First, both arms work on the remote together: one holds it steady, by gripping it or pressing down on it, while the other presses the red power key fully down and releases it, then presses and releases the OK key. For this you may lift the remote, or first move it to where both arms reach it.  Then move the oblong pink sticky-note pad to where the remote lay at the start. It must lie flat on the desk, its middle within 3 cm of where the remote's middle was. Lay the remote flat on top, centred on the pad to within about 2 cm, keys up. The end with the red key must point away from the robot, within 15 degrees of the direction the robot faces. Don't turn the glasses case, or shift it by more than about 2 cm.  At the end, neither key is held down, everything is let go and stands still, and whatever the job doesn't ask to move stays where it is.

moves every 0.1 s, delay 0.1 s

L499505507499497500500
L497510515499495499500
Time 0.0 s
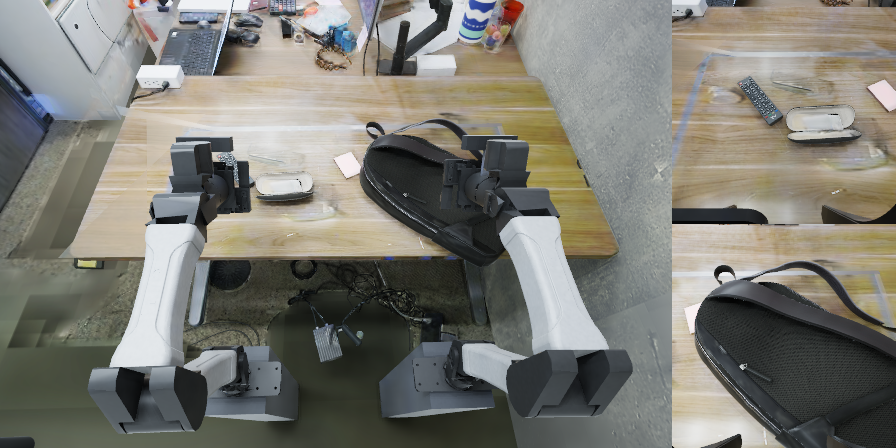C560 R570667358501573568600499500074 L442660357496566575600503502073

L494518527498491499500
L493525535497488498500
L494519528498490499500
L494517530499489499500
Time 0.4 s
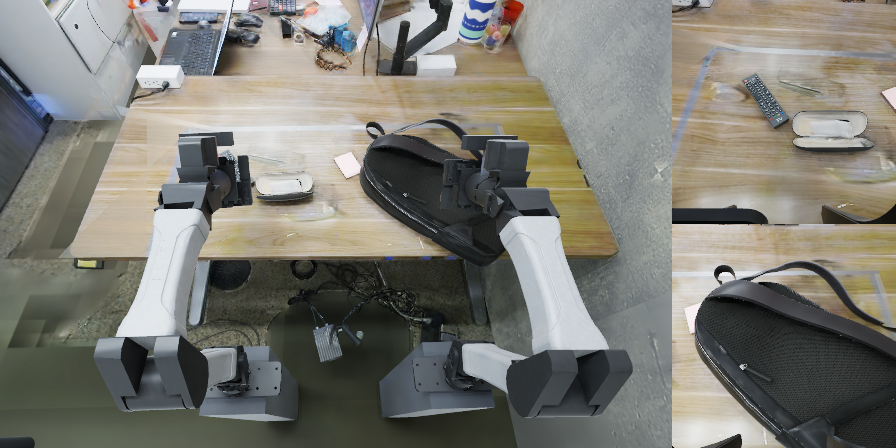C560 R570667358501573568600499500074 L440668365491570571599502511073

L494515533500489499500
L496511529501491499500
L495518530499490499500
L495521530498489498500
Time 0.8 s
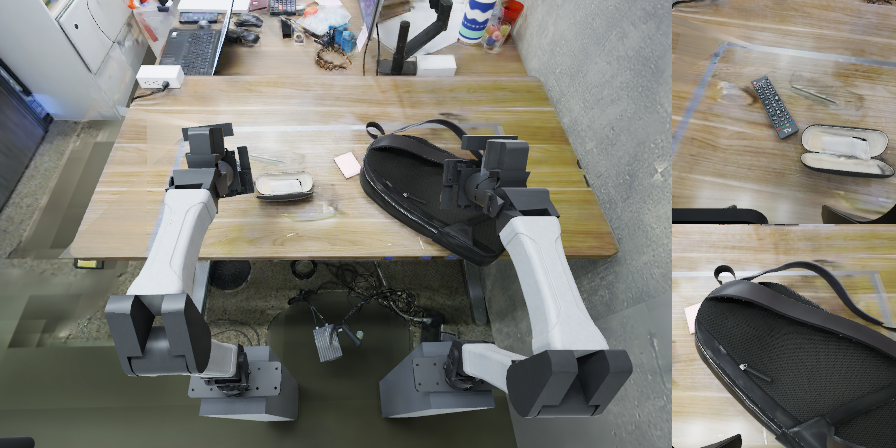C560 R570667358501573568600499500074 L438672373485570569598502520073

L494523538498487498500
L493527539498486498500
L493528537498486499500
L493526535498486499500
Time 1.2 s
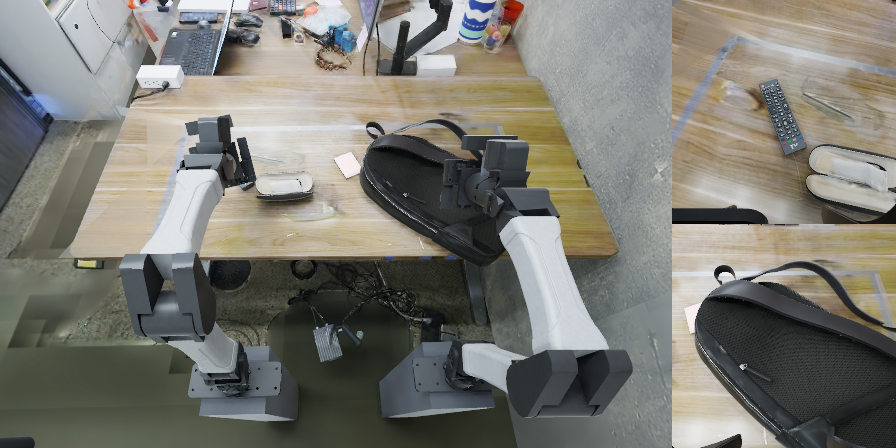C560 R570667358501573568600499500074 L435679385478572565595501532073

L493524535498486499500
L493524535498487499500
L494526532497487498500
L493528529496487498500
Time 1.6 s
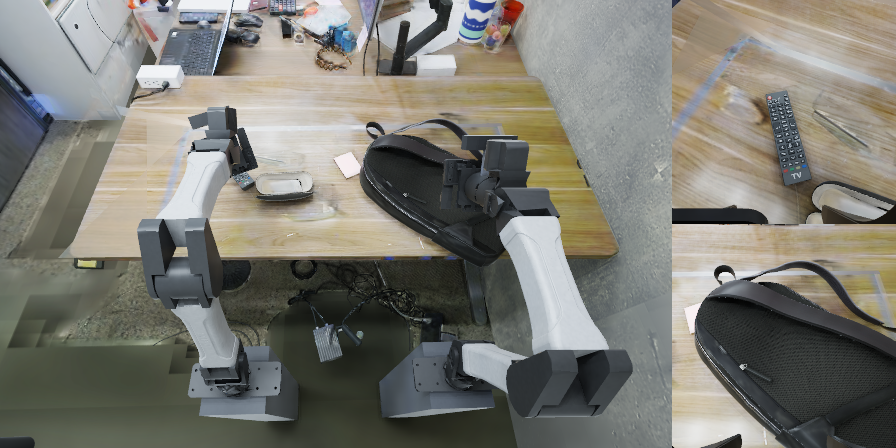C560 R570667358501573568600499500074 L432684397470572562590500543073

L493530524495487498500
L493529518494488499500
L494527510493490499500
L494525506493492499500
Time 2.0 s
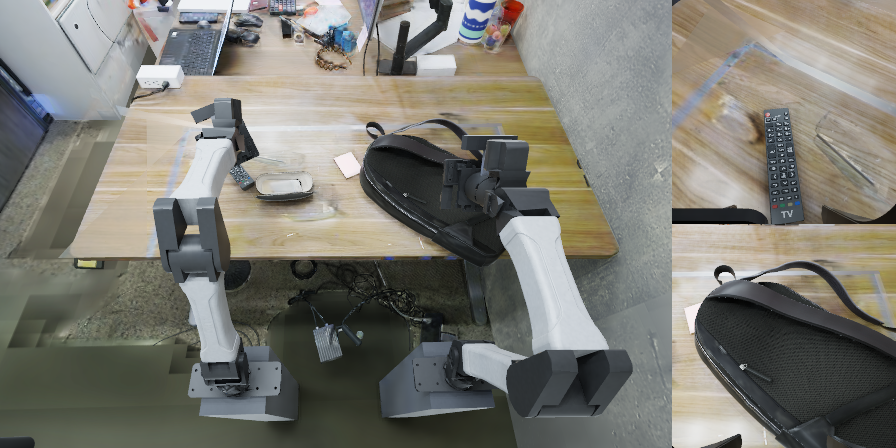C560 R570667358501573568600499500074 L430689407465573559585498552073

L495523503493493499500
L496522502493494500500
L497522501493495500500
L497522499493495500500
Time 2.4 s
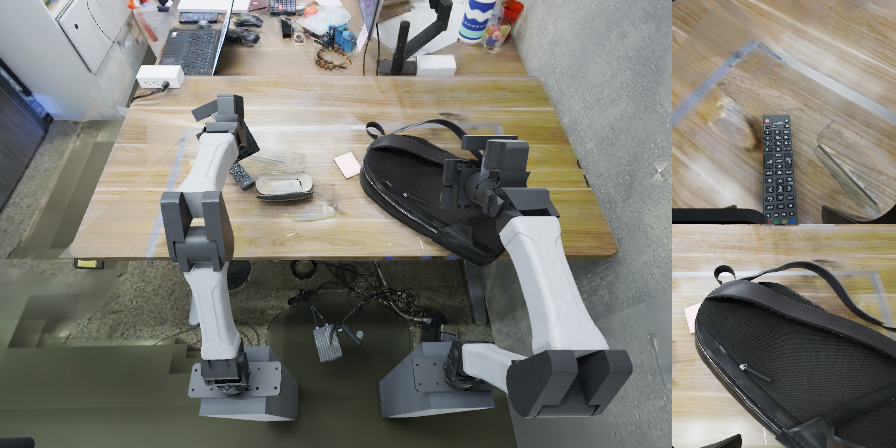C560 R570667358501573568600499500074 L429691411463573557583498556073

L496522498493495500500
L496522498493496500500
L497523499493496500500
L498521497493497500500
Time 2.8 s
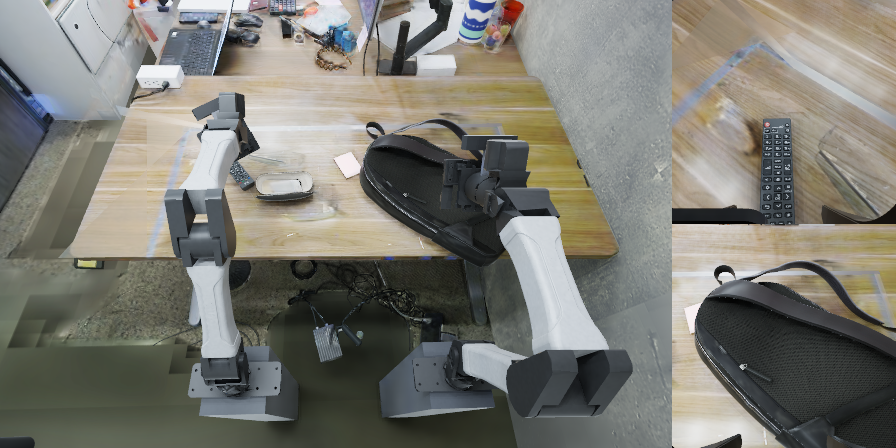C560 R570667358501573568600499500074 L428693413462574555581498559073

L498520495493497500500
L498519492493498500500
L498517492494498500500
L499517493494499500500
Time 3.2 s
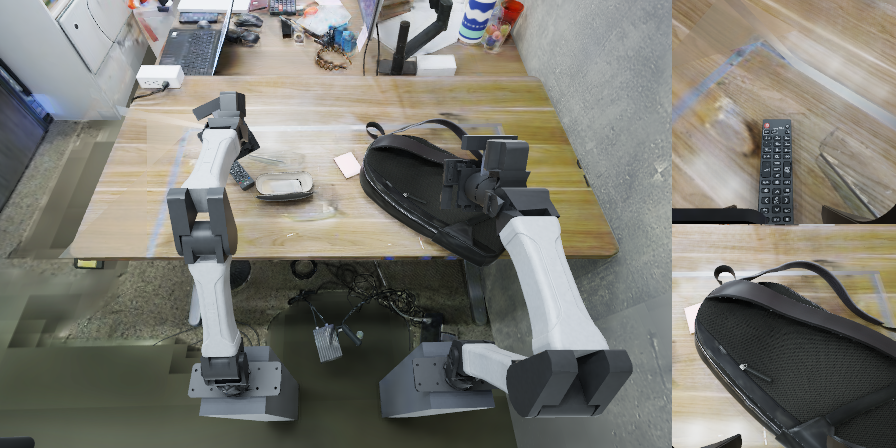C560 R570667358501573568600499500074 L428694413461574554580498560073

L499517493494499500500
L499516494494499500500
L499512495496499500500
L500505497
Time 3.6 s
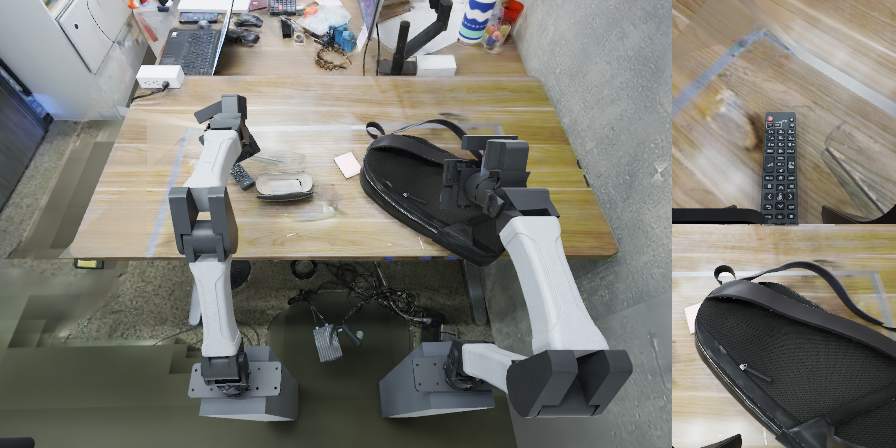C560 R570667358501573568600499500074 L428698412461577550580502560073

hold
L500497501
L500497500
L500497500
L500497501
L500497500
L500497500
L500497501
L500497500
L500497500
L498507505501501500493
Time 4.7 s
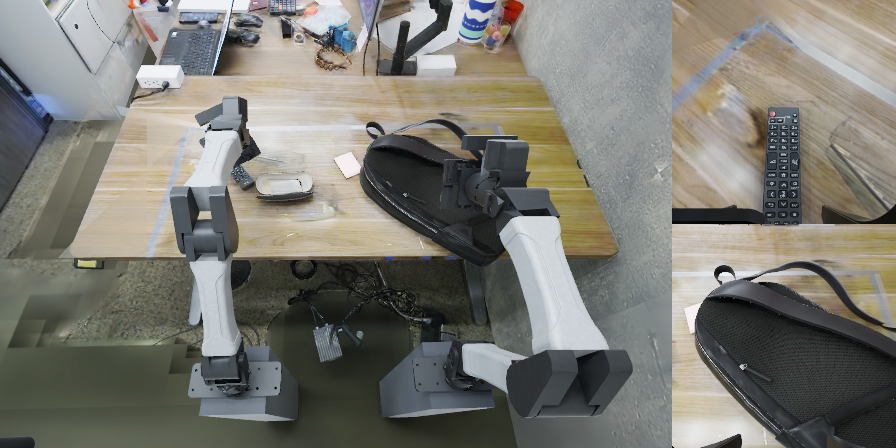C560 R570667358501573568600499500074 L428699411461578549579502561073

L496516510501502500493
L493526516
L491538519
L490546516498502500500
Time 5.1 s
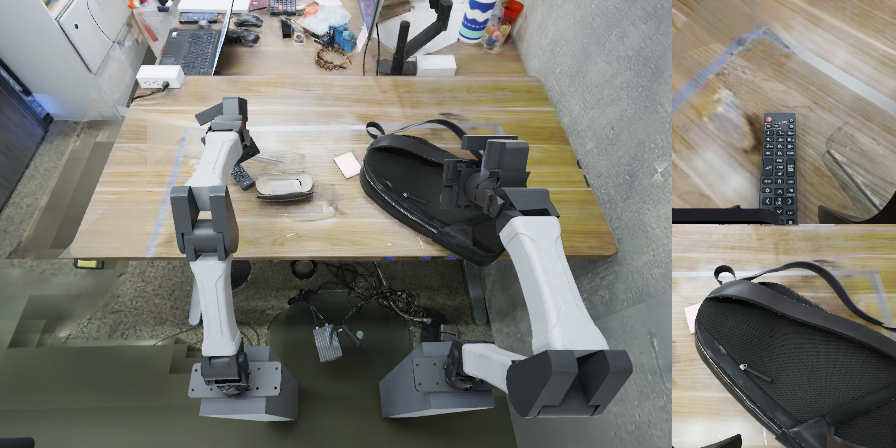C560 R570667358501573568600499500074 L427701415460576552579500561067

L491546513497502500500
L495530510
L498515509
L499507508
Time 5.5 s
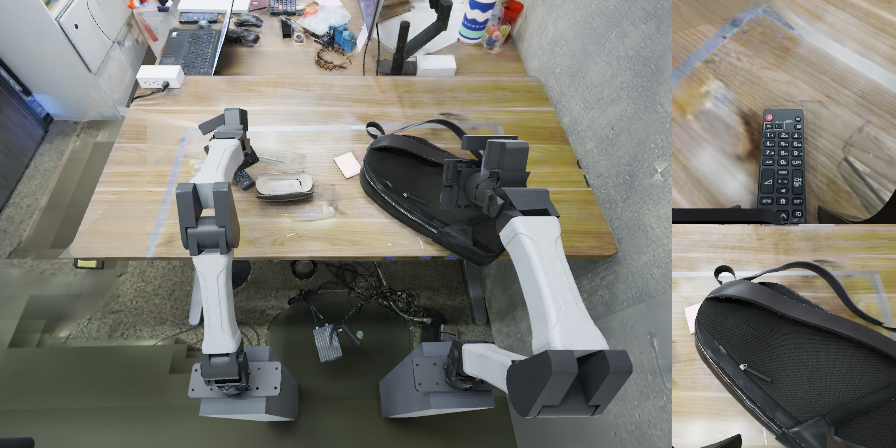C560 R570667358501573568600499500074 L425710416460577550579502561066

L499508506
L499508505499502499493
L499509504499502499493
L499508502499501499487
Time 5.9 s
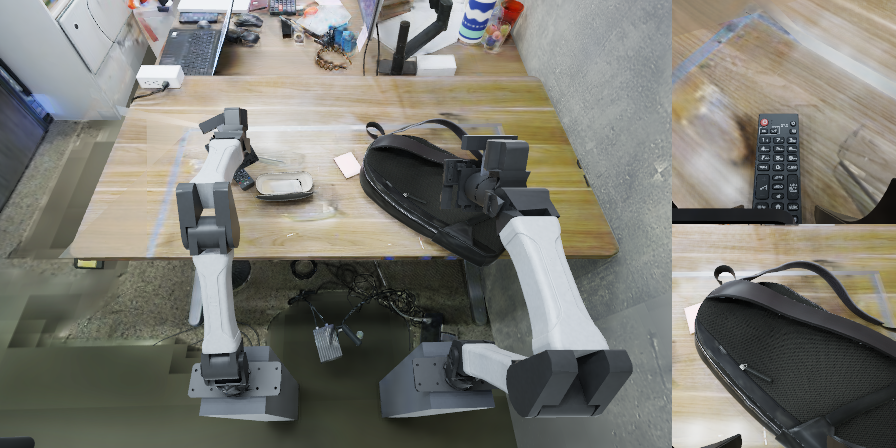C560 R570667358501573568600499500074 L425711418461577551580501560056

L499505500499501499487
L500501500499500500487
L501500500500500500487
L501500500500500500493
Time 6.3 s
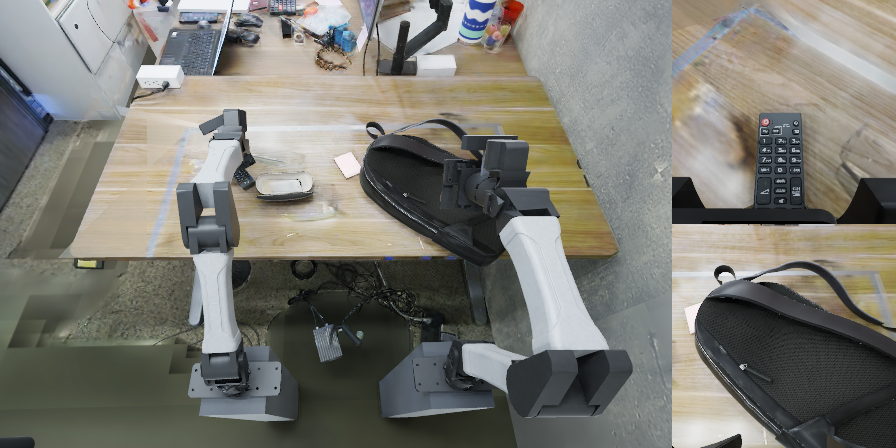C560 R570667358501573568600499500074 L424712418462577551581501559040

L501500499499500500487
L501500499499500500493
L501500499499500500493
L497490497499500500493
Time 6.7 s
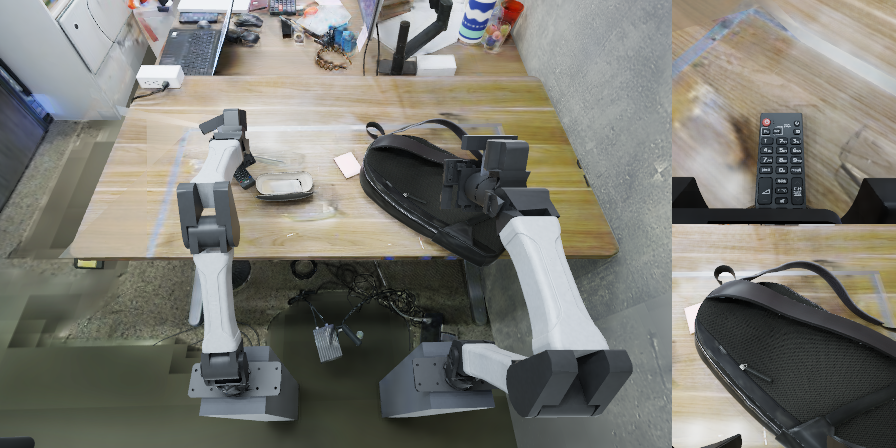C560 R570667358501573568600499500074 L424712418462577551581501559039

L494481495
L491472495
L488465495
L490468497
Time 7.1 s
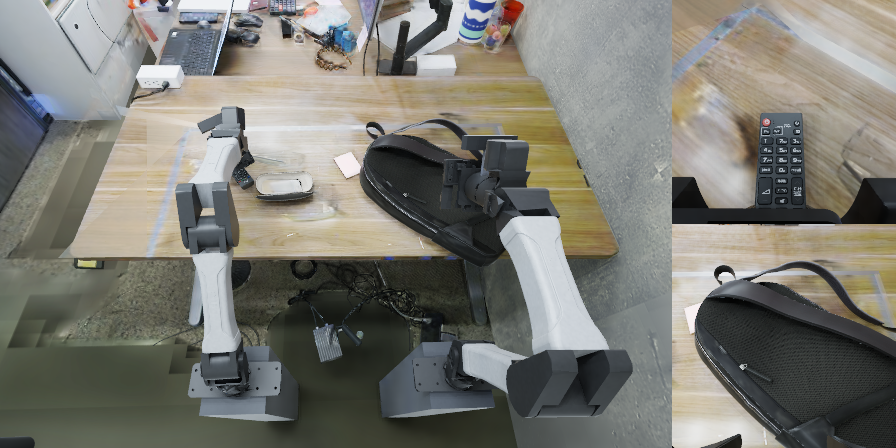C560 R570667358501573568600499500074 L423710417462579549581502559039

L493473497
L498478498
L500479499
L500478500504500501490
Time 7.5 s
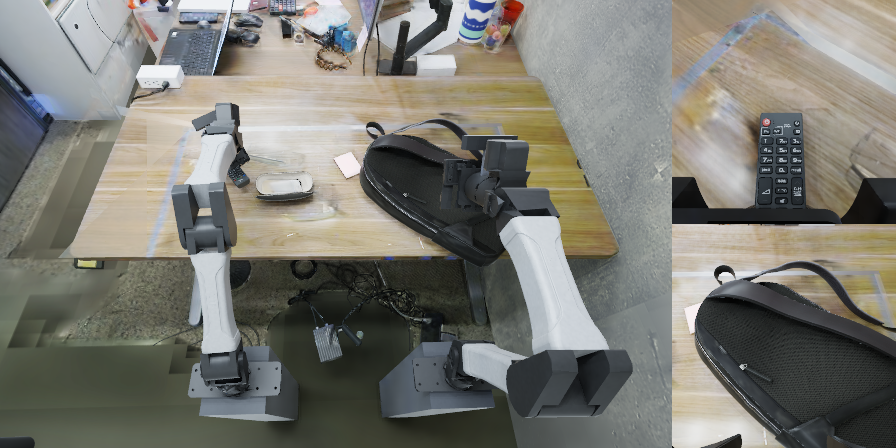C560 R570667358501573568600499500074 L421709416462580547580503559039

L500478502504500501490
L500478502504500501490
L500480502504500501490
L500484502503500500490
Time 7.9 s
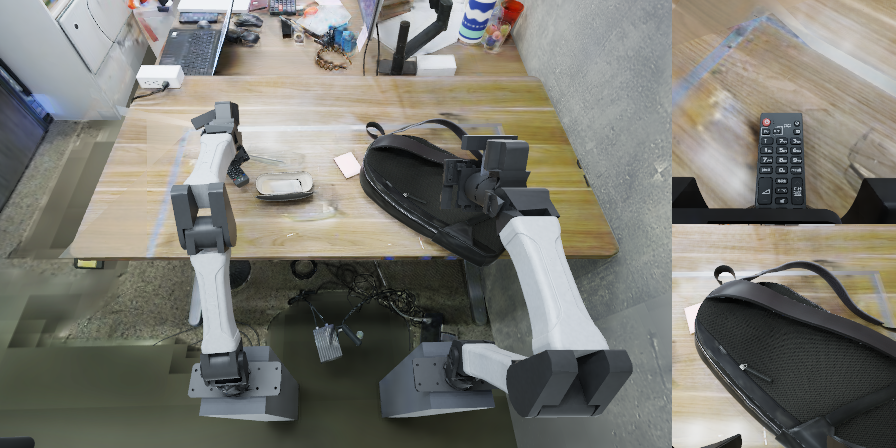C560 R570667358501573568600499500074 L421706416462579549581502559039

L500491501
hold
L500505500
L500505499
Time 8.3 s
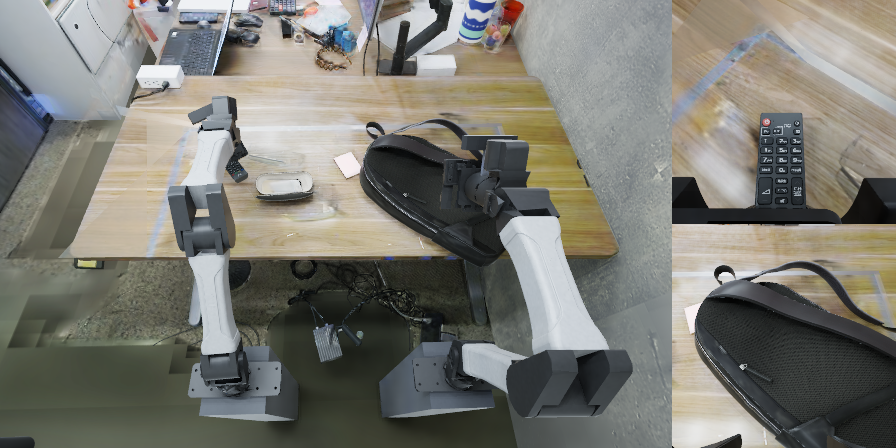C560 R570667358501573568600499500074 L421702416462577550581501559039

L500505500
L500505500
L500505500
L500505500
L500505500
L500505500
L500505500
L495498494500497500490
L490491487500494500490
L485483476500491500490
L481475465500488500490
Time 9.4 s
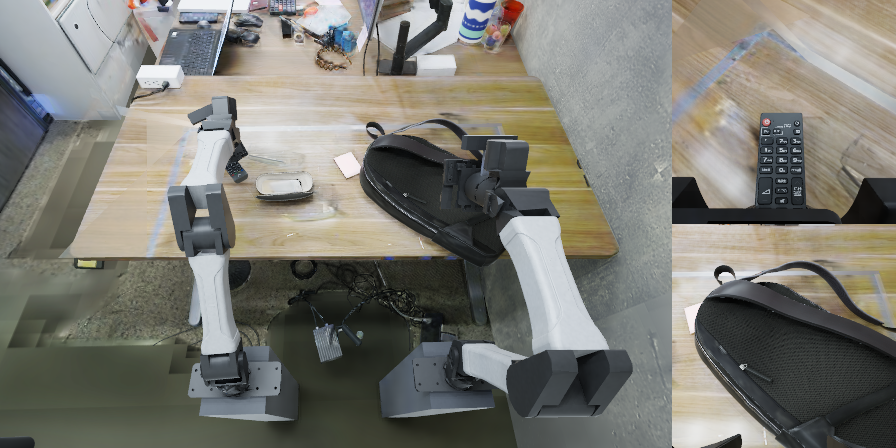C560 R570667358501573568600499500074 L421703415462578549580502560039

L483471469501489501490
L488470468503488502490
L495477466504488502490
L500488456502487501490
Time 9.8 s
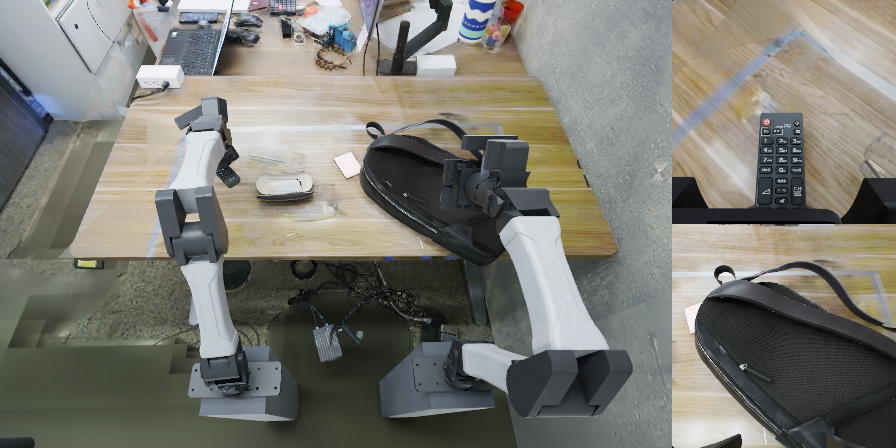C560 R570667358501573568600499500074 L417696404457579544574502568039

L501492455502486501490
L502491457504485501490
L504490459505485502490
L505489471506488502490
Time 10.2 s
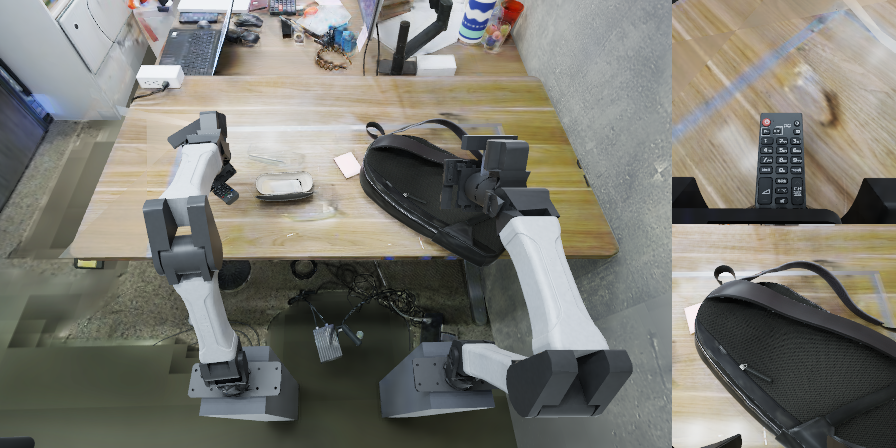C560 R570667358501573568600499500074 L417697388452580535564505576039

L509491472506490502490
L512495469506490502490
L511498469504491502490
L514499468504492502490
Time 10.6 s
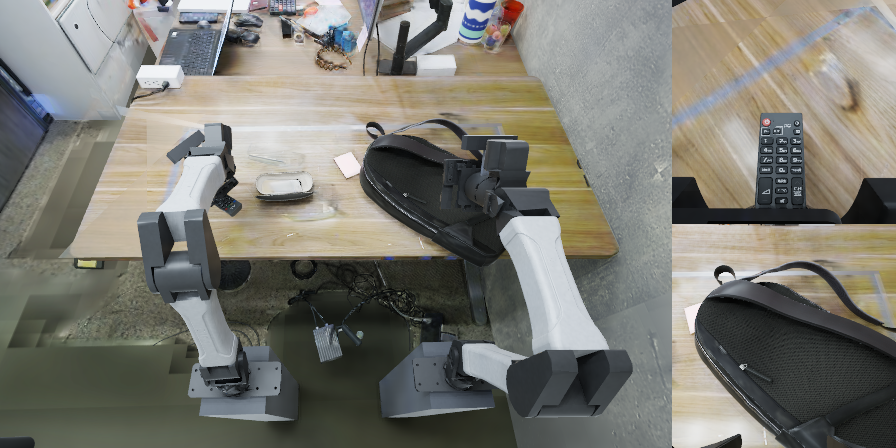C560 R570667358501573568600499500074 L421696377449579533559504581039

L516500468504493502490
L516502466503493501490
R489504500501497500500 L515507469503494501490
R478507499501495501500 L513512473504494501490
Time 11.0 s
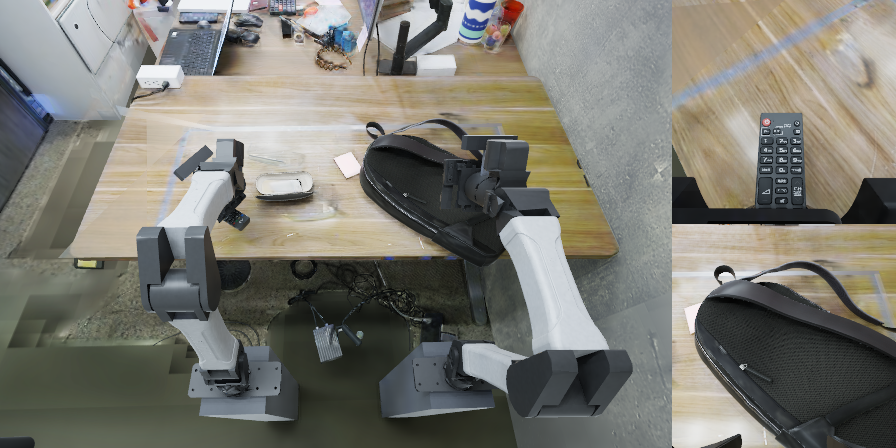C560 R569667358501573568600499500074 L426697368448579532555503583039

R466512498502491501500 L508519480503495502490
R461518497501490501500 L504521489503496502490
R464520497501492501500 L500518499505496502490
R464520498501493502500 L499518503505497502490
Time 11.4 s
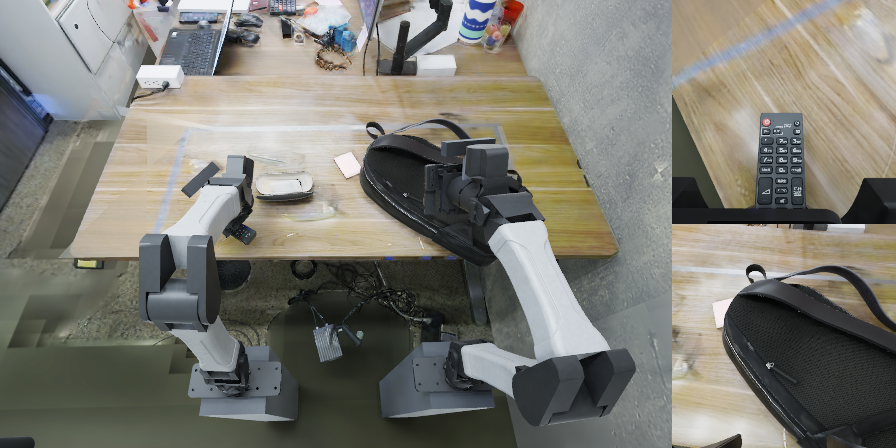C560 R556669358491572569599500514074 L429703362447579530553504584039

R464519499502493502500 L499521503504498502490
R463518500503492502500 L499524501503498502490
R462517500503492502500 L499524500
R461518501503492502500 L499522499
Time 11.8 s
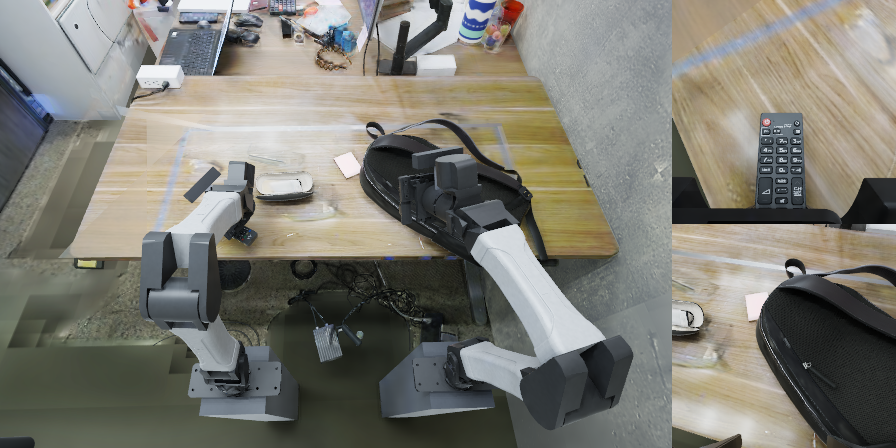C560 R543674356481570569597501526074 L429707363446578532553502585039

R462518501502492502500 L499519499
R461522501502492502500 L499514499
R461525501501492501500 L499511498
R462526501500492501500 L499509497
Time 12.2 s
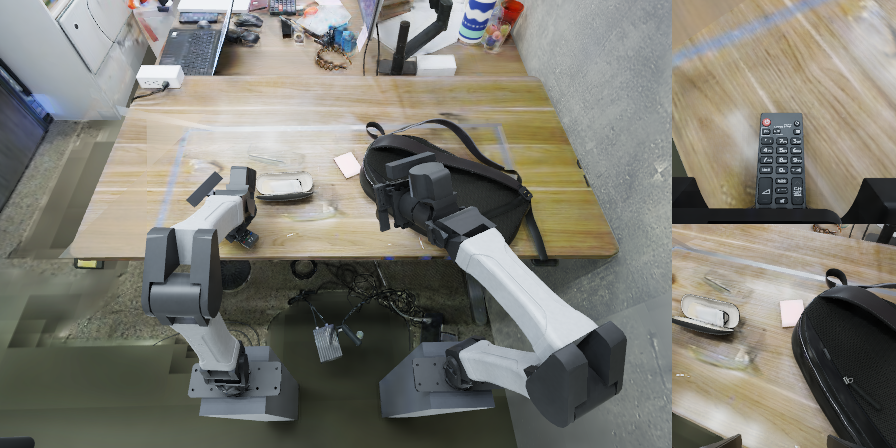C560 R530677356471567569593501538074 L429710364446578532553501585039

R461525501500492501500 L499509496
R461524501501492501500 L499509496
R461524500501492501500 L499509495
R460525500501492501500 L500508495499499502522
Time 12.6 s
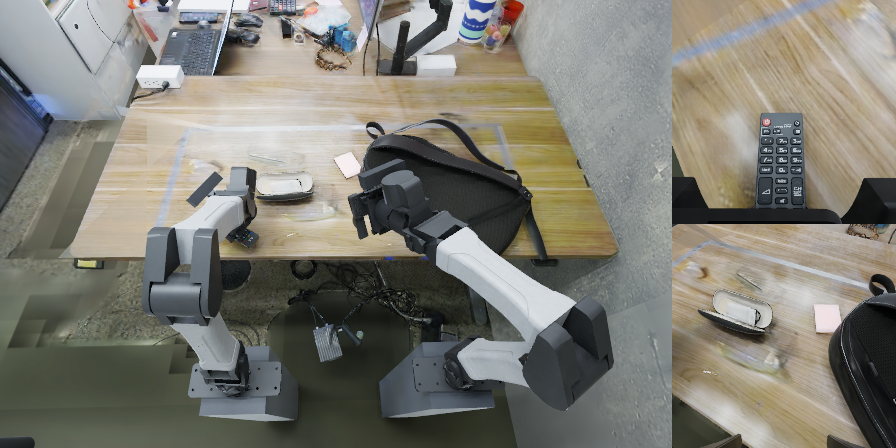C560 R516681355462565566587501549074 L429711364445577532552501585039

R460525500501492501500 L500505497499499501522
R461525500501492501500 L500501499500500501517
R461525499501492501500
R460524499501492501500
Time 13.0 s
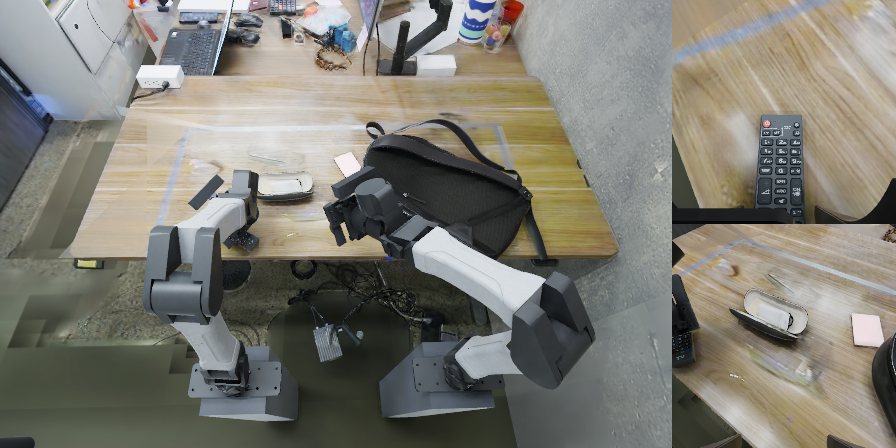C560 R503687354454563562581501558074 L428712363444576532551502586059

R459522499502491501500 L501502499
R458520499502491501500 L501494498
R456516501503490502500 L501486498
R456511503504491502500 L501479498
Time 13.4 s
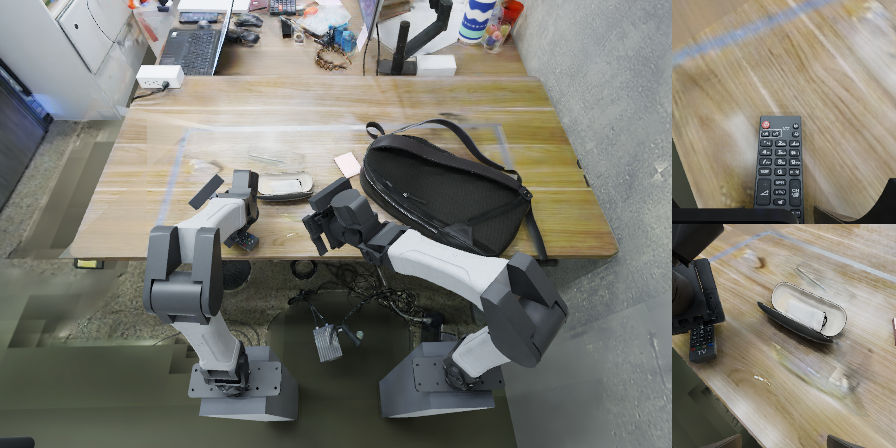C560 R490695352449564557575501566074 L428712363444577532551502586059

R455509504504491503500 L500470499498500497500
R453509503504490503500 L499461503499501495500
R458510502503491503500 L499459503499501494500
R457513501503490502500 L499468500497501490493
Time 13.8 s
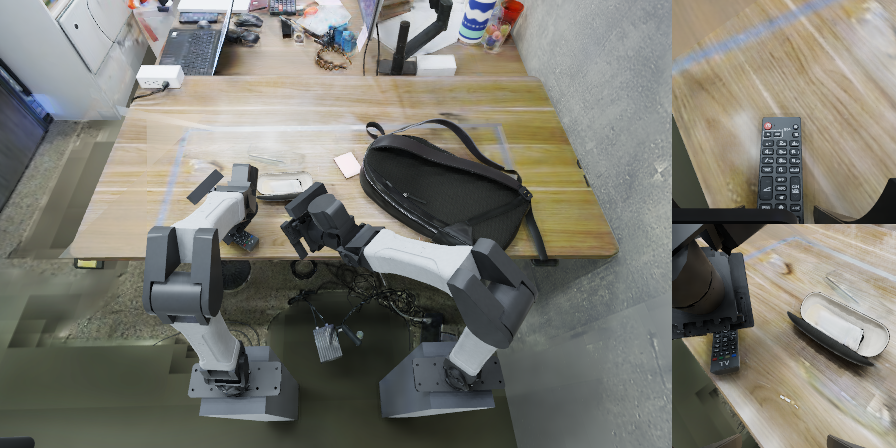C560 R477697353442561554569500573074 L429705364445578530552503586059

R457515500503490502500 L497479496492501486493
R459514500502491502500 L497487494491501485487
R461514498502491501500 L499492494489502484487
R464513498502491501500 L502498493488503484487
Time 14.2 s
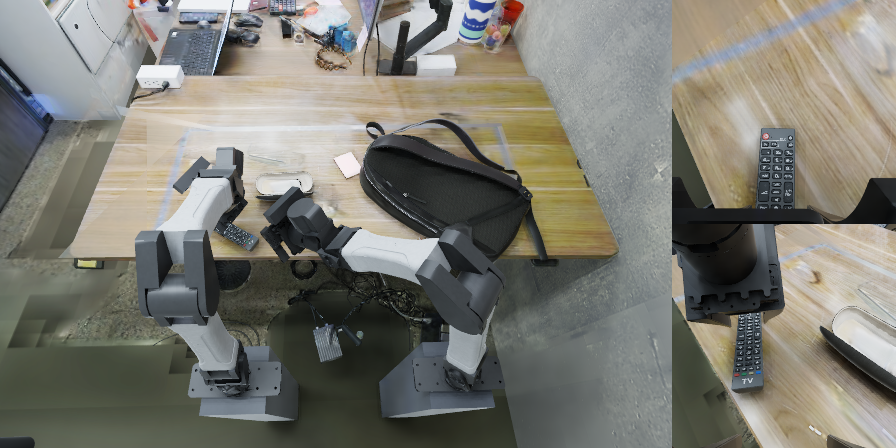C560 R464701352437559550562500579074 L426700366454585527550500587030

R467512499502492501500 L503500492488504484487
R474512499501493501500 L503499492490503487487
R479513499501494500500 L502496493491503486487
R482512499500495500500 L502495495491503486492
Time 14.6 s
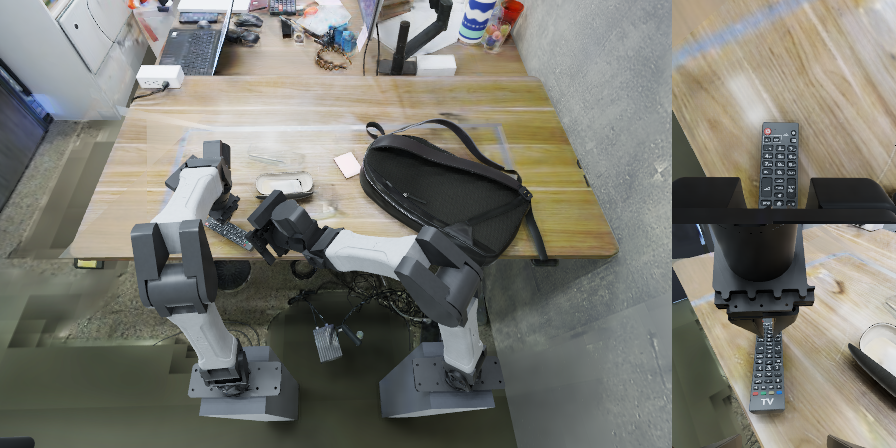C560 R456703352433557547556499583074 L426701365465592519551502586018

R483512499500496500500 L501495497492502486490
R485512498500496500500 L501495496493502488500
R489511497500496499500 L503495494494502490500
R493511498 L501494495492503486496
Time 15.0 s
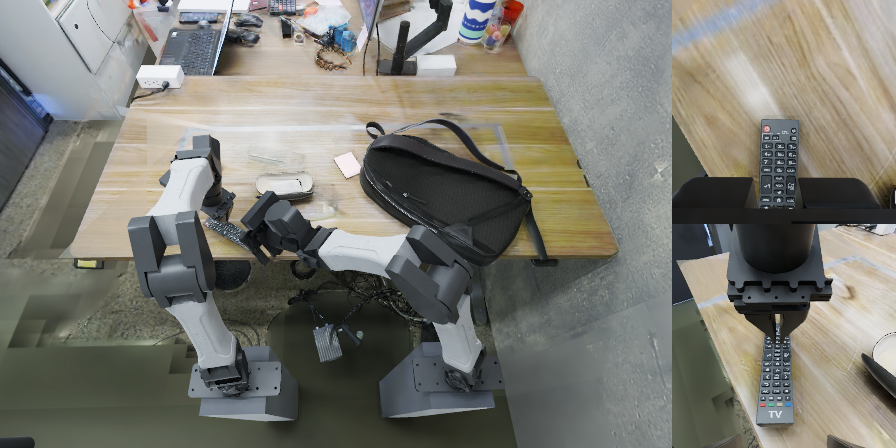C560 R452704352431556545554499584074 L426701365474596513551502586004

R495510498 L499493497489502482500
R496510499 L497493498488502479500
R497511498 L498493494486502477500
R497511498 L503493489487503479500
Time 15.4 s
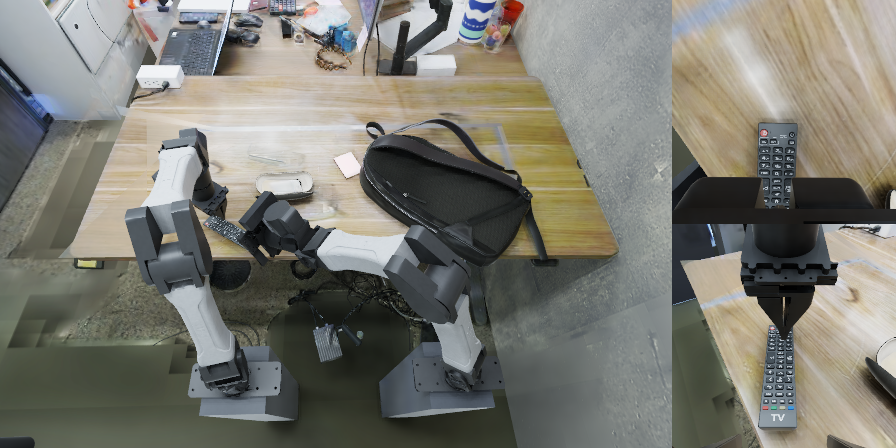C560 R451704352430556545553498585074 L423702367489599505550502586000

R498510498 L506492489489503481500
R499506499 L508492488492503486500
R499501500 L507491491495502491500
R499498501 L504492493498502494500
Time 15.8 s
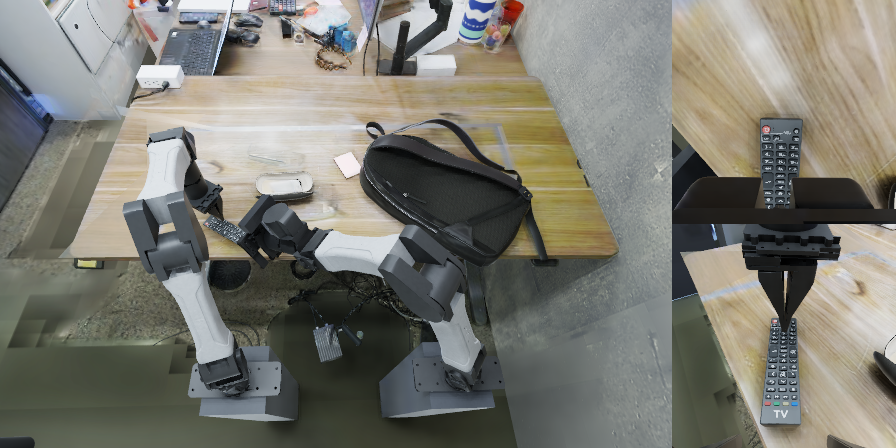C560 R451707351431558543552498585074 L424702366501600496551503586000

R499498501 L502492496499501495500
L501493498500501496500
L500493499500501497500
L499495500
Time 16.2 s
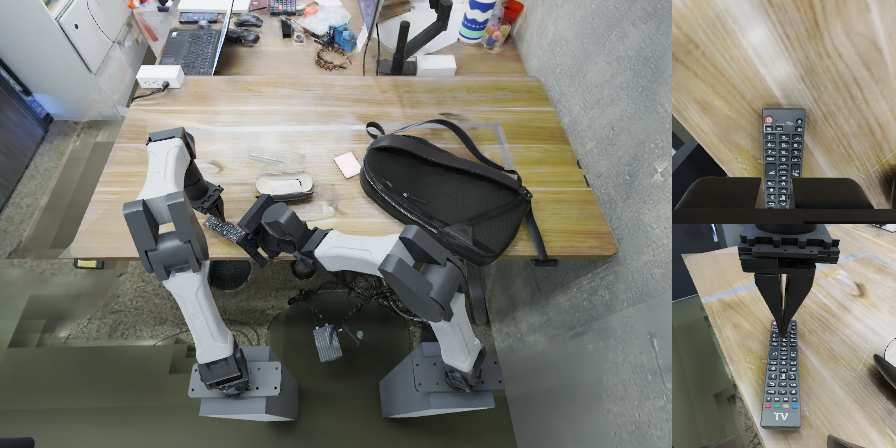C560 R450706352430557543552498585074 L425701365504600495552502585000

L499497500
hold
hold
hold
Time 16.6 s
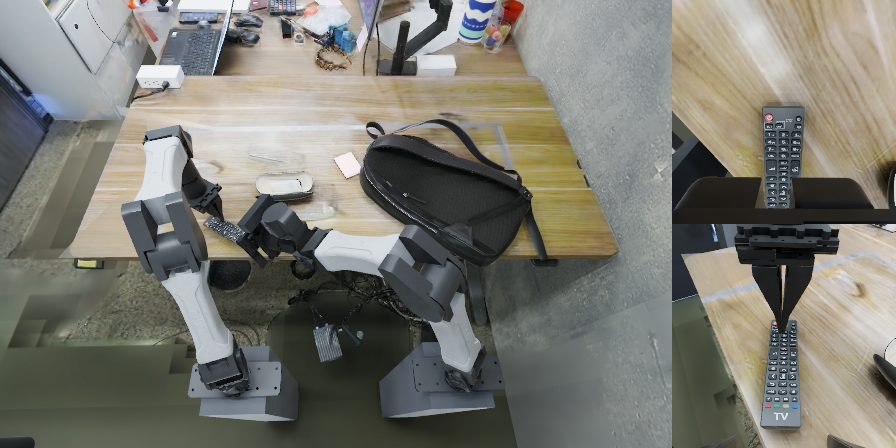C560 R450706352430557543552498585074 L424700365505600495553502585000

hold
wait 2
R496505502500501500493 L491503504
R492509505500502500493 L482506507
R485516508 L472510509
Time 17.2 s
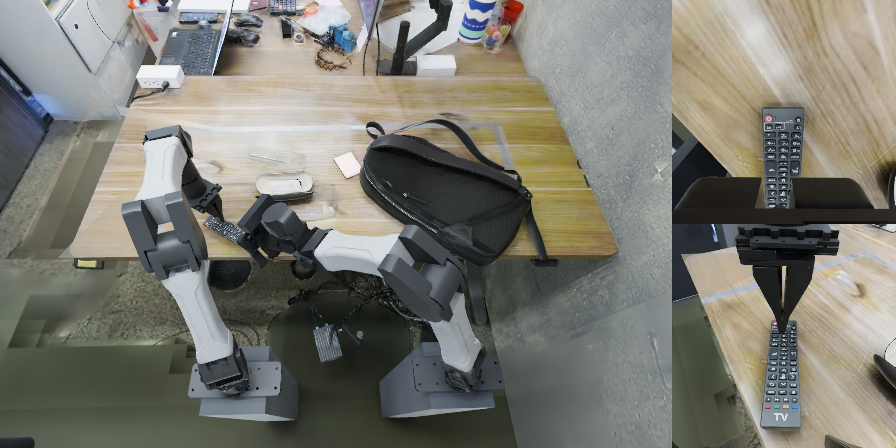C560 R449707352430557543552498585062 L423700366505600495553501585000

R483519509 L470512508
R488515507 L478509504
R492510506499503501500 L484508503
R494504506500503501500 L488507503
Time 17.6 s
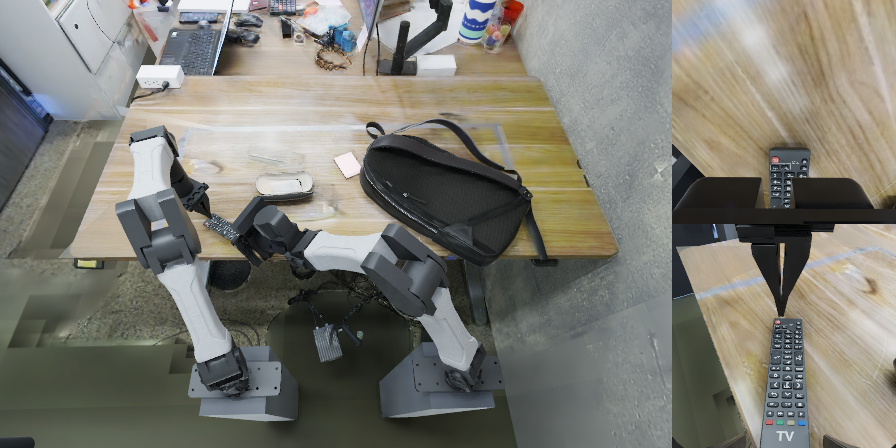C560 R445713353431558543551498586067 L414704369505600496551501586000

R492501507500503502500 L488507504
R493501505 L489506502
R495503504 L491507500
R497505503 L494507499
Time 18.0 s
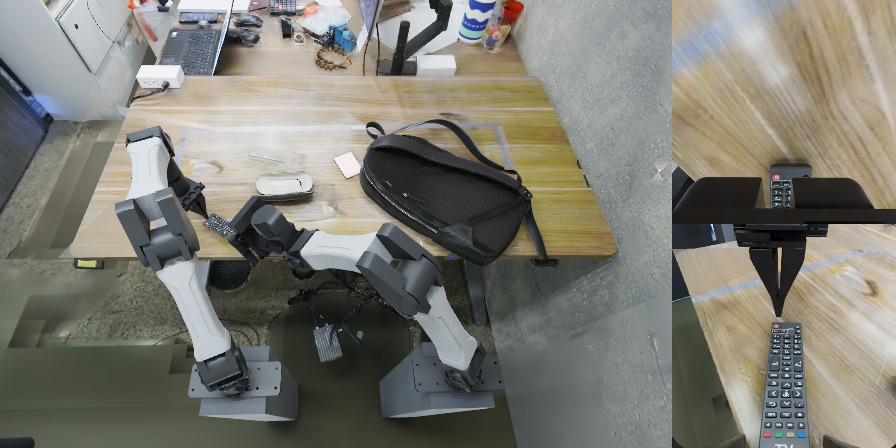C560 R443713355430557544552498585067 L411706370506600496552501585000

R497505503 L496508500
R497505503 L496509501
R497504503 L495511502
R498504503 L495509503
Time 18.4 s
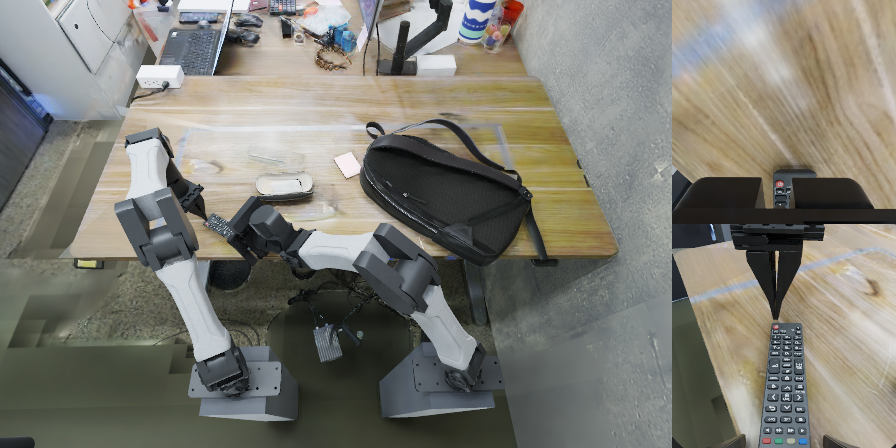C560 R442714356430557544552499585067 L410708370506600494553502585000

R499503502 L495507503
R500503501 L496504503
R500502501 L497502503
R500502501 L497502503
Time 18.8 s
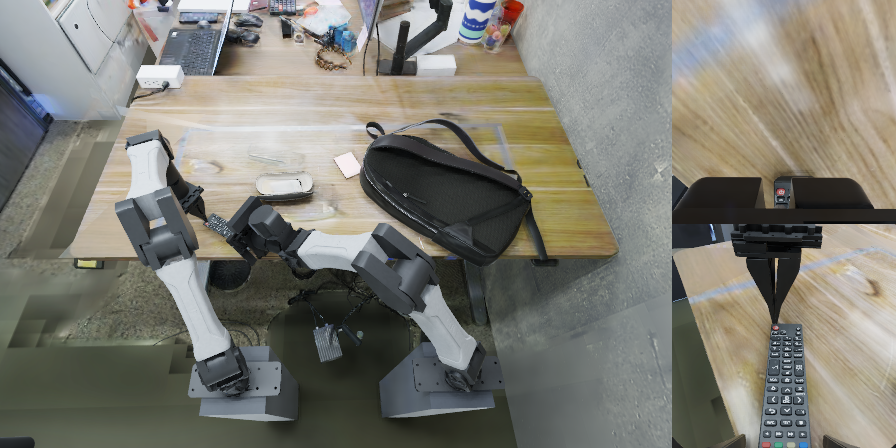C560 R441715356430557544552499585067 L410709370506600494553502585000

R500502501499502500493 L497502502
R501502501500501500493 L497502502
R501502500500501500485 L498501501
R501502500500501500485
R501502500500500500485
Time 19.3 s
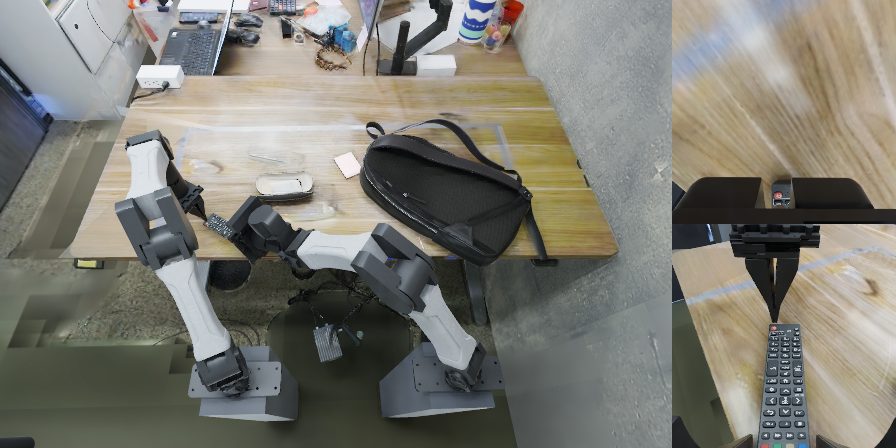C560 R441715356431557545553499584041 L409709371506600496553501585000

R501502500500500500486
R501502500500500500493
R501502500500500500486
R501502499500500499493
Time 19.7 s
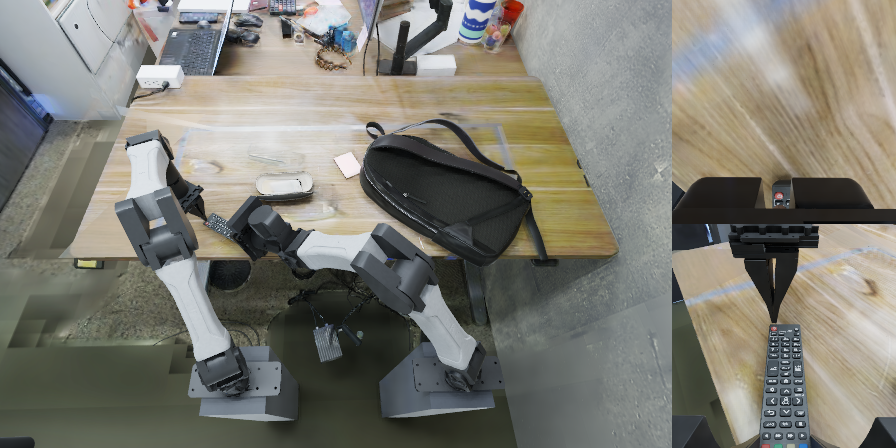C560 R441715356431556545554499584040 L409709371506600496553501585000

R501502499500500499493
R501502499500500499493
R501502499
R501502500
hold
R501502499
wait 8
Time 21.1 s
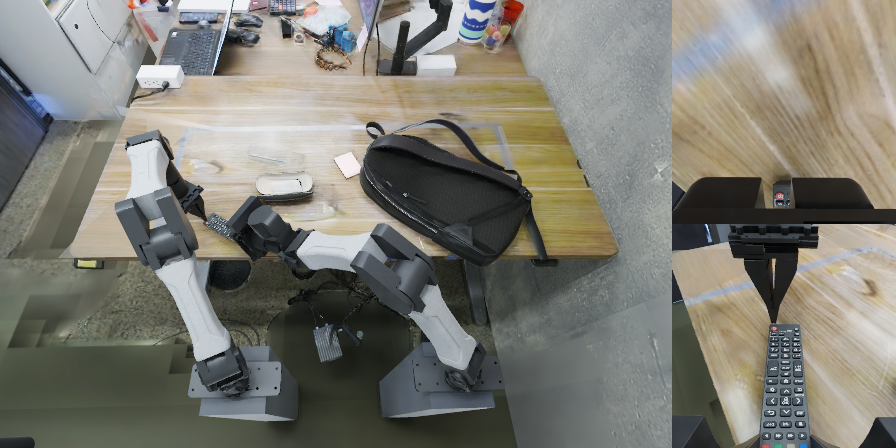C560 R441715356431556545554499584040 L409710371506600495553501585000

L500505499
L500509499
L500510500
L499506502
L498503504
L498502504
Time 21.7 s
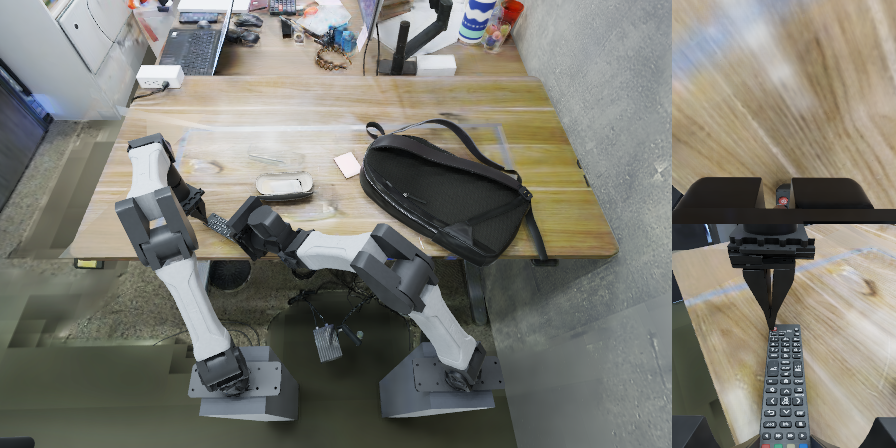C560 R441715356431556545554499584040 L410712370506600494553502585000

L499501503
L499504503
L499507502
L500510501
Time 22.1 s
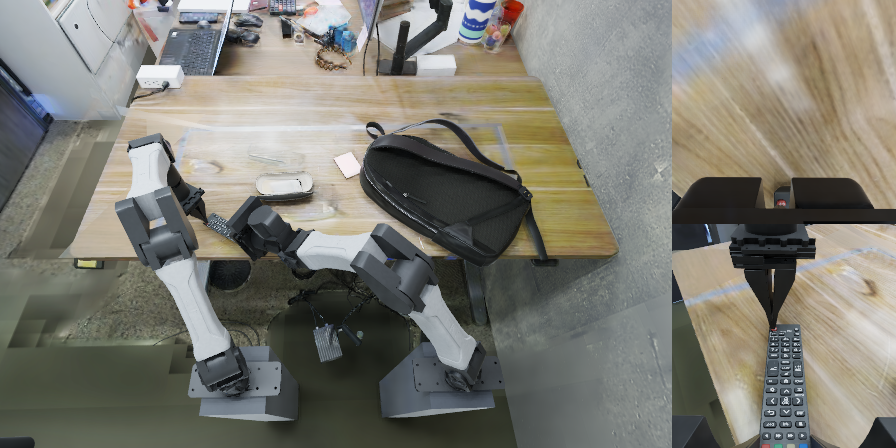C560 R441715356431556545554499584040 L409712370506600495553501585000

L500511501
L500509502
L500508501
L499508501
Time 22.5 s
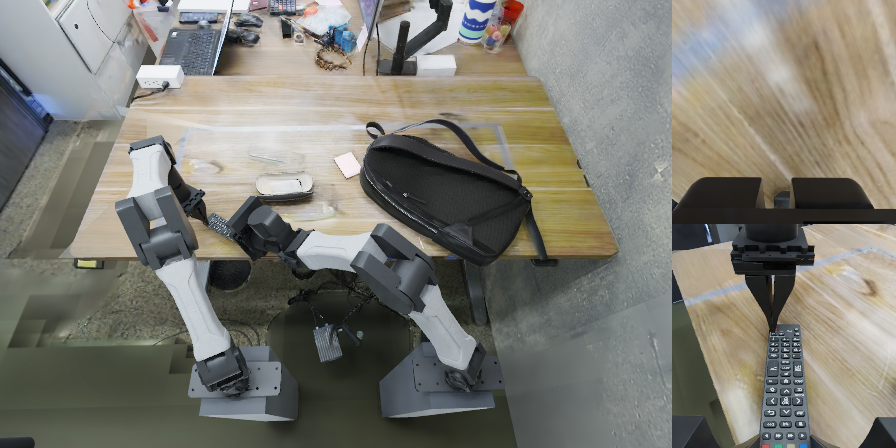C560 R441715356431556545554499584040 L409713370506600495552501585000

L499508501
L500508501
L500508501
L500508501
L500508501
L499508501
L500508501
L500508501
L500508501
L500508501
L500508501
L500498501
L501488501
L503472501
L505456501
L516457496
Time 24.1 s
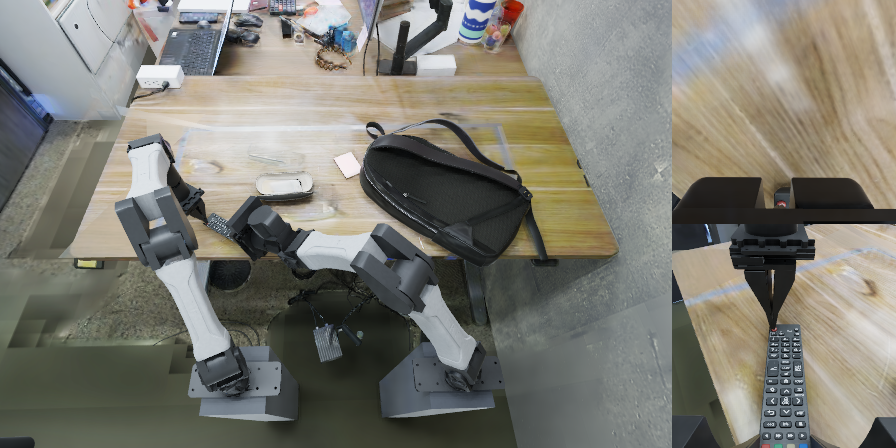C560 R441715356431556545554499584040 L409709371506600496552501585000

L527465489
L538477481
L545479481
L547479485503499501500
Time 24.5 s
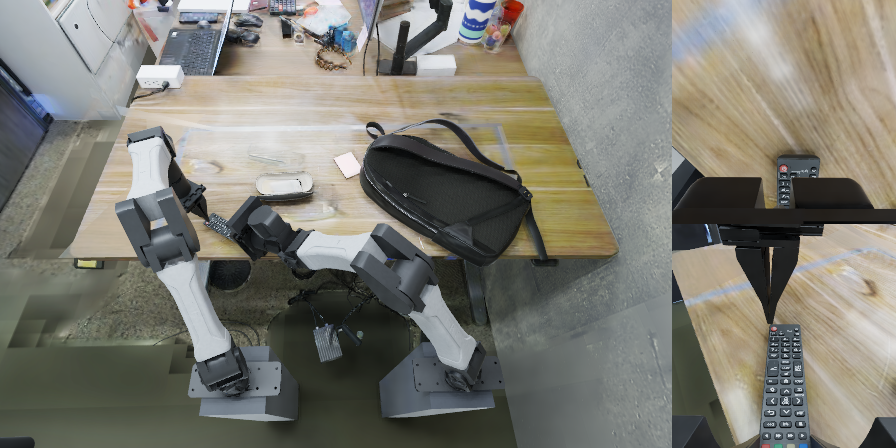C560 R441715356431556545554499584040 L417705365507599490554505584000

L541480492506498502500
L532483498508497502500
L524491502508497501500
L518498504507497501500
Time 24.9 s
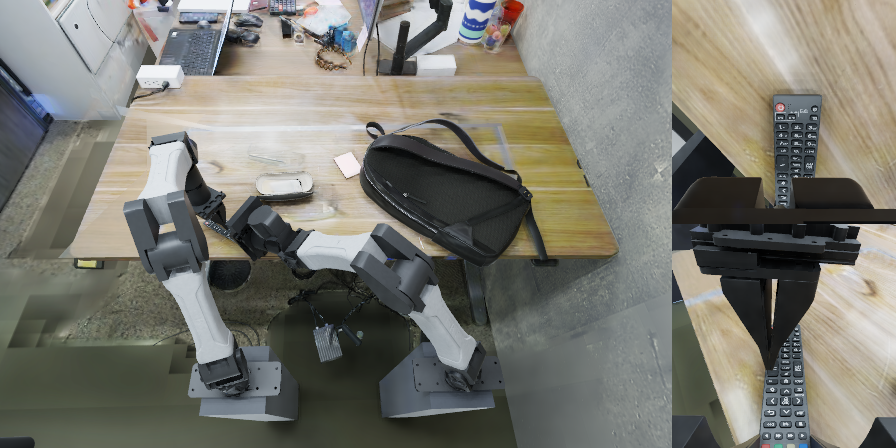C560 R441715356431556545554499584040 L428703360506599490554506584000

L515501504506497501500
L512496506506498501500
L509494508507499501500
L507492510508499501500
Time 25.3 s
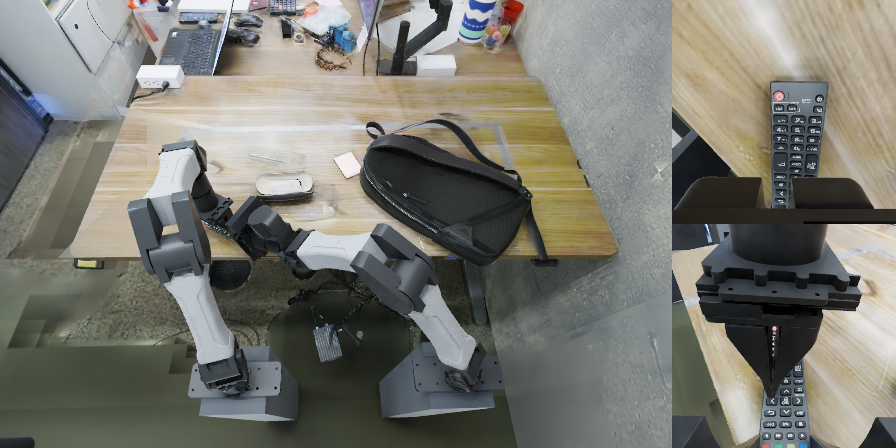C560 R441715356431556545554499584040 L430707359506599489553506585000

L506494508507499500500
L506495507506499500500
L506495507506499500500
L506496507506499500500
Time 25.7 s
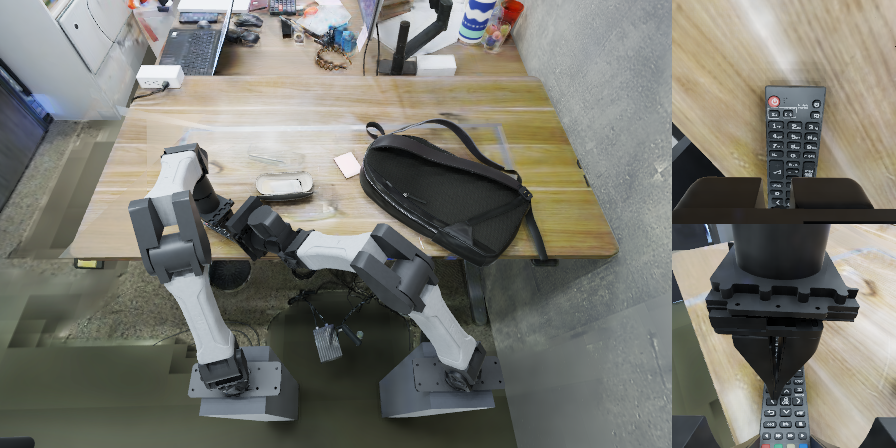C560 R441715356431556545554499584040 L430710360505599490553505585000

L506494506505499500500
L506491506505499500500
L506489507505499500500
L506489506505499500500
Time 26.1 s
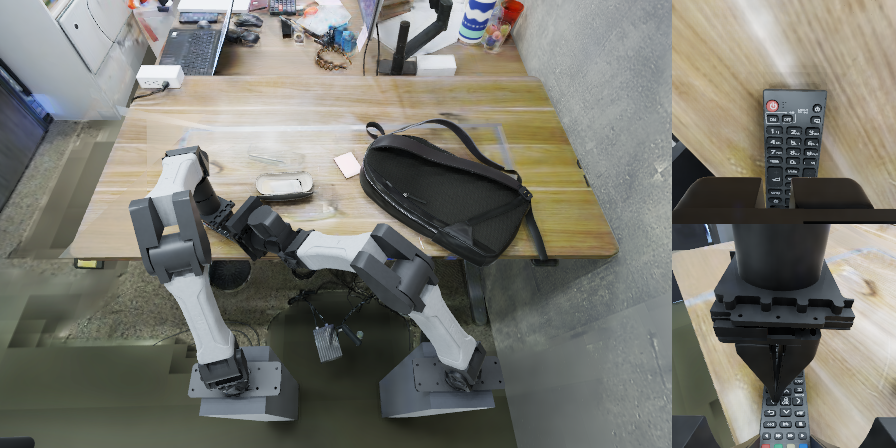C560 R441715356431556545554499584040 L430711360505599491553505585000

L506489505505499500500
L506489505504499500500
L506488504504500500500
L505490504503500500500
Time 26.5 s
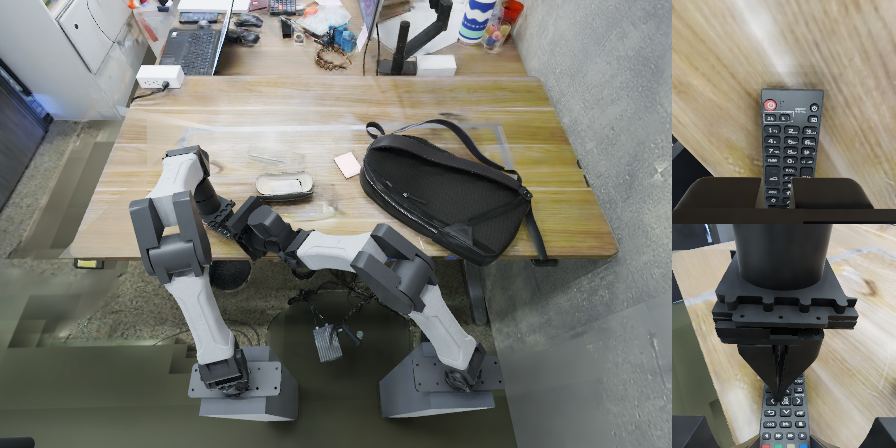C560 R441715356431556545554499584040 L431710360505600493552503585000

L503493503
L501497501
hold
hold
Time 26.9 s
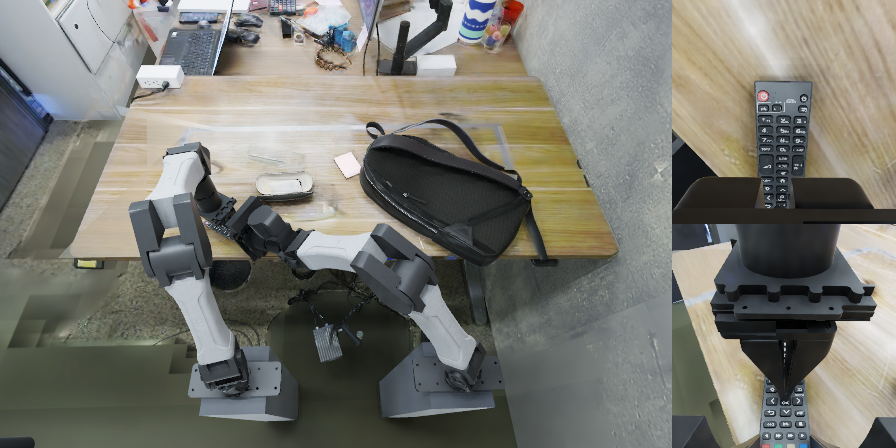C560 R441715356431556545554499584040 L432708361505600495552502585000

L500504501
L500508501500501500500
L500509502
L500509501
L500508500
L501508498
L501508498
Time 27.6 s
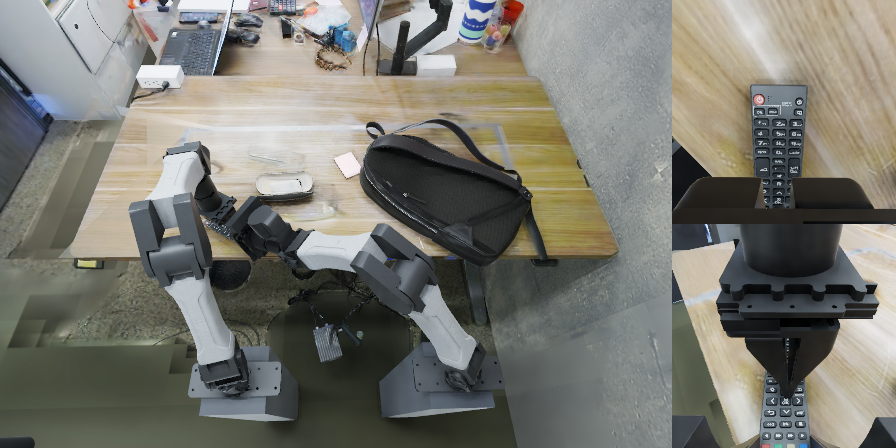C560 R441715356431556545554499584040 L432709362505600497552500585000

L501511498
L501514497
L501516497
L501517498
L500515499
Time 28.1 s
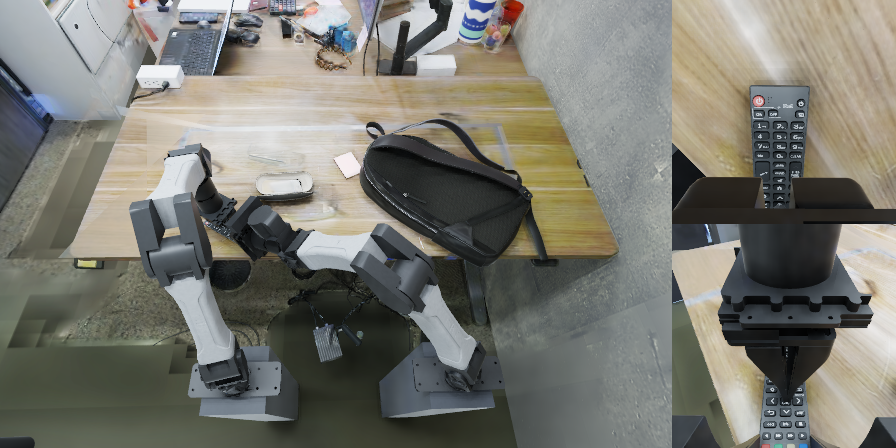C560 R441715356431556545554499584040 L432711362505600497552500585000

L500513499
L501512498
L501511497497501499500
L501511496497501499500
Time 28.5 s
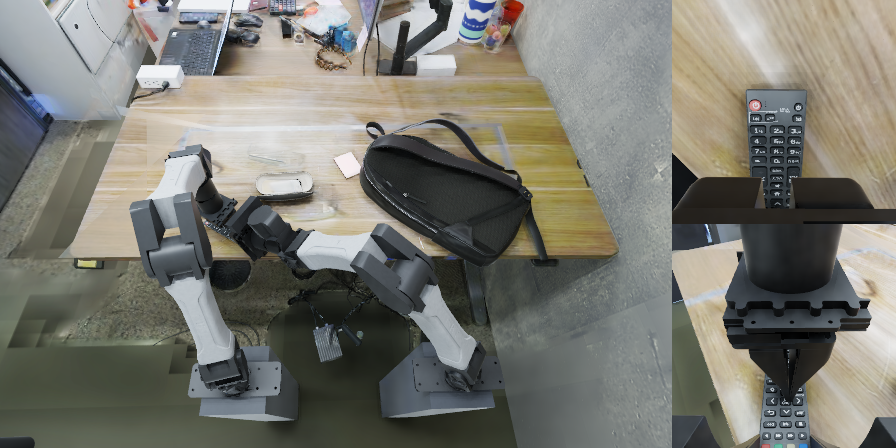C560 R441715356431556545554499584040 L432711362504600498552500585000

L501509496497501499500
L501508496
L501508496
L501508497
L501508497
L501508497
L501507497
L501508496
L501508497
L501508497
L501508497
L501496496
L501484496
L500470497498502499500
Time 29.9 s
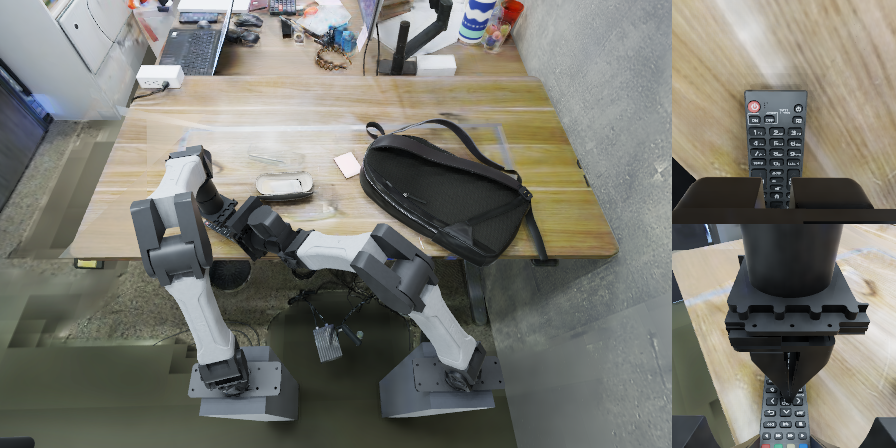C560 R441715356431556545554499584040 L432712362505600497552500585000

L500456499500503500500
L499454507506507501533
L499458512511511502533
L499465515515515503527
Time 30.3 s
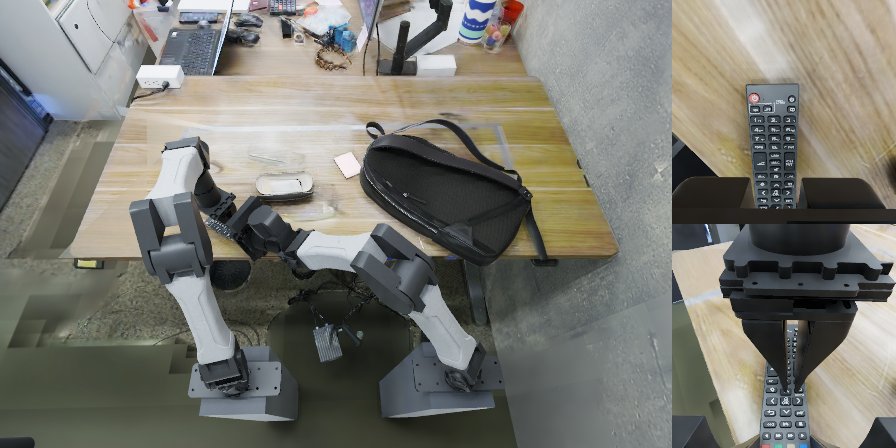C560 R441715356431556545554499584040 L432705364505600497557500582028

L498466519519518504506
R500500500500500500521 L496464526523519504500
R500500500499500500521 L495463530526520504500
R500499501500500501515 L495464531527520504500
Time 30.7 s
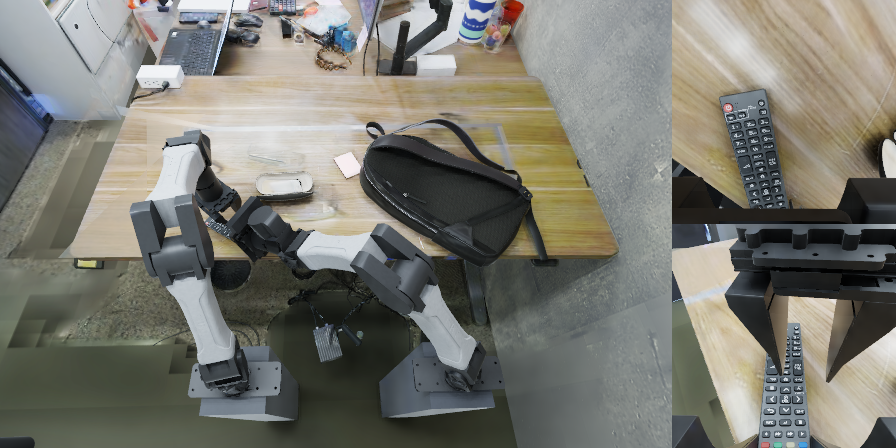C560 R443716356433559545555498584061 L432702368504600508570491571034

R494493501501499503500 L495466531527520505500
R491482503503499506514 L496467529526520505500
R489470506505499509516 L496467529526521505500
R489455507507499512510 L498466529525520505500
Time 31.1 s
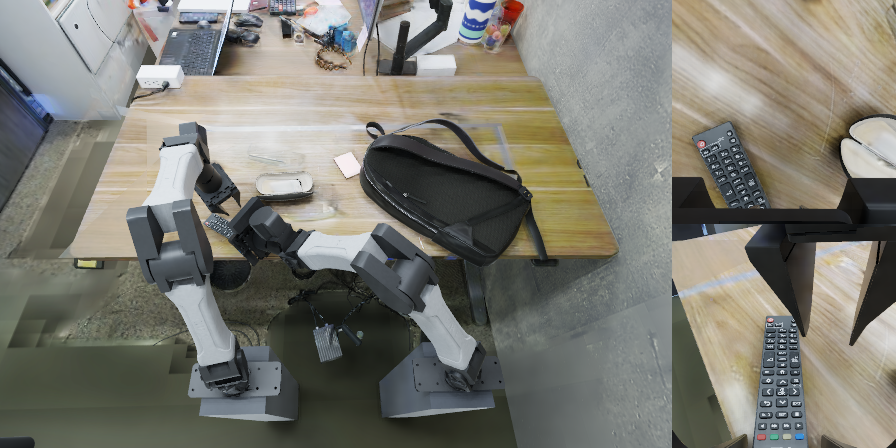C560 R443716356433559545555498584076 L432699376505596526582481554034

R490441508509499515500 L499466529524519505500
R490437508510499515500 L500467523521515504500
R501432505509499513500 L503468522520515504500
R511427502508500512500 L506467522521515504500
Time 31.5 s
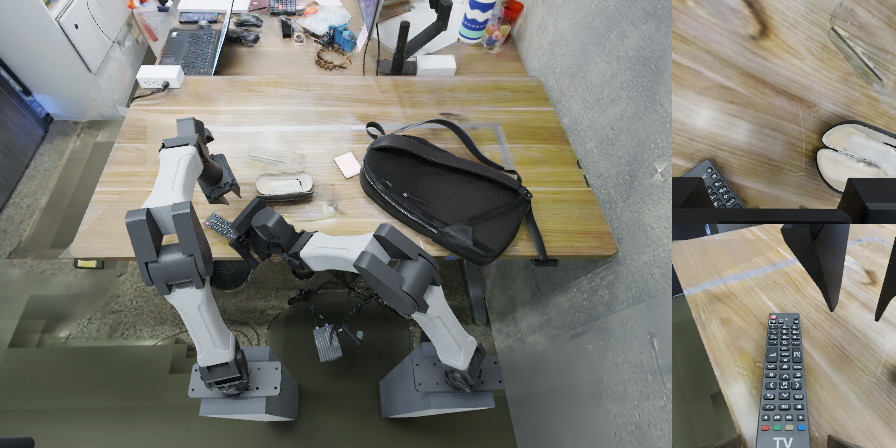C560 R445715354432559544553499584074 L432697382509592539590476537034

R511430503508500511500 L505468519518512503500
R515430502507500510500 L508467520519512503500
R519434503507501509500 L510467521519512503500
R520444504506501507500 L509468518518510503500
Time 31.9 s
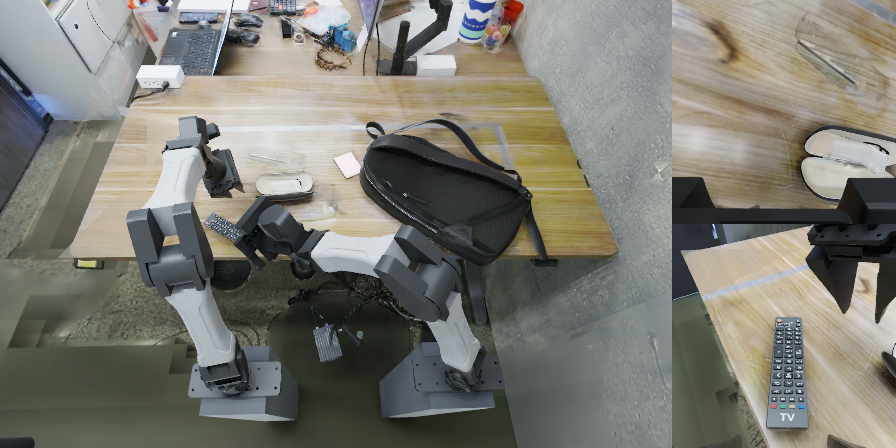C560 R451706349431559542552499585074 L435695386513587547594474523034

R524446505505502506500 L516467521519512503500
R526446505505503506500 L521467525520513503500
R524449505505503506500 L520466524519512503500
R526449507505505507500 L526468525519512503500
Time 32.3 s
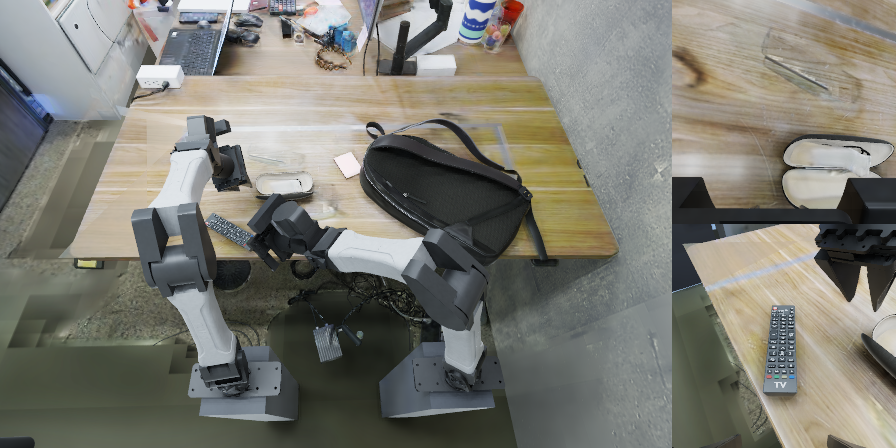C560 R462701346435563541553499585074 L441694392518582554596473508034

R526449509506507508500 L530471525519511503500
R530452509505508507500 L534473525518510503500
R533452511505510507500 L538475525517509502500
R534452514506512508500 L538476526517508502500
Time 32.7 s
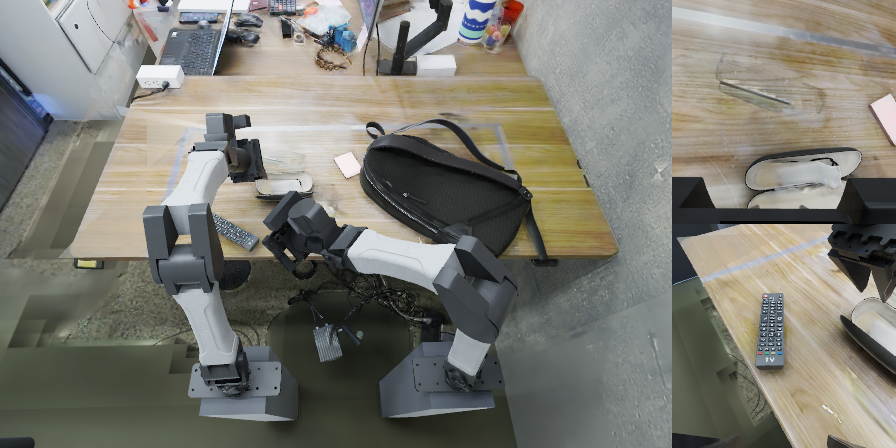C560 R472697345438566543556500583074 L453692398524575561597475493034

R537454515506513508500 L536480525515507502500
R539456516506515507500 L535485525514506502500
R540458518506516507500 L534490525512505503500
R541458519506517507500 L534489526513505503500
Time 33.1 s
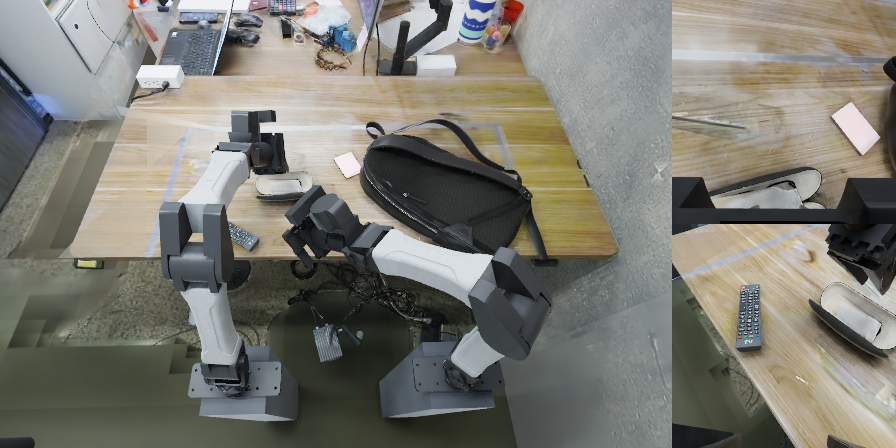C560 R486693345444568548565500576074 L467692403530569566595477481034

R528462517507513507500 L521484523511503502500
R529463517507514507500 L522479524512502502500
R531463516507514507500 L525476526514501501500
R540463517507516507500 L532478528514502501500
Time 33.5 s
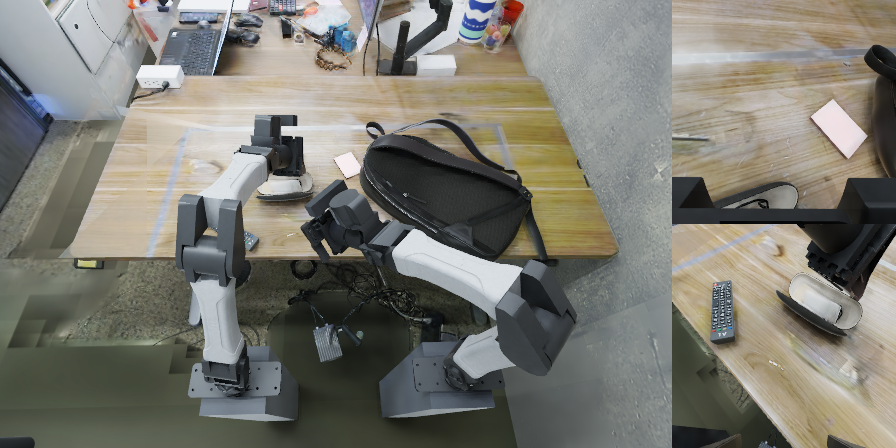C560 R497690346451569552573499569074 L477695406533567567594479474034

R530463517508513507500 L526479522512501501500
R529462517508513507500 L527484519510500500500
R531464516507514506500 L526487517509498500500
R540464516507516506500 L531489519509498499500
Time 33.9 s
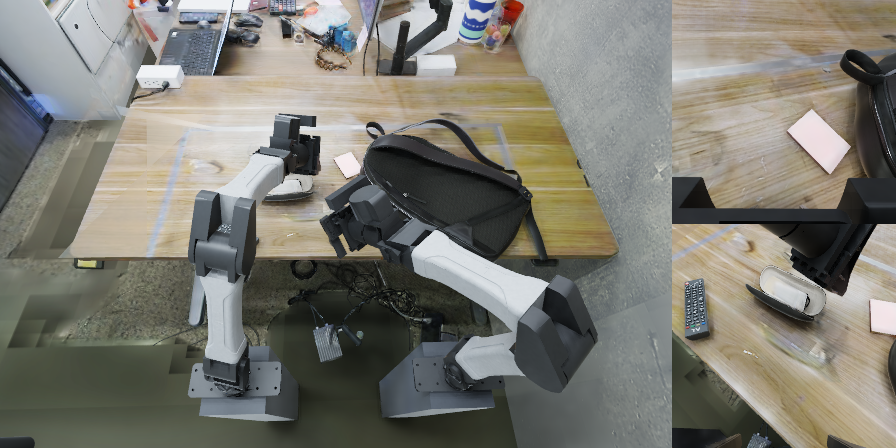C560 R508687348458571557580499560074 L487697409535564568593482469034

R531465515508513506500 L524486517508498499500
R531465514508513506500 L526487515507497498500
R533466514508513505500 L526488515507496498500
R542466516508515505500 L530490516507495498500
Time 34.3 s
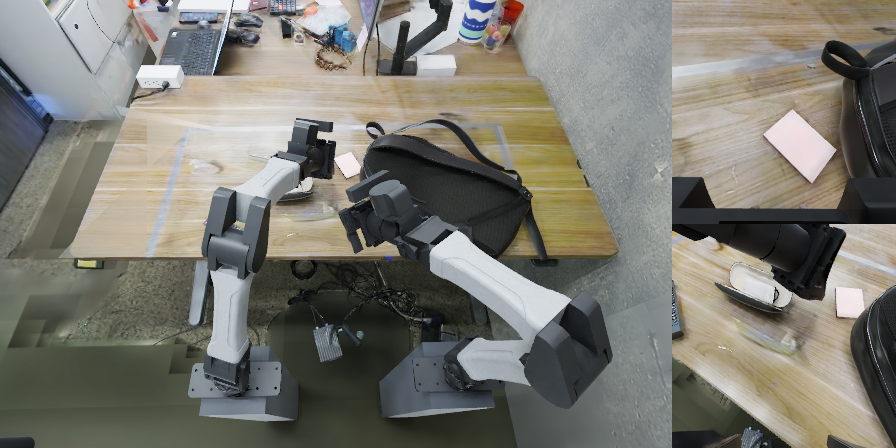C560 R519685349465572560586499551074 L497701410536564568593483466034

R531467515509512505500 L523487514507495498500
R529467514509511504500 L519486512506496498500
R526469513509510504500 L513483513506495498500
R529468513509510504500 L510481516507495497500
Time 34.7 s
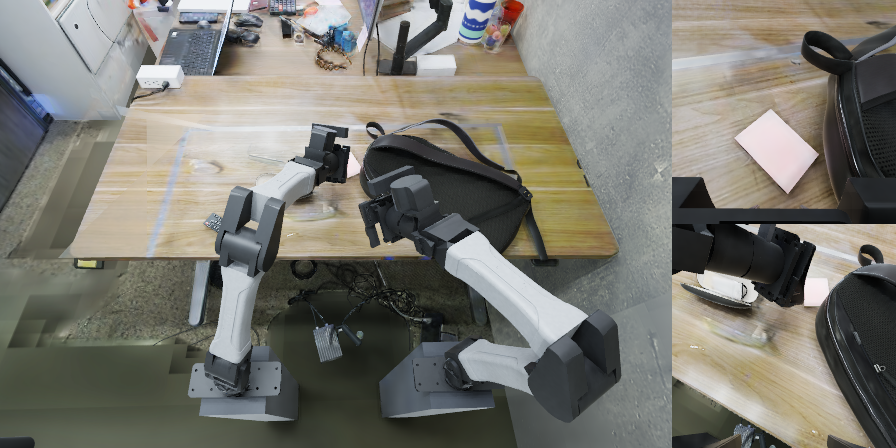C560 R530684350473574562591499542074 L506705409537564568592484465034

R527464515511510504500 L509481516506495497500
R518464514511507504500 L509481513506496497500
R514465514512506504500 L507479512506496497500
R512464516512505504500 L503478511506496498500
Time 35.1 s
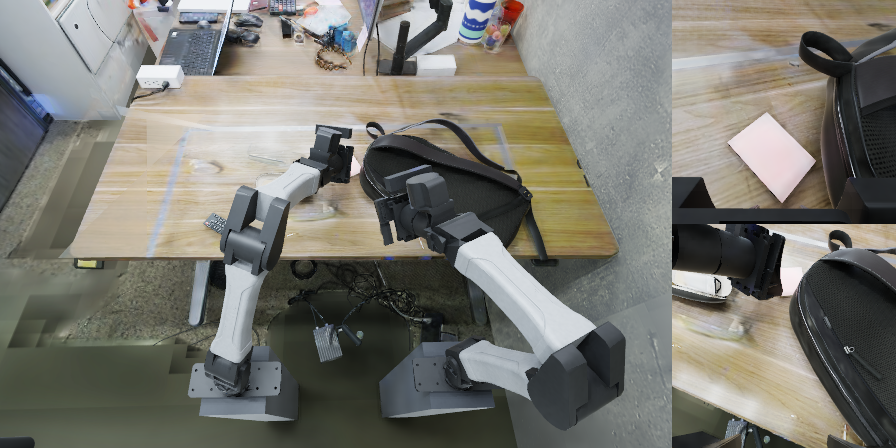C560 R537683349479576561594498534074 L508707410536563569593484466034

R511462517513505505500 L501478512505496498500
R510461518514504505500 L500478512505496498500
R508459518515504505500 L500478511505497498500
R507458519515504505500 L500479511505497498500
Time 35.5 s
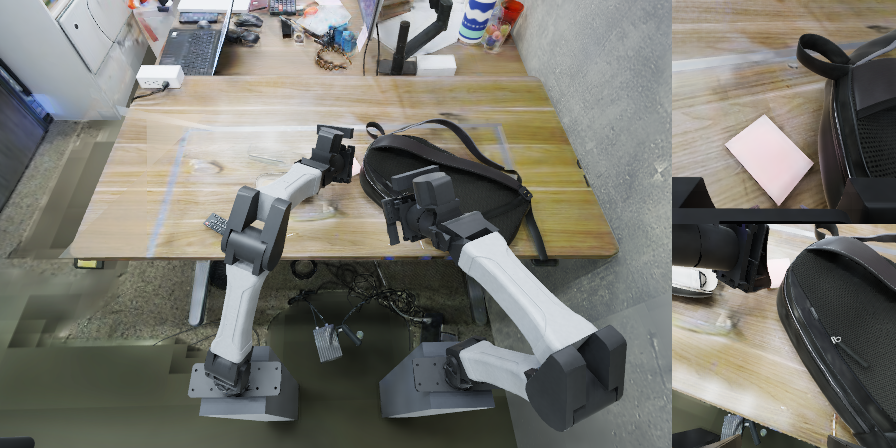C560 R542684349482577561595498530074 L508706411535562570593484467034

R507458519515504505500 L500481509504497498500
R505459519515503505500 L499485506503498498500
R502459519516502505500 L499490503
R500458519516502505500 L499493501
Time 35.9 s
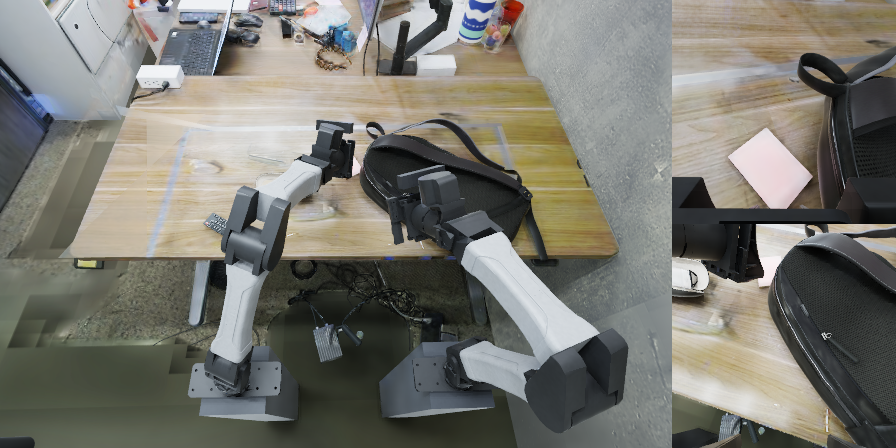C560 R544684349484578560596498528074 L508703413535560572594484469034

R499458519516501505500 L499494501
R499459520516502505500 L499494501
R499459520516502505500 L499494501
R498462519515501504500 L499494501
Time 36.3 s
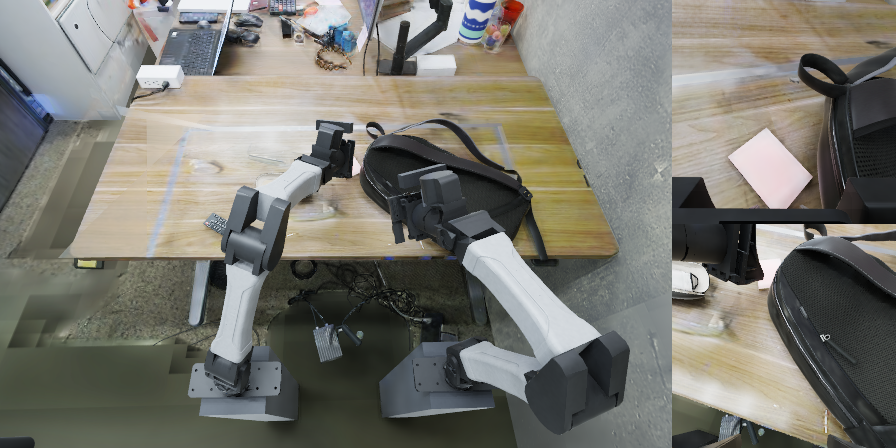C560 R544680350483576563596498528074 L508703413534560572594484469034

R498473515512501503500 L500494500
R498486511507501502500 L500494500
R499498506 L500495500
R500502503 L500495500
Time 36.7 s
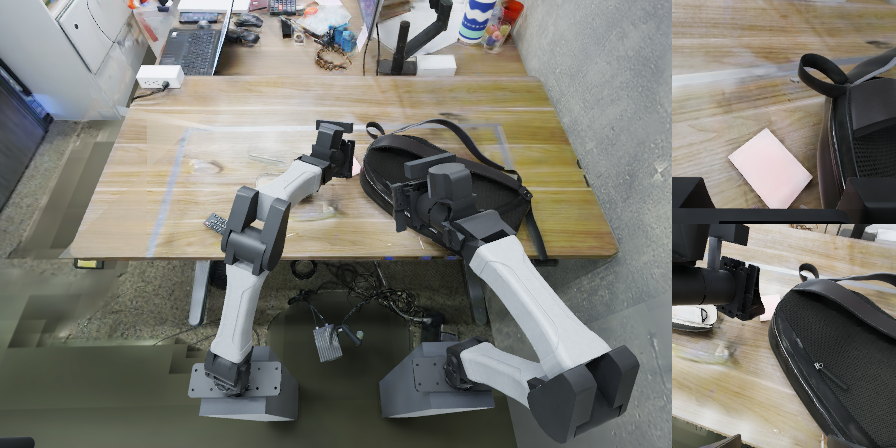C560 R543673354481568571596499528074 L508703413534560572594484469034

R501503501 L500495500
R501504500 L500495500
R501504500 L500497500
R500504499
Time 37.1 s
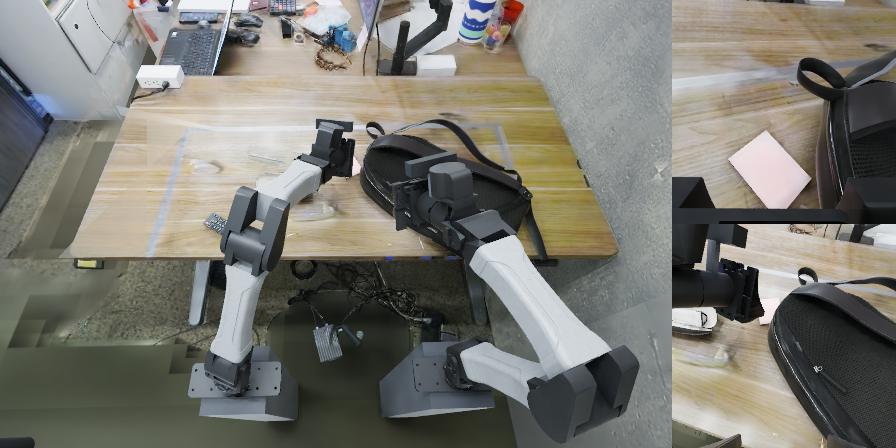C560 R543672355481567572596499527074 L508701413535559573594484469034

R500504499 L500502500
R500503499 L499503500
R500503499 L500503500
R500502499 L500503499
R500502499 L500503499
R500502499 L500503500
R500502499 L499503500
R500502499 L500503500
R500502499 L500502500
R500502499 L500502499
L500502500
L500502500
R500502499 L500505505499502501493
L501507510499504501493
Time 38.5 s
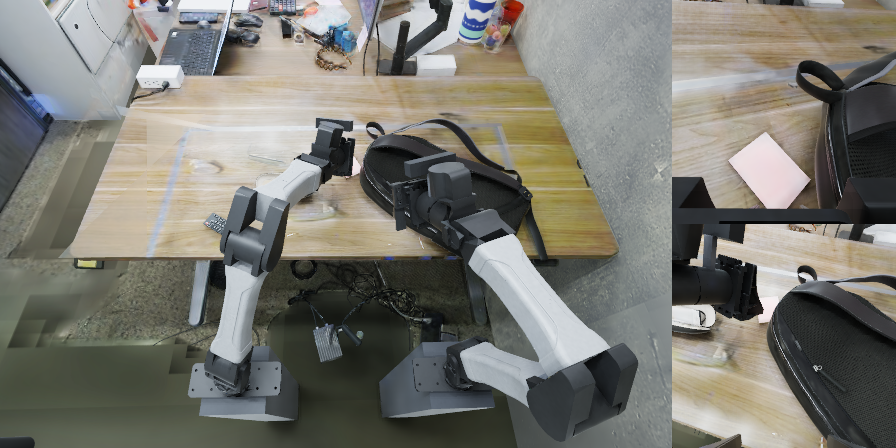C560 R543673355481568571596498527074 L508701413535558573594484469028

R500502499 L505512518499507501485
L507524520497510502486
L504537517493510503488
L501545512491510505496
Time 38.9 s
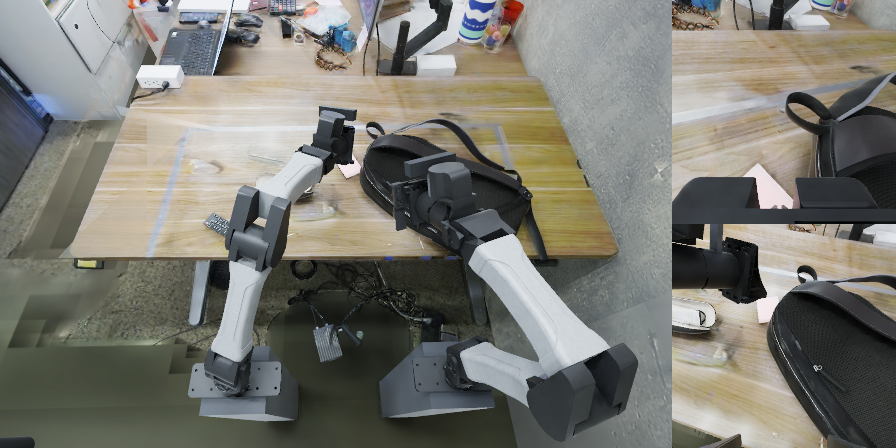C560 R543673355481568571596499527074 L512696422541552575591484462009

L500542506490509505494
L501535501491508504500
L500528496492506503500
L499524494493505502500
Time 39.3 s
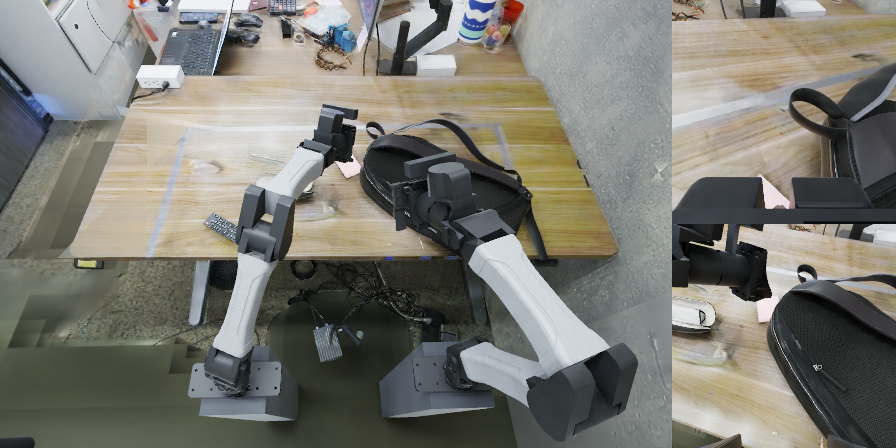C560 R543673355481568571596499527074 L513701426544556571589485457000

L498528494494503502500
L497533495494502502500
L496537495494502503500
L496539495494502502500
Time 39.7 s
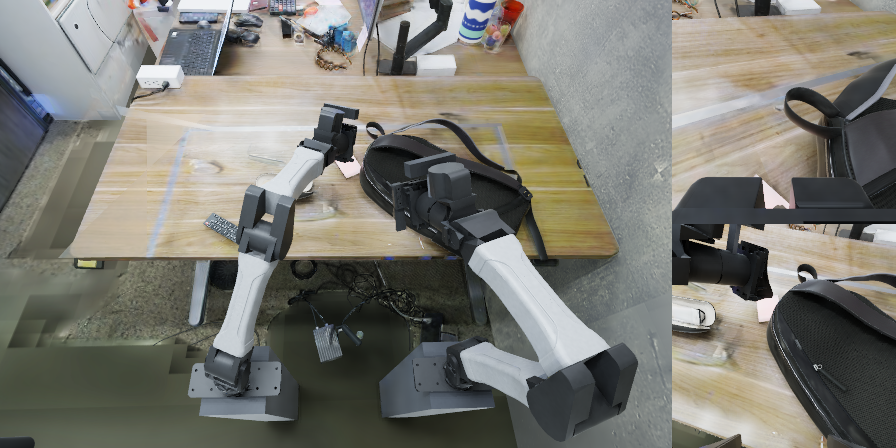C560 R543673355481568571596499527074 L513702426545556570588484456000

L496538495494502502500
L496538495495502502500
L496538496495501502500
L496540496495501502500
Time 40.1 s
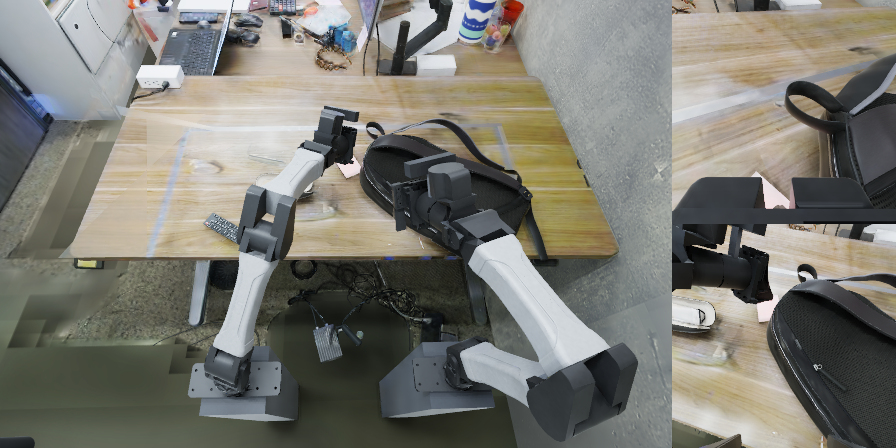C560 R543673355481568571596499527074 L513704425545556569588484455000

L496538496495501502500
L496536496495501502500
L496533495495501502500
L496531495495501502500
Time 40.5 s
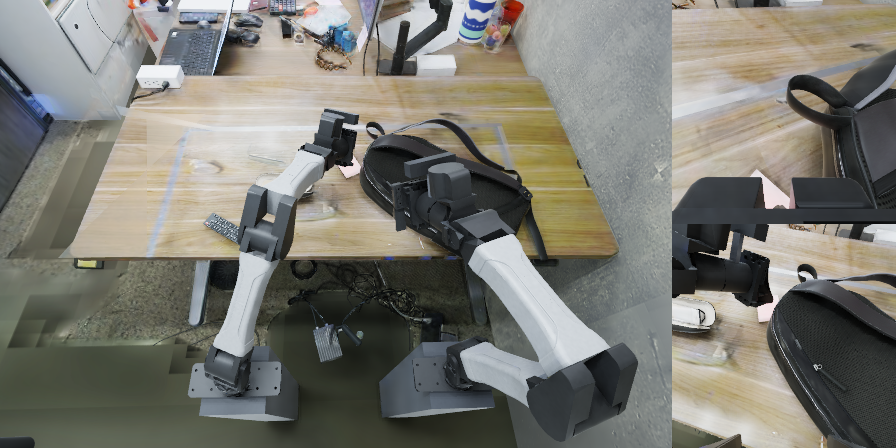C560 R543673355481568571596499527074 L513706426545556569588484455000

L496531495495501502500
L496530495495501502500
L496528495495501502500
L496521496496501502500
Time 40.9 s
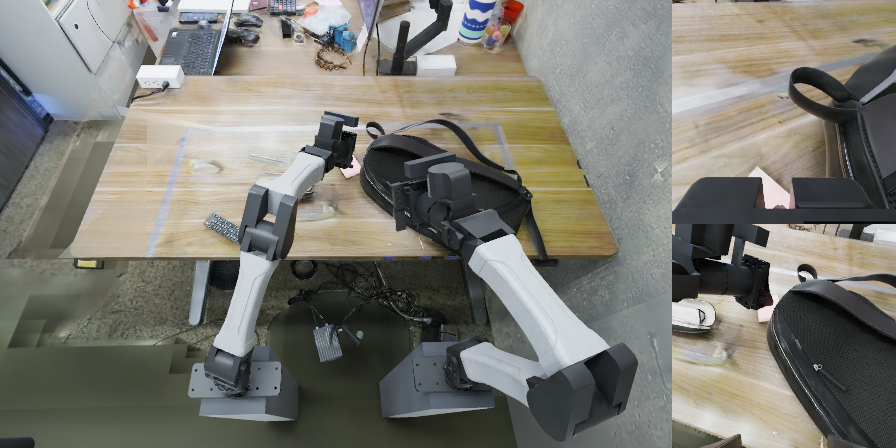C560 R543673355481568571596499527074 L513711425545558568588484455000

L498511497
L498511497497500501500
L498511497497500501500
L498511497497500501500
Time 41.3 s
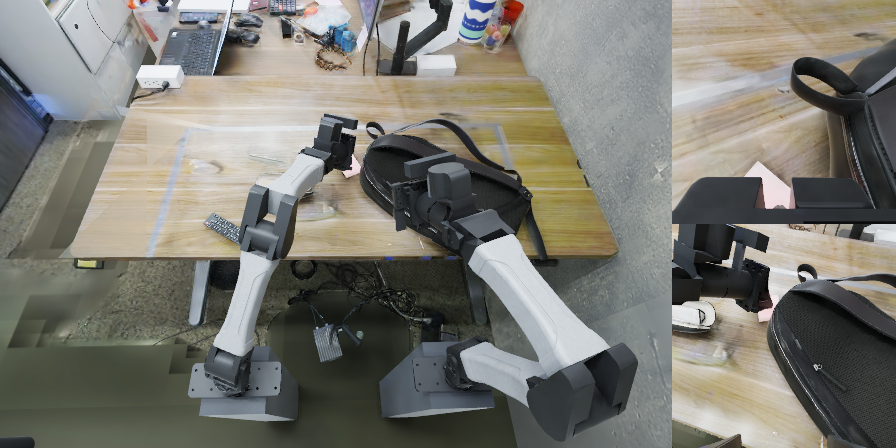C560 R543673355481568571596499527074 L513711425546558568587484454000

L498511497497499502500
L498510497497499502500
L498510497497499502500
L498510496497500502500
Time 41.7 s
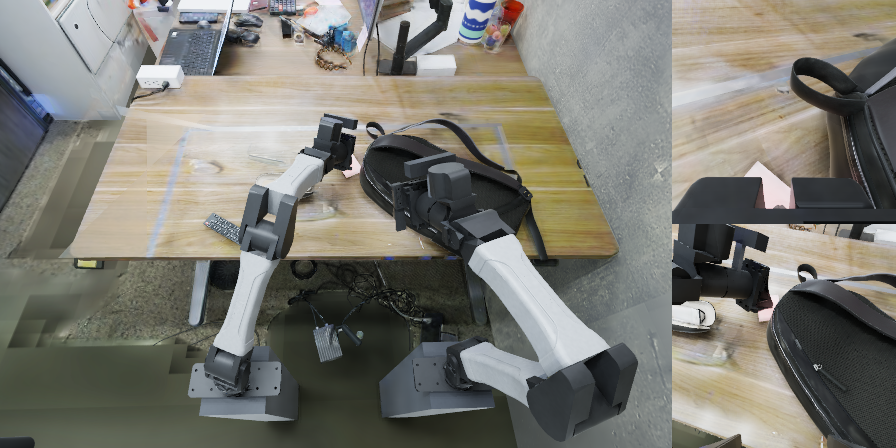C560 R543673355481568571596499527074 L513711426546557568587484454000

L498510496497500501500
L498510495497500502500
L498509495497500502500
L498509496497500501500
L498509496497500501500
L498509496497500501500
L498509496497500501500
L491509499497500501500
L484509502497500501500
L477509504497500502500
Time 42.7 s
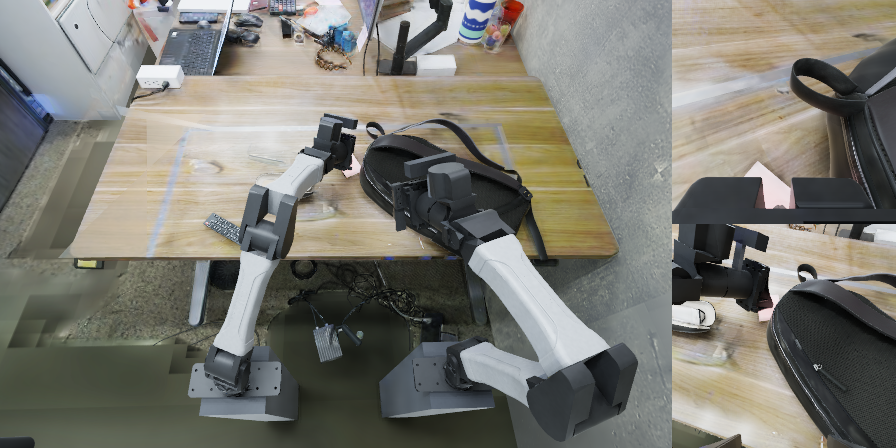C560 R543673355481568571596499527074 L513711426547557567587483453000

L470509507497499502500
L464509509498497503500
L458509511498496504500
L455509512497495505500
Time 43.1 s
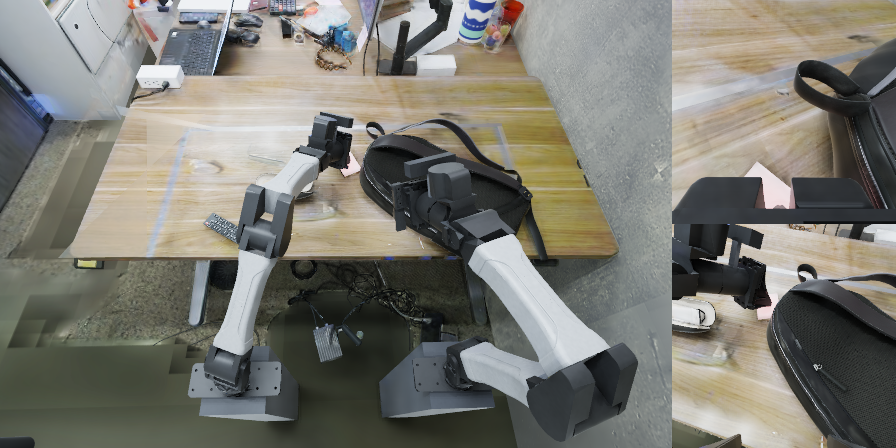C560 R543673355481568571596499527074 L510711427551556566585481451000

L454509512497495505500
L455510510497496505500
L456510507497496505500
L457510506497496505500
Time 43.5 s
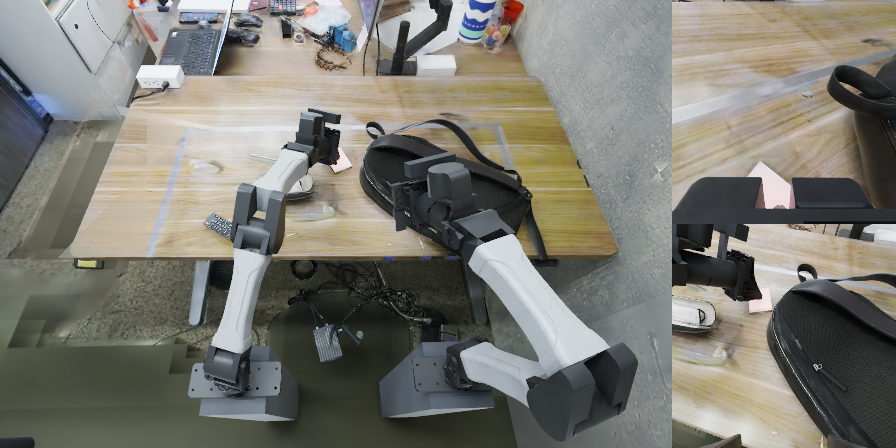C560 R543673354481568571596499527074 L502711431550555566585481451000

L457509506497496505500
L456509506496496505500
L455509505496496505500
L455509504496496504500
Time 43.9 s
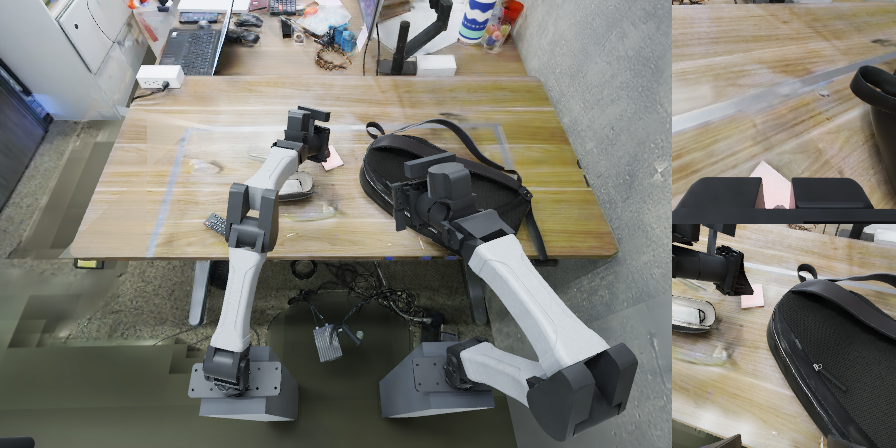C560 R543673354481568571596499527074 L494711433550556566585482451000

L455510503496495504500
L456509502496495504500
L456509502497496505500
L456509501497496505500
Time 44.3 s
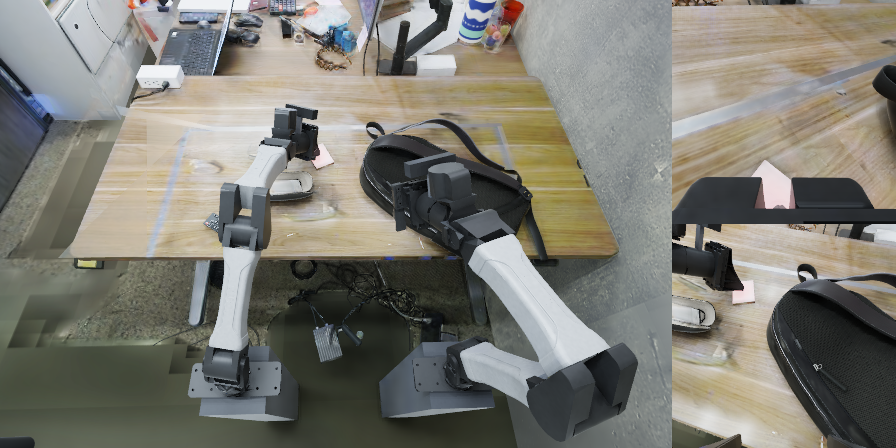C560 R543673354481568571596499527074 L486711435550555566585481451000

L456510501496496505500
L455509500496495504500
L455509500496495504500
L454509498496495504500
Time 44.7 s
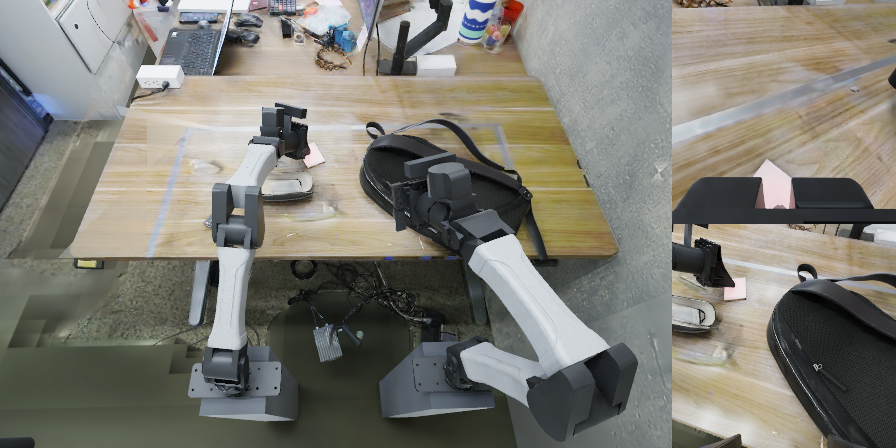C560 R543673354481568571596499527074 L479711435551555566585481450000

L454509498496495505500
L454510497496495505500
L454509496496495505500
L454509496496495505500
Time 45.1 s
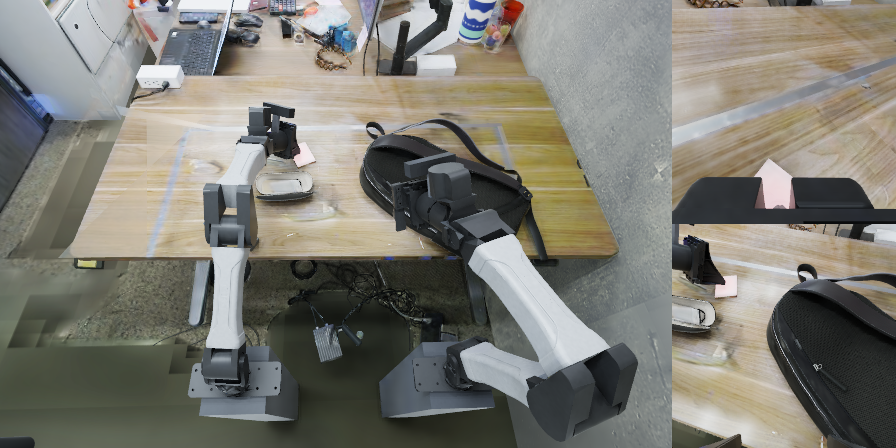C560 R543673354481568571596499527074 L471711436551555566585482450000

L454509495496495505500
L453509495496495505500
L453510494496494505500
L453509493496494505500
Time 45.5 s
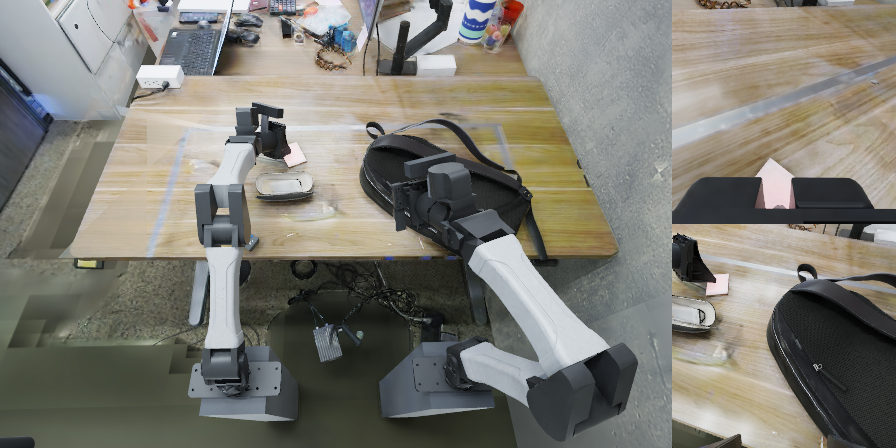C560 R543673354481568571596499527074 L463711436551555566584482449000

L453509492495494505500
L453510489495494505500
L453509488495494505500
L453510485495494505500
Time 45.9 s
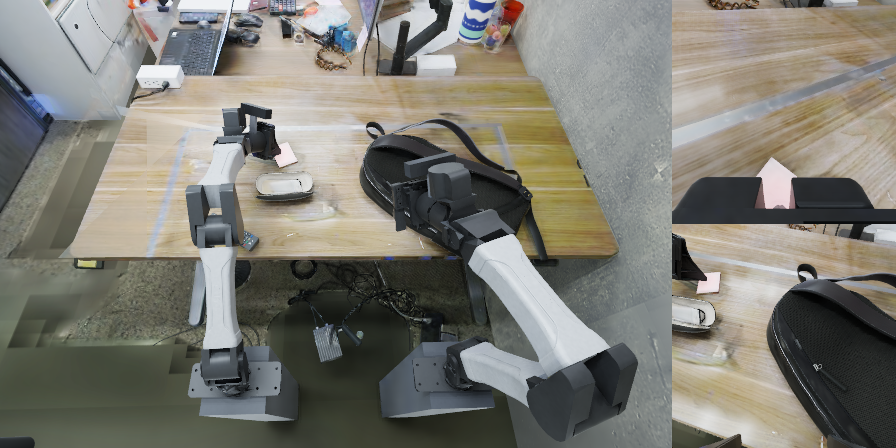C560 R543673354481568571596499527074 L456711435552554566584482449000

L452510483494493506500
L451510480494493506500
L451510479494492506500
L453510477493492506500
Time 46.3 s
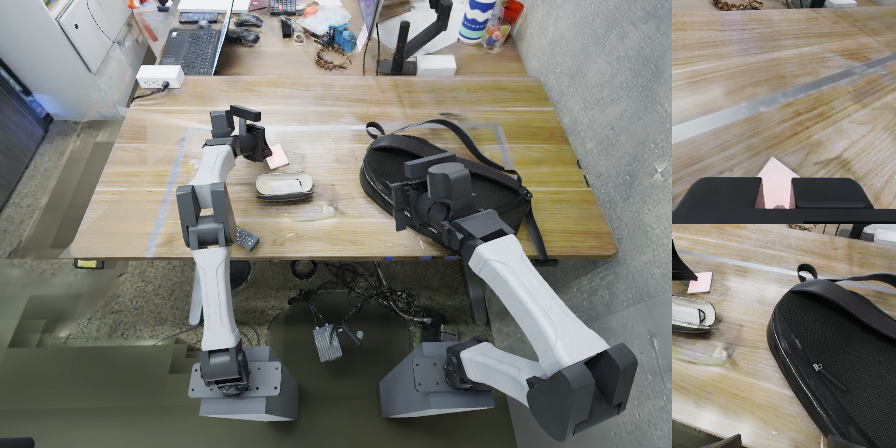C560 R543673354481568571596499527074 L449711432553553567583482448000

L454510476493493506500
L456510476493493505500
L457510474493493505500
L458510473493493505500
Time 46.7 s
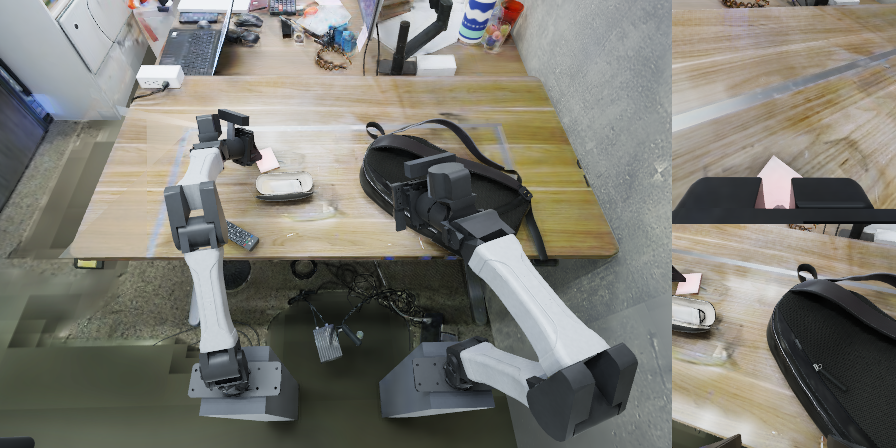C560 R543673354481568571596499527074 L442711428553553567584482448000

L458510473493493505500
L465510478493493505500
L467510479493493505500
L468510479493493505500
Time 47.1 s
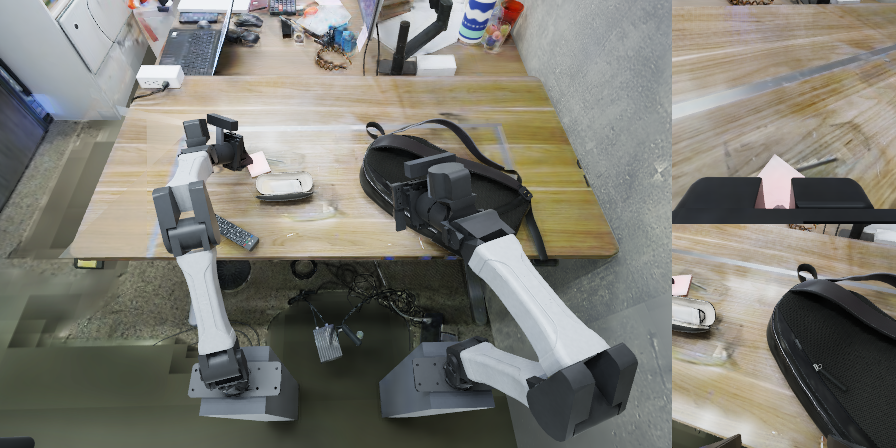C560 R543673354481568571596499527074 L437711425553552567583483448000

L468510478492492505500
L470510480492492505500
L471510481492492505500
L472510481492492505500
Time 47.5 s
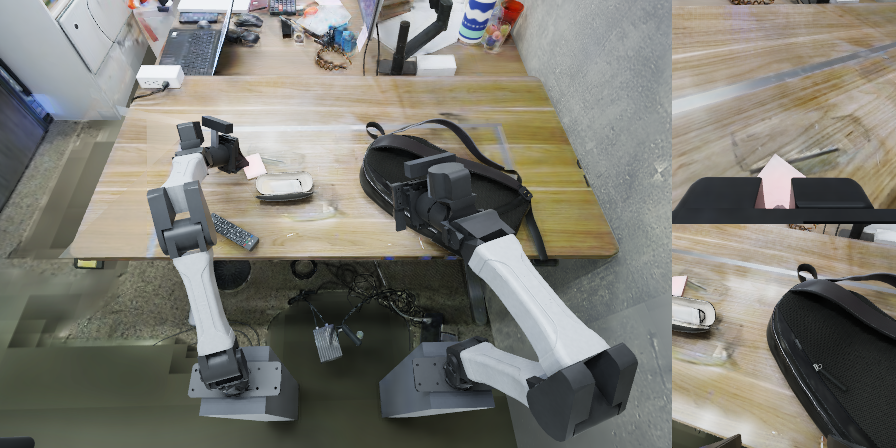C560 R543673354481568571596499527074 L434711423553552567583483447000

L471510480492492505500
L470510479492492505500
L470510480492492505500
L472510481492492506500
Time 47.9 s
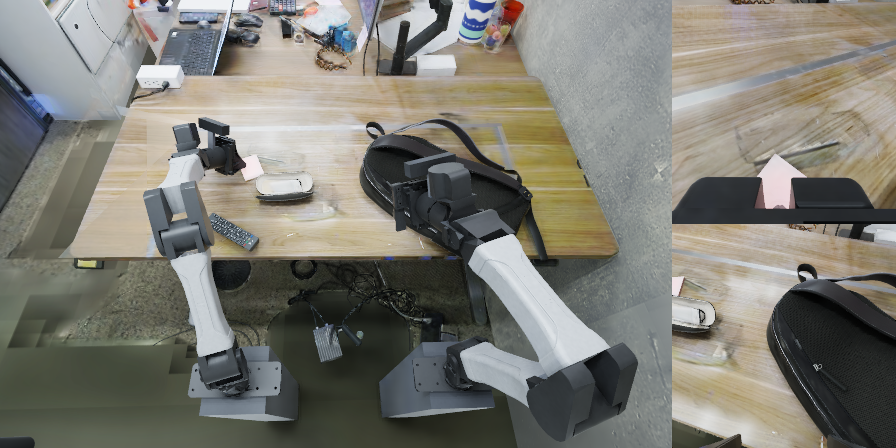C560 R543673354481568571596499527074 L432711421554552567583483447000

L475510483492491506500
L476510484492491506500
L477510485492491505500
L478510486491491505500
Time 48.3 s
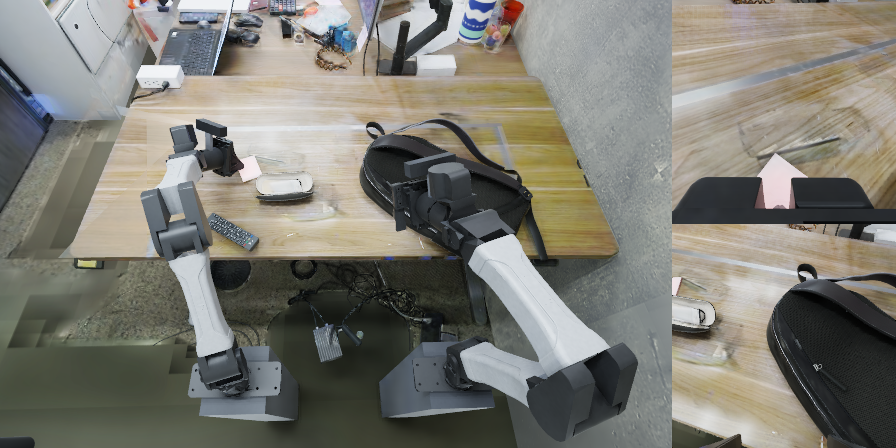C560 R543673354481568571596499527074 L431711420553552567583483447000

L478510486491491505500
L478509486492491505500
L478509486492491505500
L478509486492491505500
L478510486492491505500
L478510486491491505500
L478510486492491505500
L478509486492491505500
L478509486492491505500
L500500500500500500500
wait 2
L498500500
L498501500
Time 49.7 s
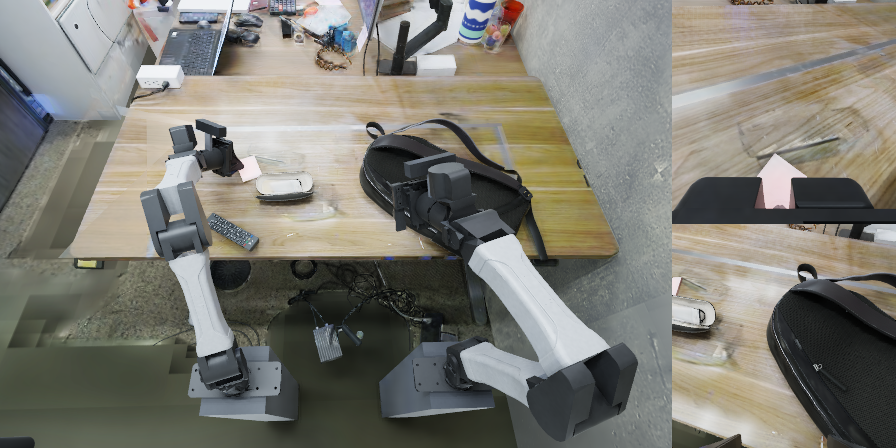C560 R543673354481568571596499527074 L431711420554551567583483446000

L498500500
L498504500
L498508500
L494508499
L489508498
L483508497
L478508496
L473508495499498502500
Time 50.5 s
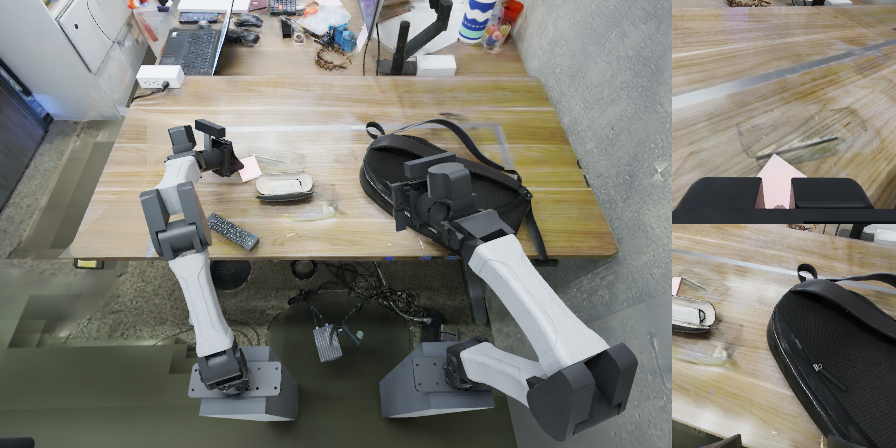C560 R543673354481568571596499527074 L431711420557549566581482444000

L469508494498496503500
L468508494498495504500
L468508494497495504500
L470508495497495504500
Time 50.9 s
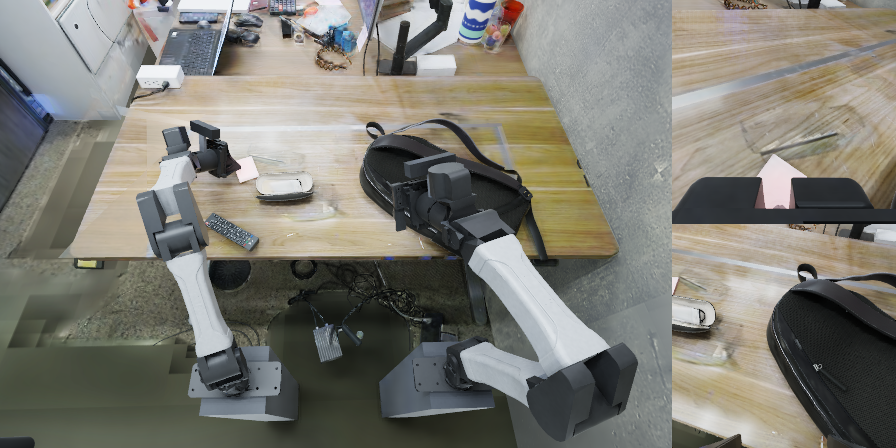C560 R543673354481568571596499527074 L427711419558548566580481443000

L471507496498495504500
L471507496498494505500
L470507496498494505500
L472507496498494505500
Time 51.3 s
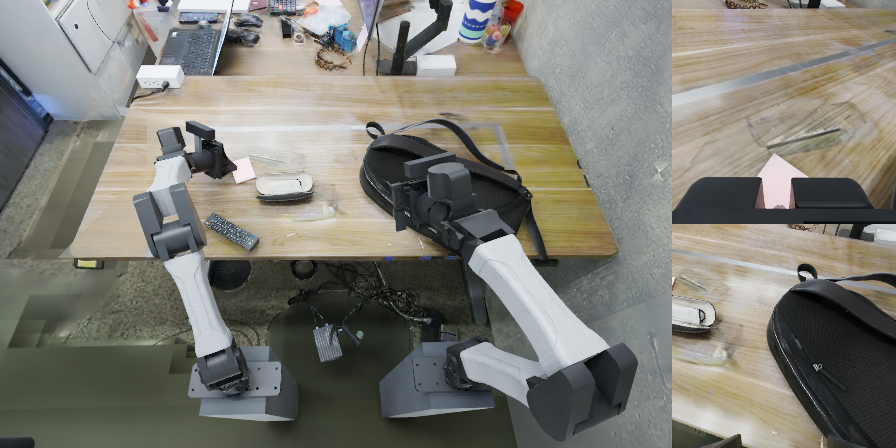C560 R543673354481568571596499527074 L425711419559548565580481443000

L475507497498494505500
L477507498498494505500
L478507498498494505500
L478507498498494505500
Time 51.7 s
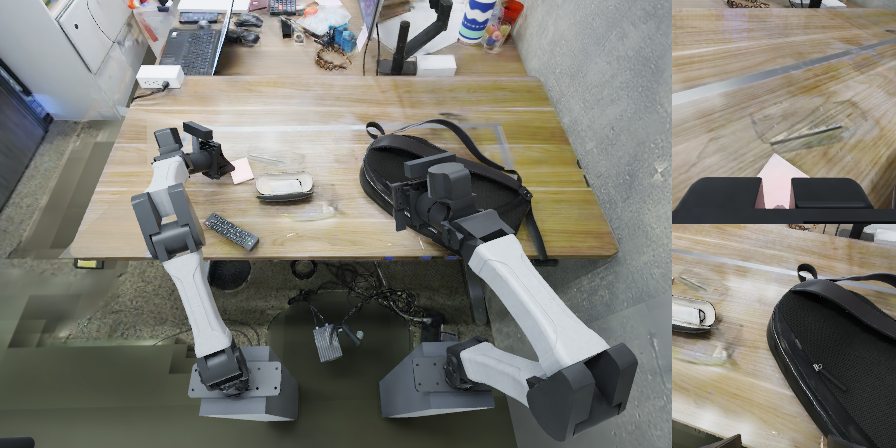C560 R543673354481568571596499527074 L424711418559548565579481442000

L478507498498494505500
L478507498498494505500
L478507498498494505500
L478507498498494505500
L478507498498494505500
L478507498498494505500
L478507498498494505500
L478507498498494505500
L478507498498494505500
L478507498498494505500
L500500500500500500500
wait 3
L497490504504500502500
L496479508507500503500
L493464514513499505500
L491448520518498507500
L493446513516493507500
L495444507513488507500
L496442499510483507500
L497441496508480505500
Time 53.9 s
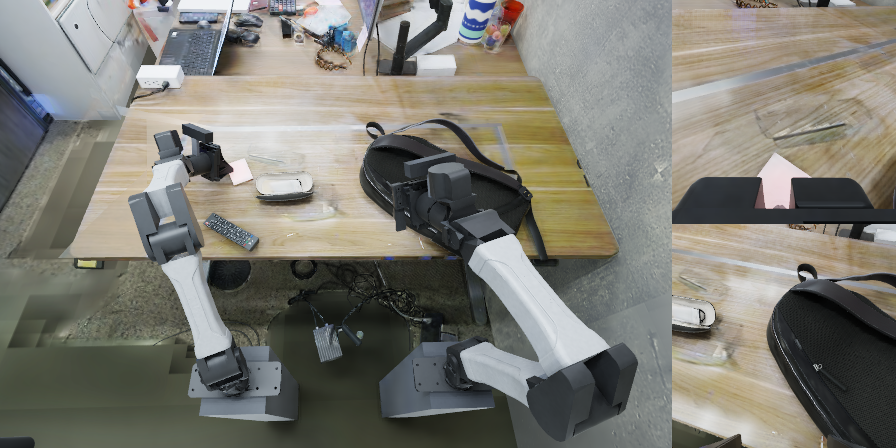C560 R543673354481568571596499527074 L423710415551551569585483450000

L500439494507479504500
L503436494508478504500
L504434495508477504500
L504432495509477503500
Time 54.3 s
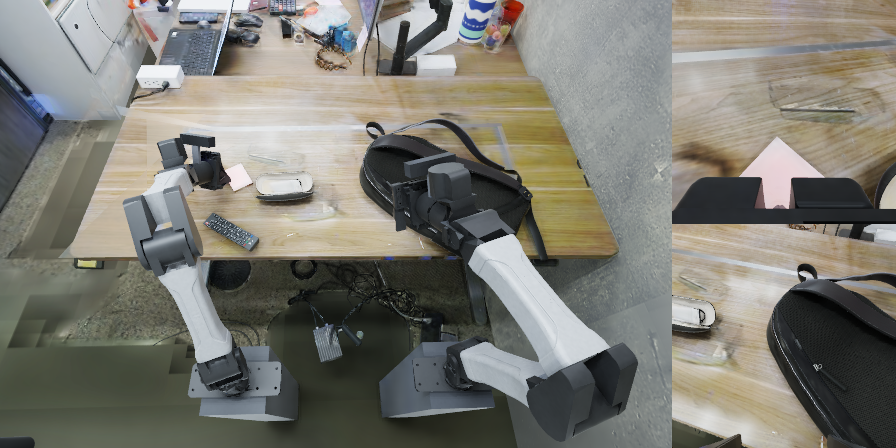C560 R543673354481568571596499527074 L423711405533562571594482472000

L502430497510476503540
L502428497511476503540
L502429497512476503540
L504432495511476502540
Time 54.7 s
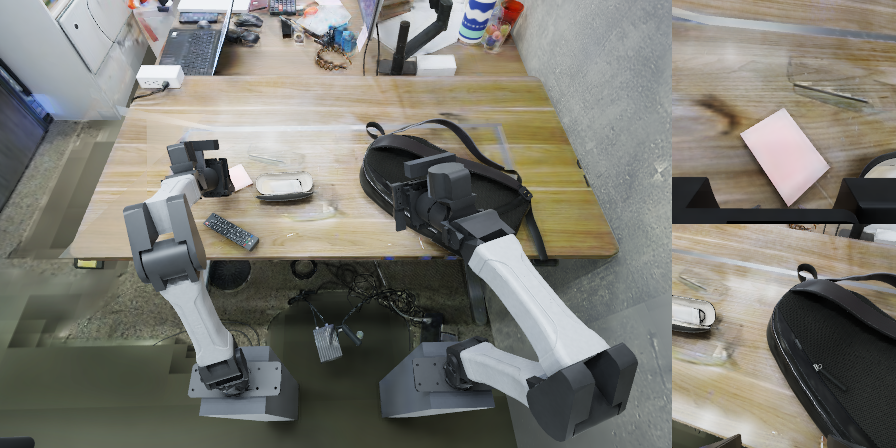C560 R543673354481568571596499527074 L424707397513570570599485497048

L506437492510476502527
L507442490508476501514
L508446488508476500500
L508449487508476500500
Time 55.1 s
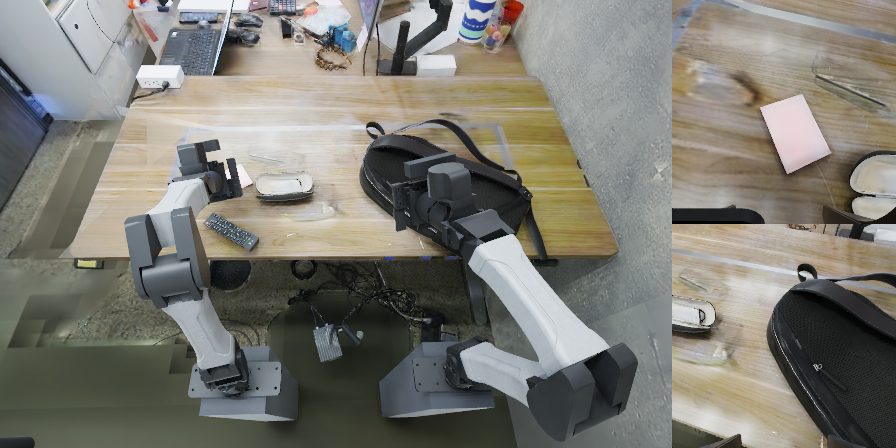C560 R543673354481568571596499527074 L425704389494575565597490521074

L509453485508475499500
L510455485508475499500
L511457485508475499500
L512459485508475499500
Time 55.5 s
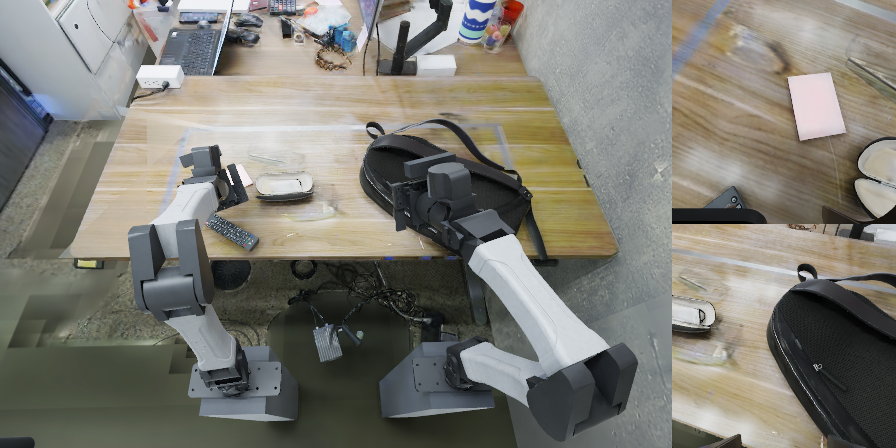C560 R543673354481568571596499527074 L427704379477581554590497544074

L513462485508475498500
L513465484508474498500
L513468483508474498500
L514470484508475498500
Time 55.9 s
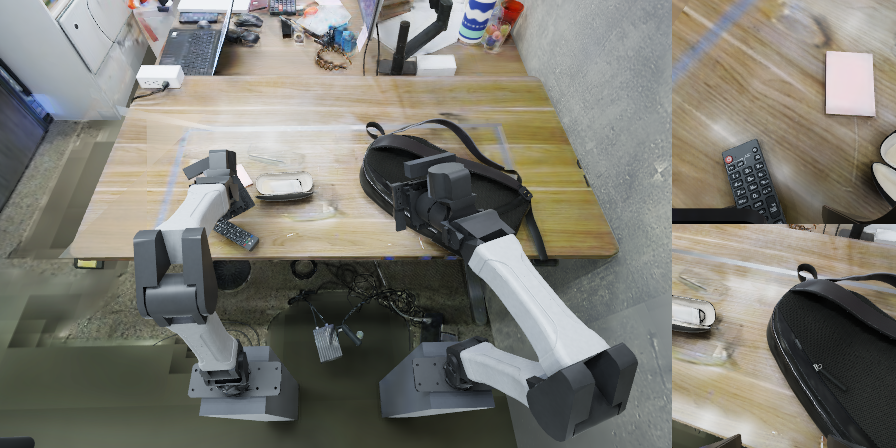C560 R543673354481568571596499527074 L429704369462584539577505563074

L512468493511481497500
L511468497512483497500
L511468501514484497500
L513468503514485497500
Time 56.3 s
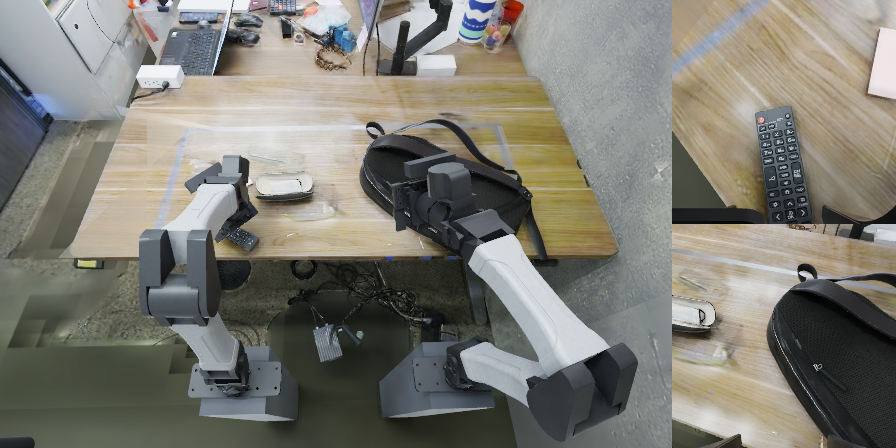C560 R543673354481568571596499527074 L430705360453585524564513576074

L514468508515488496500
L513471513516491495500
L511473518518493495500
L511475522518495495500
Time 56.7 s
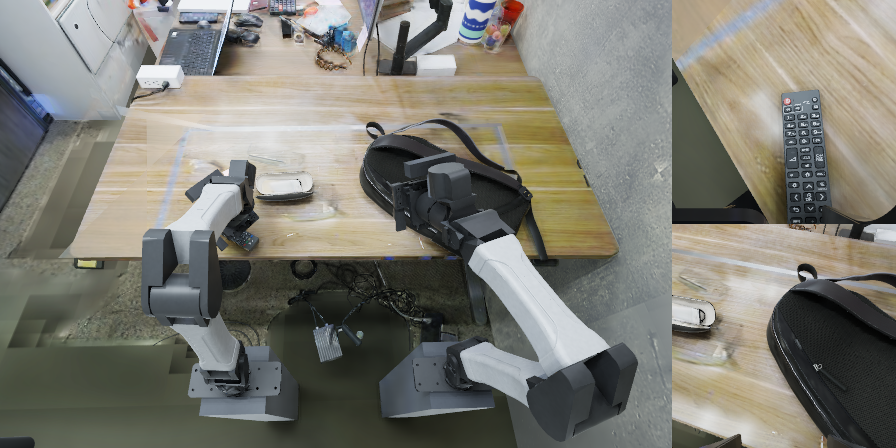C560 R543673354481568571596499527074 L431706355450585517556517581074

L512477522518496495500
L513480521517496495500
L513482520517497496500
L512481521516498496500
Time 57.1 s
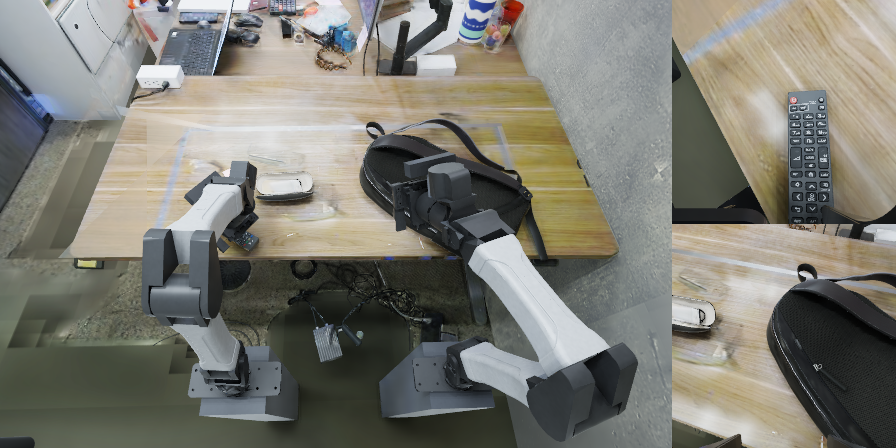C560 R543673354481568571596499527074 L431706354449585516553516583074

L512480523516499495500
L511478525517499495500
L511478525517499495500
L511477525517500495500
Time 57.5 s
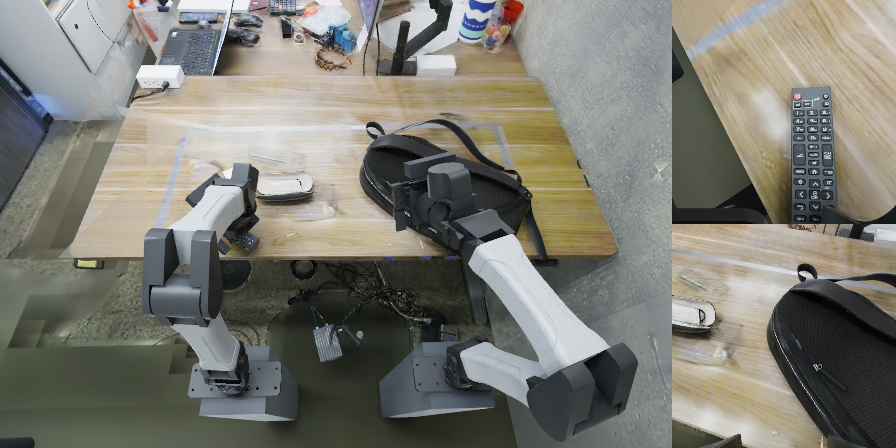C560 R543673354481568571596499527074 L431707353448584515552517584074

L511478525517500495500
L510478525516500495500
L509480522514500495500
L507484517511501496500
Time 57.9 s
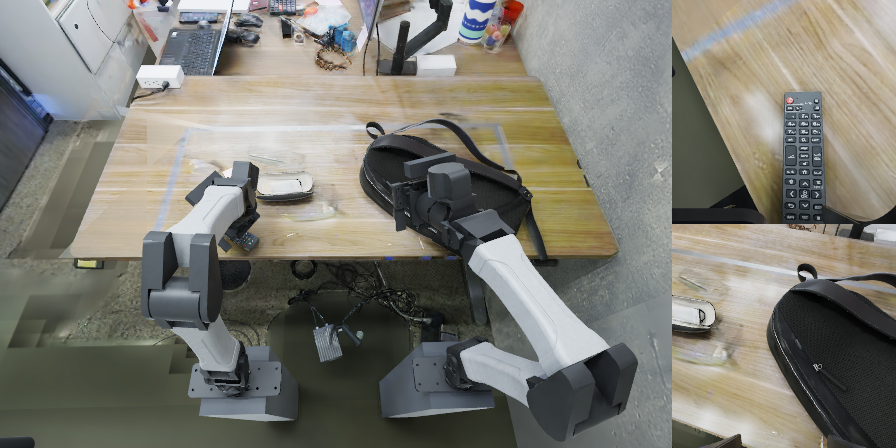C560 R543673354481568571596499527074 L432704357450584522551509585074

L505490512507501498500
L503495508503501499500
L501498503
hold
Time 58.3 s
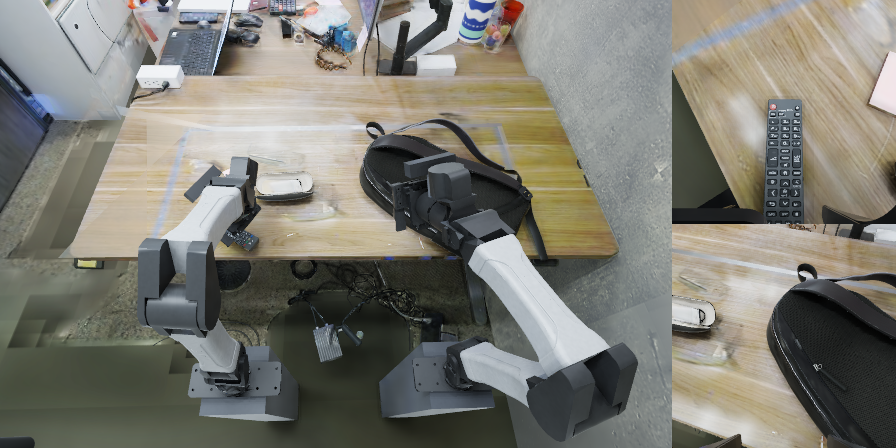C560 R543673354481568571596499527074 L434701360452583528552502585074

L499501499
L499502498
L499502498
L498502498
L498502498
L499502498
L499503497
L499503497
L495502507499503500500
L492501516499506500500
L489499530500510501500
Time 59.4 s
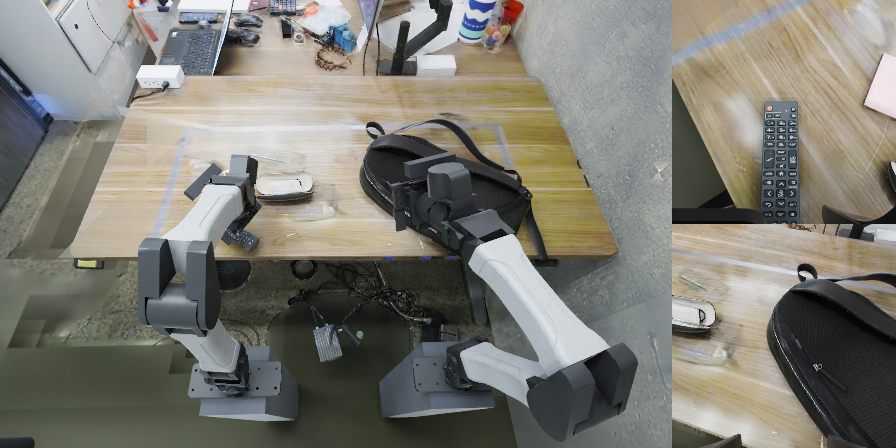C560 R543673354481568571596499527074 L434701361453584528554503584074

L486496541501512501500
L488495540503512501500
L489496542503514501500
L491497542502515501500
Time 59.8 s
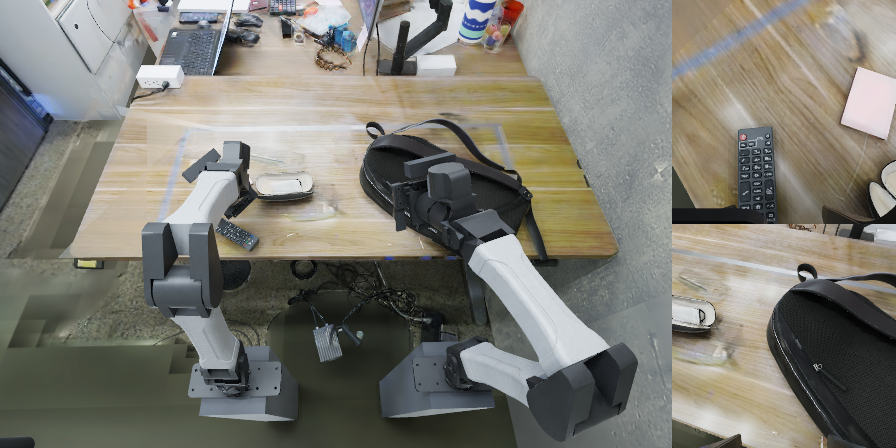C560 R543673354481568571596499527074 L430700373455583533562503578074

L491499540502514501500
L493501543502514501500
L495502543502514501500
L496502536502512501500
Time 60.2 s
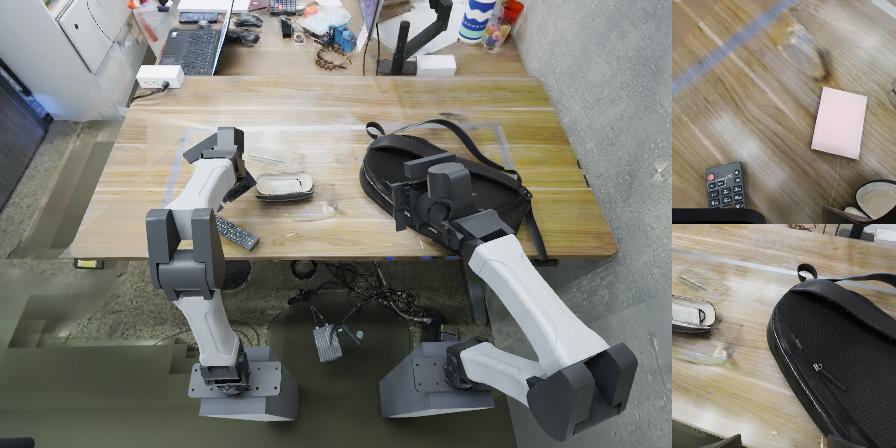C560 R543673354481568571596499527074 L428699386459582539572503569074

L498503536502512501500
L499504533501511501500
L499504532501509500500
L499506527501508500500
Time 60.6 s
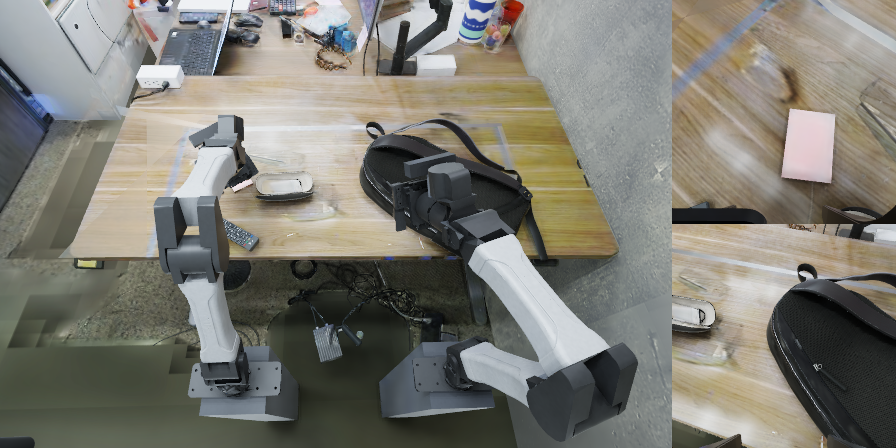C560 R543673354481568571596499527074 L429700397463581545579502562074

L499507520500507500500
L498506518500506501500
L498505516500505501500
L498505513500504500500
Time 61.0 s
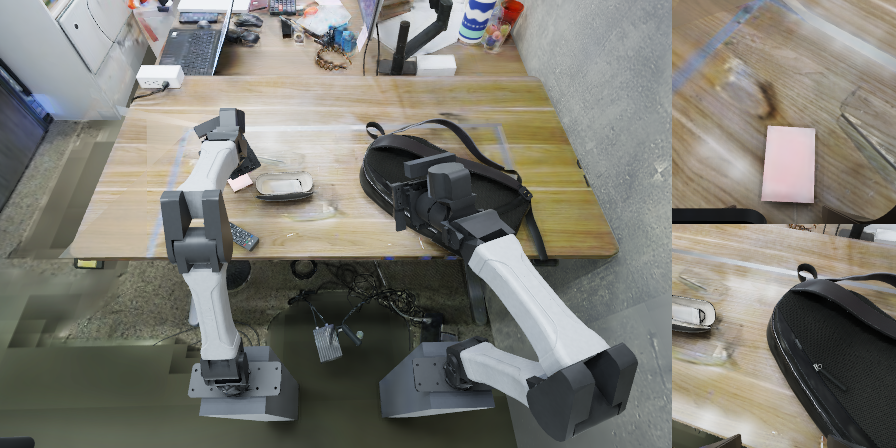C560 R543673354481568571596499527074 L429701404465581548582501557074

L498505507499503500500
L498506506499503500500
L497506506499503500500
L497507507499503500500
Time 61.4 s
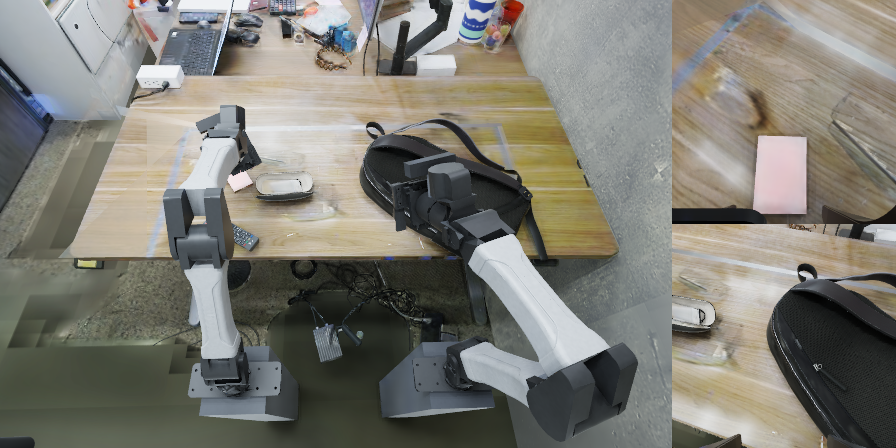C560 R543673354481568571596499527074 L430701406467580550584501554074

L498507508499503500500
L497507505
L497506503
L496506500
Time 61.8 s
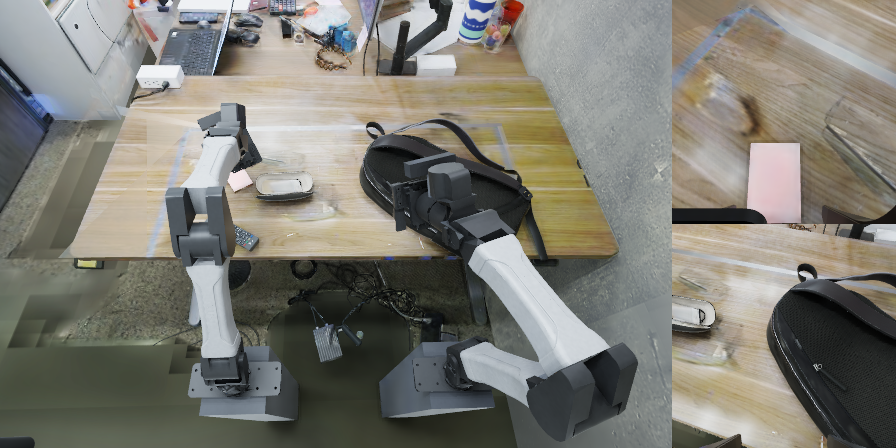C560 R543673354481568571596499527074 L430701408468580551585501553074

L496505500
L496506499
L496506499
L497505499
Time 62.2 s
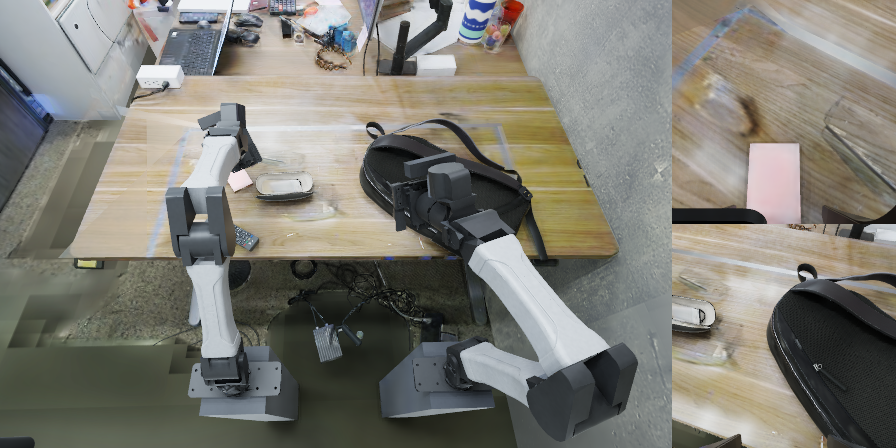C560 R543673354481568571596499527074 L430702409468580551585501552074

L498504499
hold
hold
hold
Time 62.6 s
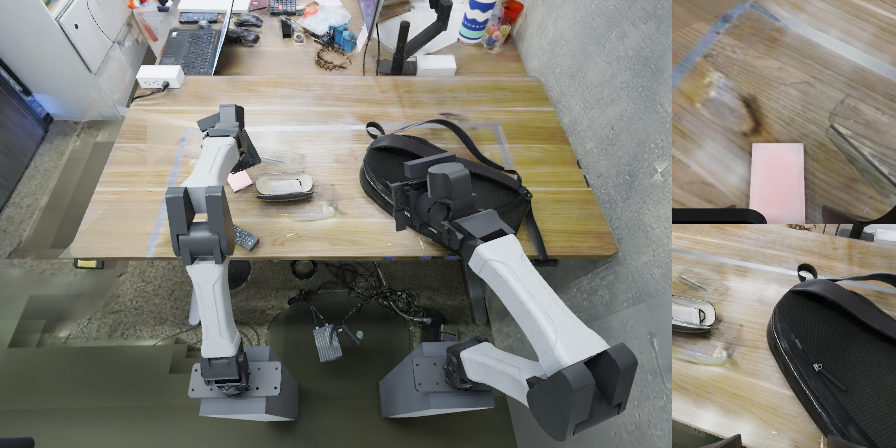C560 R543673354481568571596499527074 L429703408468581550585501552074

hold
L497505504
L493511508
L489518513
L487521514
L489517515501499500500
L492511515
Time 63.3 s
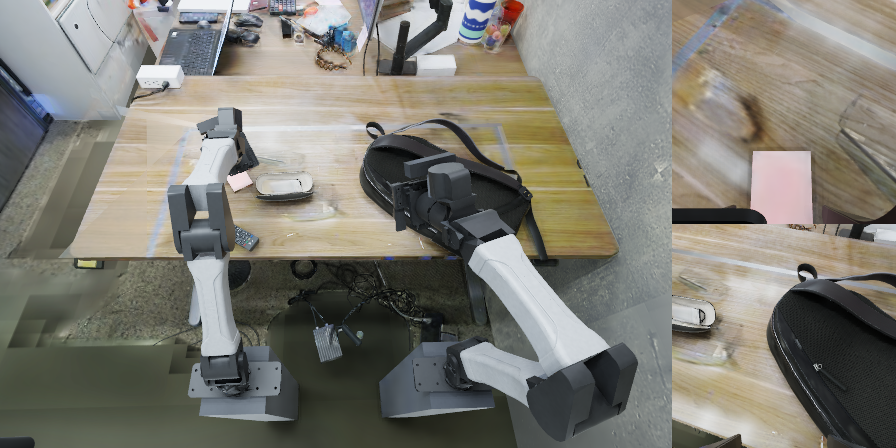C560 R543673354481568571596499527074 L425710410468582547585503553074

L495505515504500501500
L496503513504500501500
L496503512504500500500
L496502511503500500500
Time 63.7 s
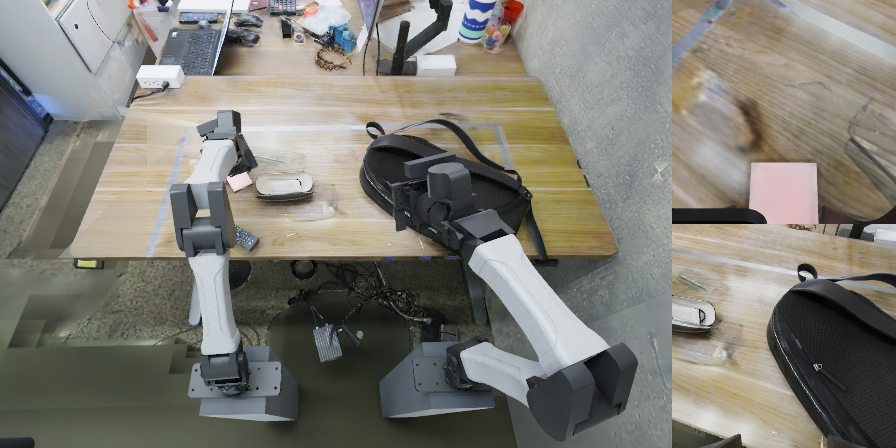C560 R543673354481568571596499527074 L424713413468582547585503553074

L496504509503500500500
L496504508503500500500
L497506508503500500500
L498505507
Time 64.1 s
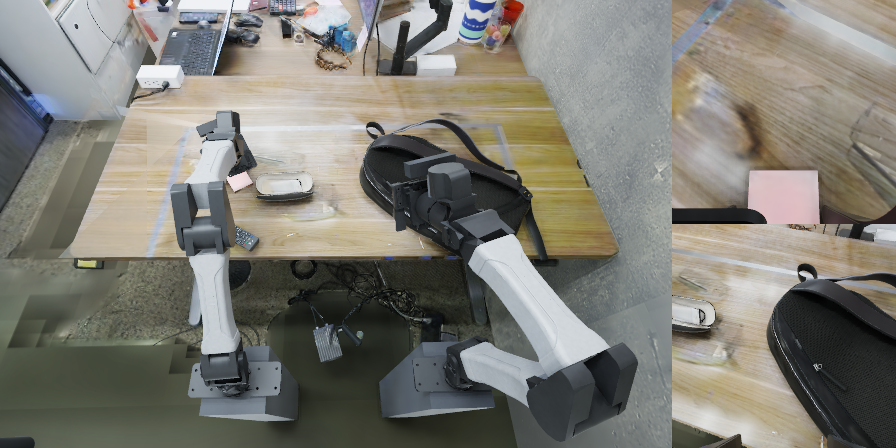C560 R543673354481568571596499527074 L423714414468582548585502553074

L498505506
L498505505
L499505505
L498505505
L498505504
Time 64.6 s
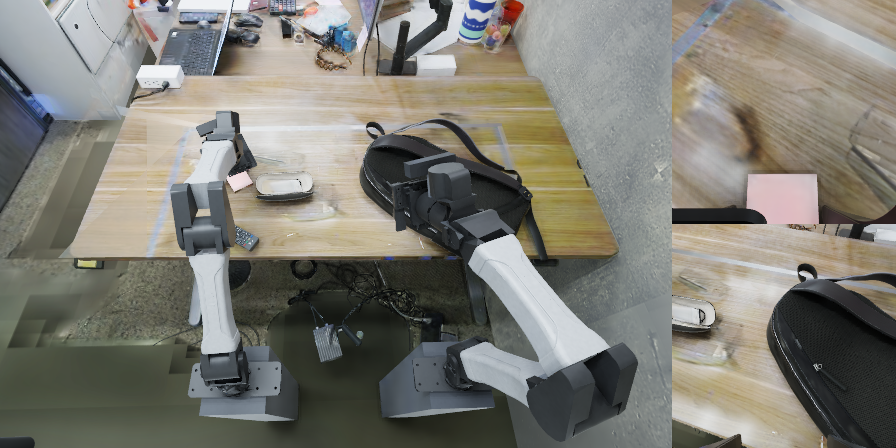C560 R543673354481568571596499527074 L423714415468581549585502552074

L499504503
L499504502
L499504501
L499504501
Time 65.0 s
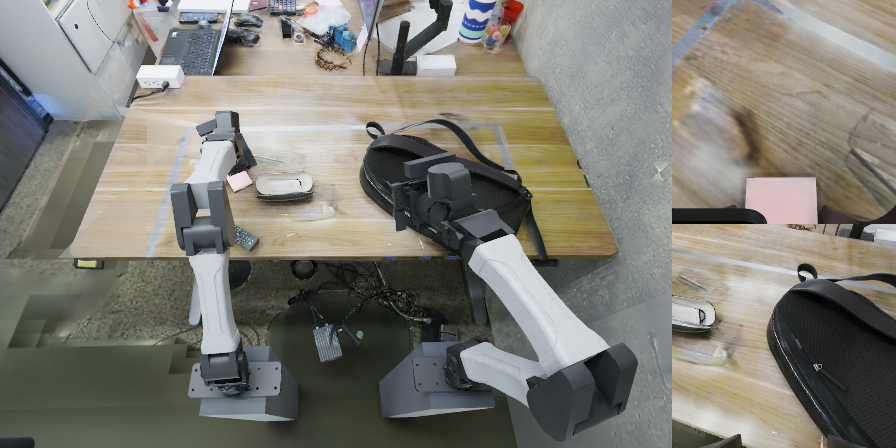C560 R543673354481568571596499527074 L423714415468581550585501552074

L499504501
L499504501
L499504501
L499504501
L499504500
L499504500
L499504500
L499504500500499501495
L499504500500499501495
L500504499500500500492
L501504498499500500492
L501504497498500500495
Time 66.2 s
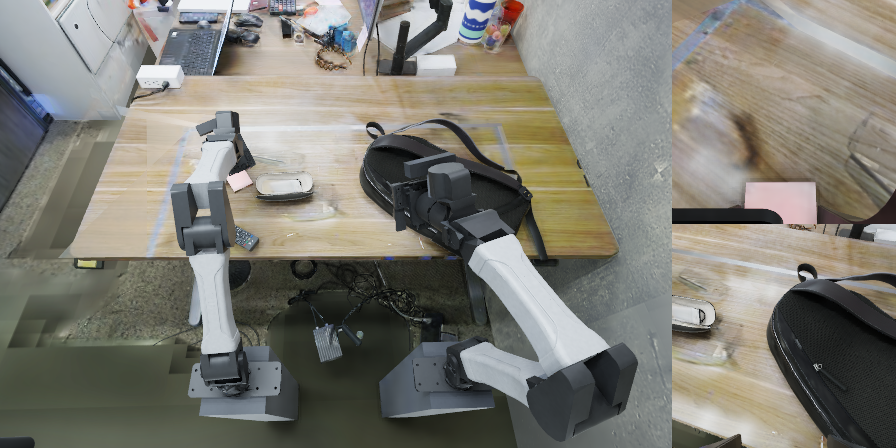C560 R543673354481568571596499527074 L423714417467579552585501553059

L501505495497500499492
L501505494497500499495
L501504494497500499495
L502498495497501499492
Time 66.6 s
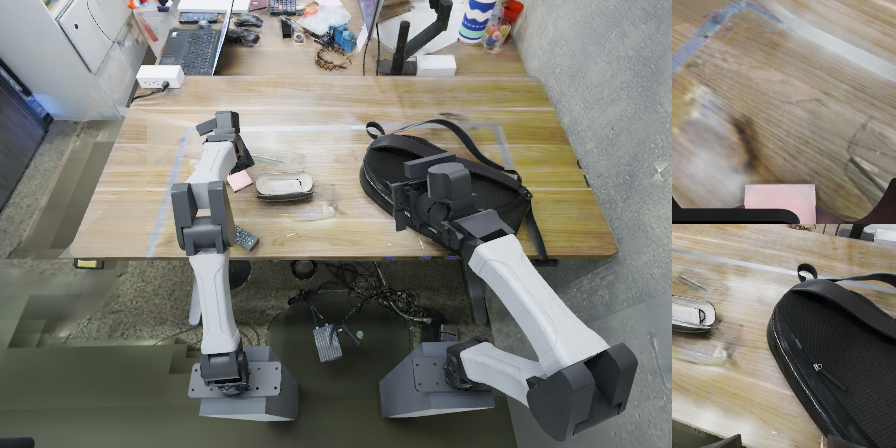C560 R543673354481568571596499527074 L423714417467579552585501553058

L502491496497502499495
L501489501497509500495
L501488506497514500495
L501488507498515500506
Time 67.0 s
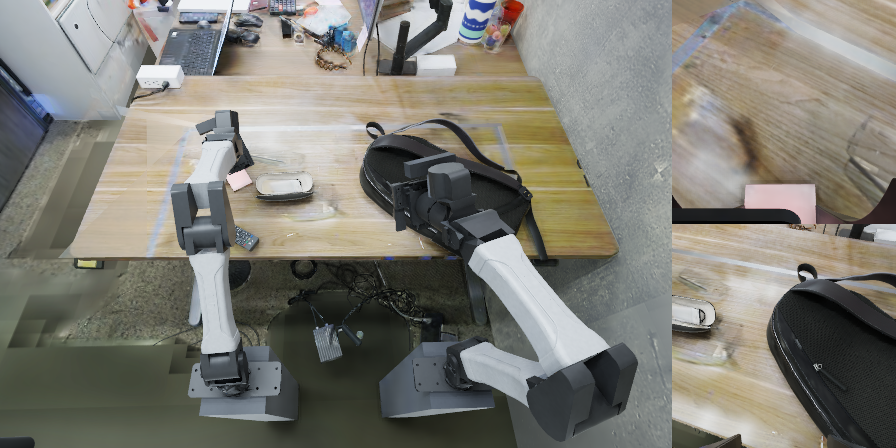C560 R543673354481568571596499527074 L422714418470580552587501549058

L502487507499515501500
L502487506499515501500
L503486508499516501500
L503486507500514501500
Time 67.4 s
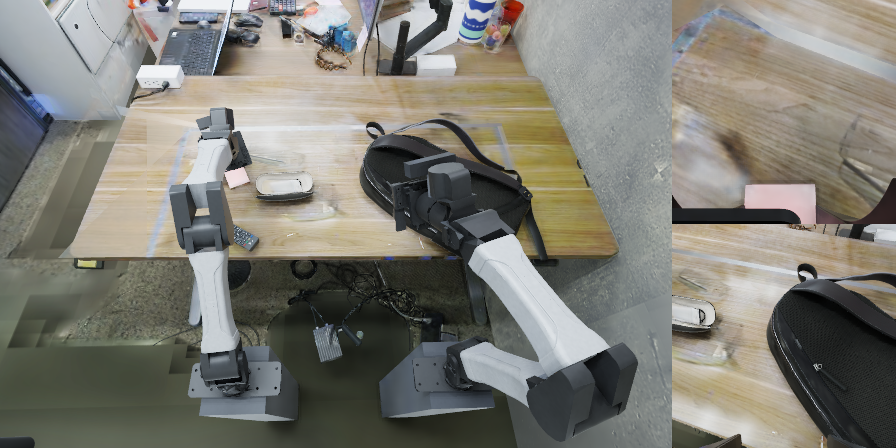C560 R543673354481568571596499527074 L422714420476580554592501538058

L504486506500514501500
L504485506500514501500
L504485507500512501500
L504485504500509501500
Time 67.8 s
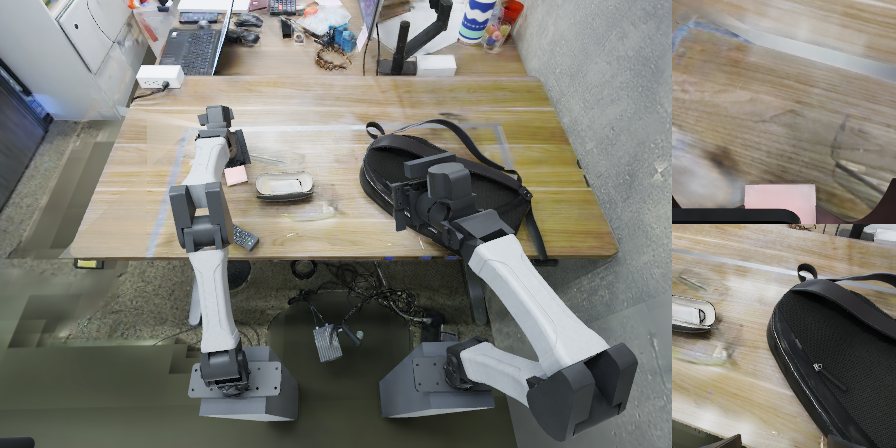C560 R543673354481568571596499527074 L422714423483581557596501528058

L503485501500506500500
L503485499500504500500
L503485499500503500500
L503485499
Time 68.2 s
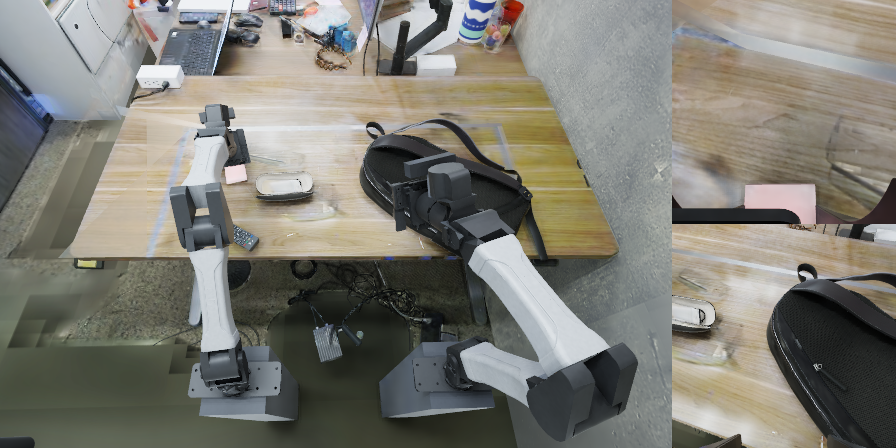C560 R543673354481568571596499527074 L422714423485581556597501525058

L502485500
L501486503
L501488504503501501500
L501490504503500501500
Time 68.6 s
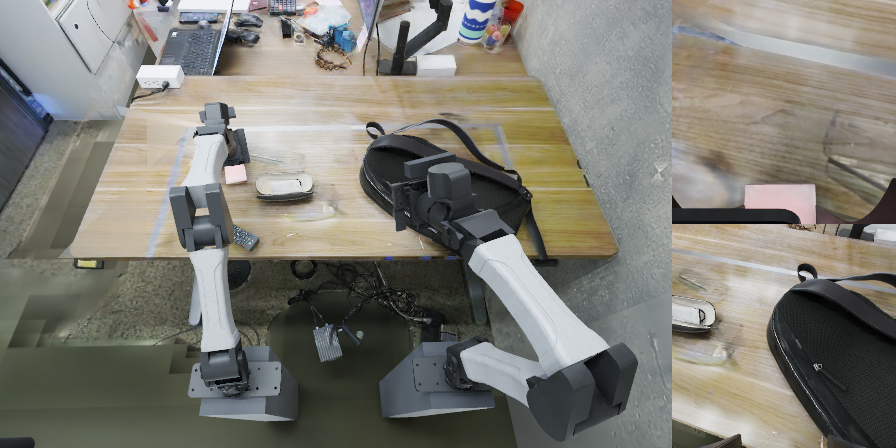C560 R543673354481568571596499527074 L423712422486582556597501523058

L501492503
L500492503
L499492502
L499492502
L499493502
L499493502
L499493501
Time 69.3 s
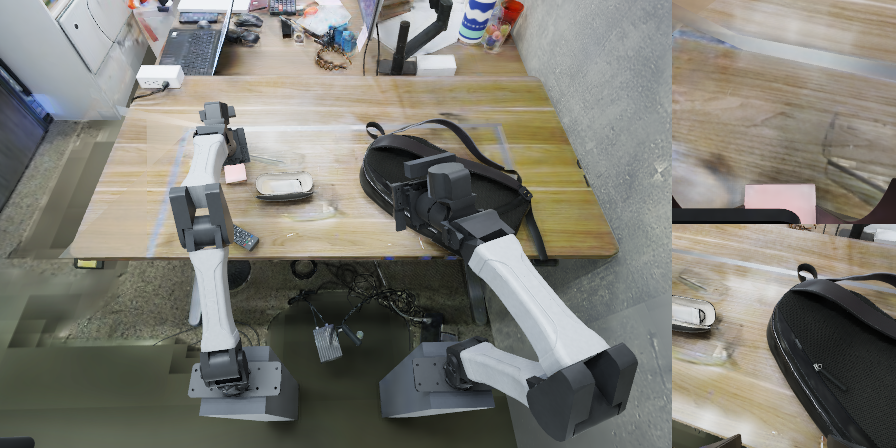C560 R543673354481568571596499527074 L423712423486582556597501523058

L500493501
L500494501
L500496501
hold
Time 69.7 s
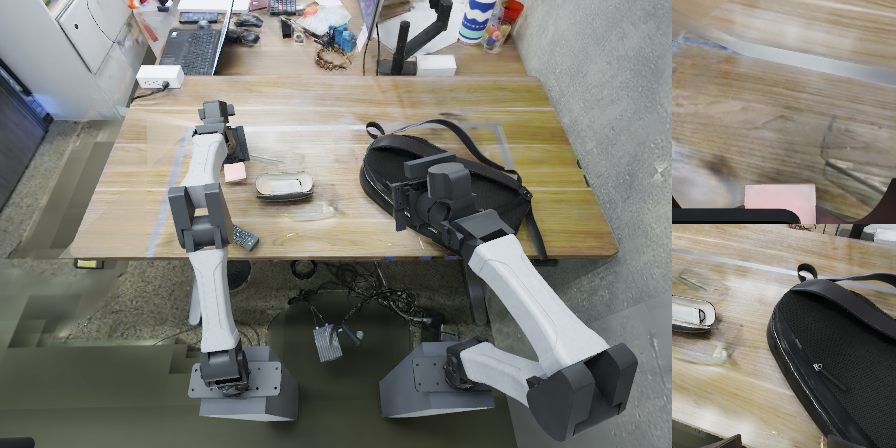C560 R543673354481568571596499527074 L423710423485580558597501523058

L500503499
L500503499
L500503499
L499503499
L500503499
L500503499
L500503499
L500503499
L500507500
L500511500
L499514501
L499518501
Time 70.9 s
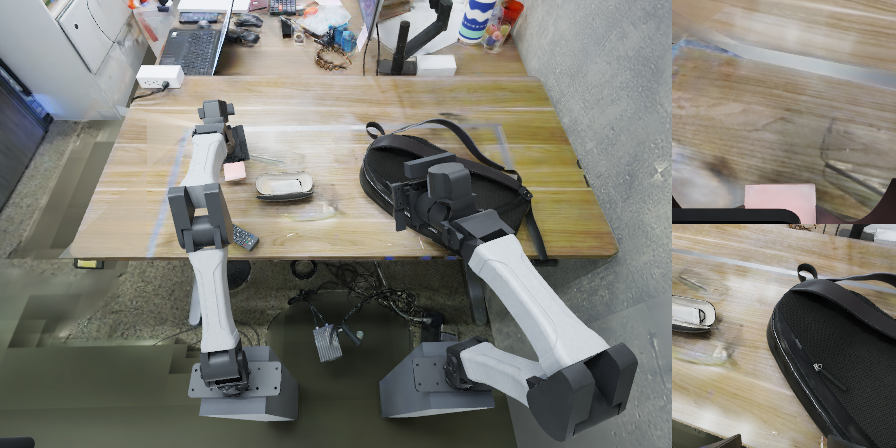C560 R543673354481568571596499527074 L423711423485580558597501523058

L500515502
L500514502
L500512501
L500512501
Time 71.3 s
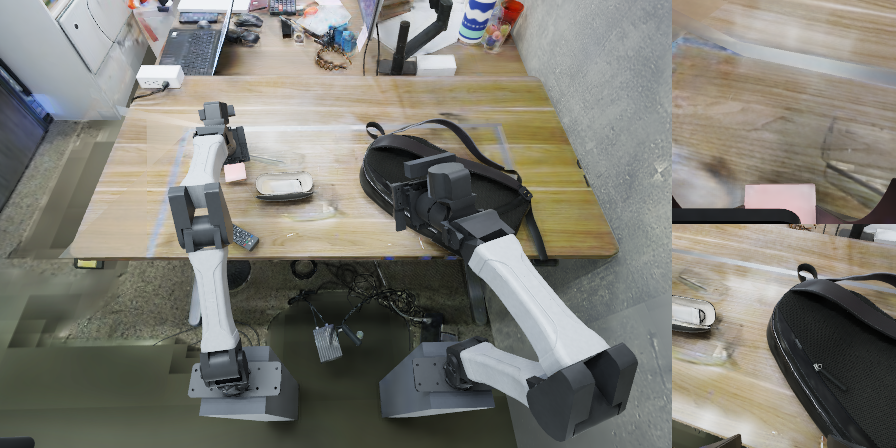C560 R543673354481568571596499527074 L423711424485580558597501523058

L500513500498500500517
L500512500498500500517
L500512499498500500512
L500511499
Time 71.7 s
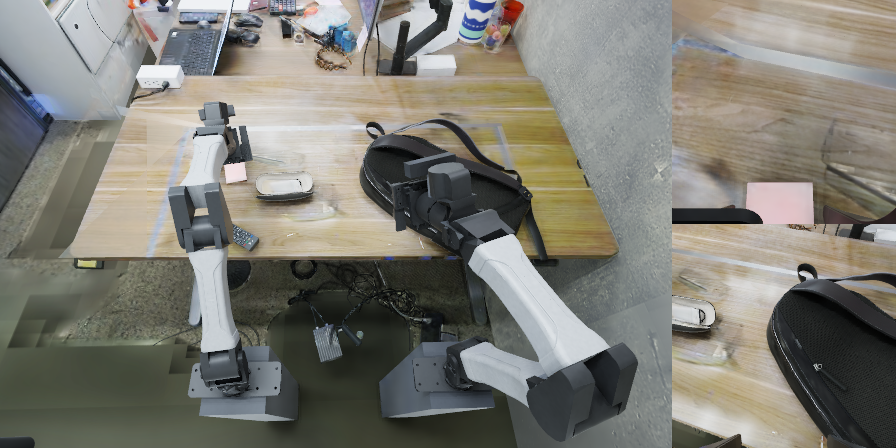C560 R543673354481568571596499527074 L422712424485580558597501523075

L500508499
L500504500
hold
hold
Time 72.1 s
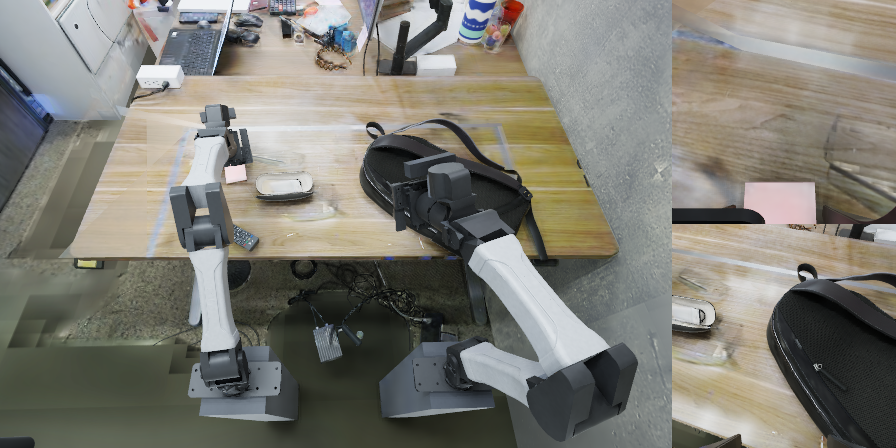C560 R543673354481568571596499527074 L423714424485580557597501523075

hold
L499493504503500500500
L499485507505500500500
L499473513510501501500
L498461519514501501500
L498455521516501502500
L499450519515501501500
L500454513512501501500
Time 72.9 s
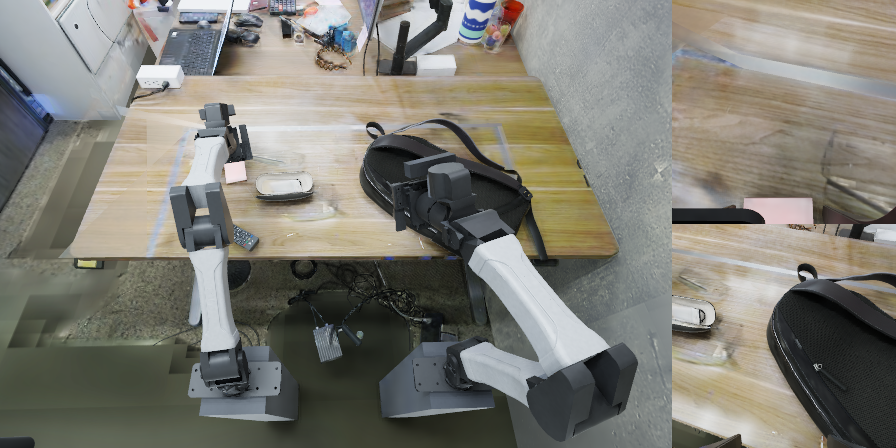C560 R543673354481568571596499527074 L422711428484576564597501523075

L500457509510501501500
L501456502509499501500
L500454496508498500500
L500452487507497500500
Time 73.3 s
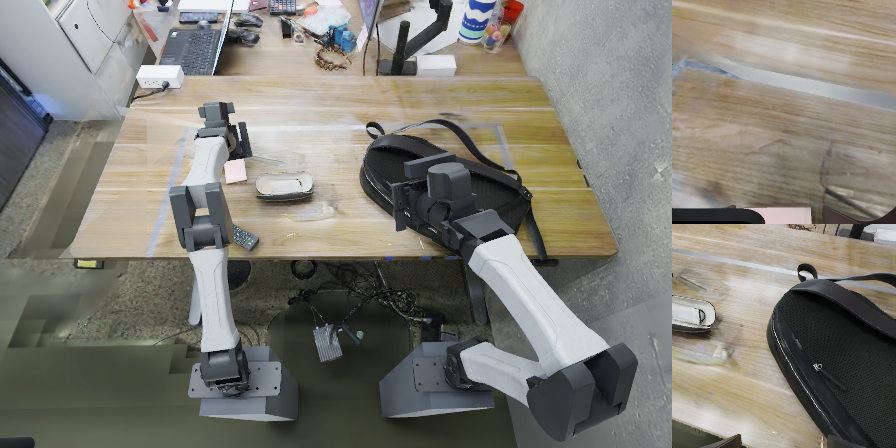C560 R543673354481568571596499527074 L422710428484574565597501524075

L500450483507496500500
L501450479507495500500
L500451477506494500500
L500453475506494499500
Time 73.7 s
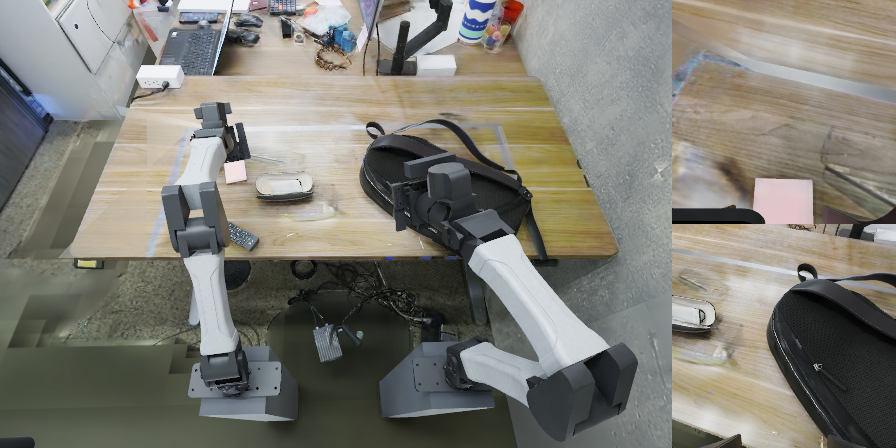C560 R543673354481568571596499527074 L422704420481575564596501527075

L501455473506494499500
L503459469505492499500
L504461467504491499500
L505464463503487498500
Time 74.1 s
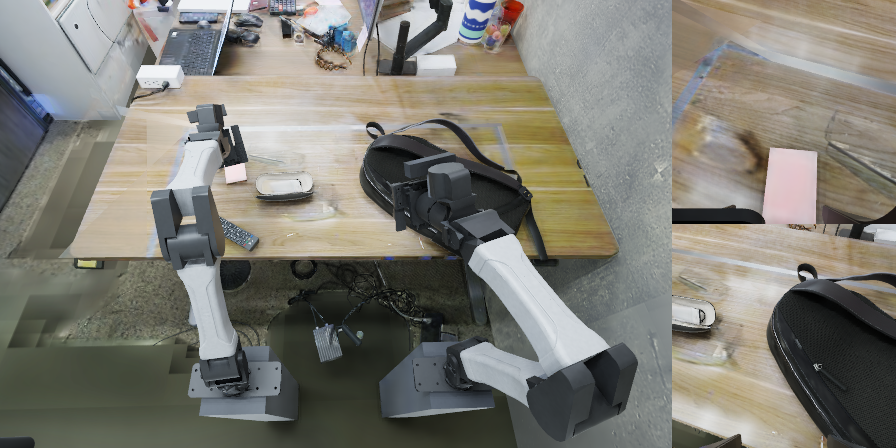C560 R543673354481568571596499527074 L422699410477575562594501534075

L508467459502484498500
L509472465502486498500
L510478461500483497500
L509483457498480497500
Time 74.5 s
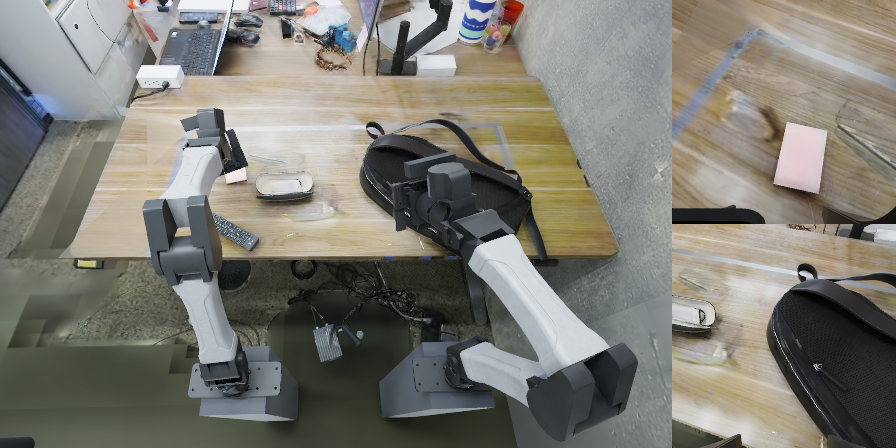C560 R543673354481568571596499527074 L423694401470575559589499546075

L507486460497483497500
L508487457497482497500
L509488454498481497500
L509489455498483497500
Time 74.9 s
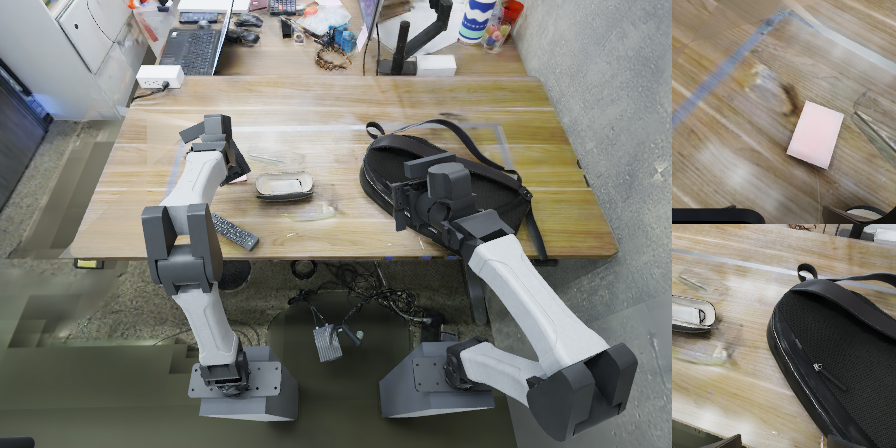C560 R543673354481568571596499527074 L425695390462579549579500561075

L512491454498483497500
L513492454499483497500
L514496451498482498500
L514497451498483498500
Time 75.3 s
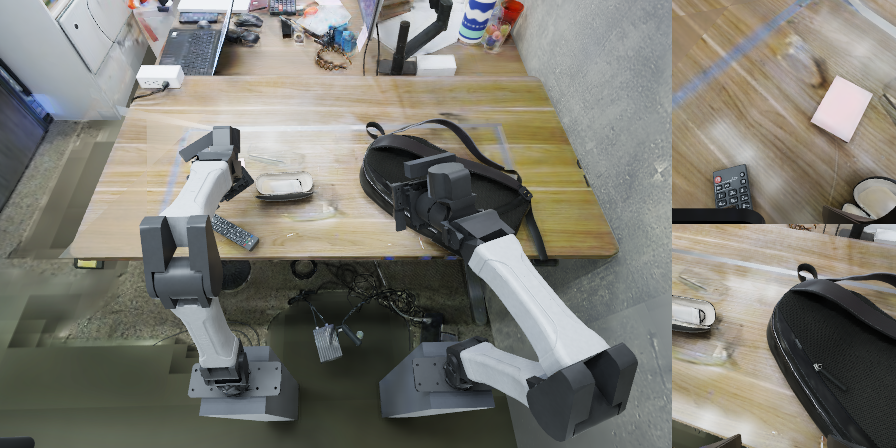C560 R543673354481568571596499527074 L429696377457581539569502573075

L512497457499485498500
L510497462500487498500
L508495468501489498500
L507493474501491499500
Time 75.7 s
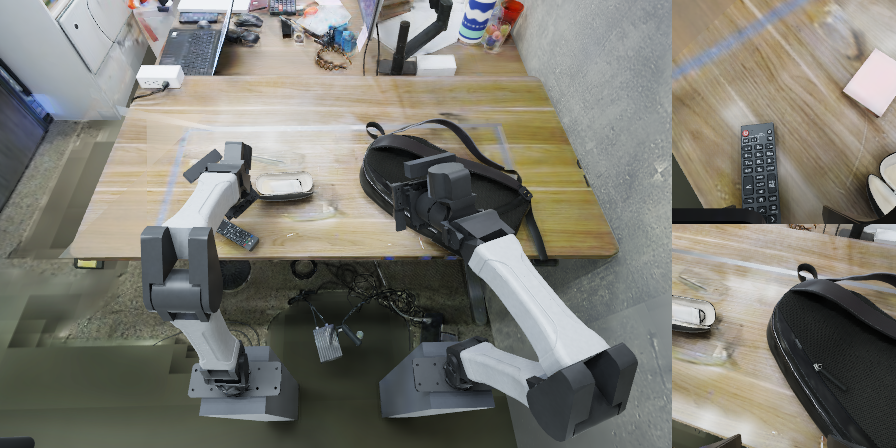C560 R543673354481568571596499527074 L432700367454583530559504581075

L506491482502494499500
L504493486502496500500
L503495487502497500500
L503496487502497500500
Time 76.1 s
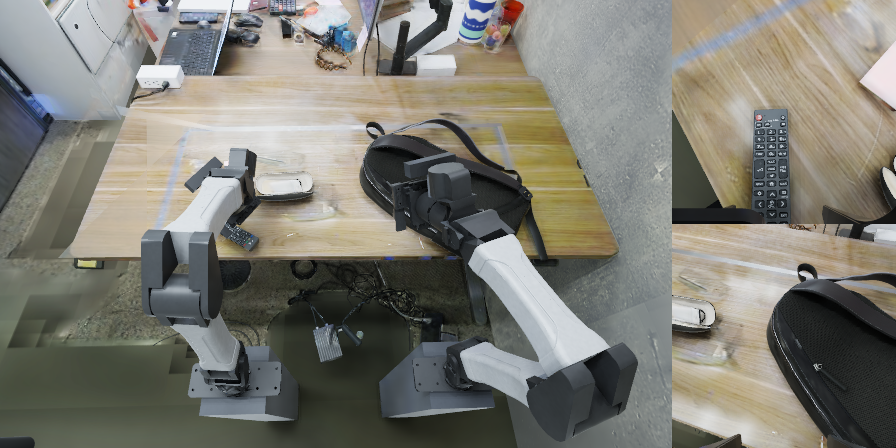C560 R543673354481568571596499527074 L433701363452584527555504584075

L504496490502498499500
L504495492503498499500
L504495493504498499500
L504494494504499499500
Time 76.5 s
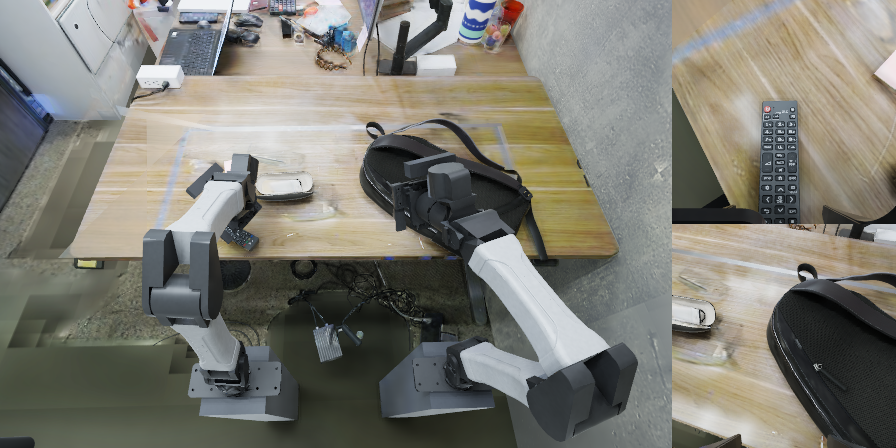C560 R543673354481568571596499527074 L433704361452584524553506585075

L504491496504499500500
L503487499505499500500
L503486500505500500500
L502487500505500499500
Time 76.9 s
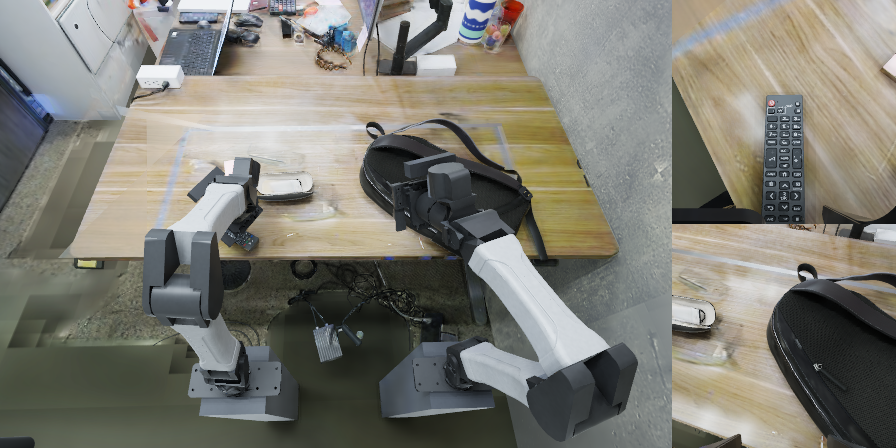C560 R543673354481568571596499527074 L434705360452584524552506585075

L502487500505500499500
L502489499504500499500
L502494499
L502500499
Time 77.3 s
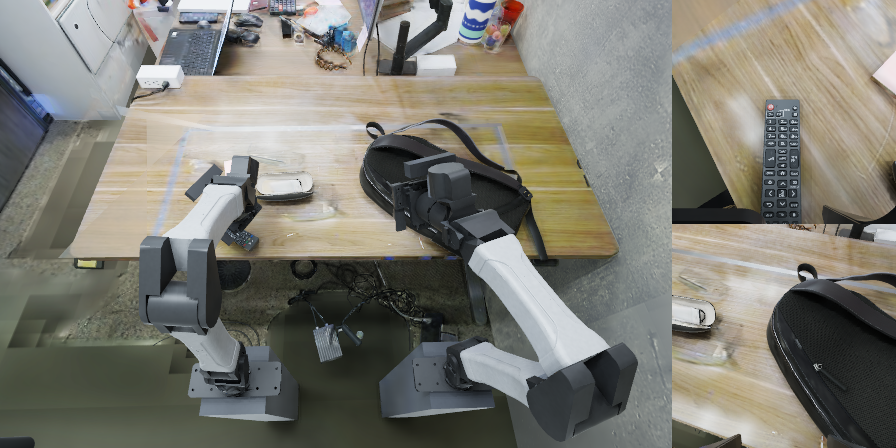C560 R543673354481568571596499527074 L434701360452583528552502585075

L501503498
L500503498
L500502499
hold
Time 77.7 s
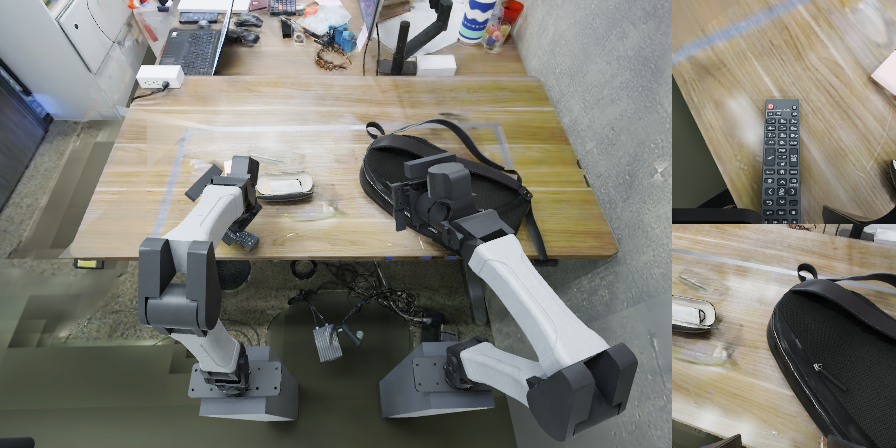C560 R543673354481568571596499527074 L434701360452583528552502585075

hold
L495509503499500500493
L490518505499500500493
L486526509
L483533510
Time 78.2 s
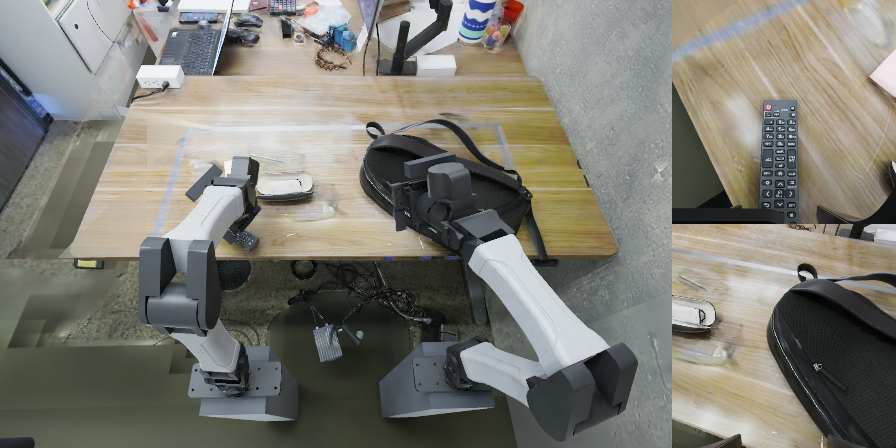C560 R543673354481568571596499527074 L433704361452583528552502585068

L485532510
L489528510
L494517509
L496509507
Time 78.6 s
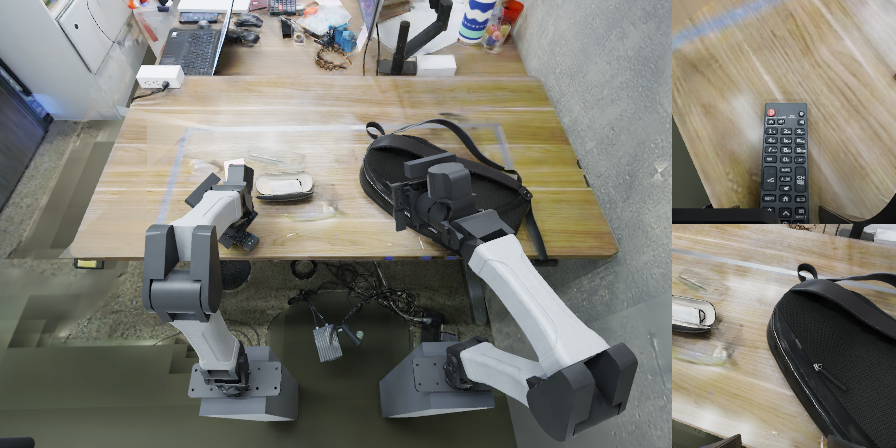C560 R543673354481568571596499527074 L430712362452584526552503586068

L496505505
L496504503
L496505501499501499493
L496505500499501499493
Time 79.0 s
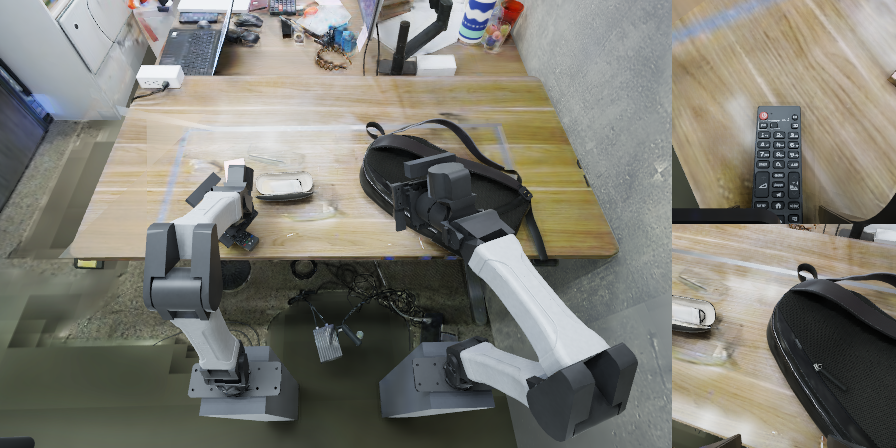C560 R543673354481568571596499527074 L430712363452583528552501585062

L497505500498501500487
L499504499498501500487
L501503499499501500487
L501500500500500500487
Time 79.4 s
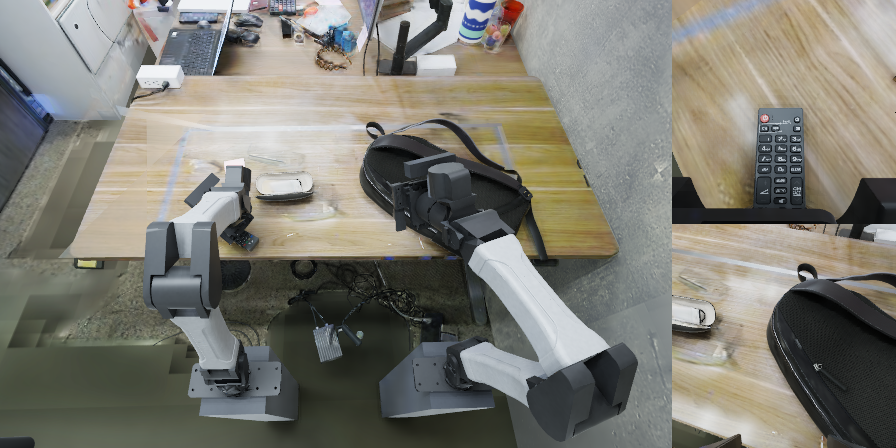C560 R543673354481568571596499527074 L429714363453584527553502585043

L500500500500500500487
L500499500500500500487
L500499500500500500488
L500500500500500500493
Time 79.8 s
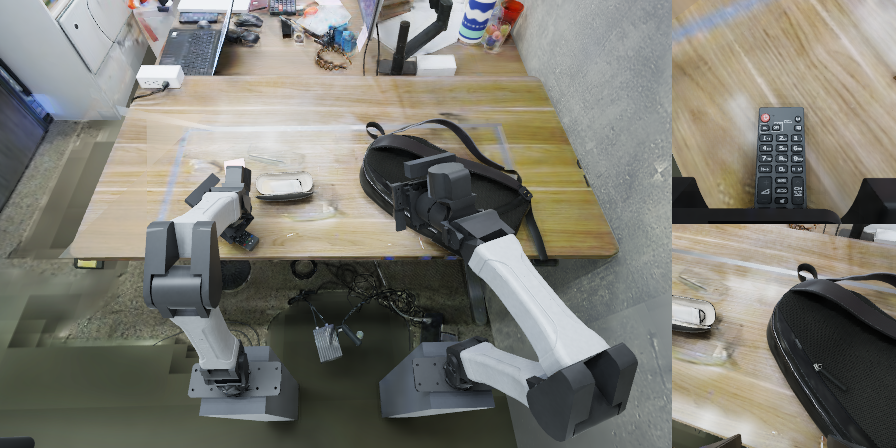C560 R543673354481568571596499527074 L429714363453584527553503585039

L500499500500500500493
L501491500500500500493
L500482500
L500473500
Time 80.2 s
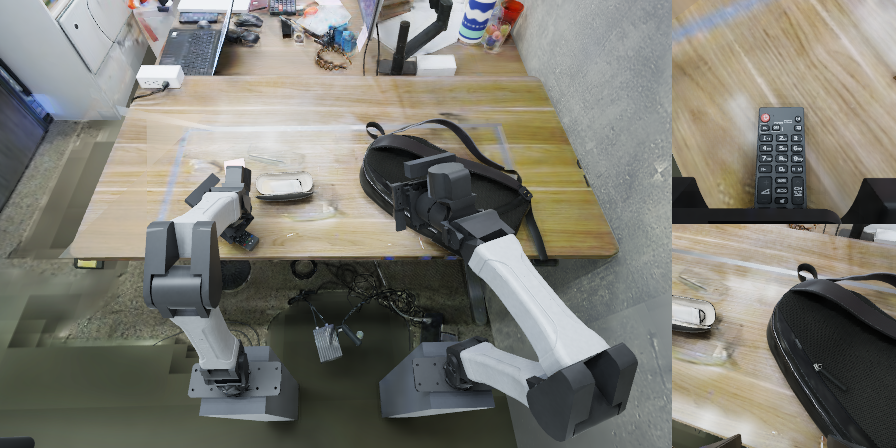C560 R543673354481568571596499527074 L429713363453584527553503585039

L500465501
L500468503
L500473503504500500490
L500480502503500500490
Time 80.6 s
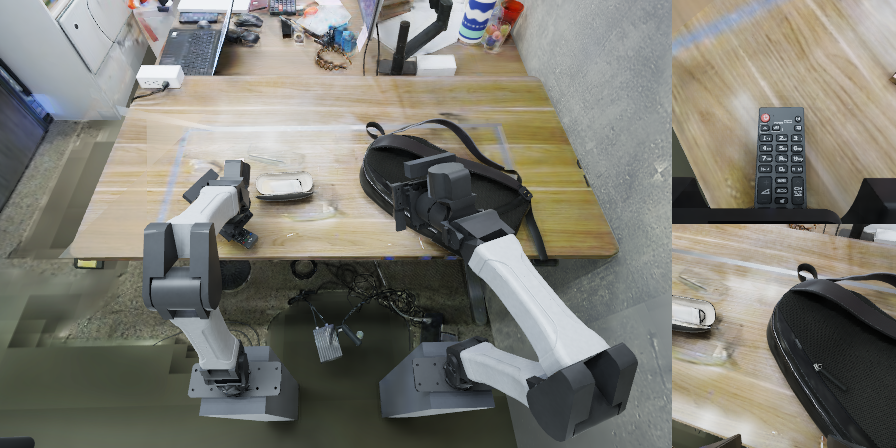C560 R543673354481568571596499527074 L429709363453585525553504585039

L500483502
L500484503503500500490
L499483505504500501490
L499484506505500501490
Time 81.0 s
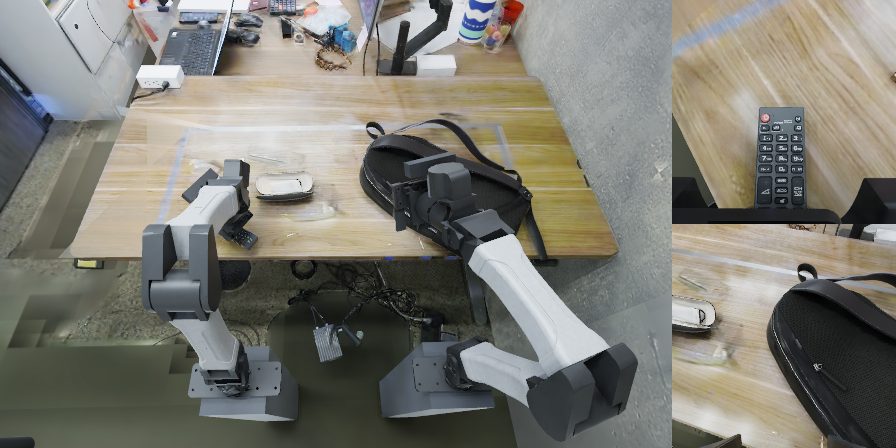C560 R543673354481568571596499527074 L429708362453585525553505584039

L499487505504500501490
L499494503
hold
L499502499
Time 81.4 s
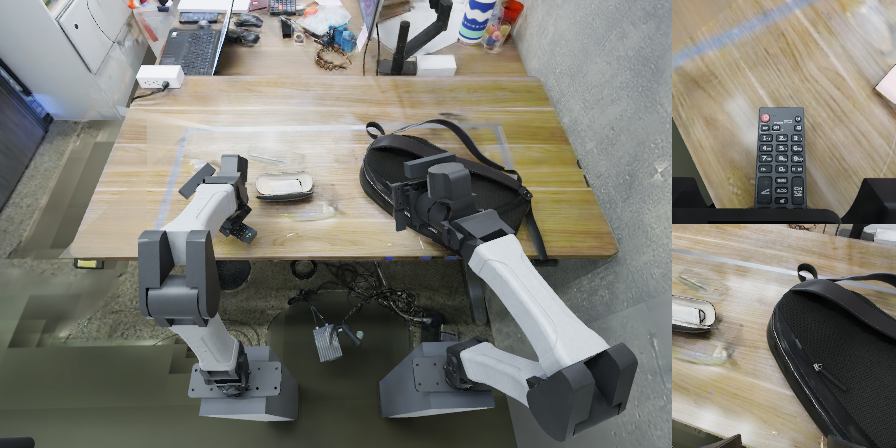C560 R543673354481568571596499527074 L429704364453584528553501585039

L499503499
L499503499
L499502499
L499503499
L499503499
L499503499
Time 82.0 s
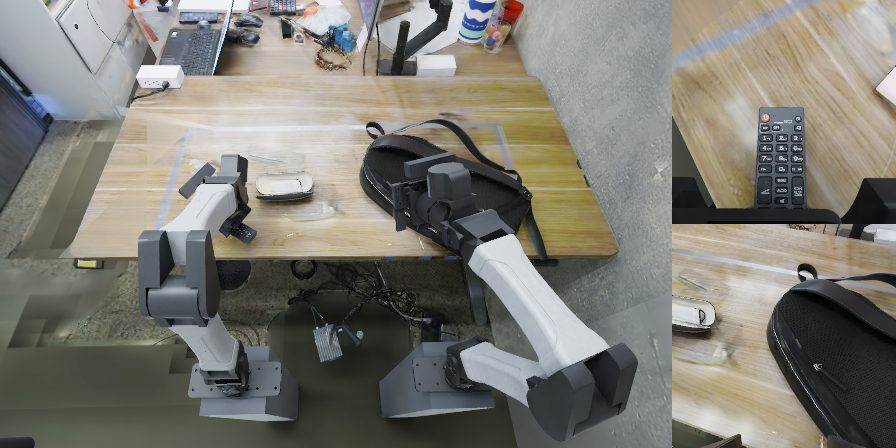C560 R543673354481568571596499527074 L429704363453583528553502585039

L500503499
L501503499
L499502506499506500490
L496501514499512500490
L495499523500520499490
L494497532501524498490
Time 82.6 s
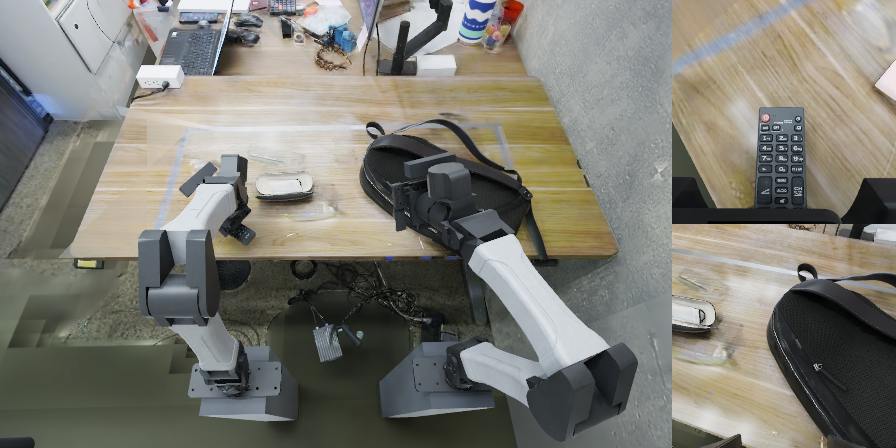C560 R543673354481568571596499527074 L428705364454584529560505580039

L495494538503527498490
L497493541504529498490
L499494542503530498490
L499495543503531498490
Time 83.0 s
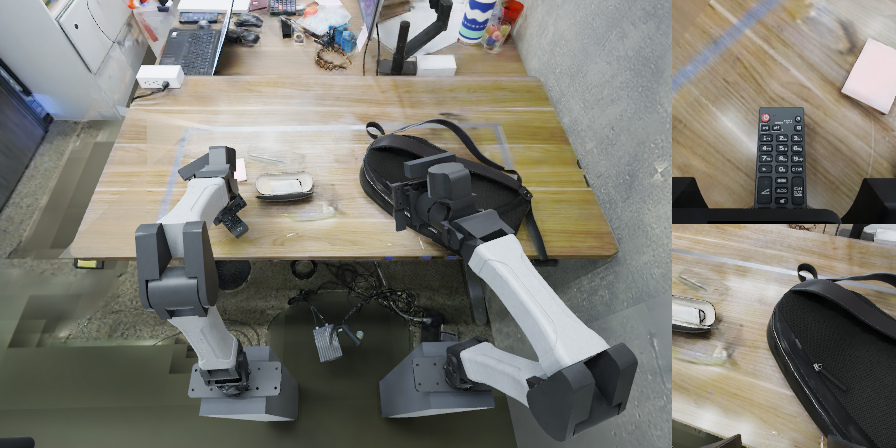C560 R543673354481568571596499527074 L425704374463584539578504563039

L499497547503531498490
L499498550503531498490
L501499553503529498490
L502500553503528498490
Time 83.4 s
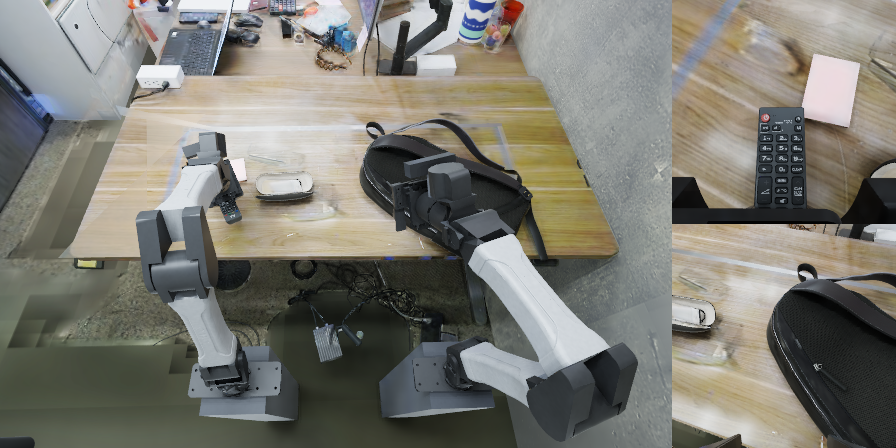C560 R543673354481568571596499527074 L424703388476584548592504540039

L504500537502520498490
L505502532501518498490
L504504531499516498490
L503505536499516498490
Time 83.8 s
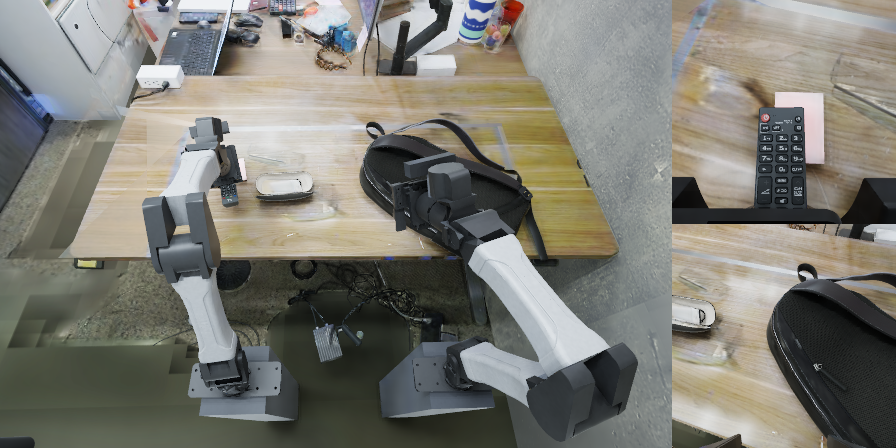C560 R543673354481568571596499527074 L424703401485583554597503522039

L503507535499515498490
L503507519498511498490
L503507514497510498490
L503507513497510497490
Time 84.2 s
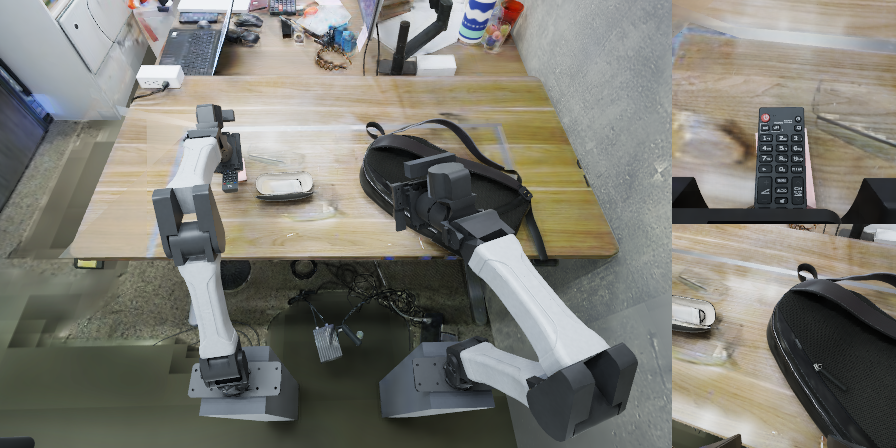C560 R543673354481568571596499527074 L425704411490583556599504511039

L502506514499508497490
L502511510499506497490
L503515504498505497490
L503515506498504497490
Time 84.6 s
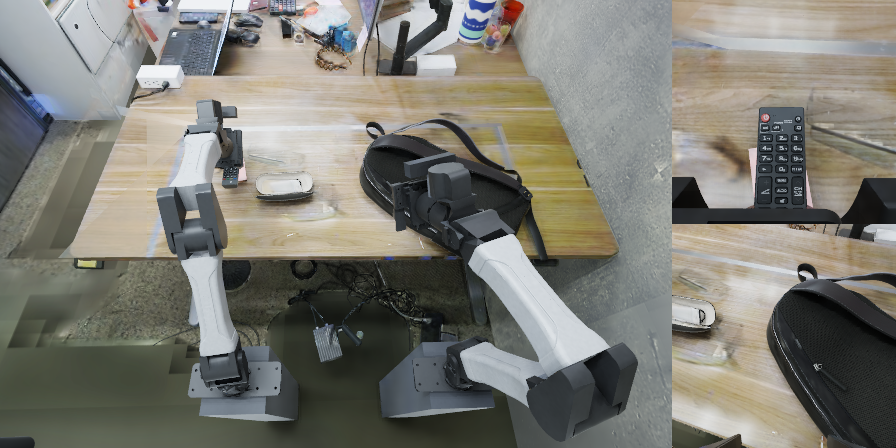C560 R543673354481568571596499527074 L425705415494583556600504506039

L502514507499503497490
L502512506499502497490
L502511504500502497490
L502511503
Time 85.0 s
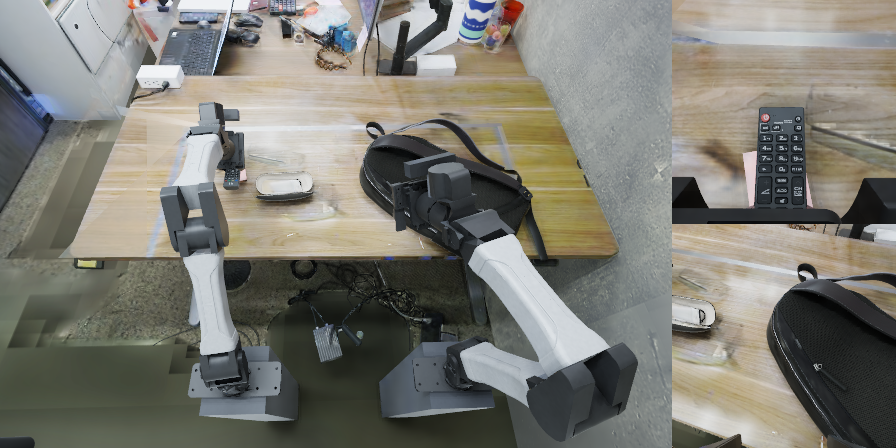C560 R543673354481568571596499527074 L425709416495584555600503504039

L502511503
L502510503
L502510503
L502511502
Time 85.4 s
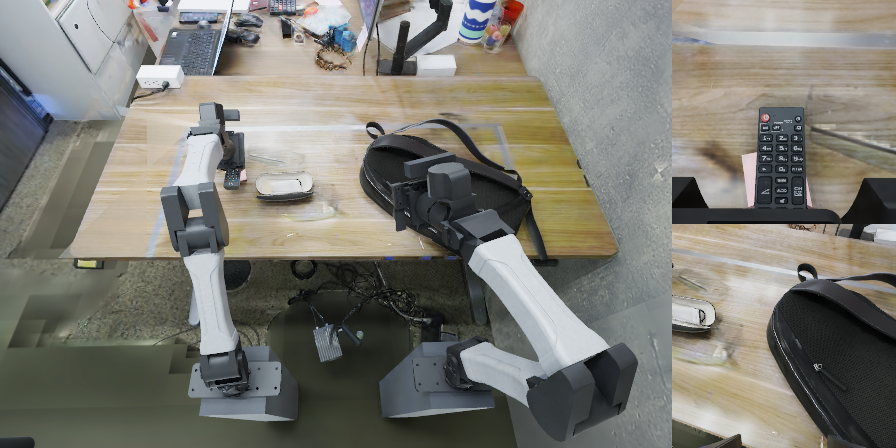C560 R543673354481568571596499527074 L425709416495583555600503504039

L502511502
L502511502
L501510501
L500508500
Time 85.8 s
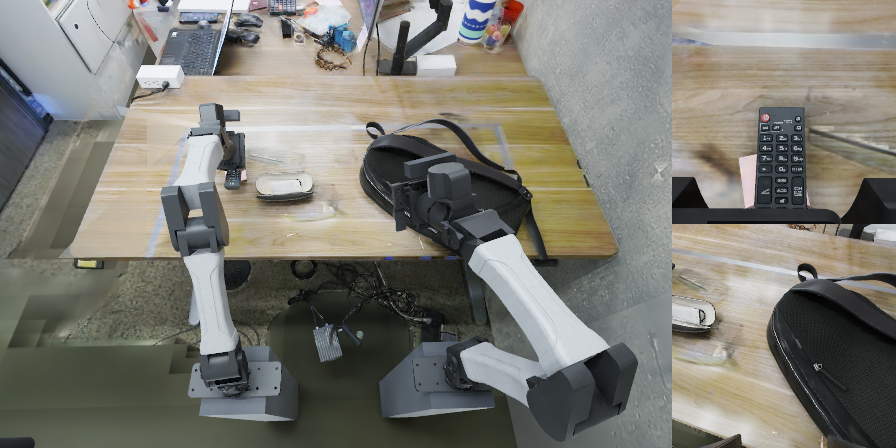C560 R543673354481568571596499527074 L425711417497583555600502503039

L500504500
hold
hold
hold
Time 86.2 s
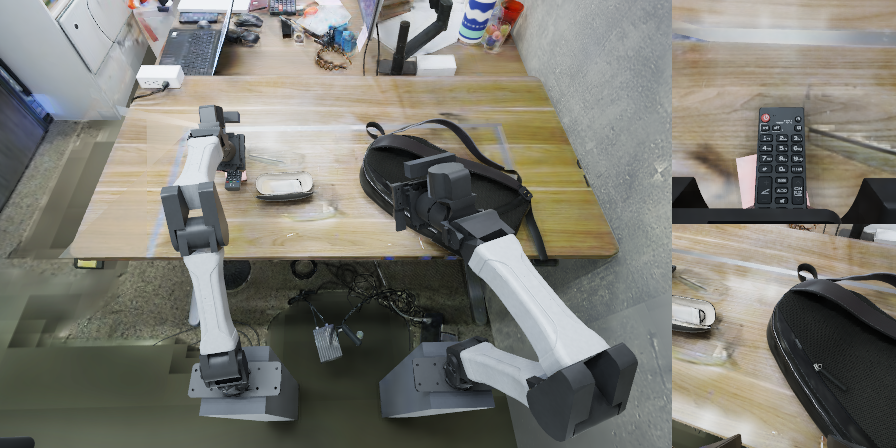C560 R543673354481568571596499527074 L425711417498583556600501503039

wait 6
L500501499499500501525
L500501499499500501525
L500501499499500501520
hold
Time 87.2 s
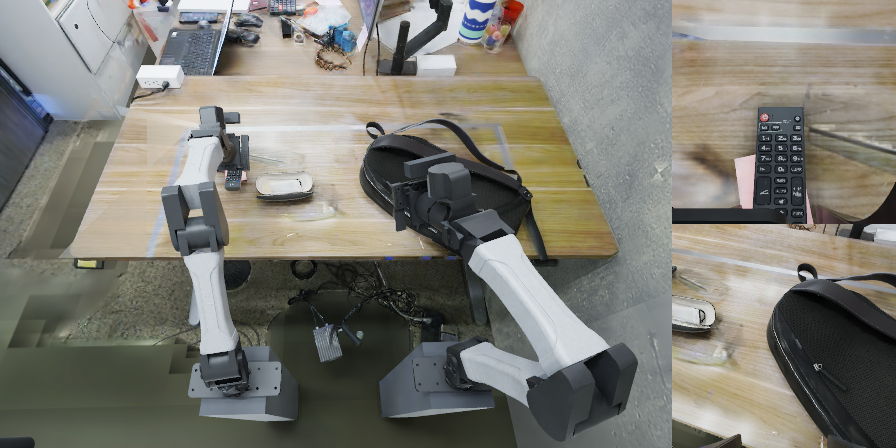C560 R543673354481568571596499527074 L426712417498583555600501502064

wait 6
L499489504503500500500
L498479509507500501500
L497465513511500501512
L497451516515500502512
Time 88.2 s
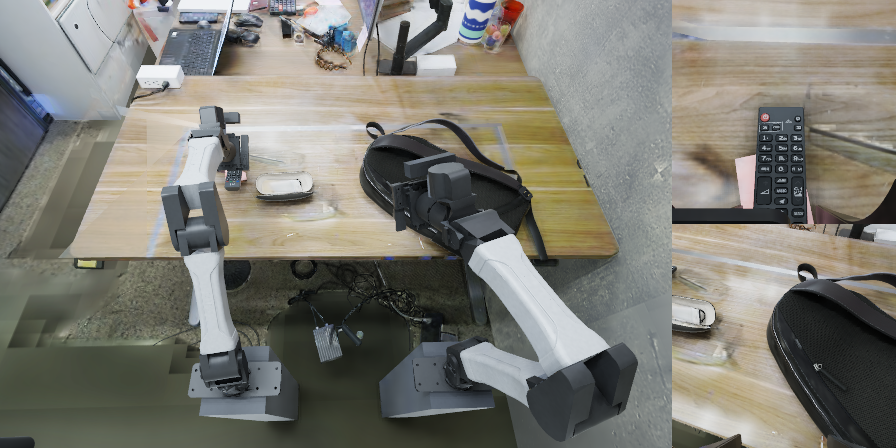C560 R543673354481568571596499527074 L425712417498583556600501502068

L498444503512500501506
L499438489508500501500
L500436475504500500500
L500441466499500500500
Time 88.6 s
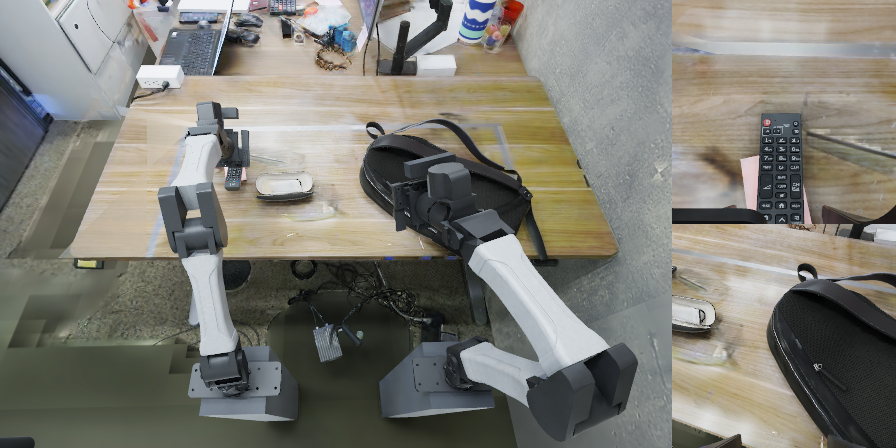C560 R543673354481568571596499527074 L426702416497581559600502502074

L500453463496500499500
L499464462494499499500
L498476470495499499500
L499483479
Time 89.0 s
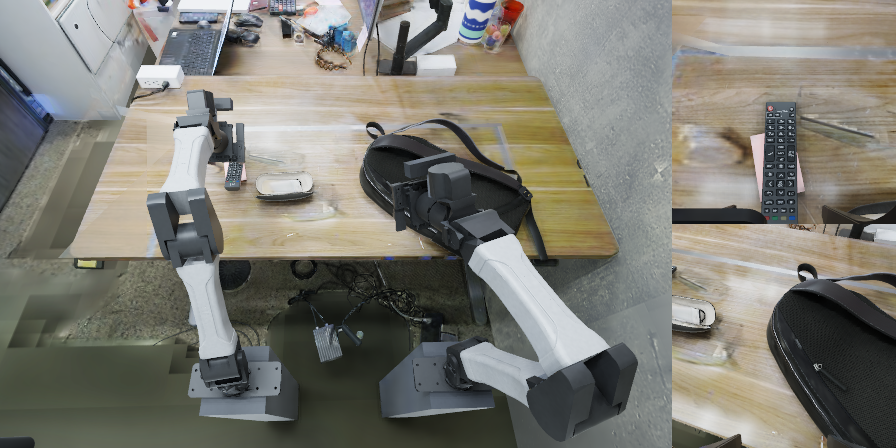C560 R543673354481568571596499527074 L426693408498584555600501503074

L499485487
L499485492
L498483494503500500500
L498482496504500500500
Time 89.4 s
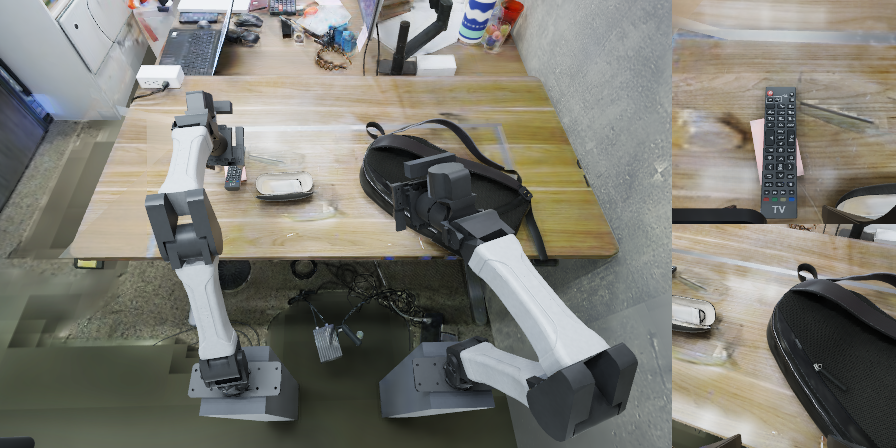C560 R543673354481568571596499527074 L426694405498585552600501503074

L498482497504500500500
L498484501504500500500
L499491502
L501499502
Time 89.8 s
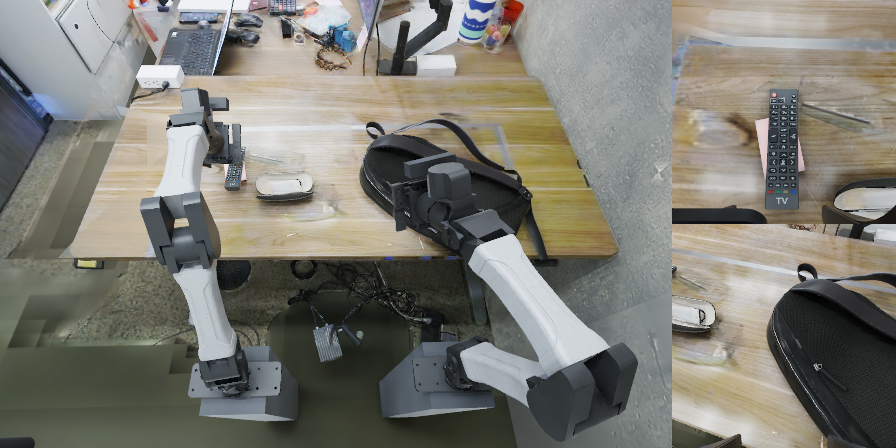C560 R543673354481568571596499527074 L425688404497584555600501503074

L501503502
L502503502
L502503502
L501503502
L501503502
L501503502
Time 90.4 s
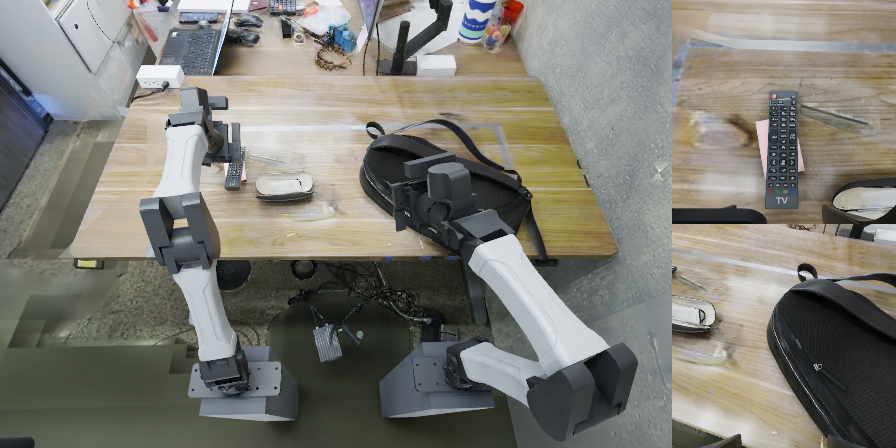C560 R543673354481568571596499527074 L425688404498584555600501503074

L500503502
L500503502
L500503501
L500503501
L500503501
L500503500
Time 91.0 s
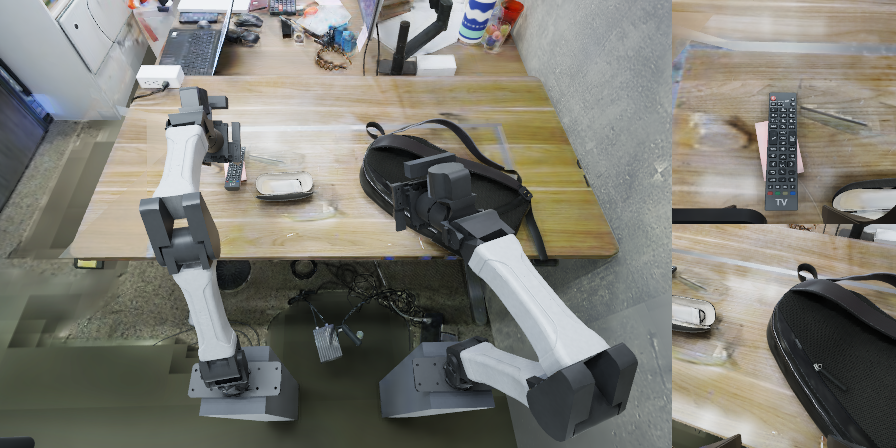C560 R543673354481568571596499527074 L425688404498583556600501503074

L500503500
L500503500
L500503500
L500503500
L500502500
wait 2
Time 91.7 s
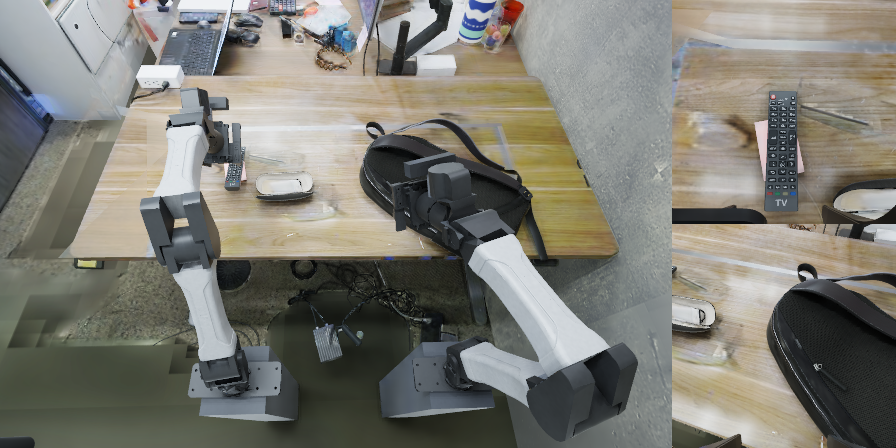C560 R543673354481568571596499527074 L425689404498584555600501503074

done
